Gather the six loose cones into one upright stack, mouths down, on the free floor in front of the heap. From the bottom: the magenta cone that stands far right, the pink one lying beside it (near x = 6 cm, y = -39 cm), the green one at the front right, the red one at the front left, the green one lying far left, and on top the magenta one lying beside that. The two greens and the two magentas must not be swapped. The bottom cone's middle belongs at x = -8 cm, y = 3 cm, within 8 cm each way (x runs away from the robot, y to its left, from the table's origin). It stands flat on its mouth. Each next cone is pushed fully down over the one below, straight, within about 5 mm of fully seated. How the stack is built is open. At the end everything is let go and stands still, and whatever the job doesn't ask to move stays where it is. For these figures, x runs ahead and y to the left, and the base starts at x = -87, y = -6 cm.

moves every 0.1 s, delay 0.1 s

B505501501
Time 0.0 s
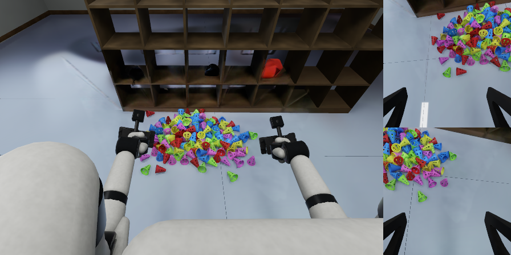C546 R588657382515567573598478500089e575602267 L443650387487562577598521499089e454601268

R499497502 L500496502 B510502501
R500497502 L500496502 B514503500
L500497502 B517504500
L500497502 B518505500
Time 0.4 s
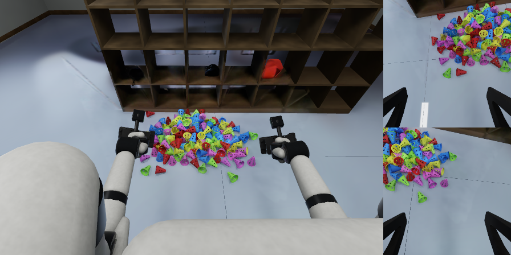C546 R587657383515567573598478500089e574602267 L443650388487562577598521499089e454601269

L499497501 B518505500
L499497501 B519505500
B519505500
B519505500
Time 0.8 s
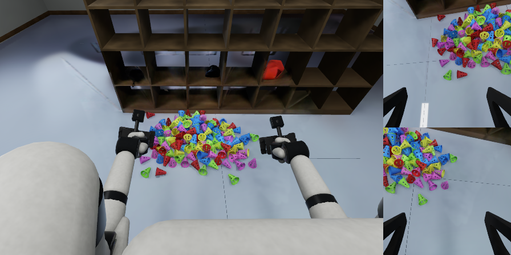C546 R586659383514567573597478502089e575604266 L442652385486562577598521501089e454603266

B518505500
B518505500
B518505500
B518505500
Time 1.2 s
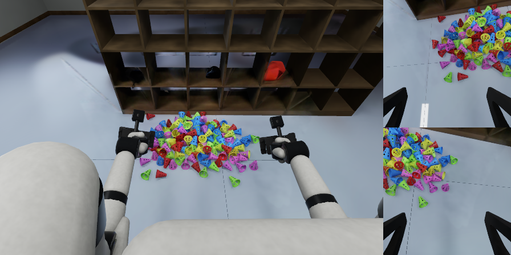C546 R590661382514567573598478501089e578606265 L446654385486562577598521500089e457605266

B519505500
B519505500
B519505500
B518505500
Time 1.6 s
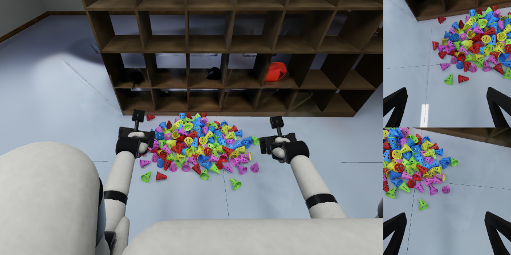C546 R587657385514567573598478501089e575602269 L443650389486562577598521500089e455601270

B518505500
B518505500
B518505500
B519505500
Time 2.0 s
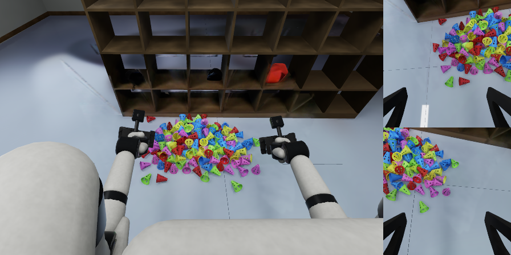C545 R587655383516567572598478499089e573599267 L443648389488562577598521498089e452599270

B519505500
B519505500
B519505500
B518505500
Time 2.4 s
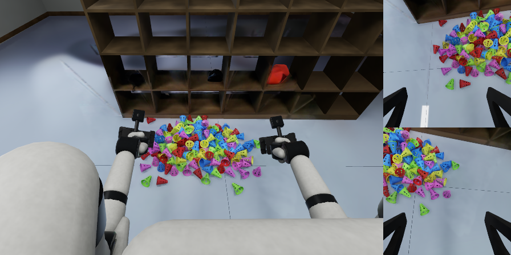C545 R584659384514567573598478501089e572604267 L439652387486562577598521500089e452603268

B518504500
B518504500
B518504500
B518505500
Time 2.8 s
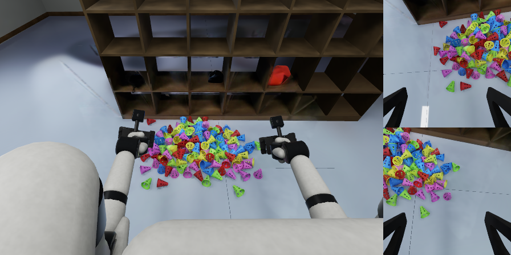C546 R590655384514567573598478501089e578600268 L446648388486562577598521500089e458599269

B518505500
B519505500
B519505500
B519505500
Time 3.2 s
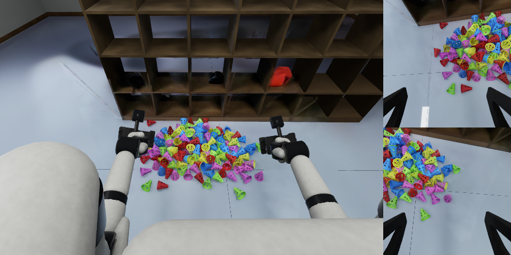C547 R587660379515567573598478500089e574604262 L443653384487562577598521499089e454604264

B519505500
B518505500
B518505500
B518505500
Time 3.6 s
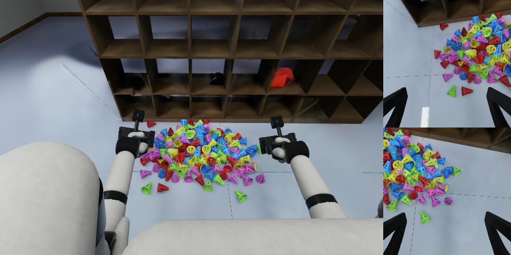C546 R587659387515567573598478501089e575603270 L443651391487562577598521500089e455603272

B518505500
B518505500
B519505500
B519505500
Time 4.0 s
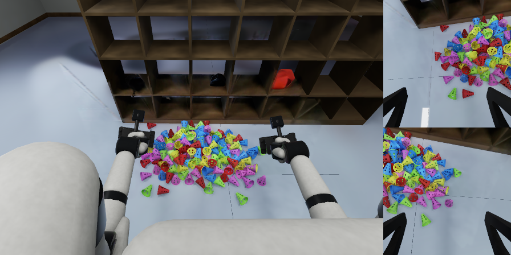C546 R586661382515567573598478500089e573605266 L442654386487562577598521499089e453605267

B519505500
B519505500
B518505500
B518505500
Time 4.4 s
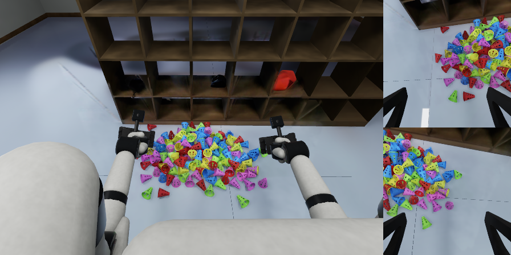C546 R588659384515567573598478501089e575604268 L443652388487562577598521500089e455603269

B518505500
B518505500
B518505500
B518504500
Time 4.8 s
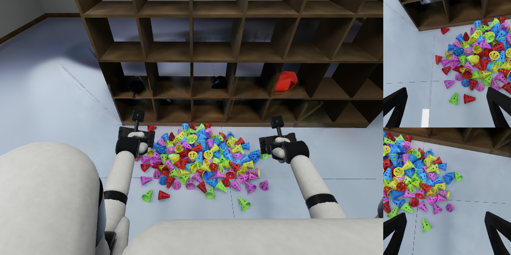C546 R586654384516567572598478499089e571599268 L442647391488562577598521498089e451598272

B519504500
B519504500
B519505500
B519505500
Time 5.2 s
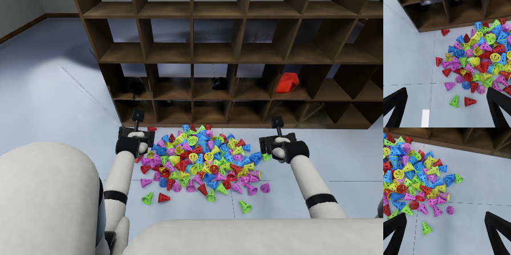C546 R586657386514567573597478502089e574602270 L442650390486562577598521500089e454601270

B518505500
B518505500
B518505500
B518505500
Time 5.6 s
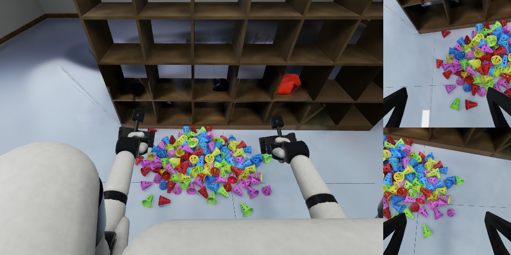C546 R587658382515567573598478500089e574603266 L443651388487562577598521499089e454602268

B518505500
B518505500
B519505500
B519505500
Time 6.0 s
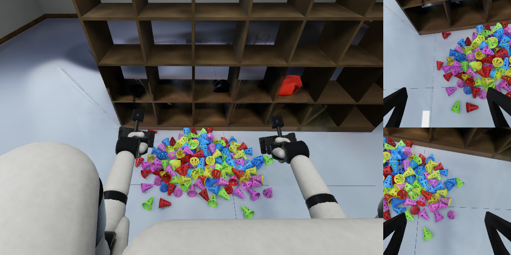C545 R586654383516567572598478499089e571598267 L441647389488562577598521498089e451598270

B519505500
B519505500
B518505500
B518505500
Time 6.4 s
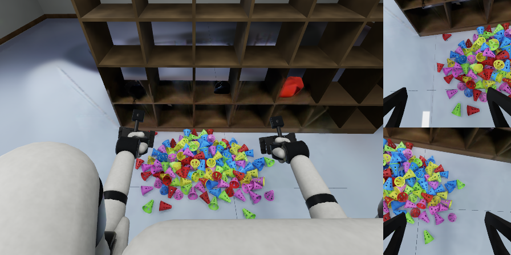C546 R588660383515567573598478501089e575605267 L443653388487562577598521500089e455604269

B518505500
B518505500
B518505500
B519505500
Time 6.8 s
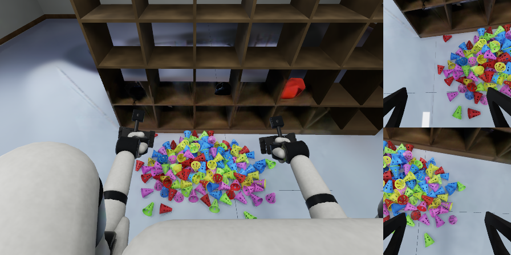C547 R590660378514567573597478502089e579605262 L446653382486562577598521500089e458604262

B519505500
B519505500
B518505500
B518505500
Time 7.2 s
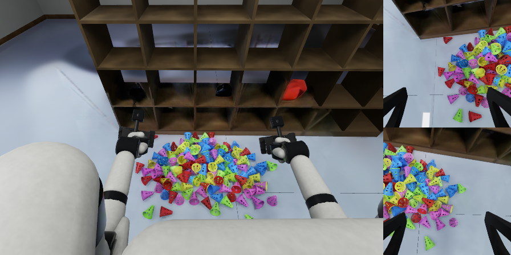C546 R587657383514567573598478501089e575602267 L443650387486562577598521500089e455601267

B518504500
B518504500
B519504500
B519505500
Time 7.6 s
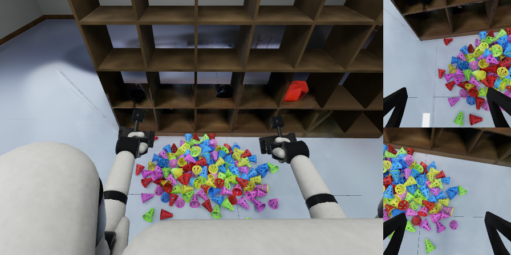C546 R587660381515567573598478500089e574605265 L443653386487562577598521499089e454604267

B519505500
B518505500
B518505500
B518505500
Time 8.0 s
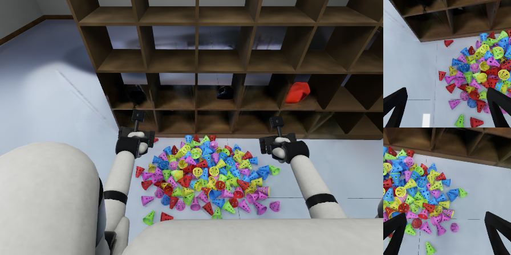C546 R588658383514567573597478502089e577602267 L444650386486562577598521501089e456602267

B518505500
B519505500
B519505500
B519505500
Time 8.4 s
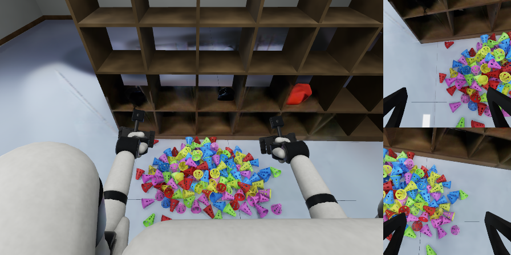C546 R585657384514567573598478501089e573602267 L440650387486562577598521500089e452601268

B518505500
B518505500
B518505500
B518505500
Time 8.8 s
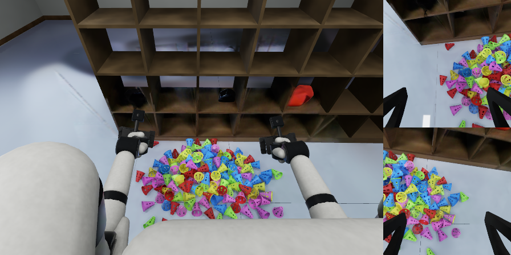C546 R585654382514567573598478501089e573598266 L441647385486562577598521500089e453598266

B519505500
B519505500
B519505500
B518505500
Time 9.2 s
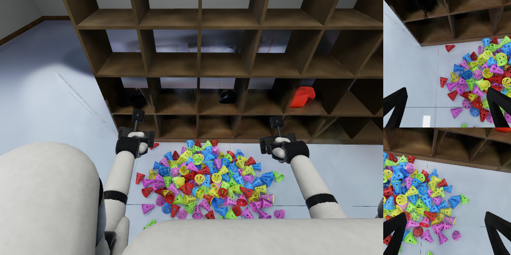C546 R587660381515567573598478501089e575605265 L443653386487562577598521500089e455604266

B518505500
B518505500
B518505500
B519505500
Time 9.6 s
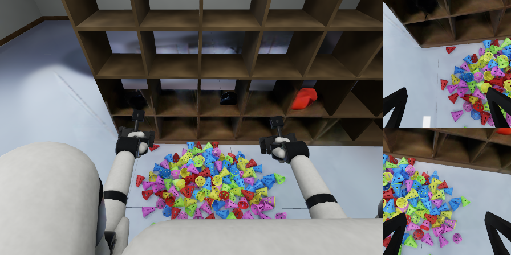C546 R587658384514567573597478502089e576602268 L442650386486562577598521501089e455602267

B519505500
B519504500
B518504500
B518504500
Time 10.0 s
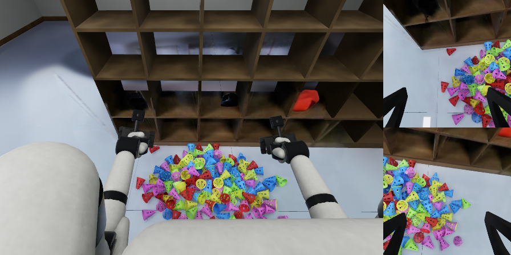C547 R590661384514567573598478501089e578606268 L445654388486562577598521500089e458605268

B518505500
B513504501
B509503500
hold
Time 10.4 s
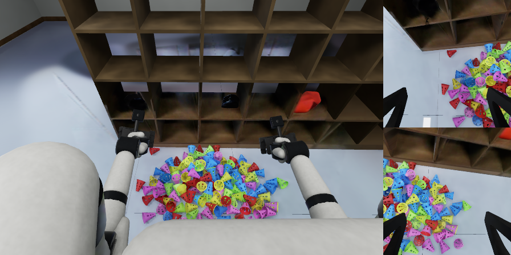C546 R584659381514567573598478501089e572604265 L439652385486562577598521500089e451603265

hold
hold
hold
R504514496498502502474 L500514495499502500500
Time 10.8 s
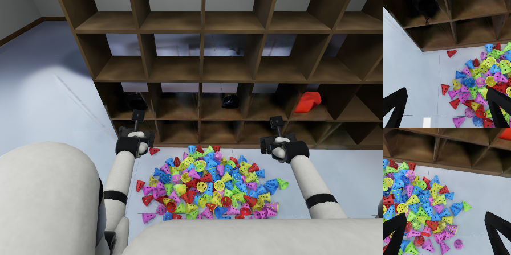C546 R584659381514567573598478501089e571604265 L439652384486562577598521500089e451603265

R509528492496504503473 L499527490498504499500
R512538489494506504486 L500538485496505498500
R505524494496503503500 L499529486496503499500
R504519497497504504500 L499525489497504500500
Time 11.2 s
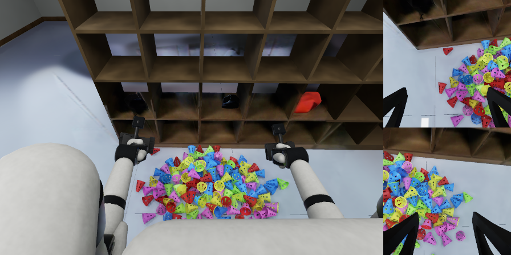C546 R588672376516573567598481497062e570603267 L439663380490565575598519496089e450604264

R507523497496505505500 L499528490497506500500
R510533492493507505500 L498536486496507500500
R505522495496504504500 L500523491497505500500
R503516498497503503500 L501519492497504499500
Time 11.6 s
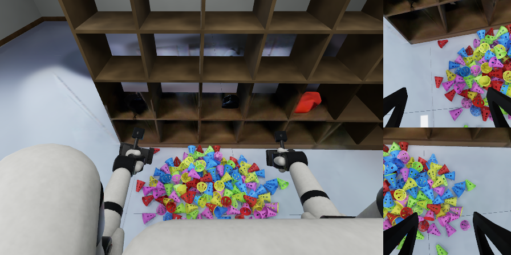C546 R591682373517578560599486490062e568601273 L438674376496568573598518489089e449603263

R506517500497504504500 L501520493498505499500
R506517498496504504500 L500520492497505500500
R502512498497503502500 L500515493497504500500
R500506501 L502508498499503500500
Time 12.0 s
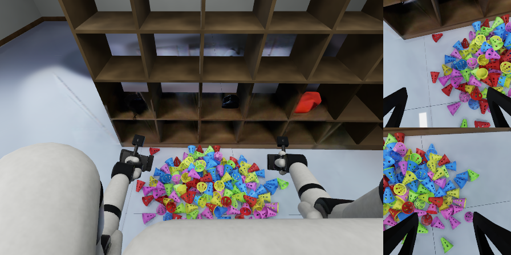C546 R594689372517582555598490485062e567596280 L438680373501570572597516483089e449603264

R500504502499501501500 L501506500
R502507499 L502507498499503500500
R502507500498501501500 L502509497499503500500
R504517497496504503500 L501519494498505499500
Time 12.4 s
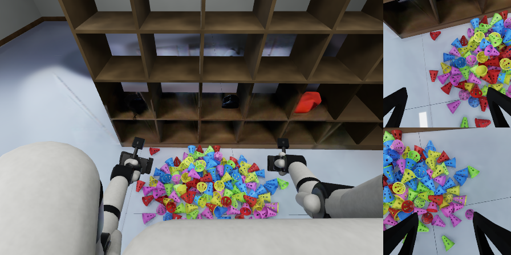C546 R596692371517583553598491482062e567594286 L438683372503571571597515481089e448605264

R507527492495505505500 L501531489496508499500
R503524497496503503500 L499525491497506500500
R504528494496503503500e495524505 L500527491497505499500
R504521498496503503500e495520506 L502521493498504499500
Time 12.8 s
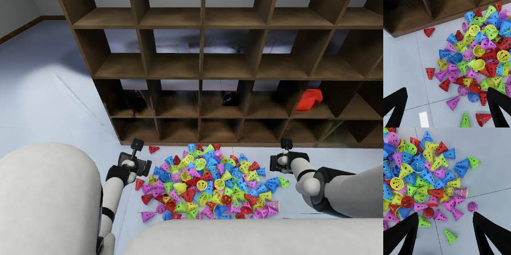C545 R602691371517587547597494476062e570588291 L441681372508572568595515473089e449601264

R502514499497502502500e495514505 L502517493
R499520497498502502500 L502523491497504498500
R499516501498502502500 L502520493497503498500
R505524494497503503500 L500527490497504499500
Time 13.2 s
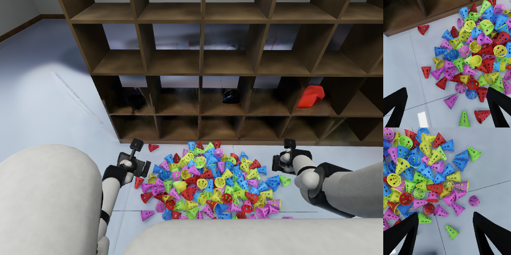C546 R602691369516589543596496474062e569588292 L440682370512574566594513469089e445603262

R506518499497503502500 L502521493498504499500
R508525492497504503500 L502529488496505498500
R506521496497503502500 L502522492497504499500
R505516496497502501500 L502515495
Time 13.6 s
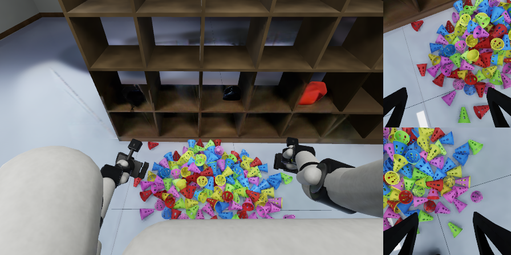C546 R605691367515591539595497470062e570587293 L440681367515576563593512464089e443602260

R506520495498501501500 L502522492498504499500
R506516497499501501500 L502520491497503498500
R509526491498502502500 L501528488496504498500
R505521493498502502500 L502521492497504498500
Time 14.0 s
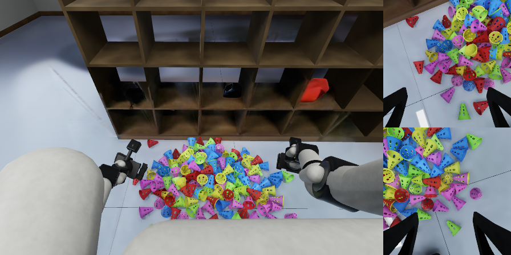C546 R605692371514592537595498469062e569589297 L438683369518577561591510460089e439604263

R508526492498502502500 L501527490497505499500
R506521495498502502500 L502519493498504499500
R505515497 L502515493
R507521496 L502523491497503498500
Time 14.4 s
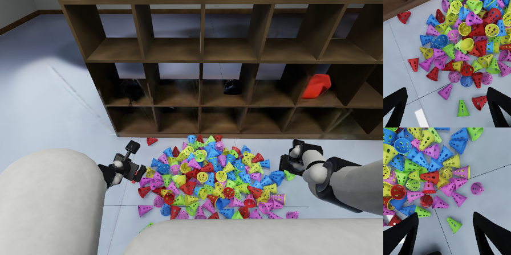C546 R608688367513593534594499467062e573585295 L439677365522578558589508456089e438598259

R511528493501500499500 L501533486496505498500
R510524494500500499500 L501527489497504499500
R509531491 L501531488496505499500
R505523495 L502523491497504498500
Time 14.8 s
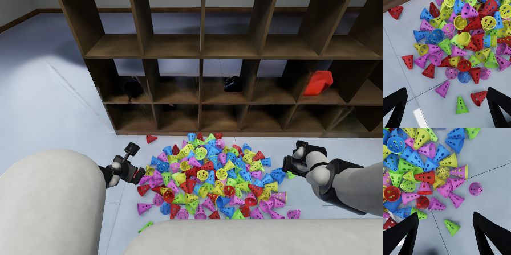C546 R609690365514593535594499466062e572587294 L437681361525580554587505451089e434599258

R509529492 L500528490497504499500
R510535488 L499534487497505499500
R507529490 L500526490498503499500
R508532489 L501530488497504499500
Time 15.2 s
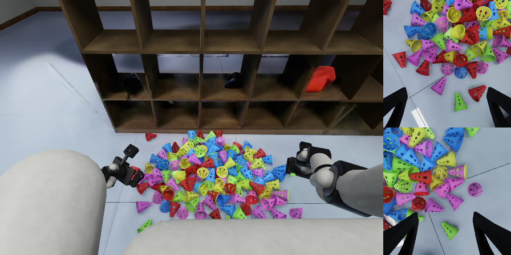C546 R615692359514593535594498466062e574587290 L438683356529581550584503446089e433598255

R505522494 L502522490498503498500
R509527493 L500527490498502499500
R510534489 L500534486498502499500
R508530490 L501527489
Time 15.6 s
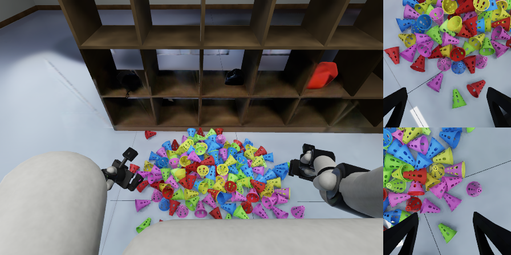C546 R617692358514592536594499466062e576588289 L437684352531582548583502444089e432597253

R508533489 L501529488
R505523495 L501521493
R508528493 L498527490
R510533489 L498533487
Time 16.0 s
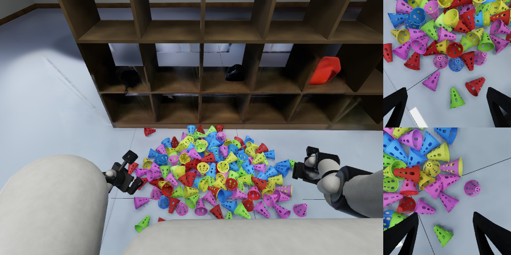C546 R619693361514592536594499466062e576589293 L436684354532582547582501443089e429598256

R509528491 L498527489
R509532489 L500529489
R506523494 L499520494
R509528493 L496526492
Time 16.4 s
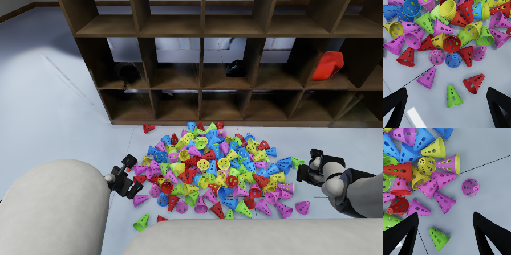C546 R625694352515592535593499464062e578589287 L438685349534582546581500441089e428598251

R511533488 L497532488
R509529490 L497526490
R509532489 L499528490
R505523495 L497520495
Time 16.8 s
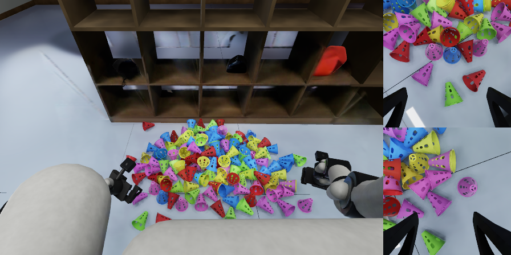C546 R632696352514592535594499466062e586590287 L443686343533582547582499443089e435599246

R510528492 L495526492
R512531488 L497533488
R510528490 L498527490
R510532489 L499529489
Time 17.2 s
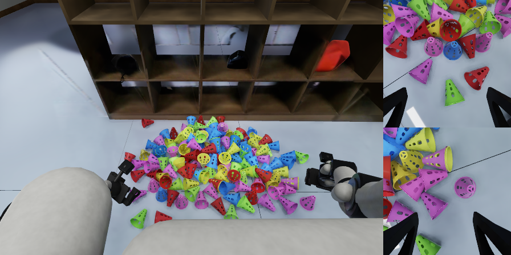C546 R633696348514592535594498466062e584591285 L439688339533582546582499443089e430599242

R506523494 L497520495
R511527491 L496526492
R514531487 L498532488
R511527489 L498526490
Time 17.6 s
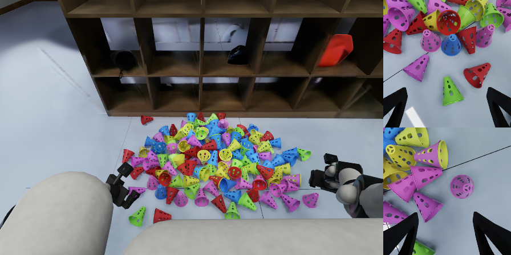C546 R637692348514592536594499466062e585588285 L437685338533582547582500443089e429595241

R510529489 L499526490
R507523494 L498520495
R511522492 L495523494
R512520491 L497524491
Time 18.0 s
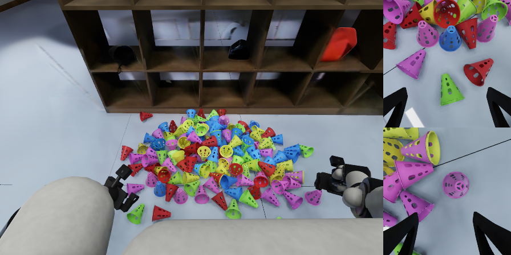C545 R644696347514592536594498467062e590592286 L440688337533582547582500443089e431599240

R512519491 L498522492
R509516492 L499518494
R506514493 L498515496
R505513493 L497512495
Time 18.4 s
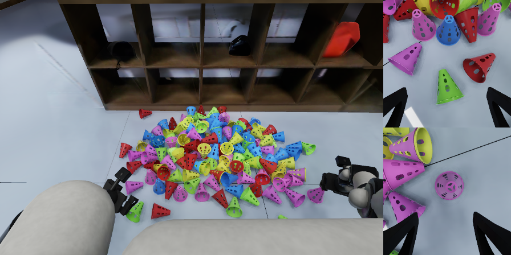C546 R643690347514592536595498468062e589587285 L436684333532582547583500444089e429595236

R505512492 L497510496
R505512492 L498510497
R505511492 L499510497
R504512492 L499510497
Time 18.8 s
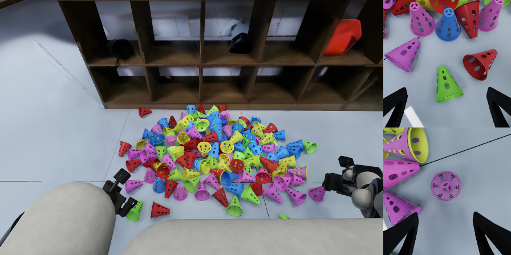C546 R641690344514592536595498467062e584587283 L431685331532582547582500443089e423595235

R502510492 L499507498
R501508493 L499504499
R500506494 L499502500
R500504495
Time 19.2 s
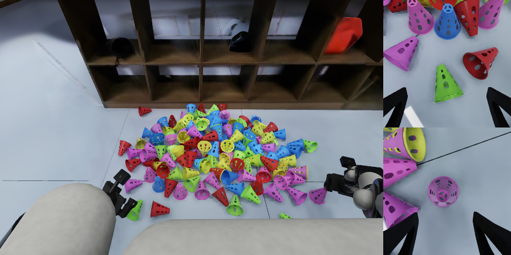C546 R647687342514592536594498467062e590584282 L437682331533582546582500443089e428592235

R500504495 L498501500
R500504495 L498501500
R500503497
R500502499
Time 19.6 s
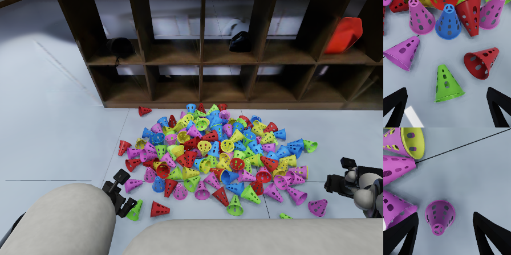C546 R647687341514593535594499467062e590584282 L436681331532582547582500443089e428591235

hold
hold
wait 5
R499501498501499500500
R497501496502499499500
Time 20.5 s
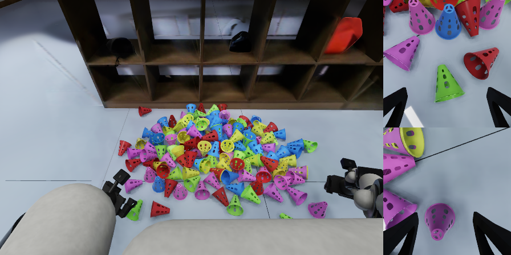C546 R646689339513593535594500466062e590583282 L436681331532582547582500443089e428591235

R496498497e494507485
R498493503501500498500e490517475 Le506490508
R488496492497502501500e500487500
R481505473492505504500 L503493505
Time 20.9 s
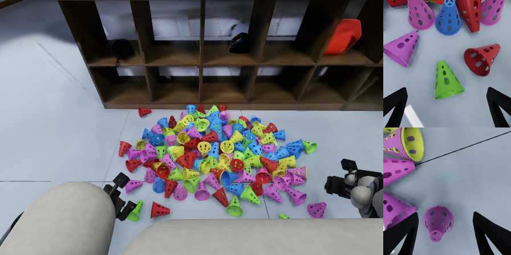C546 R636694336512594533594501465062e584584285 L430686329532583546583499444089e423594235

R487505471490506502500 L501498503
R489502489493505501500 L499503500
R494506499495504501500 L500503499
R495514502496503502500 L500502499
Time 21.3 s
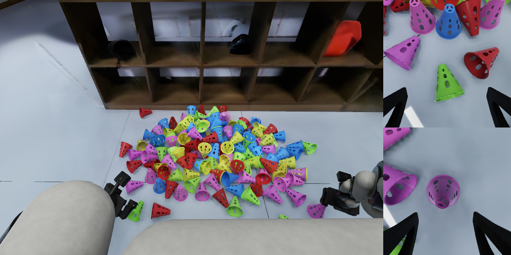C546 R639697333512597523591499460062e589583289 L435687331532582548583500445089e429595236

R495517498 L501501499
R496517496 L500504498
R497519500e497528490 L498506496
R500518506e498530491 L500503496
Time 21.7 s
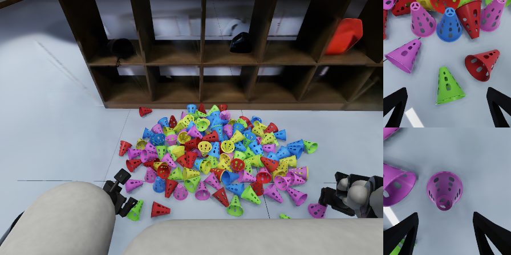C546 R639697329510597521590500456062e588586283 L436683331532582547583500444089e428593235

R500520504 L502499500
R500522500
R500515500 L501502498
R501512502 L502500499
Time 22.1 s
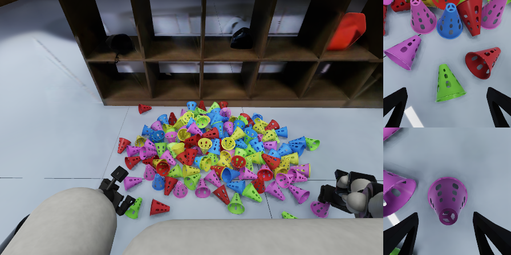C546 R638700332510597522590500457062e587591283 L435681331532582547583500444089e425594233

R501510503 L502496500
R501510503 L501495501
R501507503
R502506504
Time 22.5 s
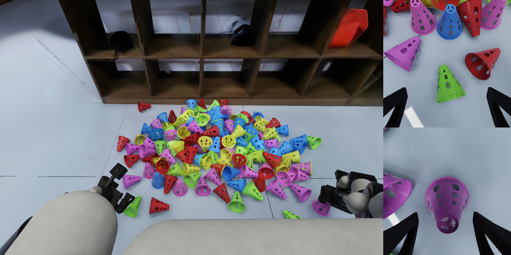C546 R640700324511597521589500455062e588591276 L437677329533582546581500442089e424593229

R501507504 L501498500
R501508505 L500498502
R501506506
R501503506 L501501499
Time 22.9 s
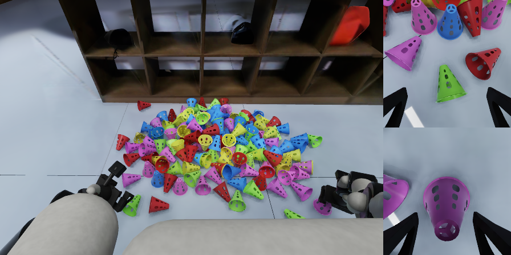C546 R638696328510597521590500457062e587586280 L435670329532582547583500444089e423587228

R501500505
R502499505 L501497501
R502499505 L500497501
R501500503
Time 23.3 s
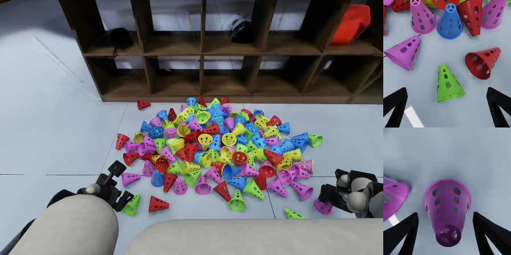C546 R638694329511597521590499457062e587586280 L435668329532582548583501444089e422587228

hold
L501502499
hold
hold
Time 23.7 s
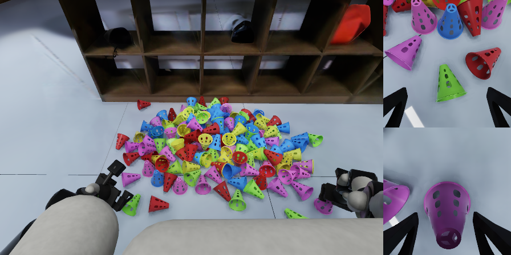C546 R635697330511597521590499457062e584589281 L432670331532582547582501443089e419589230

R500501500500500500495
R500501500500500500495
R500501500500500500491
R500501500500500500491
R500501499500500500491
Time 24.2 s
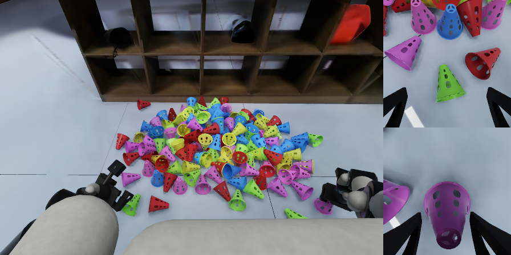C546 R636697330511597521590499457049e584589281 L432670331532582547582500443089e419589230

R500502499500500500491
R500502499500500500491
R499502499500500500491
R499502499500500500491
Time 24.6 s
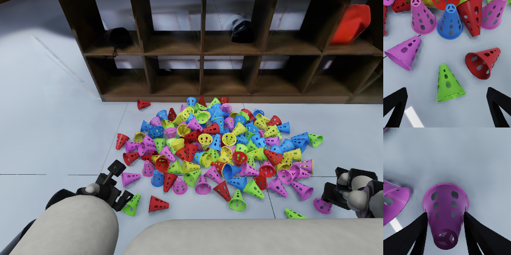C546 R635696331511597521590499456040e584588281 L432670331532582547582500443089e419589229

R500502499500499500495
R500502499500500500495e500505497
R500501499501499499495e498505493
R497501502503498499506e499503491
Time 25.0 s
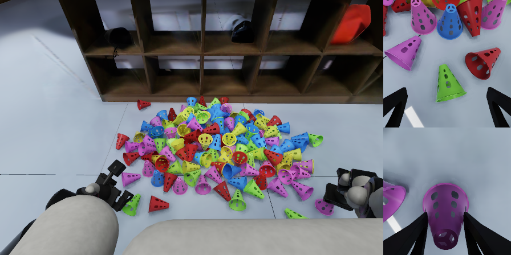C546 R636696332511597523591499458040e584588281 L432671330532582547582500443089e419589230

R498500497
R503497493 L499497502
R503494494501500499500 L499498503
R502491495
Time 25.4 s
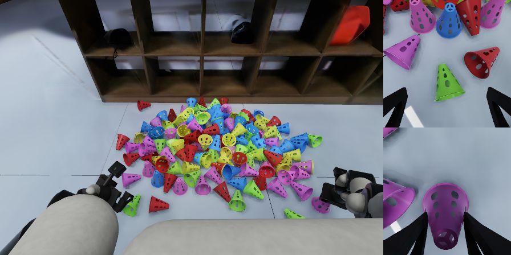C546 R639693332512596525591499458040e586589277 L435669329532582547583500444089e422587228

R500486494499500500500e493519473
R496483492497501502500
R500470496498501501500
R501462499498501501500
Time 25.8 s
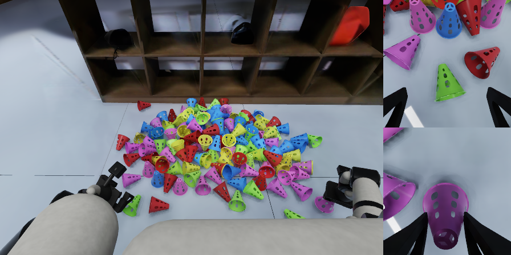C546 R637684331511597521591499458040e584596268 L435670329532582547583500444089e422587229

R504474499
R505491497
R502501495
R502501496
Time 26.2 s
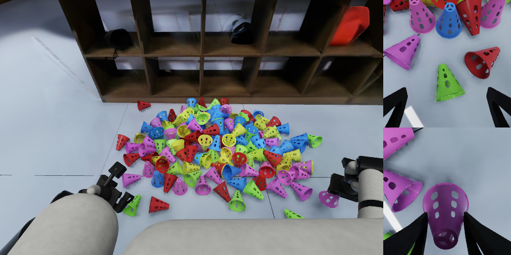C546 R638679331511597521591498458040e584597265 L435670329532582547583500444089e423587229

R502500497
R502500497
R501499498
hold
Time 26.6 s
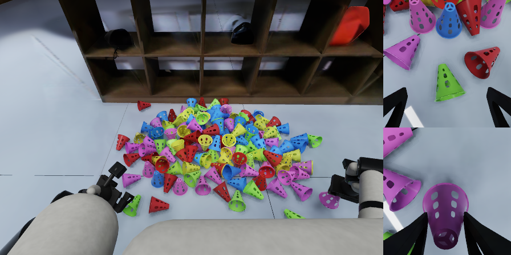C546 R638680330511597521590499457040e584597265 L435670329532582547583500444089e423587229

hold
R501498501
R501498501
R501497502
R501498501
R500498501
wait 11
R484485498
R467471497
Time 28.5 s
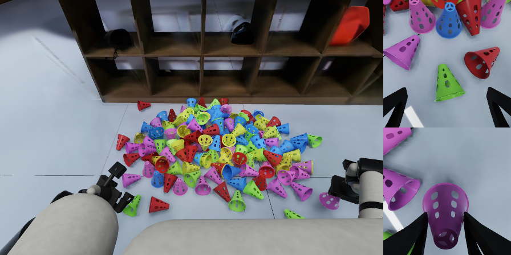C546 R635675330511597521590499457040e582600261 L435670329532582547582500443089e423587229

R460476497501497500500
R460492492499494501500
R460498490498492501500
R473499494499495501500
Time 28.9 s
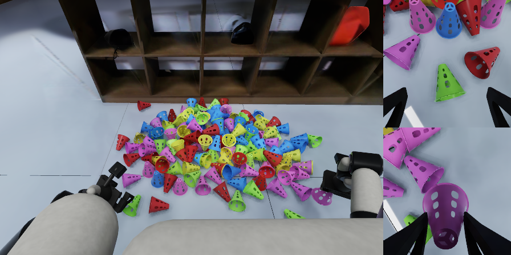C546 R621670329510597522593499464040e578604254 L435670329532582547583500444089e423587229

R476497497500494500500
R468496497500491500500
R459496496499488501500
R475499494499493501500
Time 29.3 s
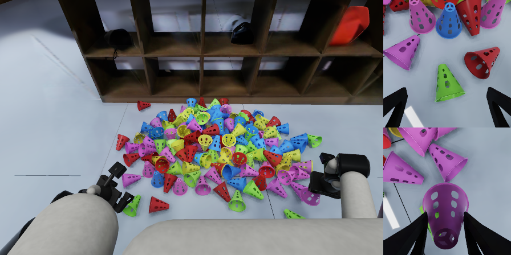C546 R608669328507597523597499475040e575606248 L435670329532582547583500444089e423587229

R477499495499492500500
R469498496500489500500
R460497496500486501500
R477499494499492500500
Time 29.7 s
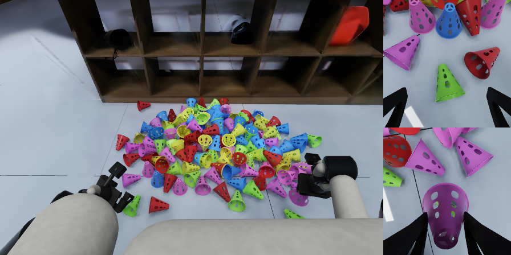C546 R598668328504597525599499488040e576607243 L435670329532582547583500444089e423587229

R477500494499492500500
R468499495499488500500
R463499495499486501500e511495491
R467500494499487500500
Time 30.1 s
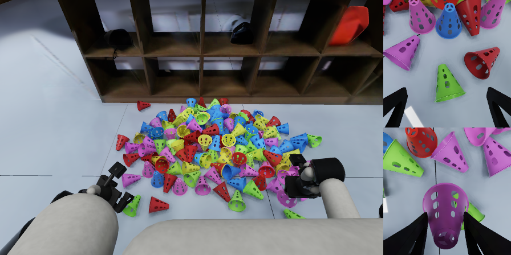C546 R586668327499597524600500503040e577606240 L435670329532582547583500444089e423587229

R466500495500486499500
R465500495500487500500
R469500495500487499500
R468500496500486499500
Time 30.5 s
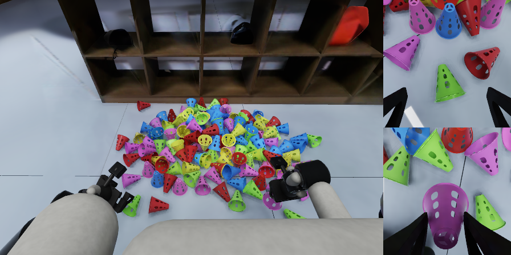C546 R570669324494597522597501523040e581605239 L435670329532582547583500444089e423587229

R468500498500487500500
R471499500501488499500
R469499502502487498500
R466501499501486499500e511491513
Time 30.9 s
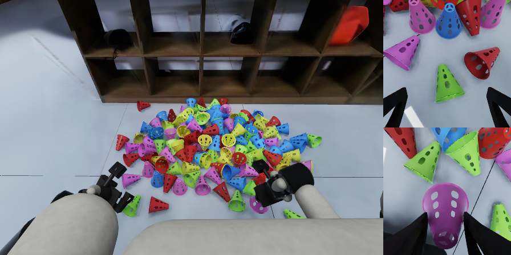C546 R556670322490597521591500540040e583603241 L435670329532582547583500444089e423587229

R468502499501487499500e510491516
R469503499500488499500
R467504499500488499500
R481502501500493499500
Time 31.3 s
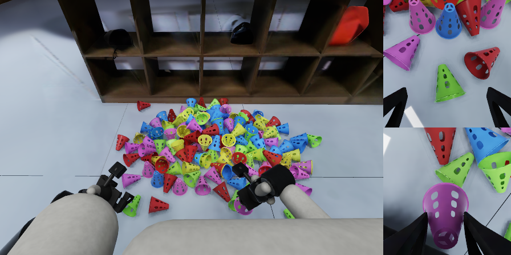C546 R544672321487597519584500554040e584602245 L435670329532582547583500444089e423587229

R480503502501493500500
R473506501501491499500
R463508497500490500500
R478504501501494500500
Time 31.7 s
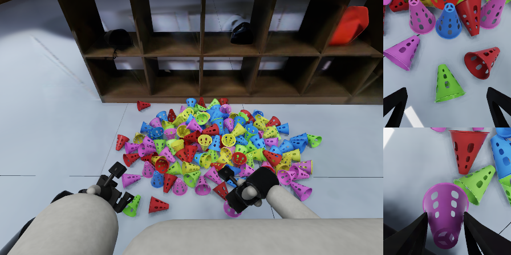C546 R532675319485597517577501564040e581602250 L435670329532582547583500444089e423587229

R480506504502497500500
R475512501501497499500
R464516496500496500500e480503513
R477508498e489500510
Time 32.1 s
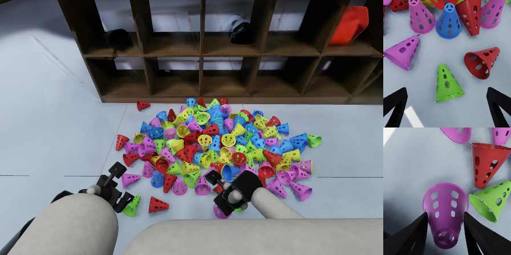C546 R522681319485597517574499568040e576603253 L435670329532582547583500444089e423587229

R484511502
R484518503
R484519499
R489516498
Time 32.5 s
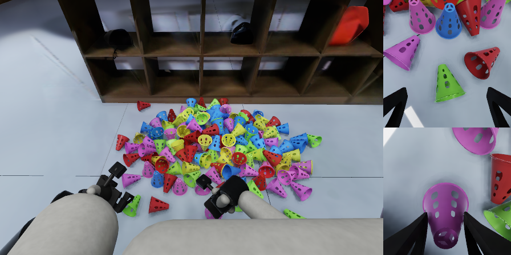C546 R517688320485597518574499567040e571604256 L435670329532582547583500444089e423587229

R494515499
R498515498
R497511499
R497507499
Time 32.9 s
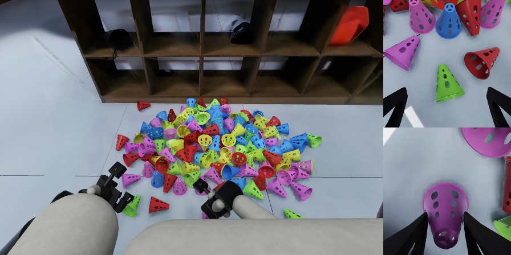C546 R516693319485597518574499568040e568605257 L435670329532582547583500444089e423587229

R498505499
R499506499
R500507499
R500507499
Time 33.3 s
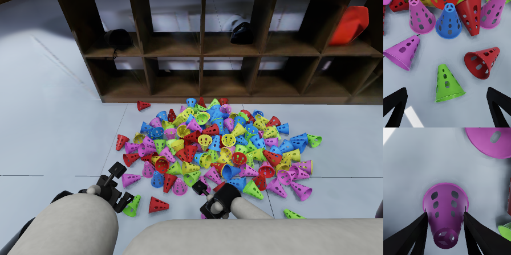C546 R515695319485597518574499568040e566605257 L435670329532582547583500444089e423587229

R500507500
R502507497
R503505496
R504505494
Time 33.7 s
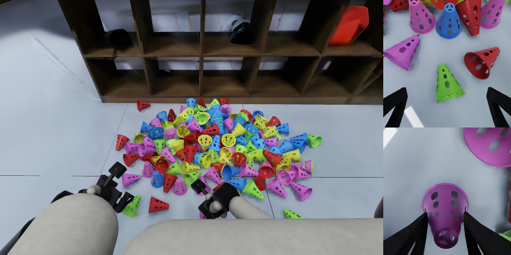C546 R514696321484597520574498568040e565605258 L435670329532582547583500444089e423587229

R504505494
R504505494
R504505494
R504505494
R505505494
R505505494
R505502494498500499525
R505500494498500499525
R510480496498500500517
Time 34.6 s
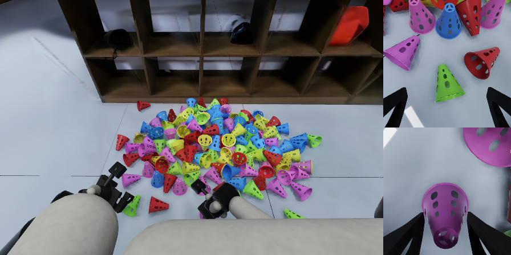C546 R515696321485597519574498568062e567605257 L435670329532582547583500444089e423587229

R514459499
R527457504500500500500
R541466506500501498500
R546480505499502497500
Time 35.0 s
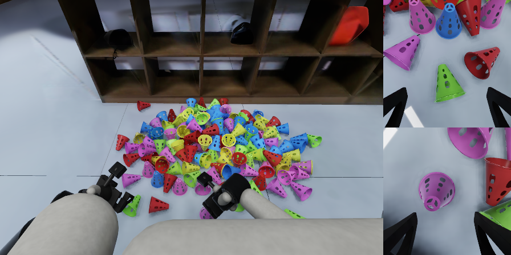C546 R528680323487597519575497566064e577602255 L435670329532582547583500444089e423587229

R540488505500502498500
R535491504500501499500
R521494501
R522496502499501499500
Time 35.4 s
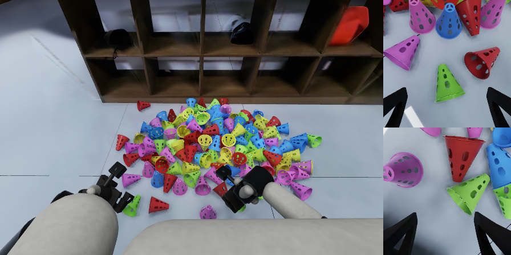C546 R540678325490598520576494565064e585599254 L435670329532582547583500443089e423587229

R526495504499502499500
R537495508500502498500
R523496504
R520497503500501499500
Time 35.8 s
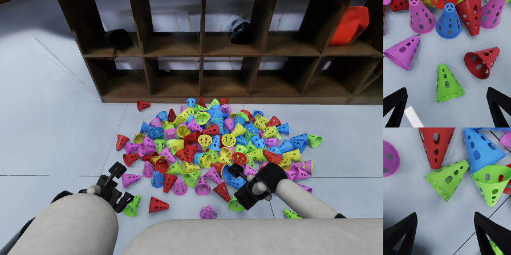C546 R552677327494598520578493562064e591596254 L435670329532582547583500443089e423587229

R525497505500502500500
R536498507501503499500
R524499503
R520501501499501499500e511489503
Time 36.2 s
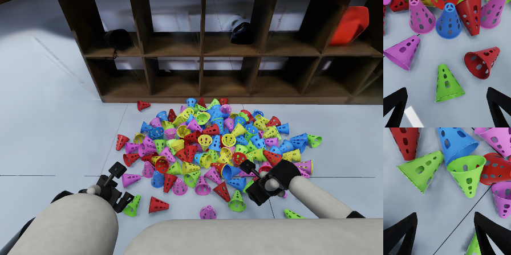C546 R563675331497597522580489560064e595593254 L435670329532582547583500443089e423587229

R525502502499501499500e512488504
R539502506500502497500
R527500505
R524501504500502498500
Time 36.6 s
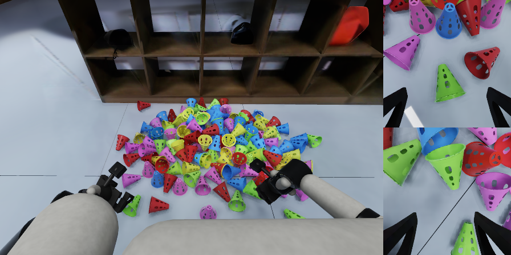C546 R574677332499597522581487558064e599590255 L435670329532582547583500443089e423587229

R528502505500502499500
R537503506499503498500
R526501504
R523501506500501499500
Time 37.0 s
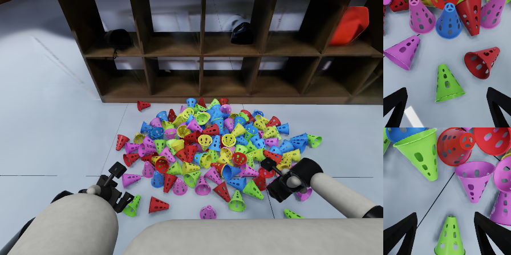C546 R584678334502598522582486555064e601588256 L435670329532582547583500444089e423587229

R528503507501502499500
R539504508500503497500
R526501505
R524501506500501499500
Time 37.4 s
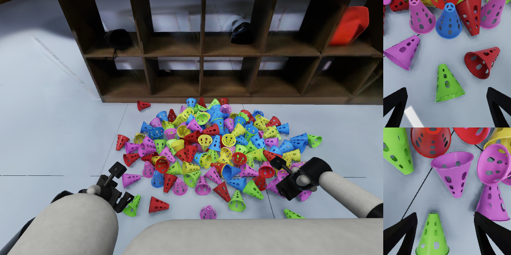C546 R595680336505597522583484553064e602586257 L435670329532582547583500444089e423587229

R529504508501501499500
R537504509501502497500
R523501507
R516501507
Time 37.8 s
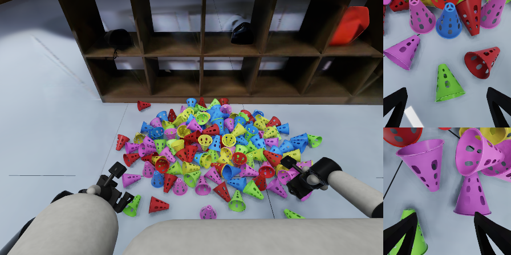C546 R606682339507597523584482552064e602585260 L435670329532582547583500444089e423587229

R515503507
R517502506500501499500
R513500505
R508500506
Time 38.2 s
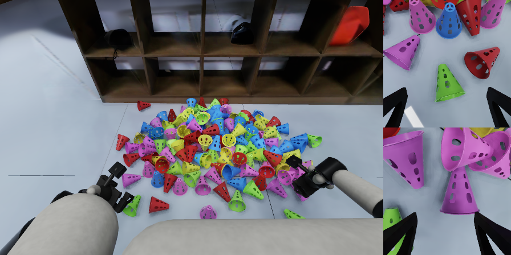C546 R612684340508597523584481551064e602584261 L435670329532582547583500444089e423587229

R509500504
R508500503
R507500504
R507500504
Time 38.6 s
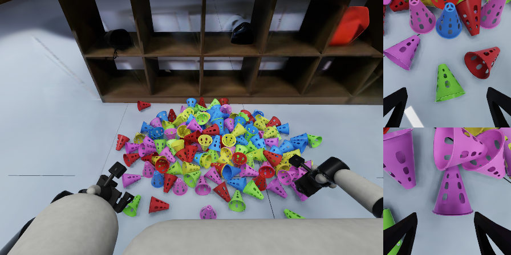C546 R615685341508597523584481551064e601584263 L435670329532582547583500444089e423587229

R506499504
R504498503
R501498502
hold
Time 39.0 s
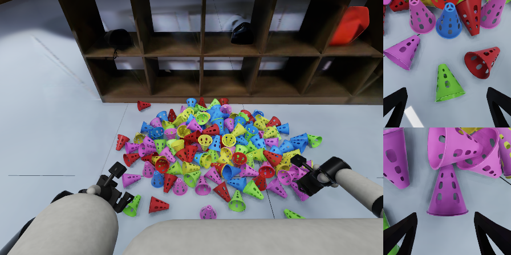C546 R617685342508597523584481551064e600584264 L435670329532582547583500444089e423587229

hold
hold
R500498501
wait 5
R500506502
R500512504
R498514504
R496512506
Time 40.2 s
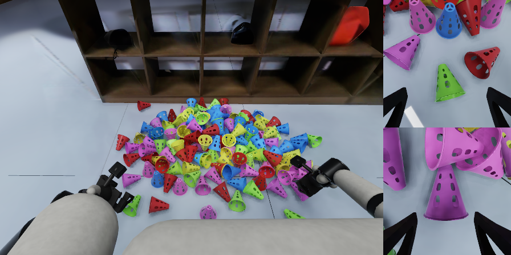C546 R617690343508597522584481551064e597586268 L435670329532582547583500444089e423587229

R498510506
R499510505
R499510505
R498510505
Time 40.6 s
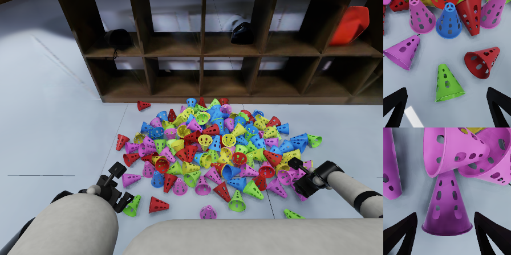C546 R618695344508597523584481551064e592587273 L435670329532582547583500444089e423587229

R497508505
R497507505
R497505504
R497503504
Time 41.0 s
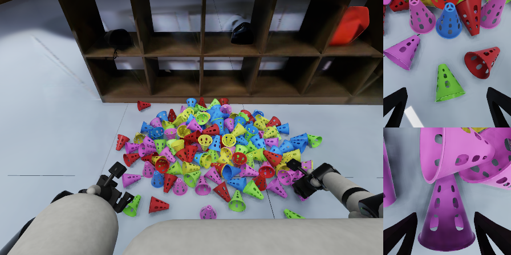C546 R618698345508597523584481551064e586587278 L435670329532582547583500444089e423587229

R497502504
R497502503
R497505503
R497507502
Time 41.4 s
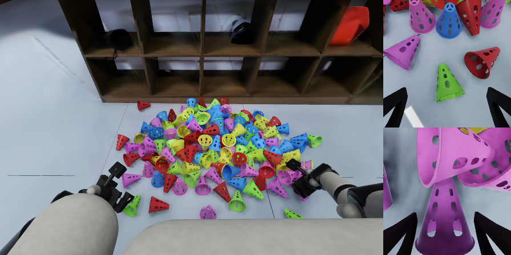C546 R620698347509597524584480551064e583588281 L435670329532582547583500444089e423587229

R490510499
R490513498
R497513497 L501502498
R499513498 L501502498
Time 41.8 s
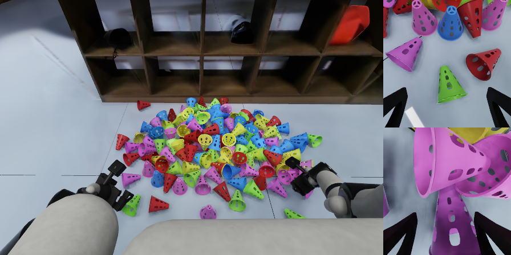C546 R618699349508597524584480551064e580589282 L435668329532582548583501444089e422587228

R499511498
R499507498
R499505497
R499505497
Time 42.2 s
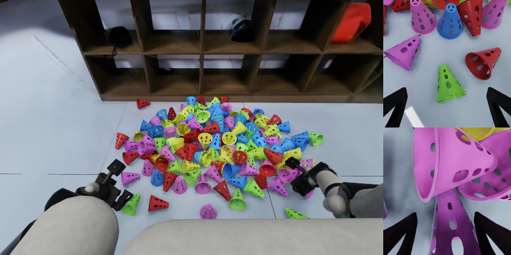C546 R615701349508597524584481551064e576592283 L432669331532582547582501443089e418589229

R500504497
R498505497
R499503499
R500502500
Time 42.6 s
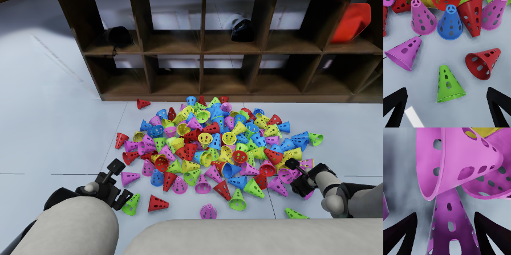C546 R615702348508597523584482551064e575592283 L432669331532582547582501443089e418589229

hold
Re504500499
Re504500499
Re504500499
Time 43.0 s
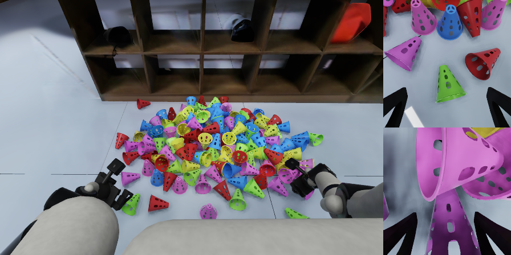C546 R615702348508597523584481551064e575593283 L432668331532582547582500443089e418589229

Re505500499
Re505500500
Re505500500
Re505500500
Re505500499 L500502499
Re505500500
Re505500499
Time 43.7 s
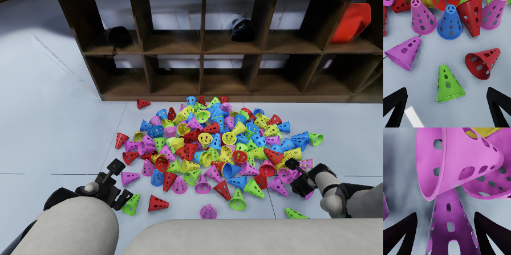C546 R615702348508597523584481551064e575593283 L432669330532582547582500443089e418589229

Re505500500
Re505500499
R500501500500500500495
R500501500500500500495
R501501500500500500491
R500501500500500500491
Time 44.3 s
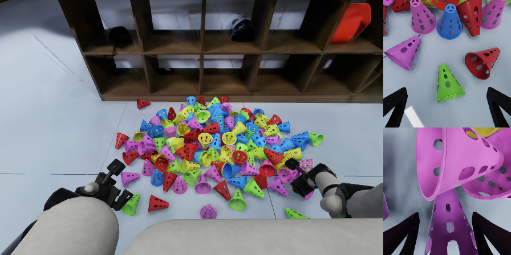C546 R615702348508597523584481551057e575593283 L432669330532582547582500443089e418589229

R500501501500500500491
R500501501500500500491
R501501500500500500491
R502501500500500500491
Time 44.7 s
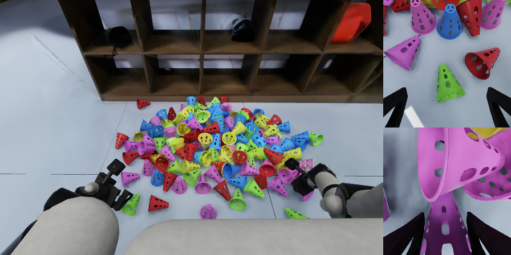C546 R615702348508597523584481551047e575593283 L432669330532582547582500443089e418589229

R501501500500500500495
R500501501500500500495
R499500500502499500495
R500499499505498499506
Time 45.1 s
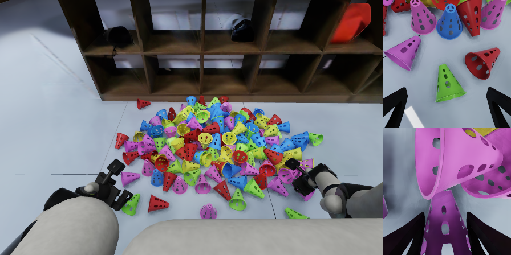C546 R615701350507596526583480551047e575595279 L432669330532582547582500443089e418589229

R502497495503499499500
R503499486e508513471
R507495483497501500500
R507488487498501500500
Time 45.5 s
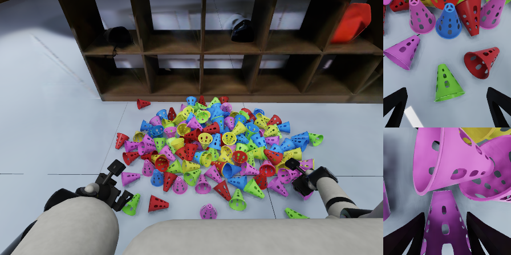C546 R615699347508596527583479552047e577600269 L432669330532582547582500443089e418589229

R508480489497502500500
R506477486496502501500
R504474489
R504473491
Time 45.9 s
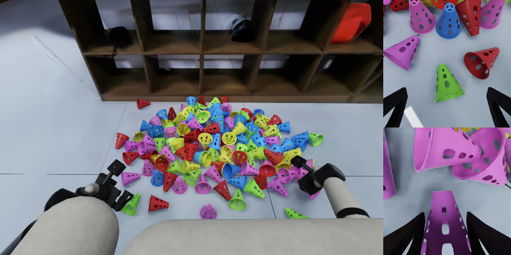C546 R617690345508597524584481551047e580602261 L432669330533582547582500443089e418589229

R502485493
R502497495
R501502495
R501501496
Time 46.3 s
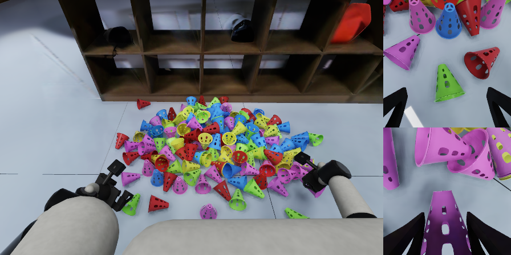C546 R617685344508597525583480551047e582603257 L432669330532582547582500443089e418589229

R501501496
R502501496
R501500497
R501500498
hold
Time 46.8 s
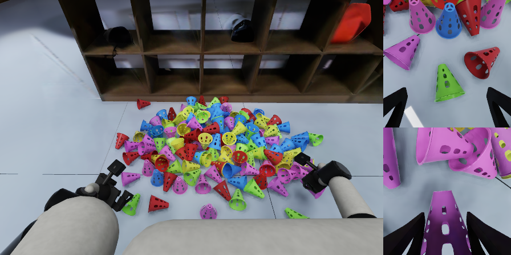C546 R617686343507597524584481551047e582603257 L432669330532582547582500443089e418589229

hold
hold
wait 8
R489483495502497503500
R478467491503494507500
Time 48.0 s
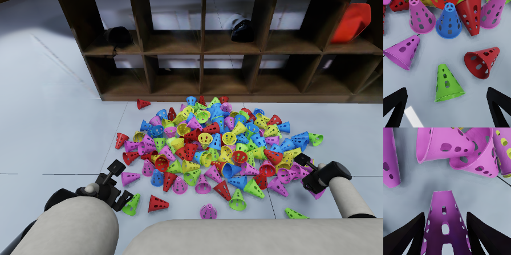C546 R614682342503597525583484553047e583603252 L432669330532582547582500443089e418589229

R472471487505491509500
R471484483505489511500
R479497485502492508500
R480499485502493508500
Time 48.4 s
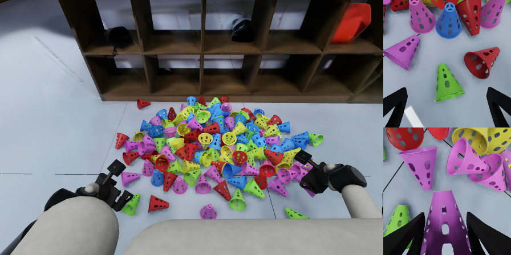C546 R605677337489595529579491561047e585604242 L432669330532582547582500443089e418589229

R474492490506490511500
R471491489507488512500
R470498484506488513500
R471499484506488513500
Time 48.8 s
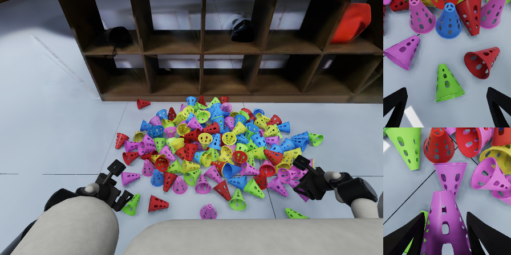C546 R592674333465587534568498574047e584605234 L432669330532582547582500443089e418589229

R472498487506488512500
R472500488506488513500
R474502486505489513500
R475503485505489513500
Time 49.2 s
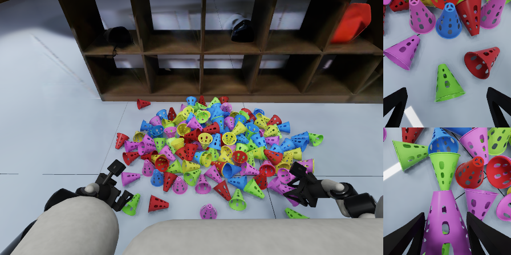C546 R582674329446577534555502583047e583605231 L432669330532582547582500443089e418589229

R474502487506489513500
R473504487506489513500
R469504488506488513500e502499508
R469504490506488513500e501499513
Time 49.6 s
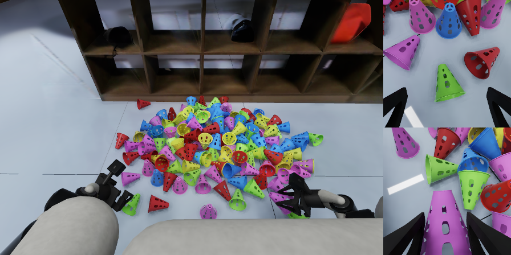C546 R571677322427562529540505591047e582605232 L432669330532582547582500443089e418589229

R471503492507488513500
R471505492507489513500
R467508491506489513500
R477504496504493508500
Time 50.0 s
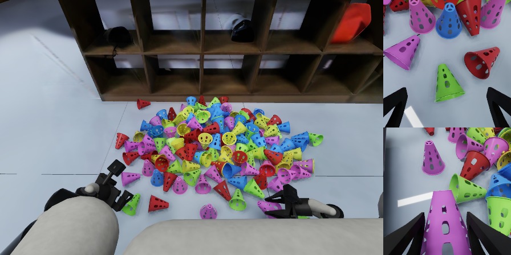C546 R558681315412544518522503597047e581606240 L432669330532582547582500443089e418589229

R481507499503497505500
R477513497504497504500e494499526
R474517493502496504500e492498531
R485512497502498502500
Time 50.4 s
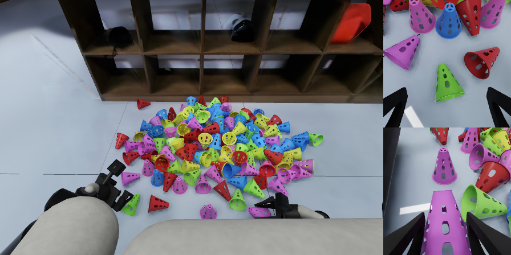C546 R550688312409538516518502598047e578607249 L432669330532582547582500443089e418589229

R495506504
R498502507
R496501505
R496504502
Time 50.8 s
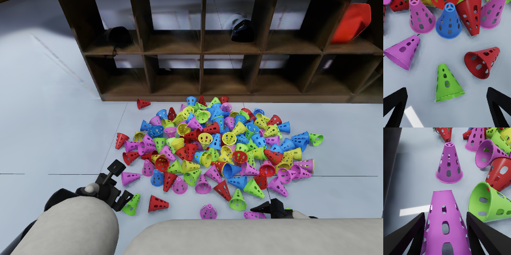C546 R550690312409538517518501598046e576607256 L432669330532582547582500443089e418589229

R496507501
R503510500e505508506
R509513499e507510507 L501503498
R516510501502499499500 L502505497
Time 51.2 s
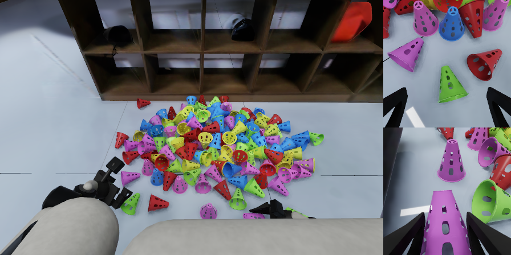C546 R555690307408537515516499599047e581606255 L436667328532582548582501443089e422590225

R519508501503499498500 L501503498
R514508499502500497500
R507507499500500497500 L501498500
R503507498500500496500 L501497500
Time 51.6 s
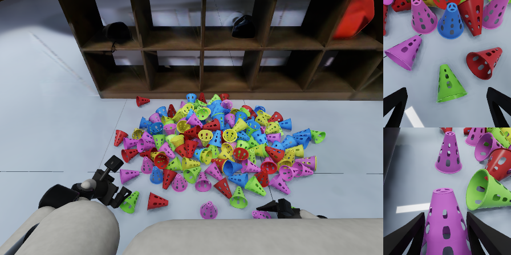C546 R558687315409539516515496599047e582604260 L434664333532582547583500444089e420588230

R503507496500500496500 L500497501
R506507493498500494500e519496482
R508509493496500491500e524493478
R515512492494501487500
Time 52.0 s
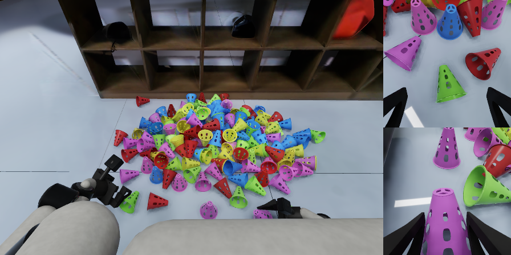C546 R560689319412545516515495599046e589604258 L434665336532582548583500444089e421589232

R516513490493501485500
R512513488493501487500
R508512488495500490500
R506512489496499490500
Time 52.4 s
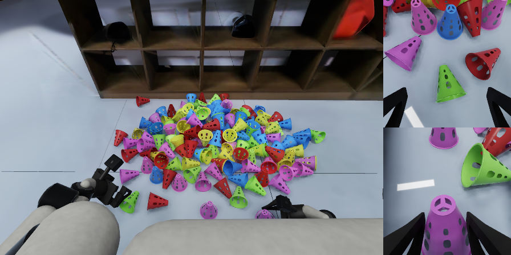C546 R565691319421560515518498598046e597600251 L434665335532582548583500444089e421589232

R505512490497499490500
R504512490497499490500
R502510491498499493500
R503511491497499489500
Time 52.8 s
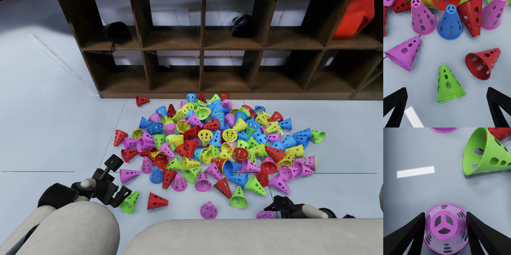C546 R567692318428569514517498599046e600597248 L434665335532582548583500444089e421589232

R505512491495500483500
R506512489496499487500
R505510489498499495500
R504510490498500497500
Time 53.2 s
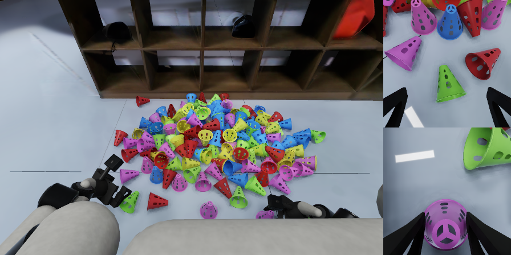C546 R567693318438577512516498599046e603595247 L434665335532582548583500444089e421589232

R504510490498500497500
R504510490498500497500
R504510490
R503510490
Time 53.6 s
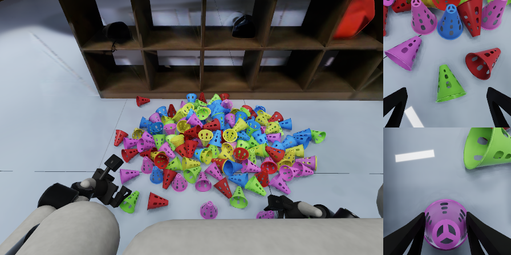C546 R568693317439578511516499599046e605592245 L434665335532582548583500444089e421589232

R503510490
R501491491
R499472491
R486459497
R478457505501499500500
R471467506
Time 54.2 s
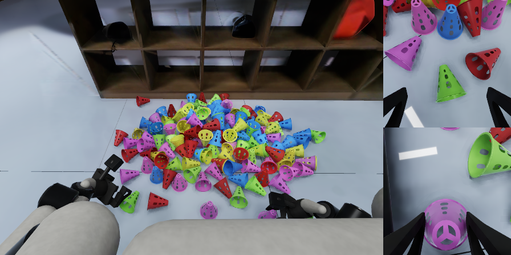C546 R563679317440579510516500599046e610586244 L434665336532582548583500444089e421589232

R470480504
R469485504501501501500
R464487507
R463489510
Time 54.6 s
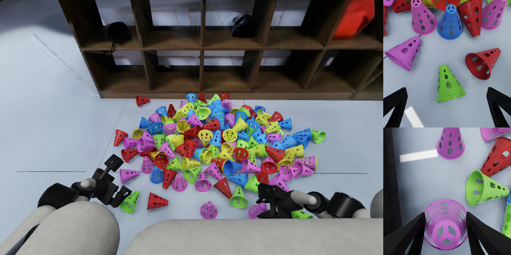C546 R552672318439579509517502599046e611584244 L434665336532582548583500444089e421589232

R463489512
R463489514503499501500
R463492514503499501500
R462494513
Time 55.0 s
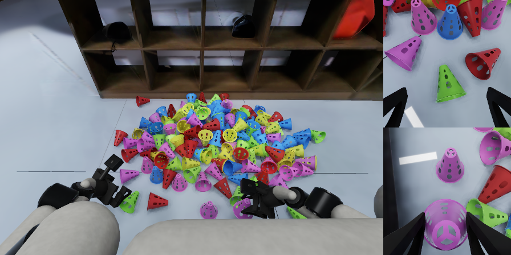C546 R536670321439579509517501599046e605591246 L434665336532582548583500444089e421589232

R461495513
R462497514
R466498513
R469505512
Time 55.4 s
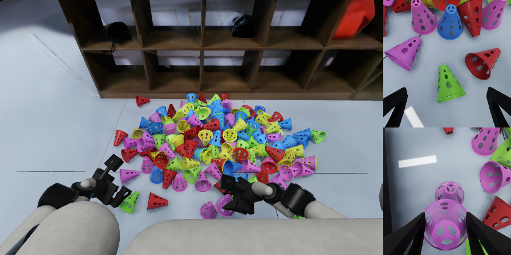C546 R521670324438578510516500599046e597598250 L434665336532582548583500444089e421589232

R467508512
R476517510
R486524508
R496530506
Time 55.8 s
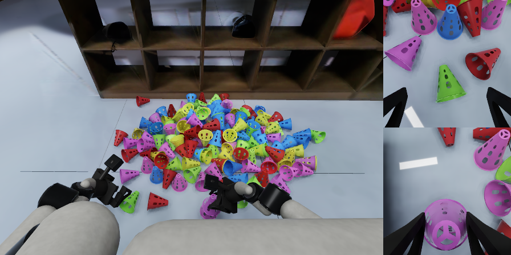C546 R514677325438578509516501599046e591603252 L434665335532582548583500444089e421589232

R498527506
R497517506
R498514506
R499513507503501500500
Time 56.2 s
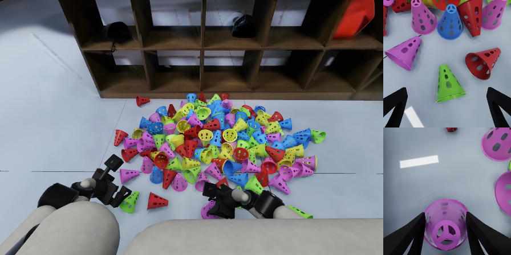C546 R513686324438578508516502599046e586605253 L434665335532582548583500444089e421589232

R500512507
R500509507e496502506
R499505506e498501506
R499504506
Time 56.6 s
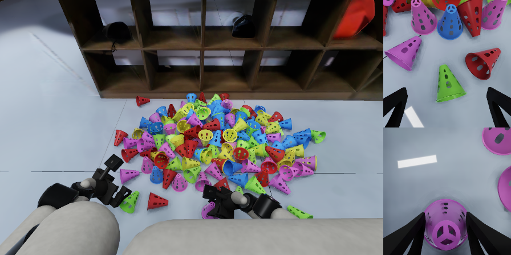C546 R515691326439579510517500599046e584606254 L434665335532582548583500444089e421589232

R496504505
R497506503
R498508503
R500509502
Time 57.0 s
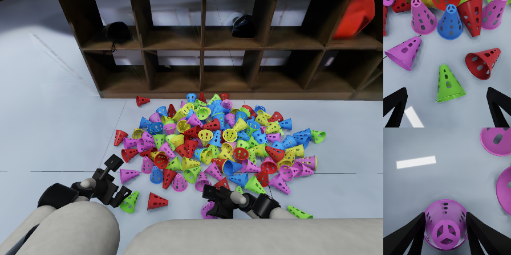C546 R513691327437577511516499599046e583606255 L434665335532582548583500444089e421589232

R501507501
R503507499500500498506
R504507499
R504507499
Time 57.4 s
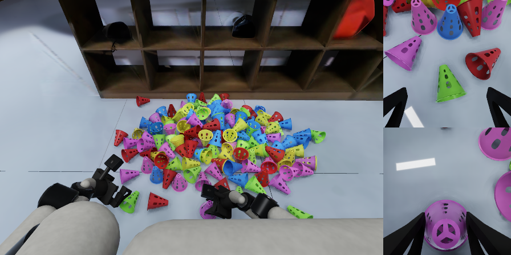C546 R512691327436576511516499599046e583607256 L434665335532582548583500444089e420589233

R504506499
R504507498
R504507498
R504506498
R504504499500500498528 L508504498499505504475
R504502499500500498528 L517506497498510509475
R507487499501500498518 L518507497497511510487
R509472500 L509502503500508509500
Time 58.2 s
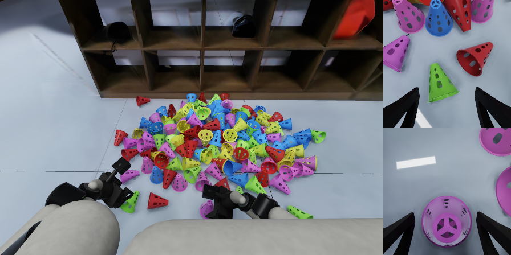C546 R515689327439578512517499599072e586605255 L441667333531586540575504434063e419587235

R507465500 L504501505501507509500
R516473497498503498500 L507502503500507508500
R525479496496507496500 L507503502499507508500
R529480496496508495500 L505501504500507509500
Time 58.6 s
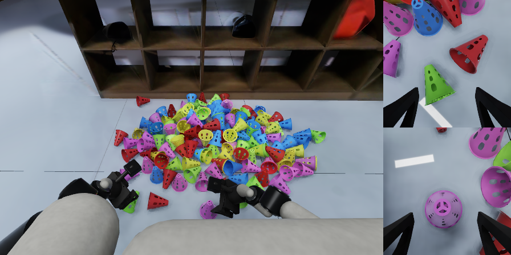C546 R521678327441580512521501598072e593601253 L445669332527590535568508428063e417585239

R532484497496509494500 L506501505500508509500
R533488497495510493500 L507502504500509509500
R530493498496510493500 L505501504500507508500
R529494499496510493500 L506500505500508509500
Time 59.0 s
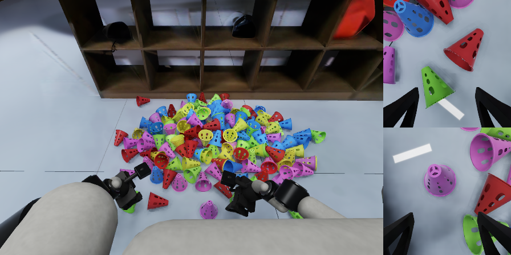C546 R534673326451586514535505594072e599597250 L448670332520593531559514420063e416583244

R533496498495512493500 L509501504500509509500
R527497499497509494500 L507501504500507506500
R526499498497509494500e508494500 L506501505500507507500e500497515
R530500498495512493500e507494501 L509503503499509509500e502498518
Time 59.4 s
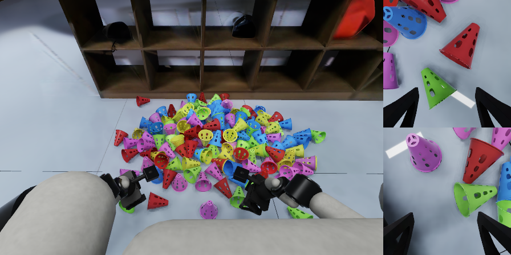C546 R545671325460591514548508587072e603594249 L451671331513595527547518414063e415582249

R526500501497509494500 L506502504499507507500
R524498502497509494500 L504501507500507507500
R528499500495511493500 L506503505499509509500
R524501501497509494500 L508504502499506506500
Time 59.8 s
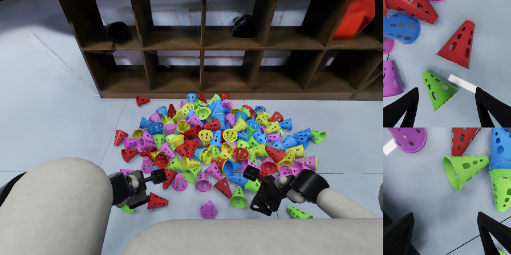C546 R559671325473596512563508577072e604593249 L455673330506597522533519408063e417582255

R524502501498509494500 L507502505500506506500
R531504499496512493500 L507504505500508509500
R524503500496509494500 L509504503499507506500
R524506499496509494500e501500505 L508503505499507506500
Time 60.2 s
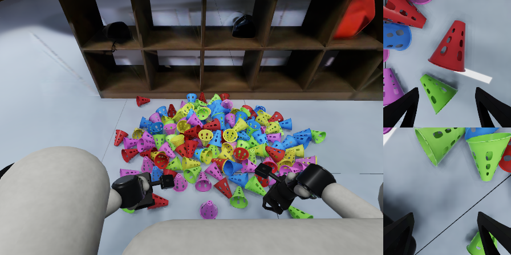C546 R570673324483598509573507568072e604592249 L458674330499598520522520404063e419583259

R530506500496511493500 L507504506500508509500
R529504502497509494500 L510504504500507507500
R529503504497509494500 L510504503499507505500
R530506502496510494500 L507505505500507507500
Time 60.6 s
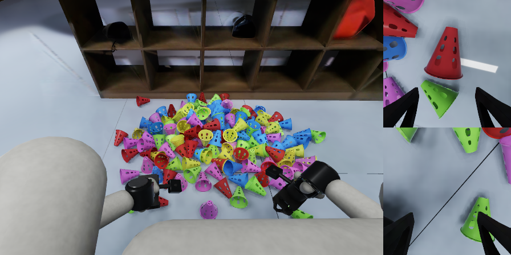C546 R580675323491600504581505558072e604592251 L461676330492598519511519403063e421584263

R532506503497510494500 L508505505500507507500
R519503504499505496500 L508503504500504504500
R514503504500503497500 L505503505500503503500
R516504503500503498500 L505505505500503504500
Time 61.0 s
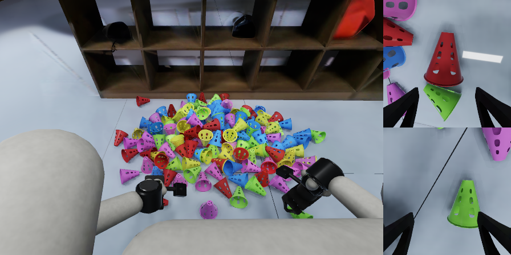C546 R590677323497600501586502551072e604593252 L463678331487597518504519402063e424585266

R517506502500502498500 L507506502500504503500
R514504503500502498500 L507504503500503502500
R510503502 L504504504501502502500
R510502504e504496504 L504503504501502502500
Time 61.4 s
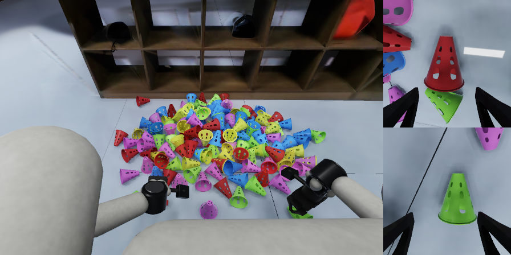C546 R595679323499600499588502547072e605592253 L465680331484597518500518402063e426586268

R509502504501501499500e504496504 L504503502
R511501504 L503503503500502502500
R507502503 L503503503500502502500
R508502503500500498500 L504502503
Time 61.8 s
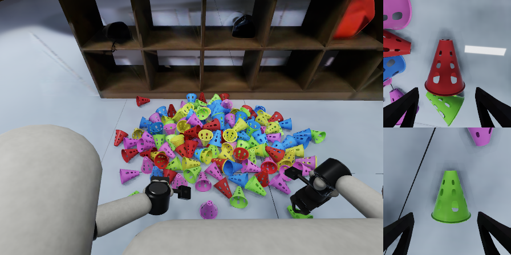C546 R599680323500600499589501546072e605591254 L467681331483597517498517402063e427587268

R505501502 L503501503
R502500503 L501501503
R500500503 L499501502
R500500502 L500501502
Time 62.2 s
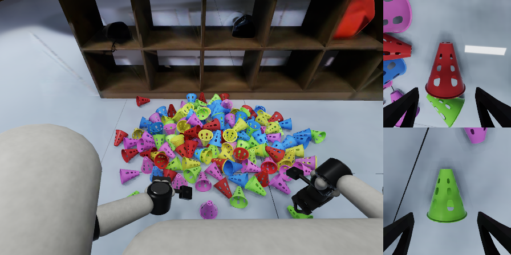C546 R600680323500600499589500546072e606591254 L467681331483597517498517402063e428587269

R500500502 L500500502
R500500502 L500500502
R500500502
hold
hold
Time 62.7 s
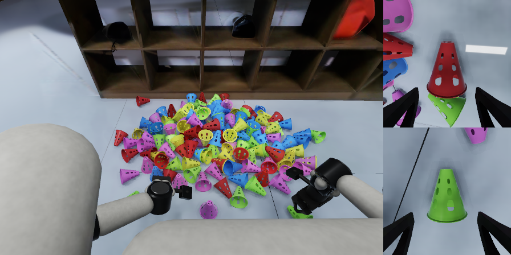C546 R600680323501600499589500546072e605591254 L467681331483597518497518402063e429588269

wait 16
R501514498 L499513502500501500500
R501526496 L498525505
R500529495 L498527506501502500500
R497525497500499501500 L501523504
R498519501 L502519503
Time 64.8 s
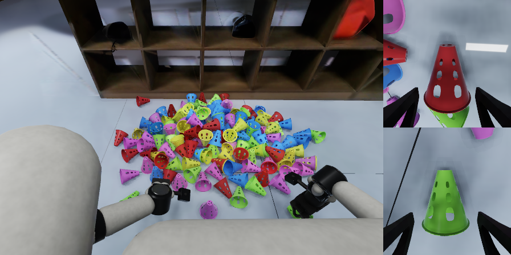C546 R600690322501600499588499547072e603594255 L465691333482597517495517402063e432591269

R499516502 L500516505
R499510502 L501510504
R498509501 L501509502
R500510502 L501510502
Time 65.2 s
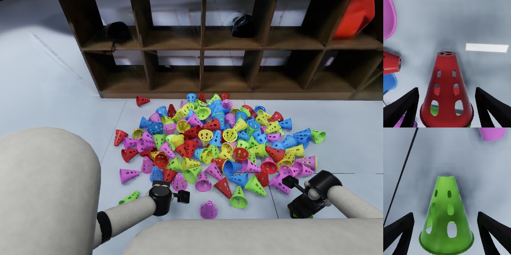C546 R600693322501600499588499547072e601595256 L465694334482597517495517402063e434593269

R499511500 L500511503
R498507499 L501507502
R498506500 L502506502
R500508501 L501507503
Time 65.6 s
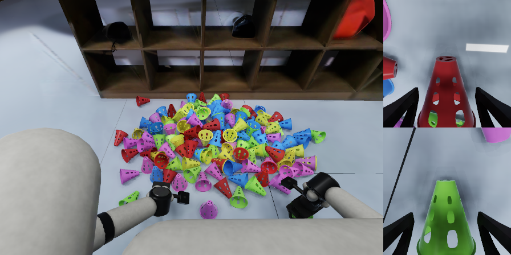C546 R600696322501600500588499547072e599596257 L464697334482597517495517402063e436595270

R499510500 L500509503
R498509500 L501509503
R498506500 L502506502
R499504501 L502503501
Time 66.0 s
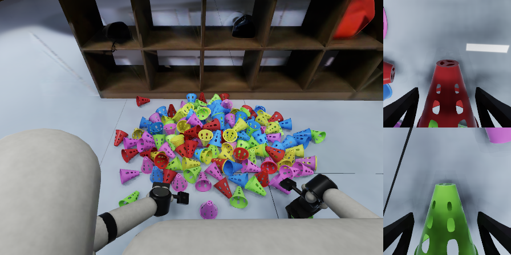C546 R600698322501600499588499547072e598597257 L464699335482597517495517402063e437596270

R500502501 L502502501
R499502500 L501502501
R499502500 L501502501
R499502500 L501502501
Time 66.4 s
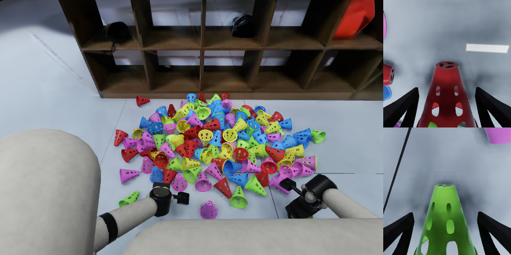C546 R601698322501600499588499547072e598597258 L464699335482597518495517402063e437596270

R499502500
hold
hold
hold
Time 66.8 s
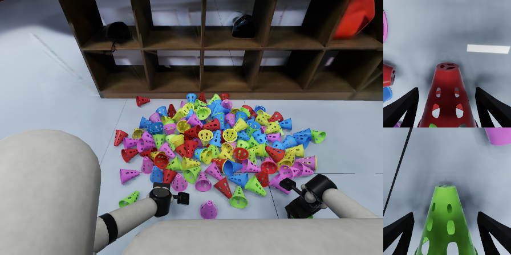C546 R600698322501600499588499547072e598597258 L464700335482597518495518402063e437596270

hold
R500501500500500501495 L501501500500500500495
R500501500500500501495 L500501500500500500495
R501501499500501500491 L500501500500500500491
R500501499499501500491 L500501500500500500491
R500502499499500500491 L500501500500500500491
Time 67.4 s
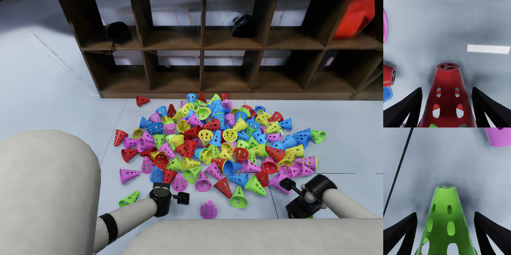C546 R600698323501600500588499548060e598597258 L464700335482597518495518402051e437596270

R500501500500500500491 L500501500500500500491
R499501500500500501491 L500502500500500500491
R499501499500500500491 L500501500500500500495
R499502499500500500491 L500501500500500500495
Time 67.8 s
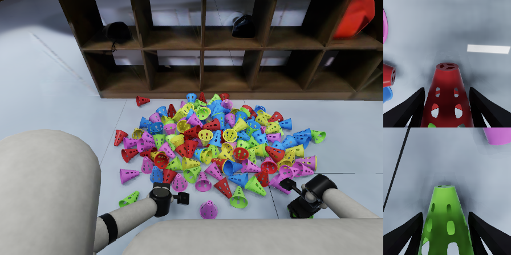C546 R601699323501600500588499547051e598597258 L464700335482597518495518402050e437596270

R500501500500500500495 L500502500500500500495
R500501500500500500495 L500501500500500500506
R500490500500500500495 L501490497
R500480500500500500506 L500480494
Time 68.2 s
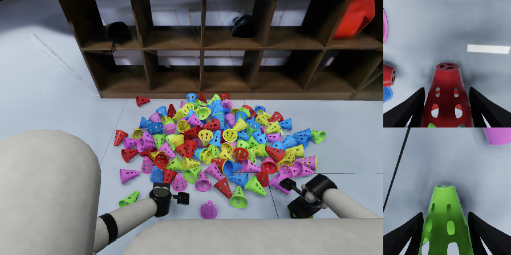C546 R600697323501600499588499547050e599596257 L465698335483597520495519402050e436595269

R501474500 L498476491
R503475498 L494475492
R501477496 L495474493
R500477496 L497474494
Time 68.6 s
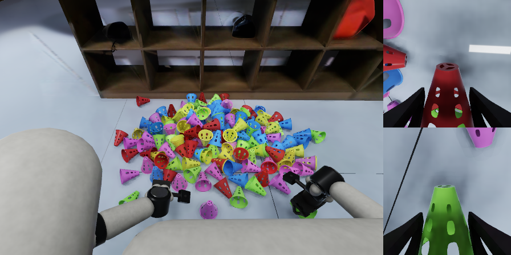C546 R600686324501600500588499547050e603593255 L466687333483596520494520402050e431591268

R501487496 L496486496
R500498496 L497497497
R499503495 L499502496
R499503496 L498502496
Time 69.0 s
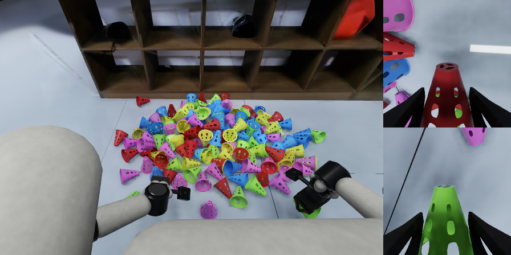C546 R600682323502600500588498548050e605591254 L465683333483596521494520402050e428588268

R500502498 L498502496
R500502498 L498502496
L499502498
hold
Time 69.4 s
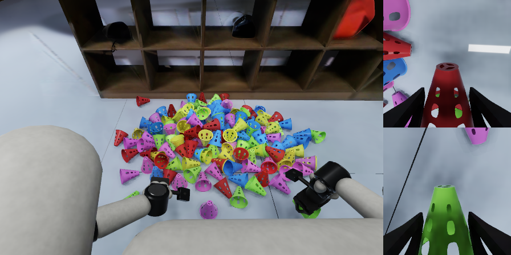C546 R600682323501600500588499547051e605591254 L465683332483597520495519402050e427587268

hold
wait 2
R495486501504497504500 L502489500500499494500
R490471501509494509500 L504476500501497487500
R485473500512491511500 L504474503503496484500
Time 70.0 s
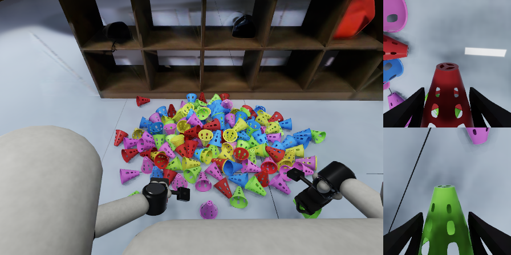C546 R599675325495600507587501550051e607590249 L467679331492598518499518402050e425585266

R480486494510490512500 L504482501503496483500
R474497489509490514500 L510491494501497482500
R473498493510491514500 L512492495501497482500
R476500496511491513500 L514494499502496482500
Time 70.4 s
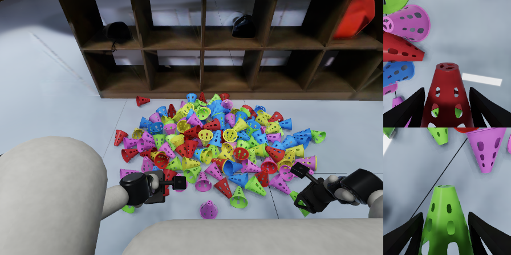C546 R591670324475595521579507561051e609587237 L470671332515597520510519402050e418581260

R474502496512491513500 L515497499502496482500
R476504497512492513500 L517502497502496482500
R477505497511492514500 L517504498502496482500
R480506498511492513500 L515507500502496482500
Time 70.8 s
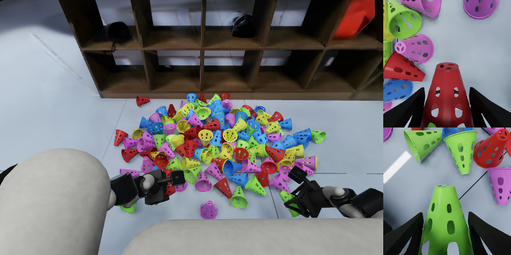C546 R580670324454583532567509573051e607589230 L478670332539589524520517404050e417582256

R481507500512493513500 L512510500502495482500
R480509500512492513500 L513511500502495482500
R480511499512492513500 L515512500502495481500
R482510504513492512500 L513513501502494481500
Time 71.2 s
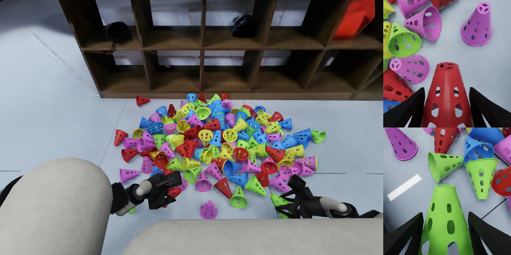C546 R571673322433564538555509583051e602593229 L483674332561574528530511405050e421589251

R482510507513492512500e488517517 L511514501502494481500
R482514506513492512500 L511516501502494481500
R483516506514492512500 L510518500501495481500
R485523506511494509500 L510521499501495481500
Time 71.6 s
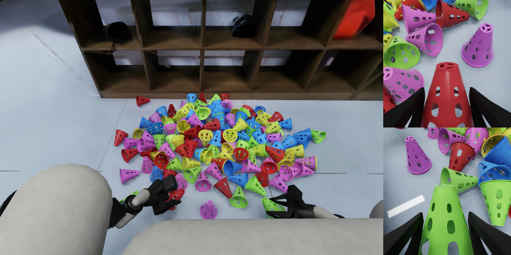C546 R565680322419544539545503589051e595601237 L486681332576555535539504408050e430598249

R485528506508495507500 L508523499502495482500
R492524506505497504500 L504524498501497489500
R498518506503499501500 L501523498500498496500
R505510503 L494515500
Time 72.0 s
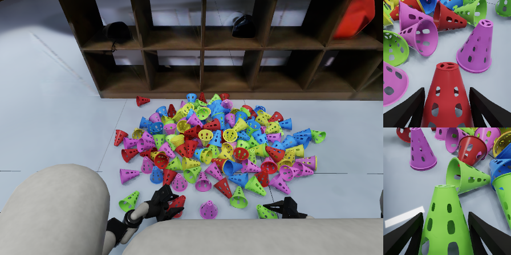C546 R564689321416538538542500591051e587606249 L488690330581544538543498410050e439605251

R512507501 L488509501
R509507498499500498500 L488509497
R505507497497500496500 L490509495499500503500
R504507495497499494500 L489510494498500505500
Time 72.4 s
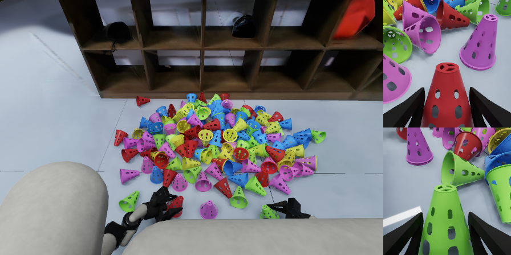C546 R568690322417540539543500590050e586606253 L486690331582542539543499410050e440605252

R506509492496499493500 L487511493498500506500
R508512490493499488500 L485513492495500511500
R509514489492499485500 L485514491493499515500
R506512488494499488500 L488513490494500513500
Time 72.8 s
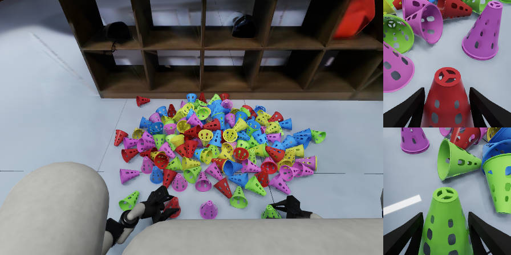C546 R571692322425555536542499591050e592604246 L482692330575555536543500410050e436603251

R505512488494499490500 L489512490495500510500
R503512489494499490500 L490513490495500511500
R503512490494498489500 L491513491495500511500
R502511491495499491500 L492511492496500510500
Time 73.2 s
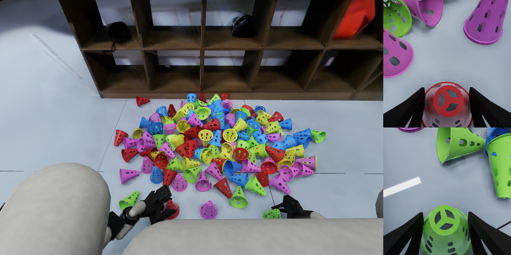C546 R574694320432565533542499591050e596601241 L479694329569565532543499410049e433600250

R503511491493499487500 L491511492494500514500
R504512490491499483500 L489513490492500518500
R504511490494499487500 L489512491494500513500
R503510490497500495500 L489511491497500506500
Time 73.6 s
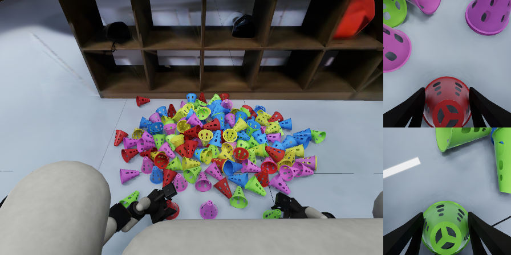C546 R574695321443577527541498591050e598599239 L479694329559576527543500410049e430598251

R503510490498500498500 L490511491498500504500
R503510490498500498500 L490511491498500504500
R503510490498500498500 L490511491498500504500
R503509490498500498500 L490511491498500504500
R503510490498500498500 L491511491498500504500
R503510490498500498500 L491511491498500504500
R500490490498500498500 L491511491499500503500
R498470491498500498500 L490511491499499503500
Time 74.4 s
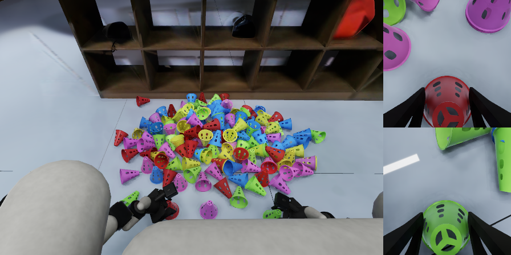C546 R574692318444579526542500591050e601595236 L479694329559576527542500409049e430598251

R483457497499497500500 L491511491498499503500
R472455504501494500500 L491511491498499503500
R466467504501493500500 L491511491498499503500
R467481500500494500500 L491511491498499503500
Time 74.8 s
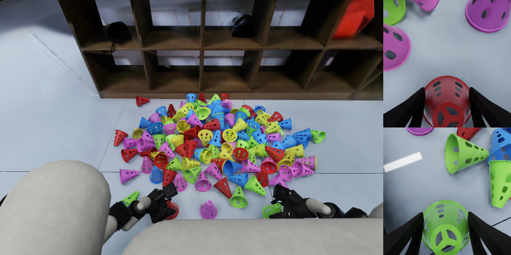C546 R564676320443579523536499593050e606590233 L479694329558576527542500409049e430598251

R467486501500495501500 L491511491498499503500
R479490503501496500500 L491511491498499503500
R478491507502495500500e503500512 L491511491498499503500
R472492508501495499500e501503515 L491511491498499503500
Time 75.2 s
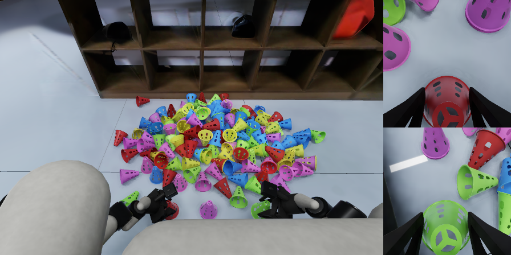C546 R555673319441578519532502595050e606590234 L479694329558576527542500409049e430598251

R465489511502494500500 L491511491498499503500
R479490513504496500500 L491511491498499503500
R477493511503496500500 L491511491498499503500
R469496509502495499500 L491511491498499503500
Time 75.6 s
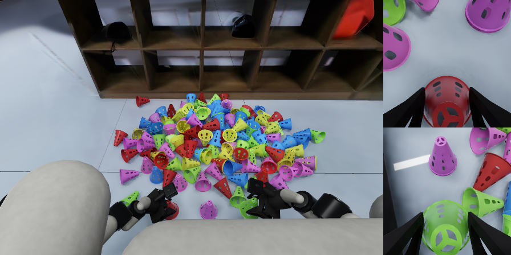C546 R545671321441579516526500597050e605592239 L479694329558576527542500409049e430598251

R460494510502495501500 L491511491498499503500
R476493512503497501500 L491511492498499503500
R477495512503497500500 L492511491498499503500
R470500510502496499500 L491511491498499503500
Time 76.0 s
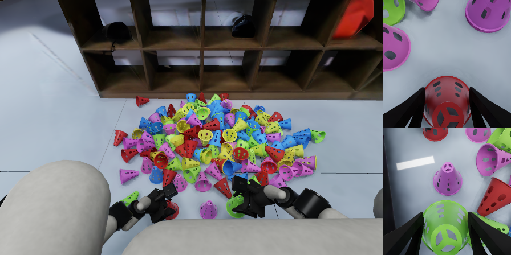C546 R531669322439578512520500598050e600597243 L479694329558576527542500409049e430598251

R460499510502495501500 L491511492498499503500
R479499510e492507514 L492511491498499503500
R480501511e490507513 L492511491498499503500
R473507510 L491511491498499503500
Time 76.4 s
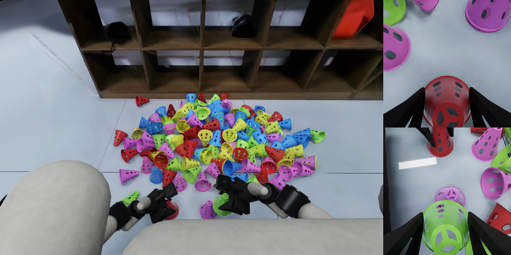C546 R522670324438578510516500599050e596600247 L479694329558576527542500409049e430598251

R474505508 L492511491498499503500
R483511509 L492511491498499503500
R491523511 L492511492498499503500
R492531506 L492511492498499503500
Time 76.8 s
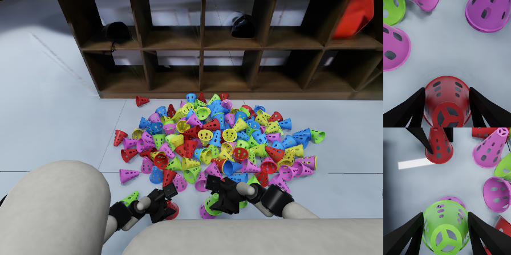C546 R514678325438578510517500599050e589604250 L479694329558576527542500409049e430598251

R492527503 L491511491498499503500
R498519506 L491511491498499503500
R498515507 L492511492498499503500
R498513507 L491511491498499503500
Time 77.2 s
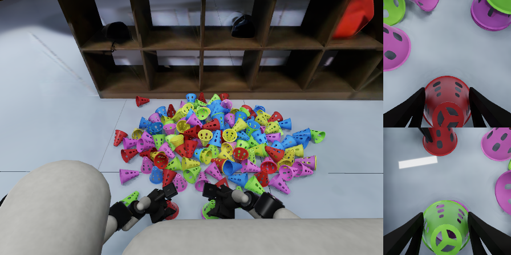C546 R513687324438578509516501599050e585606251 L479694329558576527542500409049e430598251

R499513506 L491511491498499503500
R500510507 L492511491498499503500
R500506508 L492511491498499503500
R500504508 L492511492498499503500
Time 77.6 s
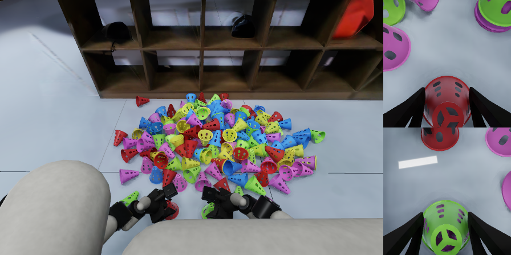C546 R513691324438578509516501599050e583607252 L479694329558576527542500409049e430598251

R500505508 L492511492498499503500
R500506507 L491511491498499503500
R500507506 L491511491498499503500
R501509505 L492511492498499503500
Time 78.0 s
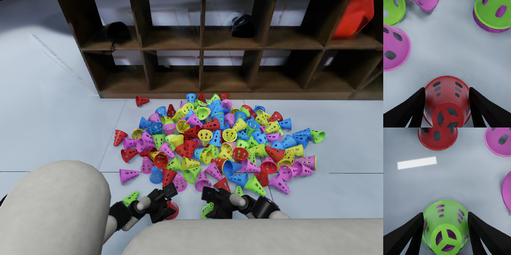C546 R512692325437577510516499599050e582608253 L479694329558576527542500409049e430598251

R503508503 L492511491498499503500
R504507502 L491511491498499503500
R505506501 L491511492498499503500
R505506501 L492511491498499503500
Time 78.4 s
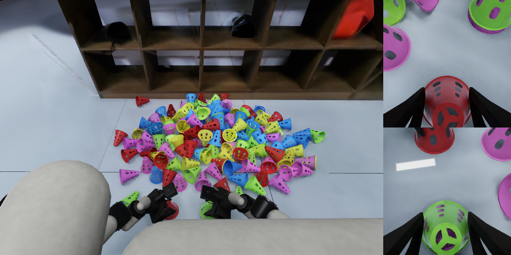C546 R511692326436576511516499599050e581608254 L479694329558576527542500409049e430598251

R505506501 L492511491498499503500
R505506501 L491511492498499503500
R505506501 L492511491498499503500
R505506501 L492511491498499503500
R505504501500500498540 L491511492498499503500
R505501501500500498540 L491511492498499503500
R510479502501500498529 L493492491498500503500
R513457504501500499509 L494473491498500503500
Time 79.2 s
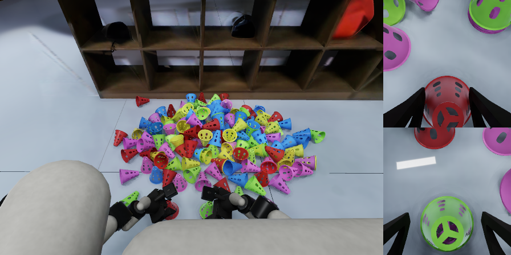C546 R514687326438578511517500599089e586606252 L477692327557579525542499409049e427595250

R523452505 L505458495500503501500
R537461505501501499500 L514454498502506500500
R542477502500504498500 L519464498502507500500
R534486498499504499500 L521475501501506501500
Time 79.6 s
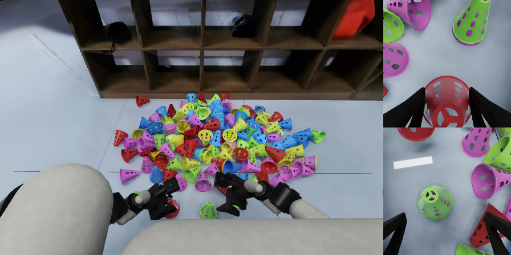C546 R528672330439578515521498598089e596600249 L484676325559578521535499406049e421588250

R531490498499504500500 L523479501501506500500
R519494499 L517485501502505499500
R520496501500503499500 L518491502502505500500
R525494501499504500500 L526494500501506501500
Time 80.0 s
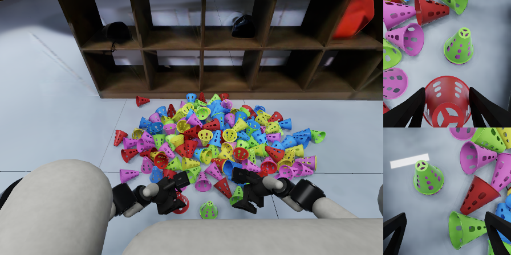C546 R537669329440578516525499597089e602595246 L490671325560578518530499404049e420588252

R535492504500505499500 L535491501501507499500
R522496502501503499500 L524490505502504499500
R518498499500503500500 L520495506502503500500
R525497501500505501500 L527499503502504500500
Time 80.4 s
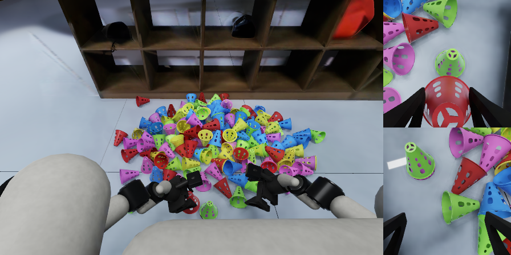C546 R548667330441579519531501595089e606591244 L501668325561578514523499403049e424591255

R536496506501506499500e513487497 L535499501501505499500
R521499504501504500500e509491500 L521500502
R522502501500504499500 L515504505
R531502502499506499500 L517508504
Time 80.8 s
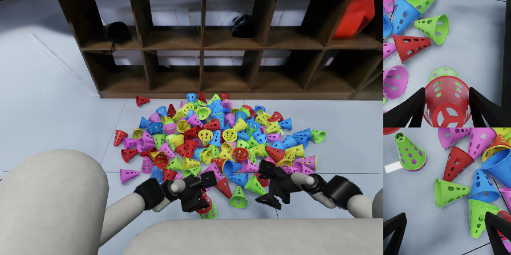C546 R561665333443579524539500592089e609588243 L512668325563577511519499402049e429595257

R539501505500507499500 L522510501
R523502502500504500500 L516504502
R521504500499503500500 L505510505
R528503501500504500500 L501518505
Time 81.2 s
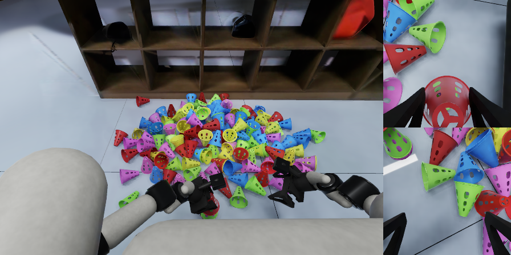C546 R572665335446579528545500589089e611586241 L517672324563577510518498402049e434598258

R539503504500506499500 L502523503
R522503501499503500500 L504513503
R520504500499503500500 L503514502
R527502503500503500500 L501518503
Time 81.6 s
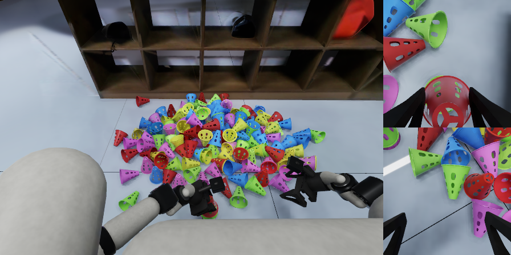C546 R584665336448580530550500586089e612585241 L518679324563577509518498402049e437600258

R533503503500504499500 L499521502
R524503503 L500516503
R510502502 L500514505
R503501501 L500515504
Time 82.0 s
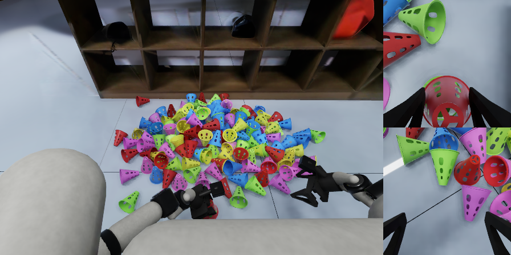C546 R592666336450581531553501585089e612584241 L518684324563577509517498402049e439602259

R498498503 L499516503
R498499503 L499513503
R499500502 L500508504
R499499503 L500507504
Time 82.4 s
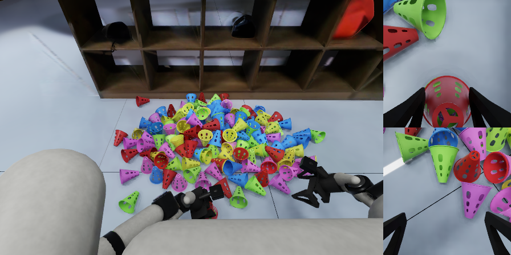C546 R592666336450580531553500585089e612584241 L518689324563577509517497402049e441603259

R499499502 L500508504
L498509503
L499509503
L498509502
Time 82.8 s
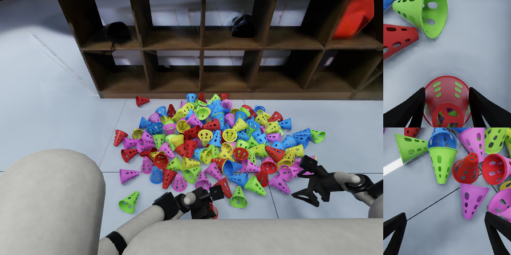C546 R592666337449580532553500585089e612584241 L519690325563577510517498402049e443604259

L497509500
L496508499
L495507499
L495508498
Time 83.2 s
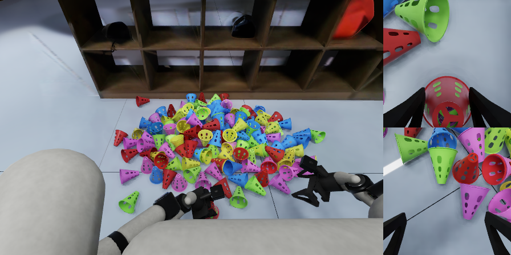C546 R592666337449580532553500585089e612584241 L520690325564576510517499401049e444604259

L495508499
L495508499
L494508498
L494508498
L495507498
L496507499
L496504499501500501524
L495502499501500501524
L490479500500499501515
L484458501
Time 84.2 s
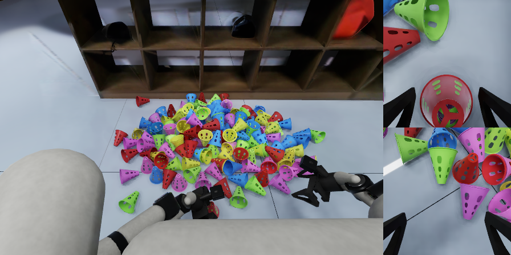C546 R592666337449580532553500585089e612584241 L518688325563577511518499402072e441603259

L470457506498493504500
L456470507494487509500
L454483508494485510500
L459490508496486509500
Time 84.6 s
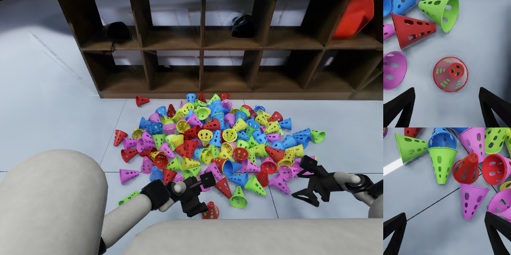C546 R592666337449580532553500585089e612584241 L503672328553584514534494406072e430596257

L472496505497490506500
L471499504496489506500
L466499506494486508500
L473500506497490506500
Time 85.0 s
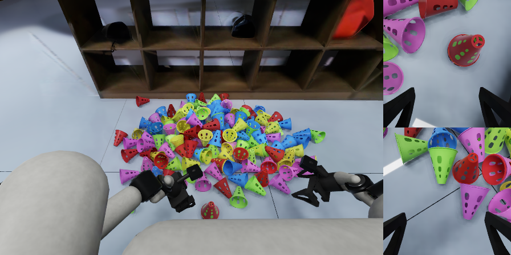C546 R592666337449580532553500585089e612584241 L490671329543589514550490414072e428594256

L475500506497490506500
L468501507495486508500
L475501507497489506500
L478501507498490505500
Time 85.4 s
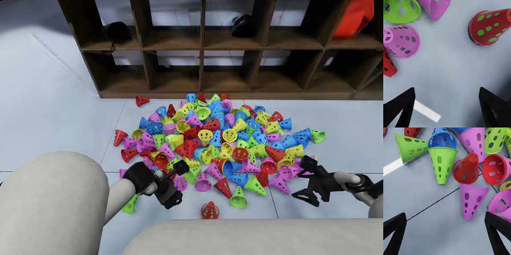C546 R592666337449580532553500585089e612584241 L480671331533593514562490422072e427594257

L471503506495487507500
L476503507497490506500
L477504507497490506500
L469504508495486508500
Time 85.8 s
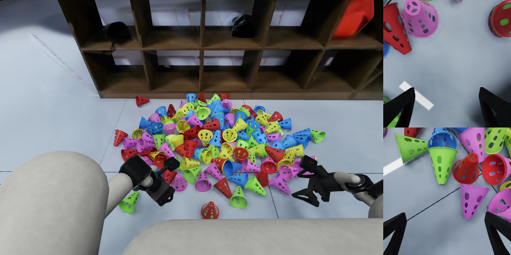C546 R592666337449580532553500585089e612584241 L470673331523597510575490434072e429596258

L473503509498489507500
L476503510498490506500
L469506507495488507500e504502511
L471504508497489506500e502500510
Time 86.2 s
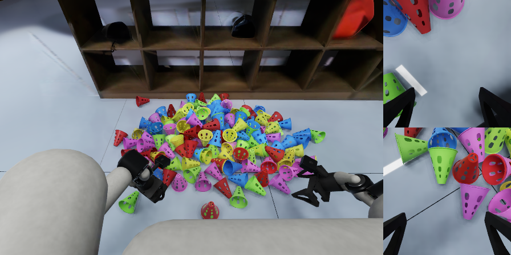C546 R592666337449580532553500585089e612584241 L460675333514599506584492446072e431597260

L471503511498490507500
L469507508496489507500
L467508508496489507500
L472506509499493505500
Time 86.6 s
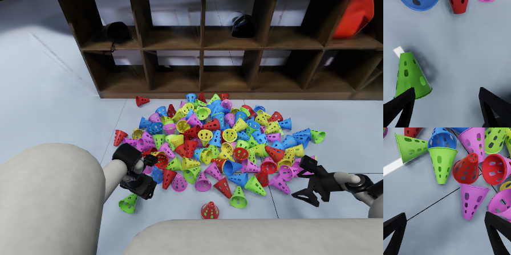C546 R592666337449580532553500585089e612584241 L448677335505600501591496459072e432596265

L477506508500496504500
L479506506500497504500
L482504508501497503500
L486503508501498502500
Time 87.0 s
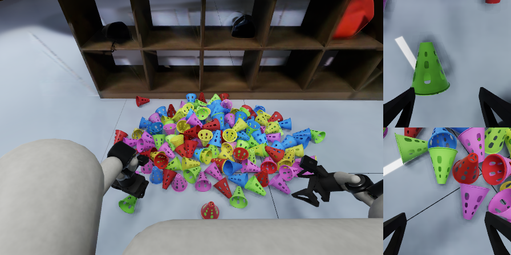C546 R592666337449580532553500585089e612584241 L442679336502600499593498463072e432595267

L488503506e496495506
L491503505501499501500
L491502505
L488503503501498503500
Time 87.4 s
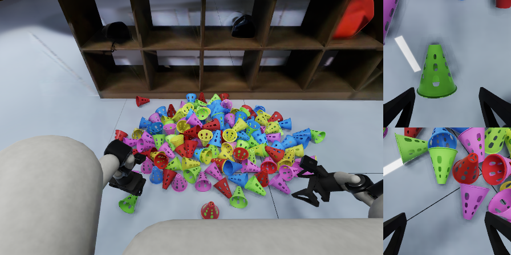C546 R592666337449580532553500585089e612584241 L439680337502600499594498465072e431594269

L488503504500498502500
L491503503
L494501504
L497500504
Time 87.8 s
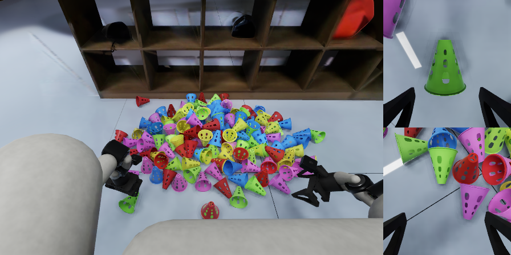C546 R592666337449580532553500585089e612584241 L436680337500600498594499467072e431594270

L498500504
L498500504
L498501503
L499501501
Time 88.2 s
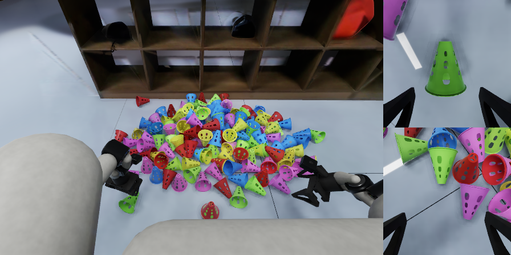C546 R592666337449580532553500585089e612584241 L436680338500600498594499467072e431594270

hold
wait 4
L499513500
L498525499
L499528497
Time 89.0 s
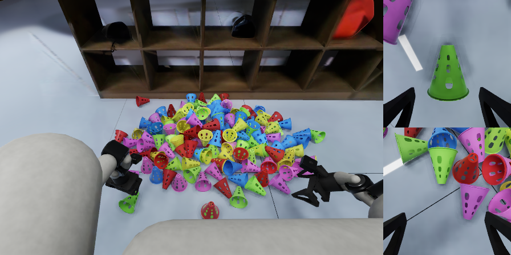C546 R592666337449580532553500585089e612584241 L434684338500600500594500467072e432594270

L503524498
L504519500
L503516502
L503509501
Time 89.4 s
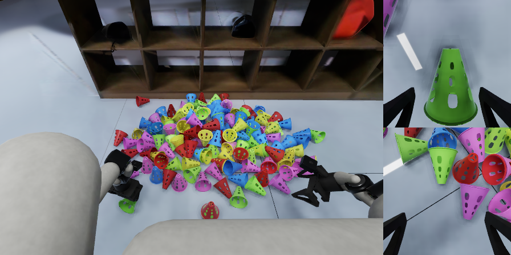C546 R592666337449580532553500585089e612584241 L434692337499600499594501467072e436596272

L505509500
L504510500
L504511499
L503506499
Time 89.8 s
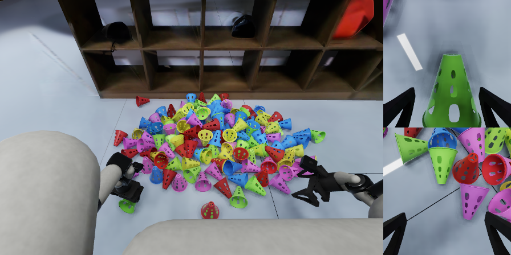C546 R592666337449580532553500585089e612584241 L434696337499600499594500467072e438597273

L503506500
L503507501
L503509500
L504508500
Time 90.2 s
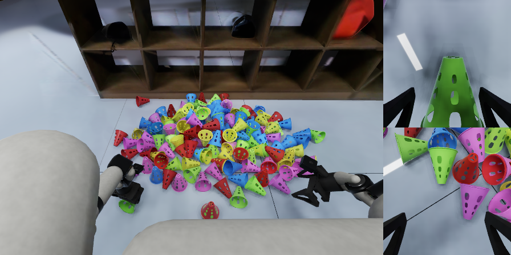C546 R592666337449580532553500585089e612584241 L434698337499600499594501467072e439597274

L504505500
L503502501
L502501501
L502501501
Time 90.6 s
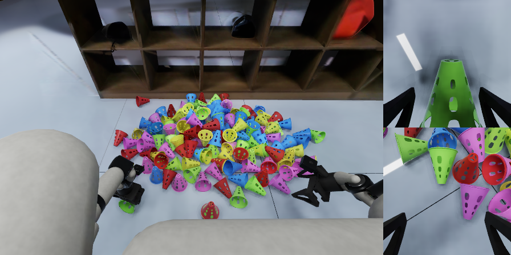C546 R592666337449580532553500585089e612584241 L434699337499600499594500467072e440597275

L503502500
L503502500
L502501500
hold
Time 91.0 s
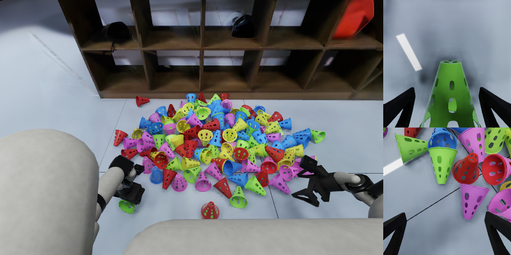C546 R592666337449580532553500585089e612584241 L435699337500600499594500467072e440597275

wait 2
L500501500500499501495
L500501500500499501495
L500501500501500500491
L499502499500500501491
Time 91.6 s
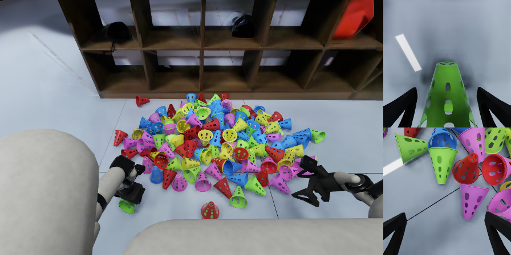C546 R592666337449580532553500585089e612584241 L436699338500600499594499467064e440597275

L499502499500499501491
L498501500500499501491
L499501499500500500491
L499502499500500500491
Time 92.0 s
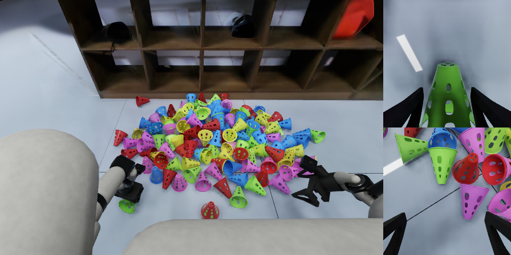C546 R592666337449580532553500585089e612584241 L436699338500600500594500467049e440597275

L500502498500500500491
L501502499500500500495
L500502499500500500495
L500485499500500500495
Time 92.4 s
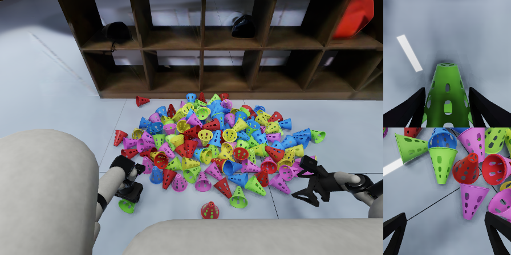C546 R592666337449580532553500585089e612584241 L436699338500600500594500467049e439597274

L500469499500500500506
L497461500
L495461501
L497478499
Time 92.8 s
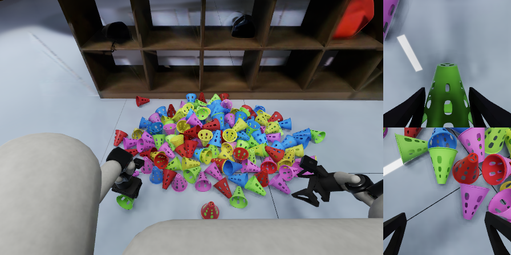C546 R592666337449580532553500585089e612584241 L436684338500600500594500467049e434596271

L498495498
L500503497
L501502498
hold
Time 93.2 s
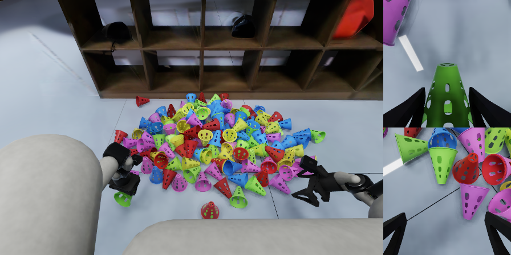C546 R592666337449580532553500585089e612584241 L436683338499600501594501466049e432595269

hold
hold
hold
L506485499504503496500
L512470497508506493500
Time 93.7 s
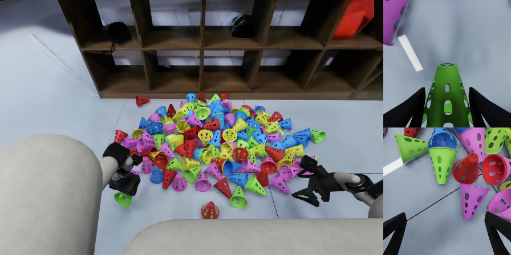C546 R592666337449580532553500585089e612584241 L437681338502600502594499465049e431594267

L516473495510508491500
L519485490510509489500
L526495487511511487500
L526497488511511488500
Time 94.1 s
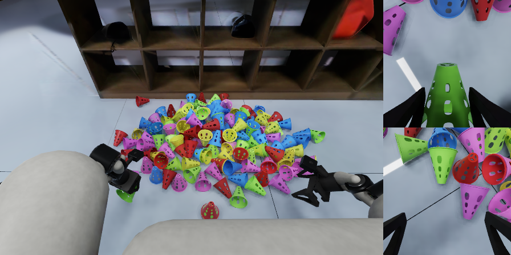C546 R592666337449580532553500585089e612584241 L444671337516597518588494454049e424593255

L526499489511510488500
L526500490511510487500
L526502490511511487500e494496477
L525503490511511488500e496497480
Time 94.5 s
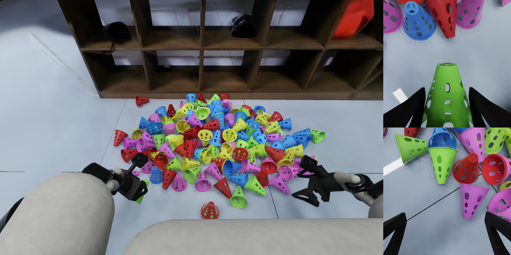C546 R592666337449580532553500585089e612584241 L454670335535588531580489440049e422592244

L524503492511510488500
L524503492512510488500
L524505492512511488500
L520509491511511490500
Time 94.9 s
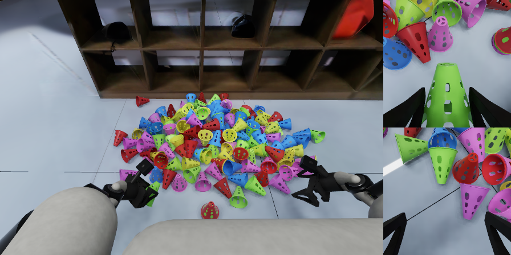C546 R592666337449580532553500585089e612584241 L464670333556572540567489426049e423593237

L522509492512510489500
L526510491512510488500
L525513490511511488500
L525513492512511488500
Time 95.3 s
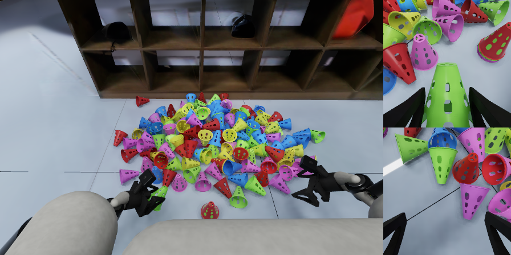C546 R592666337449580532553500585089e612584241 L473675329572555542554493416049e429598236

L525514496513511489500
L526516498513511489500
L522523497509507492500
L518528497505504496500
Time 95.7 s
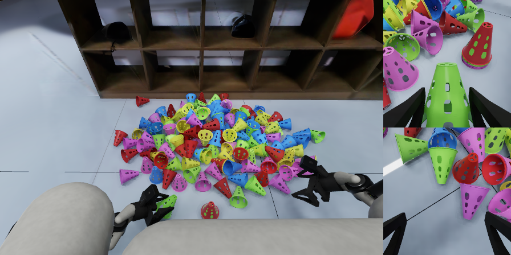C546 R592666337449580532553500585089e612584241 L480684326582540541545499411049e438605241

L510523497502503498500
L502516498
L493509498
L487510494
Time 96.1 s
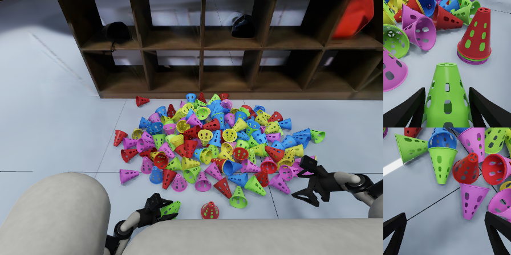C546 R592666337449580532553500585089e612584241 L481689326584536541544500410049e443608245

L485511491497501506500
L484513490494500512500
L485516487491501516500
L489515486491502516500
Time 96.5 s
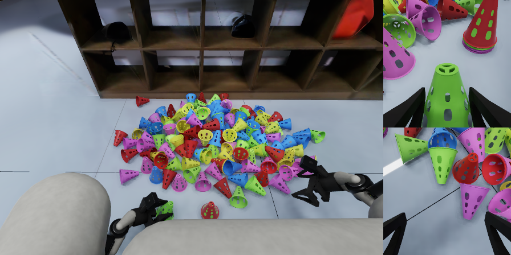C546 R592666337449580532553500585089e612584241 L475691325577551538544501410049e439606243

L493513486493502512500
L495512487494501510500
L495513488494501510500
L496513488494502510500
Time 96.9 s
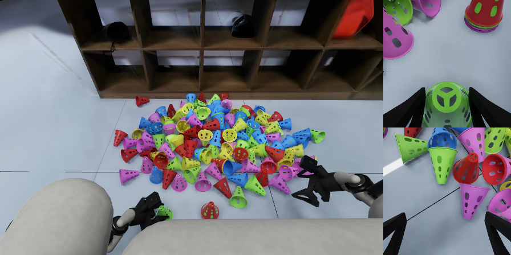C546 R592666337449580532553500585089e612584241 L473693324570562535544501410048e435603240

L496512489494502509500
L494513488492501514500
L493514487490500518500
L492514487493500513500
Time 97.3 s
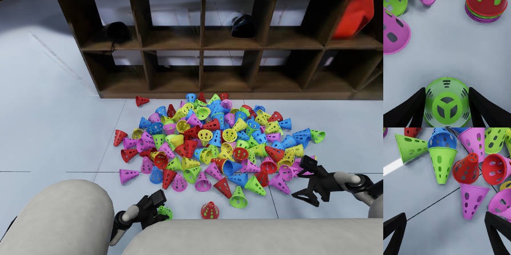C546 R592666337449580532553500585089e612584241 L473694324560574530543501410048e433601240

L492513487496501506500
L493512488497501503500
L493513487497501503500
L493513488497501503500
L493512488497501503500
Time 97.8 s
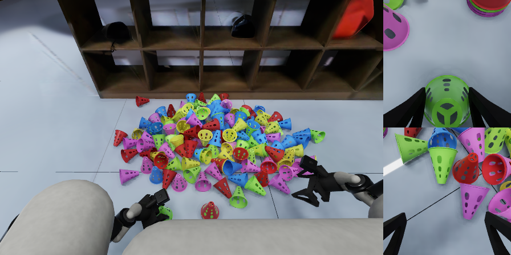C546 R592666337449580532553500585089e612584241 L472694324558576529543501410048e432600240

L493512488496501503500
L493513487496501503500
L494492488497501503500
L496472488497501504500
L509456493499504501500
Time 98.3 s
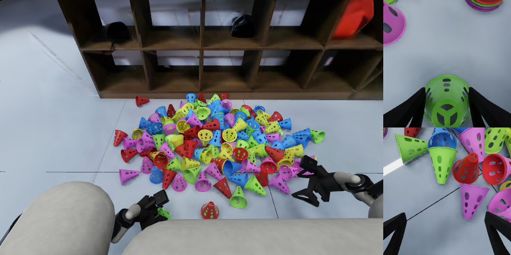C546 R592666337449580532553500585089e612584241 L471690319556579526543499410048e428597238

L519450501501507499500
L530457502501509499500
L539465500500511499500
L542477500499510499500
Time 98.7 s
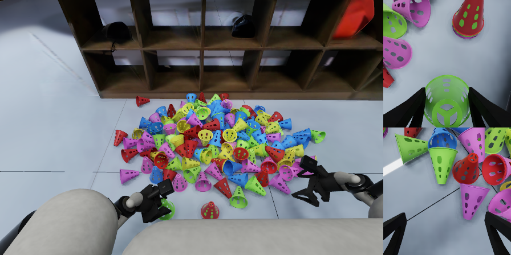C546 R592666337449580532553500585089e612584241 L482672320559578521534499406048e422592238

L537483506501508499500
L535486508502507499500
L524490505502505499500
L524494506502504499500
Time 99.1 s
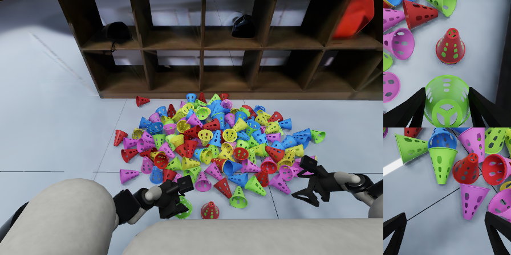C546 R592666337449580532553500585089e612584241 L495667321562577516525500403048e425594243

L530498506501505500500e510509517
L541496505500507498500e514511521
L521497508501504500500
L520500510
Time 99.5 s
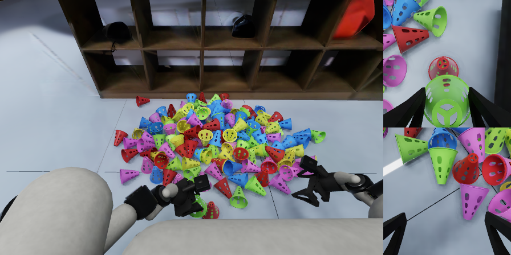C546 R592666337449580532553500585089e612584241 L507666323563576513520500402048e430598248

L529506506501502501500
L529504503
L518512505
L510523507
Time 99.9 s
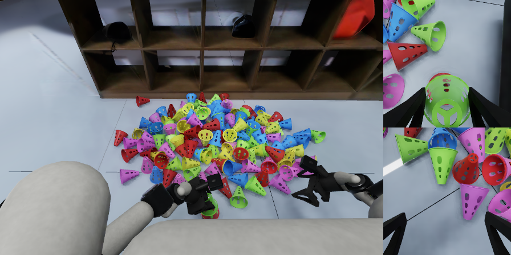C546 R592666337449580532553500585089e612584241 L515669324563577512519500402048e435601250

L508532502
L509527501
L503519503
L503515502
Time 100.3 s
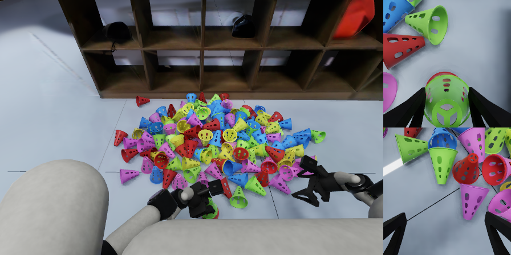C546 R592666337449580532553500585089e612584241 L517681324563577511518499402048e440604252

L502515503
L501515503
L501511504
L502506503
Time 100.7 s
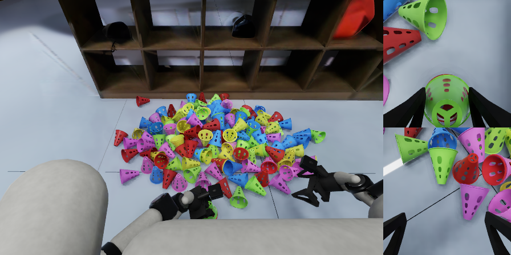C546 R592666337449580532553500585089e612584241 L517686324563577511518499402048e442606252

L501505504
L500506504
L500508503
L500508503
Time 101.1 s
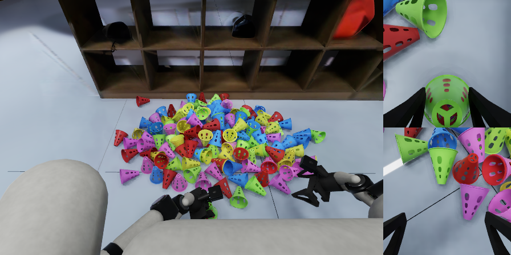C546 R592666337449580532553500585089e612584241 L518688324564576512518500402048e444607253

L499509502
L497508501
L496508500
L496506499
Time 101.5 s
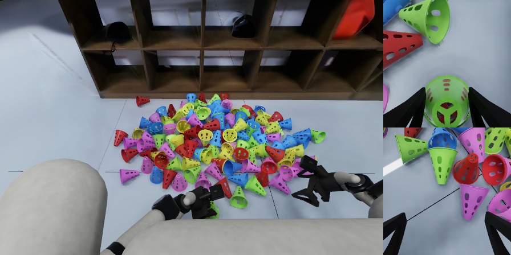C546 R592666337449580532553500585089e612584241 L519688325565575512518501402048e445607253

L496506499
L496506499
L496506499
L495506499
L495506499
L496504499500500501525
L496501499500500501525
L490480502500500501516
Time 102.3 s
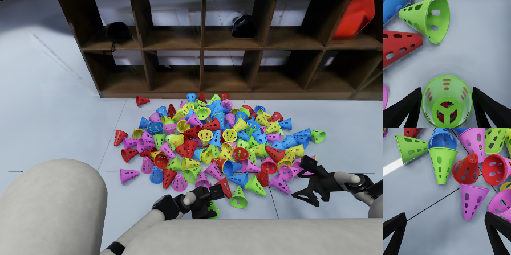C546 R592666337449580532553500585089e612584241 L518689325564576512518500402070e443606253

L485458506
L471457513500500504500
L457469518500499509500
L455483518500498510500
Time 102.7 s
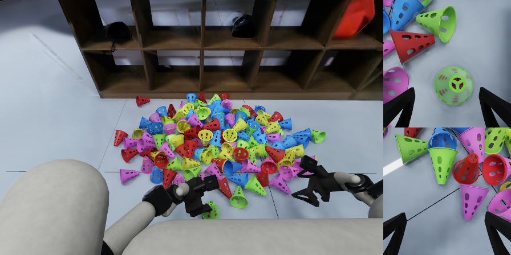C546 R592666337449580532553500585089e612584241 L505674330557581515521503402072e435601253

L463490515499498509500
L468494512499498508500
L479495510500499505500
L478496511500499506500
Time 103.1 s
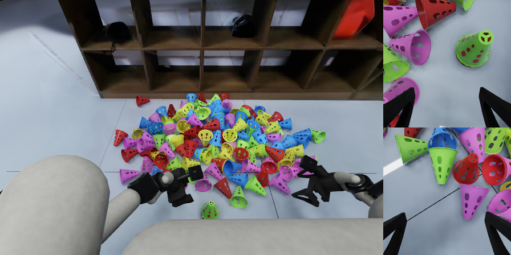C546 R592666337449580532553500585089e612584241 L493672335548586516525504403072e429596255

L473498512499499508500
L466497516499498510500
L476497513500499506500
L475500512500498507500
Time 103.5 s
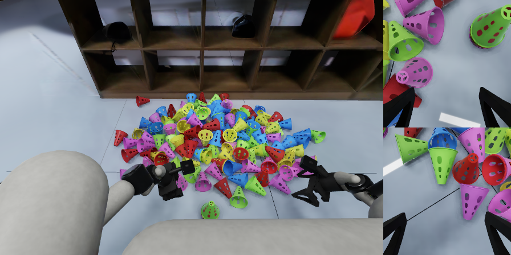C546 R592666337449580532553500585089e612584241 L483670340540590517527506404072e427593258

L470503512499498509500
L463503515499497511500
L476500512500499508500
L476502512500499507500
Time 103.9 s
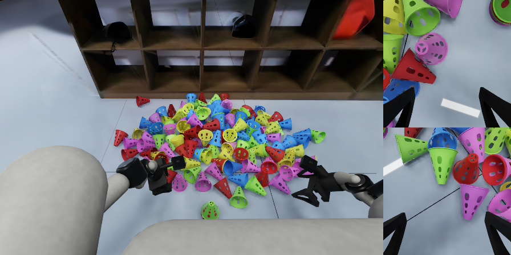C546 R592666337449580532553500585089e612584241 L472671344528594517530509405072e426591261

L470504514500498509500
L465505515499497511500
L478501512499498507500
L479502511500499506500
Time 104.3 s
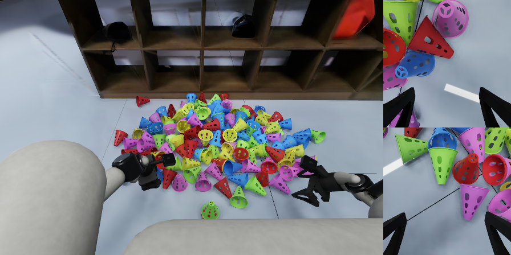C546 R592666337449580532553500585089e612584241 L459673349515597518533512406072e425590264

L475505512499498507500
L468506515499498509500
L482501512500499506500
L483503512500499505500
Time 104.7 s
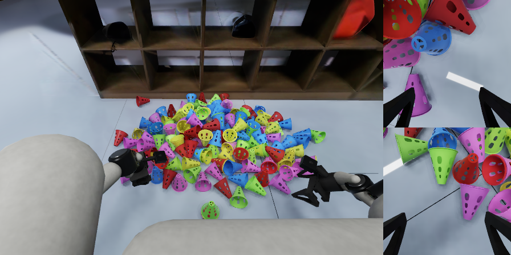C546 R592666337449580532553500585089e612584241 L448674353505598518535515407072e426589267

L476508513499499506500
L470508515499499507500
L482502513500500505500
L488501512500500503500
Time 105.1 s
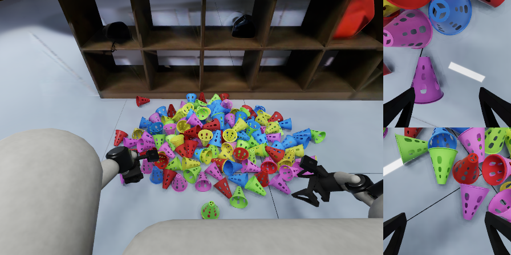C546 R592666337449580532553500585089e612584241 L438678357496599517536517408072e427588271

L487503511
L486504510
L489502509500500501500
L493501508
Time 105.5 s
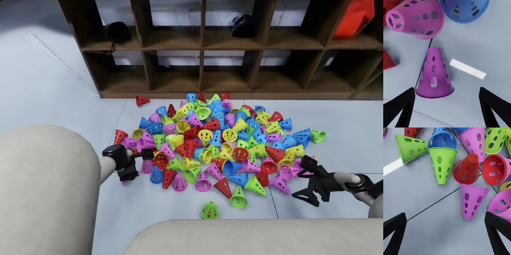C546 R592666337449580532553500585089e612584241 L432679359494599516537517409072e429588273

L496501507500501501500
L495501507
L496501507
L495501507
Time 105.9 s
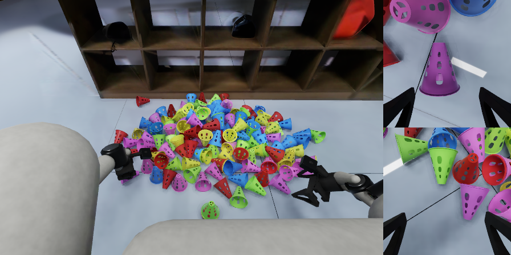C546 R592666337449580532553500585089e612584241 L430680361494599516537517409072e430588275

L494500507501501501500
L497499506
L500499505
L501499504
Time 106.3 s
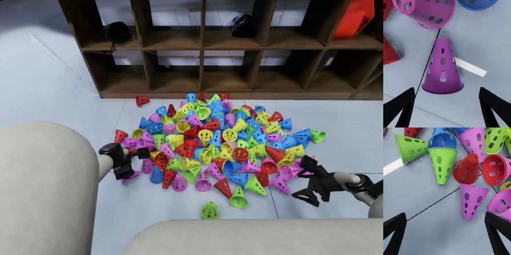C546 R592666337449580532553500585089e612584241 L428681361493599516537517409072e430588276

L501499504
L501498504
L501498504
L501499503
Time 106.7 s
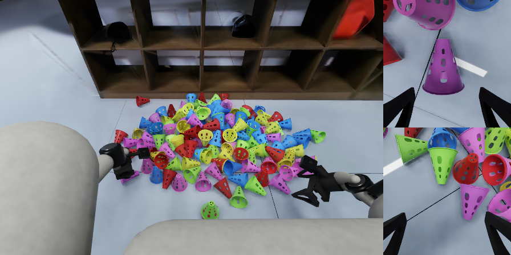C546 R592666337449580532553500585089e612584241 L428680362493598516536518408072e430588276

L501500502
hold
hold
hold
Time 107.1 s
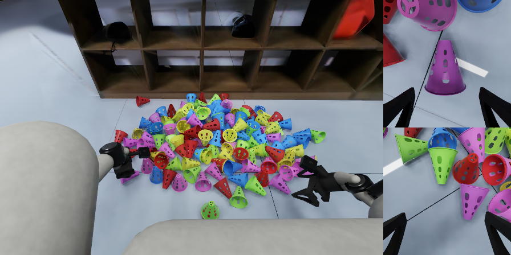C546 R592666337449580532553500585089e612584241 L428681363493598516536518408072e432589278

hold
L498512504
L497524507500499500500
L499527506
L504523505
L503517506
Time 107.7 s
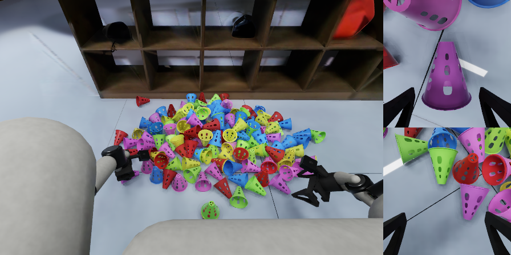C546 R592666337449580532553500585089e612584241 L427690364493599516536517408072e438591282

L500514506
L501509503
L502508503
L501510503
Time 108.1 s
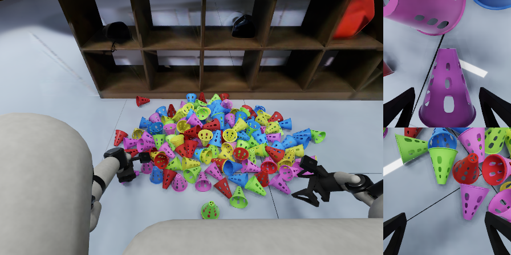C546 R592666337449580532553500585089e612584241 L427693366493598516536518409072e443591286

L500510501
L502506501
L502504502
L500505502
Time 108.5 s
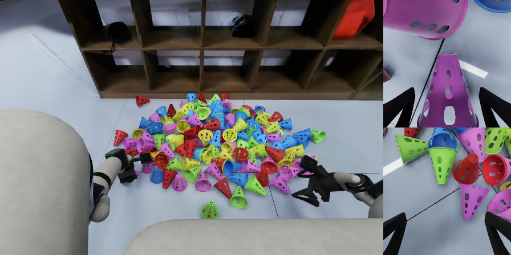C546 R592666337449580532553500585089e612584241 L427696366493598516536517409072e447591290

L500507502
L502508502
L506508502
L509508499
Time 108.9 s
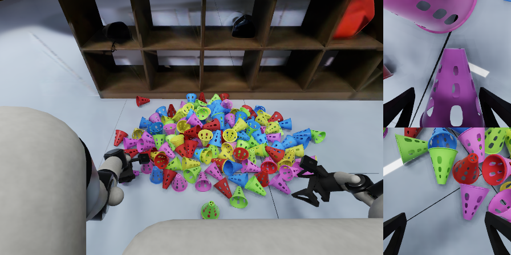C546 R592666337449580532553500585089e612584241 L424697368491598517537520409072e451590293

L507507497
L502506496
L500504497
L499504496
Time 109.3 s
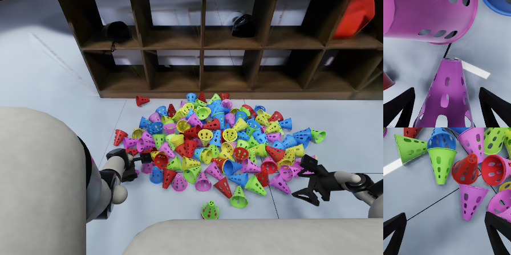C546 R592665337449580532553500585089e612584241 L426697367492598517537519409072e452591294

L501503498
L500502498
L499502498
hold
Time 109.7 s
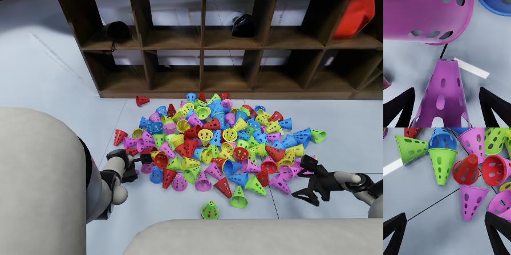C546 R592665337449580532553500585089e612584241 L428698367493598517536518408072e452591294

L498501501
hold
hold
L504502500
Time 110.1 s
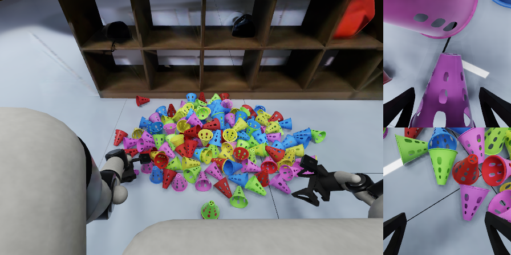C546 R592665337449580532553500585089e612584241 L426698367492598517537518409072e453591294

L502502500
hold
hold
hold
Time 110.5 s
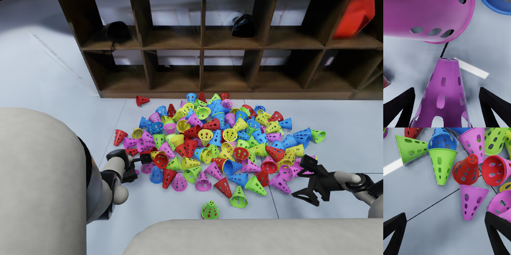C546 R592665337449580532553500585089e612584241 L427698367493598517537518409072e453591294

hold
hold
L500501500499500500495
L500501500499500500495
L501501501500500500491
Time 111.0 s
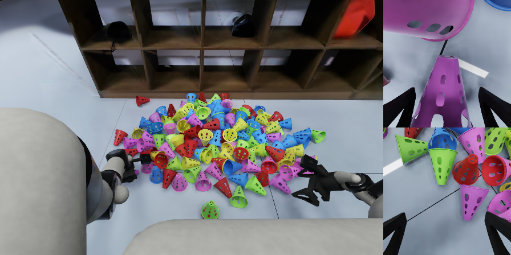C546 R592665337449580532553500585089e612584241 L426698367492598516537518409067e453591294

L502502500500500500491
L500502499500500500491
L499501500500500501491
L499501500500499500491
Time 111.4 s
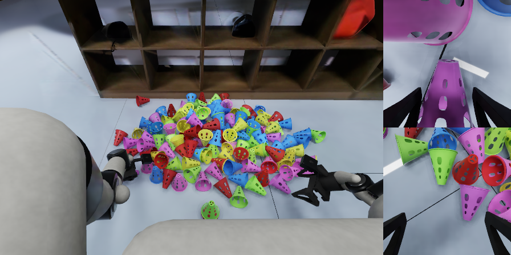C546 R592665337449580532553500585089e612584241 L428698367493598516536517408053e453591294

L499501500500499500491
L498501500501499500491
L498501500500500500495
L499501500500500501495
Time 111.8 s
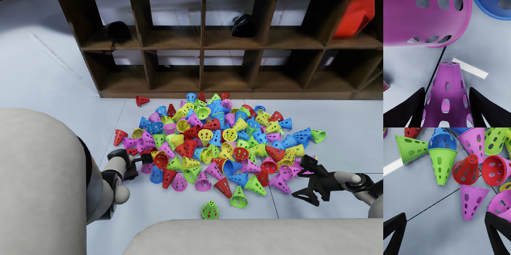C546 R592665337449580532553500585089e612584241 L427698367493598516537517409049e453591293

L499500500502501501495
L500498500504502500506
L492496497503500500500e477492494
L489497493501499501500e478489496
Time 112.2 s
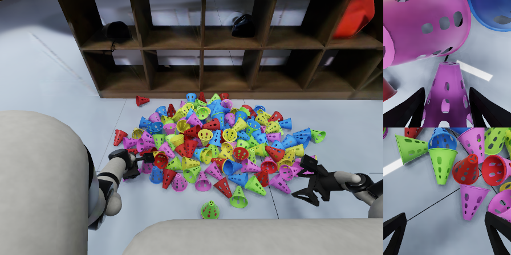C546 R592665337449580532553500585089e612584241 L429697367494598520535520408049e448591290

L491490496
L495483499500499501500
L496481492497498500500
L496482485494498500500
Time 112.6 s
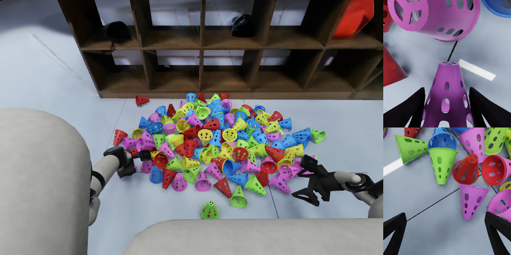C546 R592665337449580532553500585089e612584241 L426689368492597521536522409049e439588286

L497481485495499500500
L498479487497500499500
L500490488497500499500
L501503487497500499500
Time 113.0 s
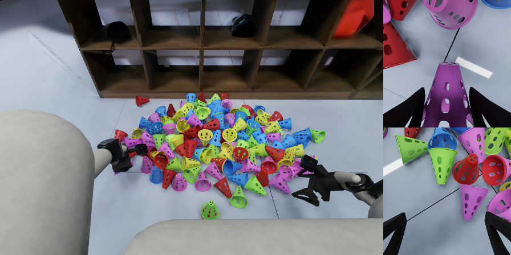C546 R592665337449580532553500585089e612584241 L424679368491598520536522409049e432584282

L504510487496500499500
L507510488497500498500
L507508490497500498500
L507508491497500498500
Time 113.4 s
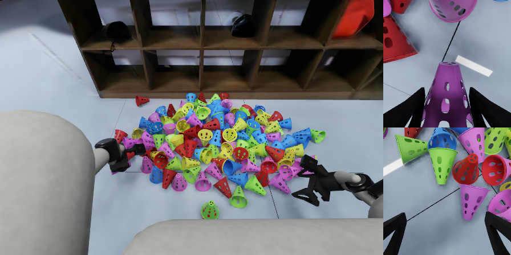C546 R592665337449580532553500585089e612584241 L424680366491598519536521409049e430584281

L505506493
L503503496
L501503497
L500502499
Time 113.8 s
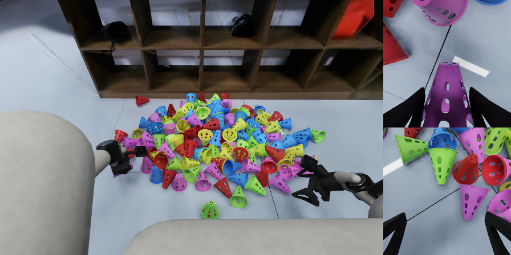C546 R592665337449580532553500585089e612584241 L425681364492598517536518409049e428583280

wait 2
L511484493502500495500
L521468486503500490500
L522472482504501487500
L518486479504501486500
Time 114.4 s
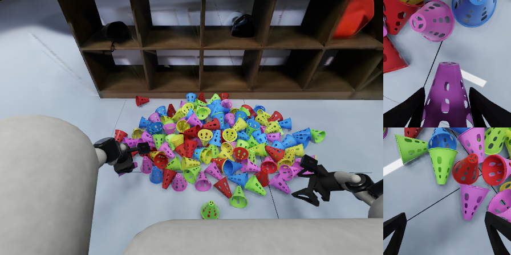C546 R592665337449580532553500585089e612584241 L435671361507598520538516409049e423580274

L511498483503500491500
L515500484504500490500
L523495487507500485500
L527497483506501482500
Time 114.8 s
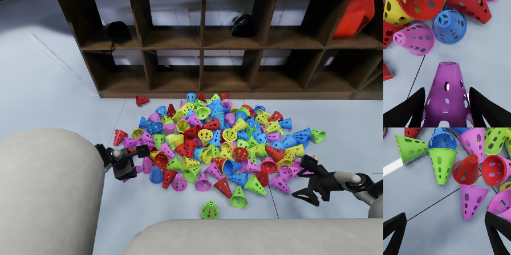C546 R592665337449580532553500585089e612584241 L443669354526593525541513410049e417578266

L523502480505501483500
L524503482506501483500
L526503483506500482500
L525505483506500482500
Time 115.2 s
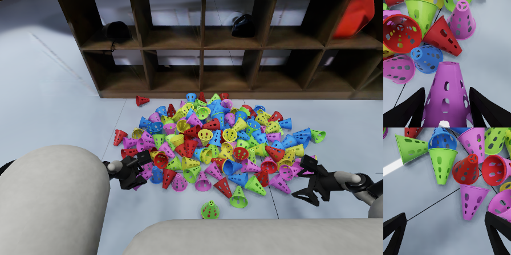C546 R592665337449580532553500585089e612584241 L456670345552579531542507410049e416580257

L525506483506500482500
L524508484506499483500
L525509484506499482500
L529510484506499481500
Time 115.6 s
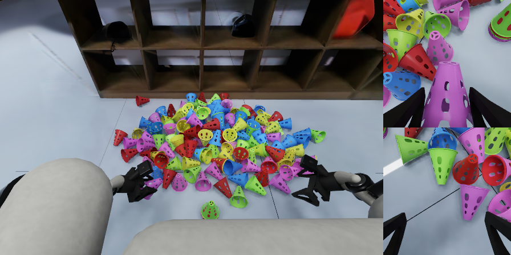C546 R592665337449580532553500585089e612584241 L466671338569563535542505409049e418586252

L528513483505500482500
L519509489503500489500
L518512490503499491500
L521514490505500489500
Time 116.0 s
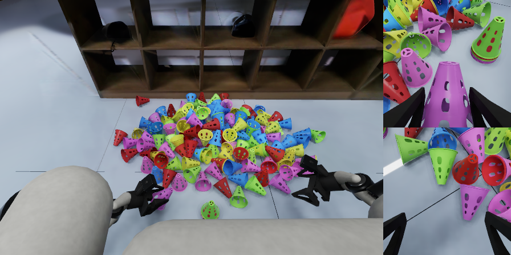C546 R592665337449580532553500585089e612584241 L476676332580545539543501410049e427596248

L523517487504500489500
L520525485501500494500
L515530487
L508519494
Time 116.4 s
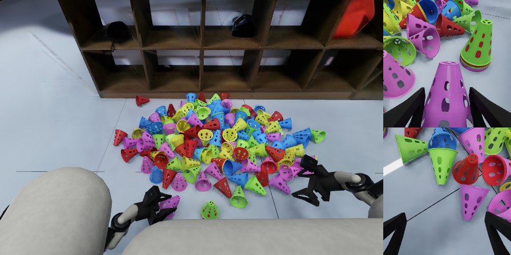C546 R592665337449580532553500585089e612584241 L482685325584539539543498410049e434602248

L500512499
L493511501
L487513497
L486510495
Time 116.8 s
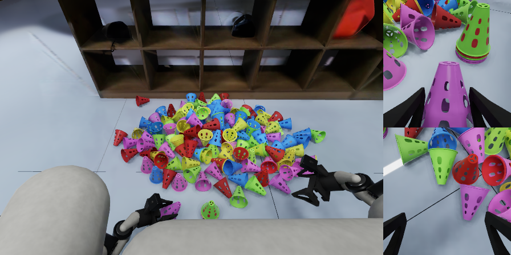C546 R592665337449580532553500585089e612584241 L482688324585536539542499409049e438604249

L482513493497500507500
L481514493494499513500
L480516491492499517500
L484516488492500517500
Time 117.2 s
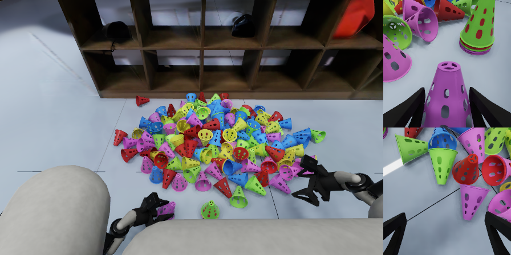C546 R592665337449580532553500585089e612584241 L476690324578550537543500410049e434602248

L487515488493500514500
L489514489494500511500
L491513490495500511500
L492512492495500512500
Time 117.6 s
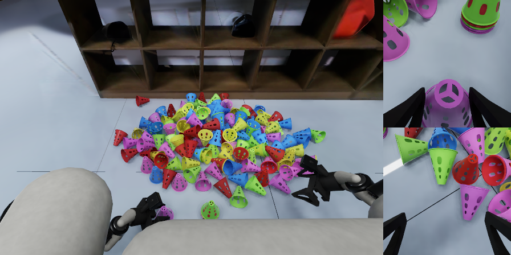C546 R592665337449580532553500585089e612584241 L473693323571562534543500410049e429598247

L492512492495500510500
L491512492494500514500
L489514491491500519500
L489513491494500514500
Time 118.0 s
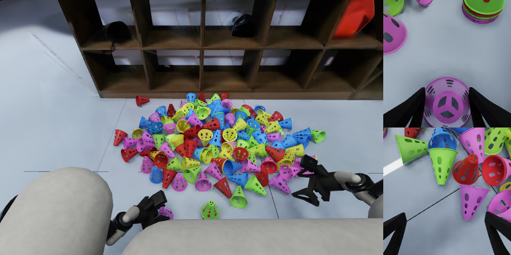C546 R592665337449580532553500585089e612584241 L473693323561574529543500410049e426595247

L489512491497500507500
L489512491498500504500
L489512491498500504500
L489512491498500504500
L490512491498500504500
L489512491498500504500
L489512491498500504500
L491491491498500504500
L492471491498500504500
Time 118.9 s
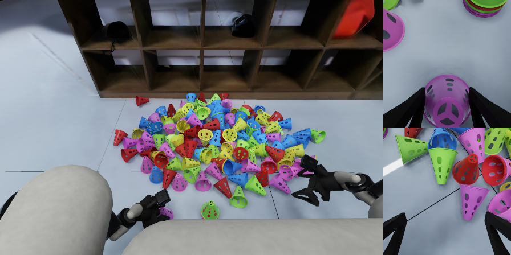C546 R592665337449580532553500585089e612584241 L472693321557578526542499409049e423591248

L504454497500503501500
L515450503502506500500
L526456506502508501500
L534461508502509500500
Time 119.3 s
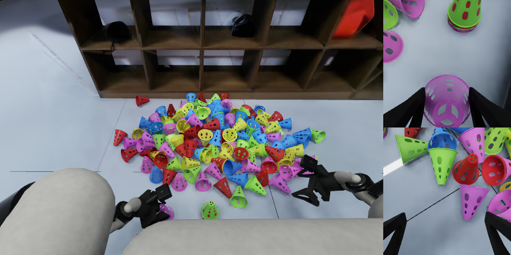C546 R592665337449580532553500585089e612584241 L478674319558579521536498407049e416582249

L537472509502508499500
L535483509502507500500
L535488508502506500500
L524491507502504499500
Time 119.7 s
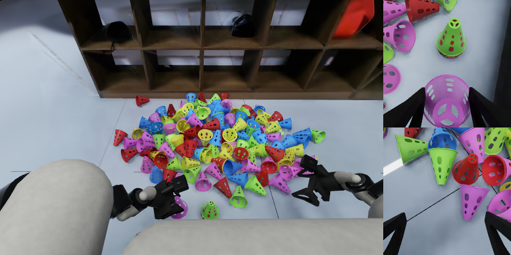C546 R592665337449580532553500585089e612584241 L494666321562577515526498403049e417583253

L524493510502503499500
L529497509502504500500
L539496509502505499500
L523498508502503500500
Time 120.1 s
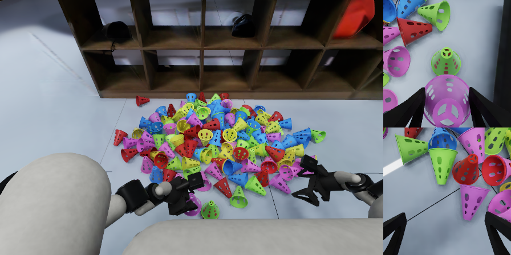C546 R592665337449580532553500585089e612584241 L506664322564576511520498402049e422589255

L521501510
L527507509502501501500
L528505506
L519512507
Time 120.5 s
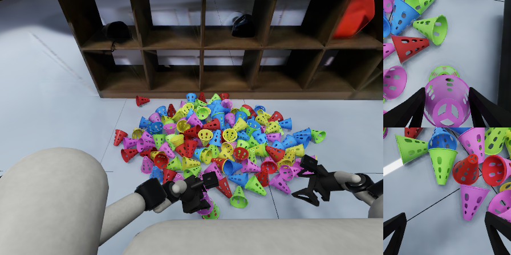C546 R592665337449580532553500585089e612584241 L516666323564576511519498402049e429594258

L512523509
L507533505
L508528503
L502521503
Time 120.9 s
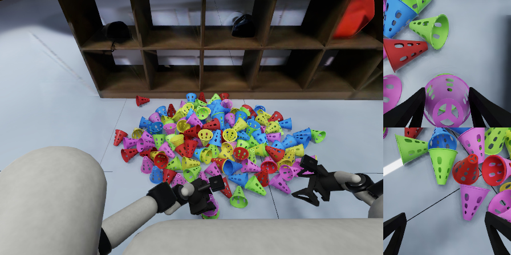C546 R592665337449580532553500585089e612584241 L518678324563577511518498402049e435599259

L500518502
L500516505
L499516505
L500513504
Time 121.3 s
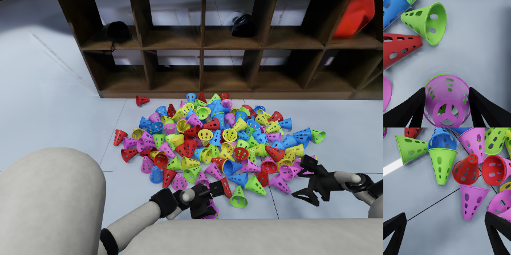C546 R592665337449580532553500585089e612584241 L518683324563577510518498402049e437601259

L500508505
L500507505
L499508505
L499509504
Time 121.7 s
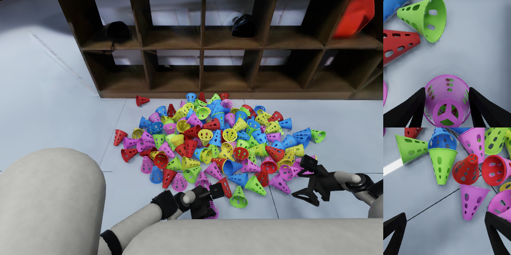C546 R592665337449580532553500585089e612584241 L518686324563577510518498402049e439602259

L499509504
L499509503
L497509502
L496508501
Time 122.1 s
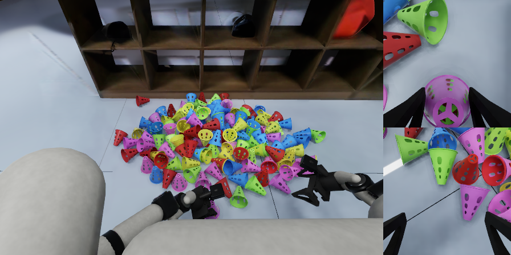C546 R592665337449580532553500585089e612584241 L519687325565575511517499402048e441603259

L495508500
L494507500
L494507500
L495507500
L495507500
L495507500
L495507500
L495504500500500502540
L495502500500500502540
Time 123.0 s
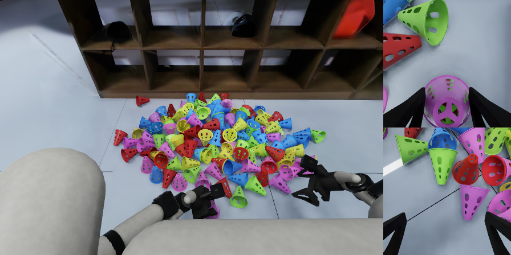C546 R592665337449580532553500585089e612584241 L519687325565575511518499402061e440602259

L492481502501500501529
L488460502501500501509
L479453500
L468457499
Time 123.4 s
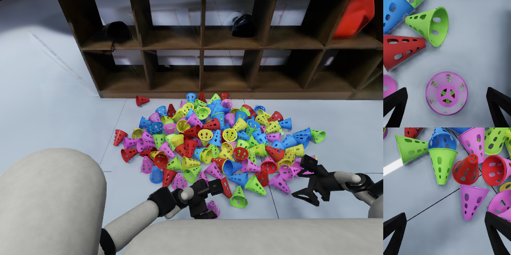C546 R592665337449580532553500585089e612584241 L516674324565575511518499402089e432597258

L457466498
L452469499
L461480498
L474490498
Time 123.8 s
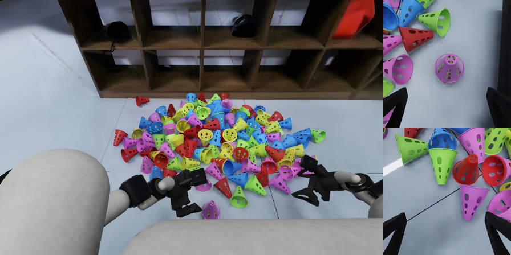C546 R592665337449580532553500585089e612584241 L498660324563577511518499402089e419584256

L485495498
L490494499
L488495503
L491496503
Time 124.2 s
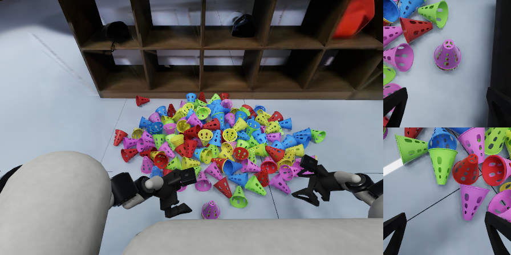C546 R592665337449580532553500585089e612584241 L494659322563577509517498402089e415579256

L493496503e494488504
L493496503e494488505
L492495505
L490497506
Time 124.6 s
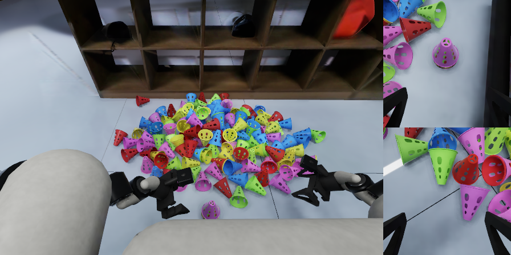C546 R592665337449580532553500585089e612584241 L492657321564577509517497402089e413575256

L494497506
L496498507503499500500
L498499506
L498499506
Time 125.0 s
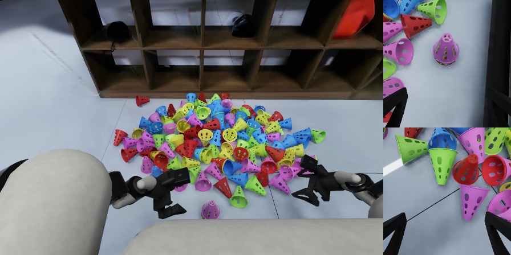C546 R592665337449580532553500585089e612584241 L491657321564577509517498402089e412573256

L498499506
L499499506
L499500504
L500501502
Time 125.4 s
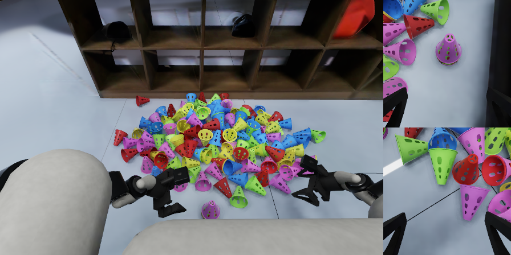C546 R592665337449580532553500585089e612584241 L491657322563577511518499402089e412573256

hold
hold
hold
hold
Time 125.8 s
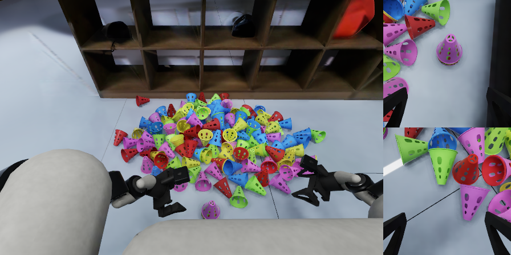C546 R592665337449580532553500585089e612584241 L491657322563576511518499402089e412573256

hold
hold
hold
hold
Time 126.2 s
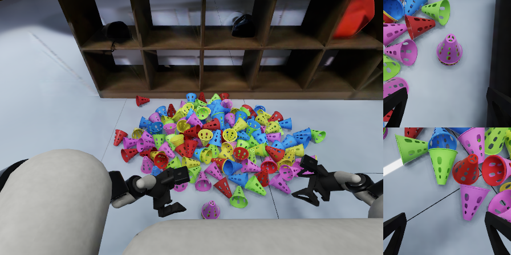C546 R592665337449580532553500585089e612584241 L491657322563576511518499402089e412573256

hold
hold
hold
hold
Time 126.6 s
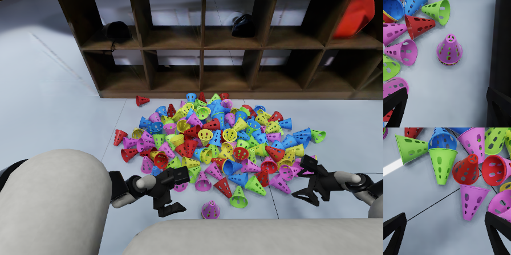C546 R592665337449580532553500585089e612584241 L491657322563576511518499402089e412573256

done
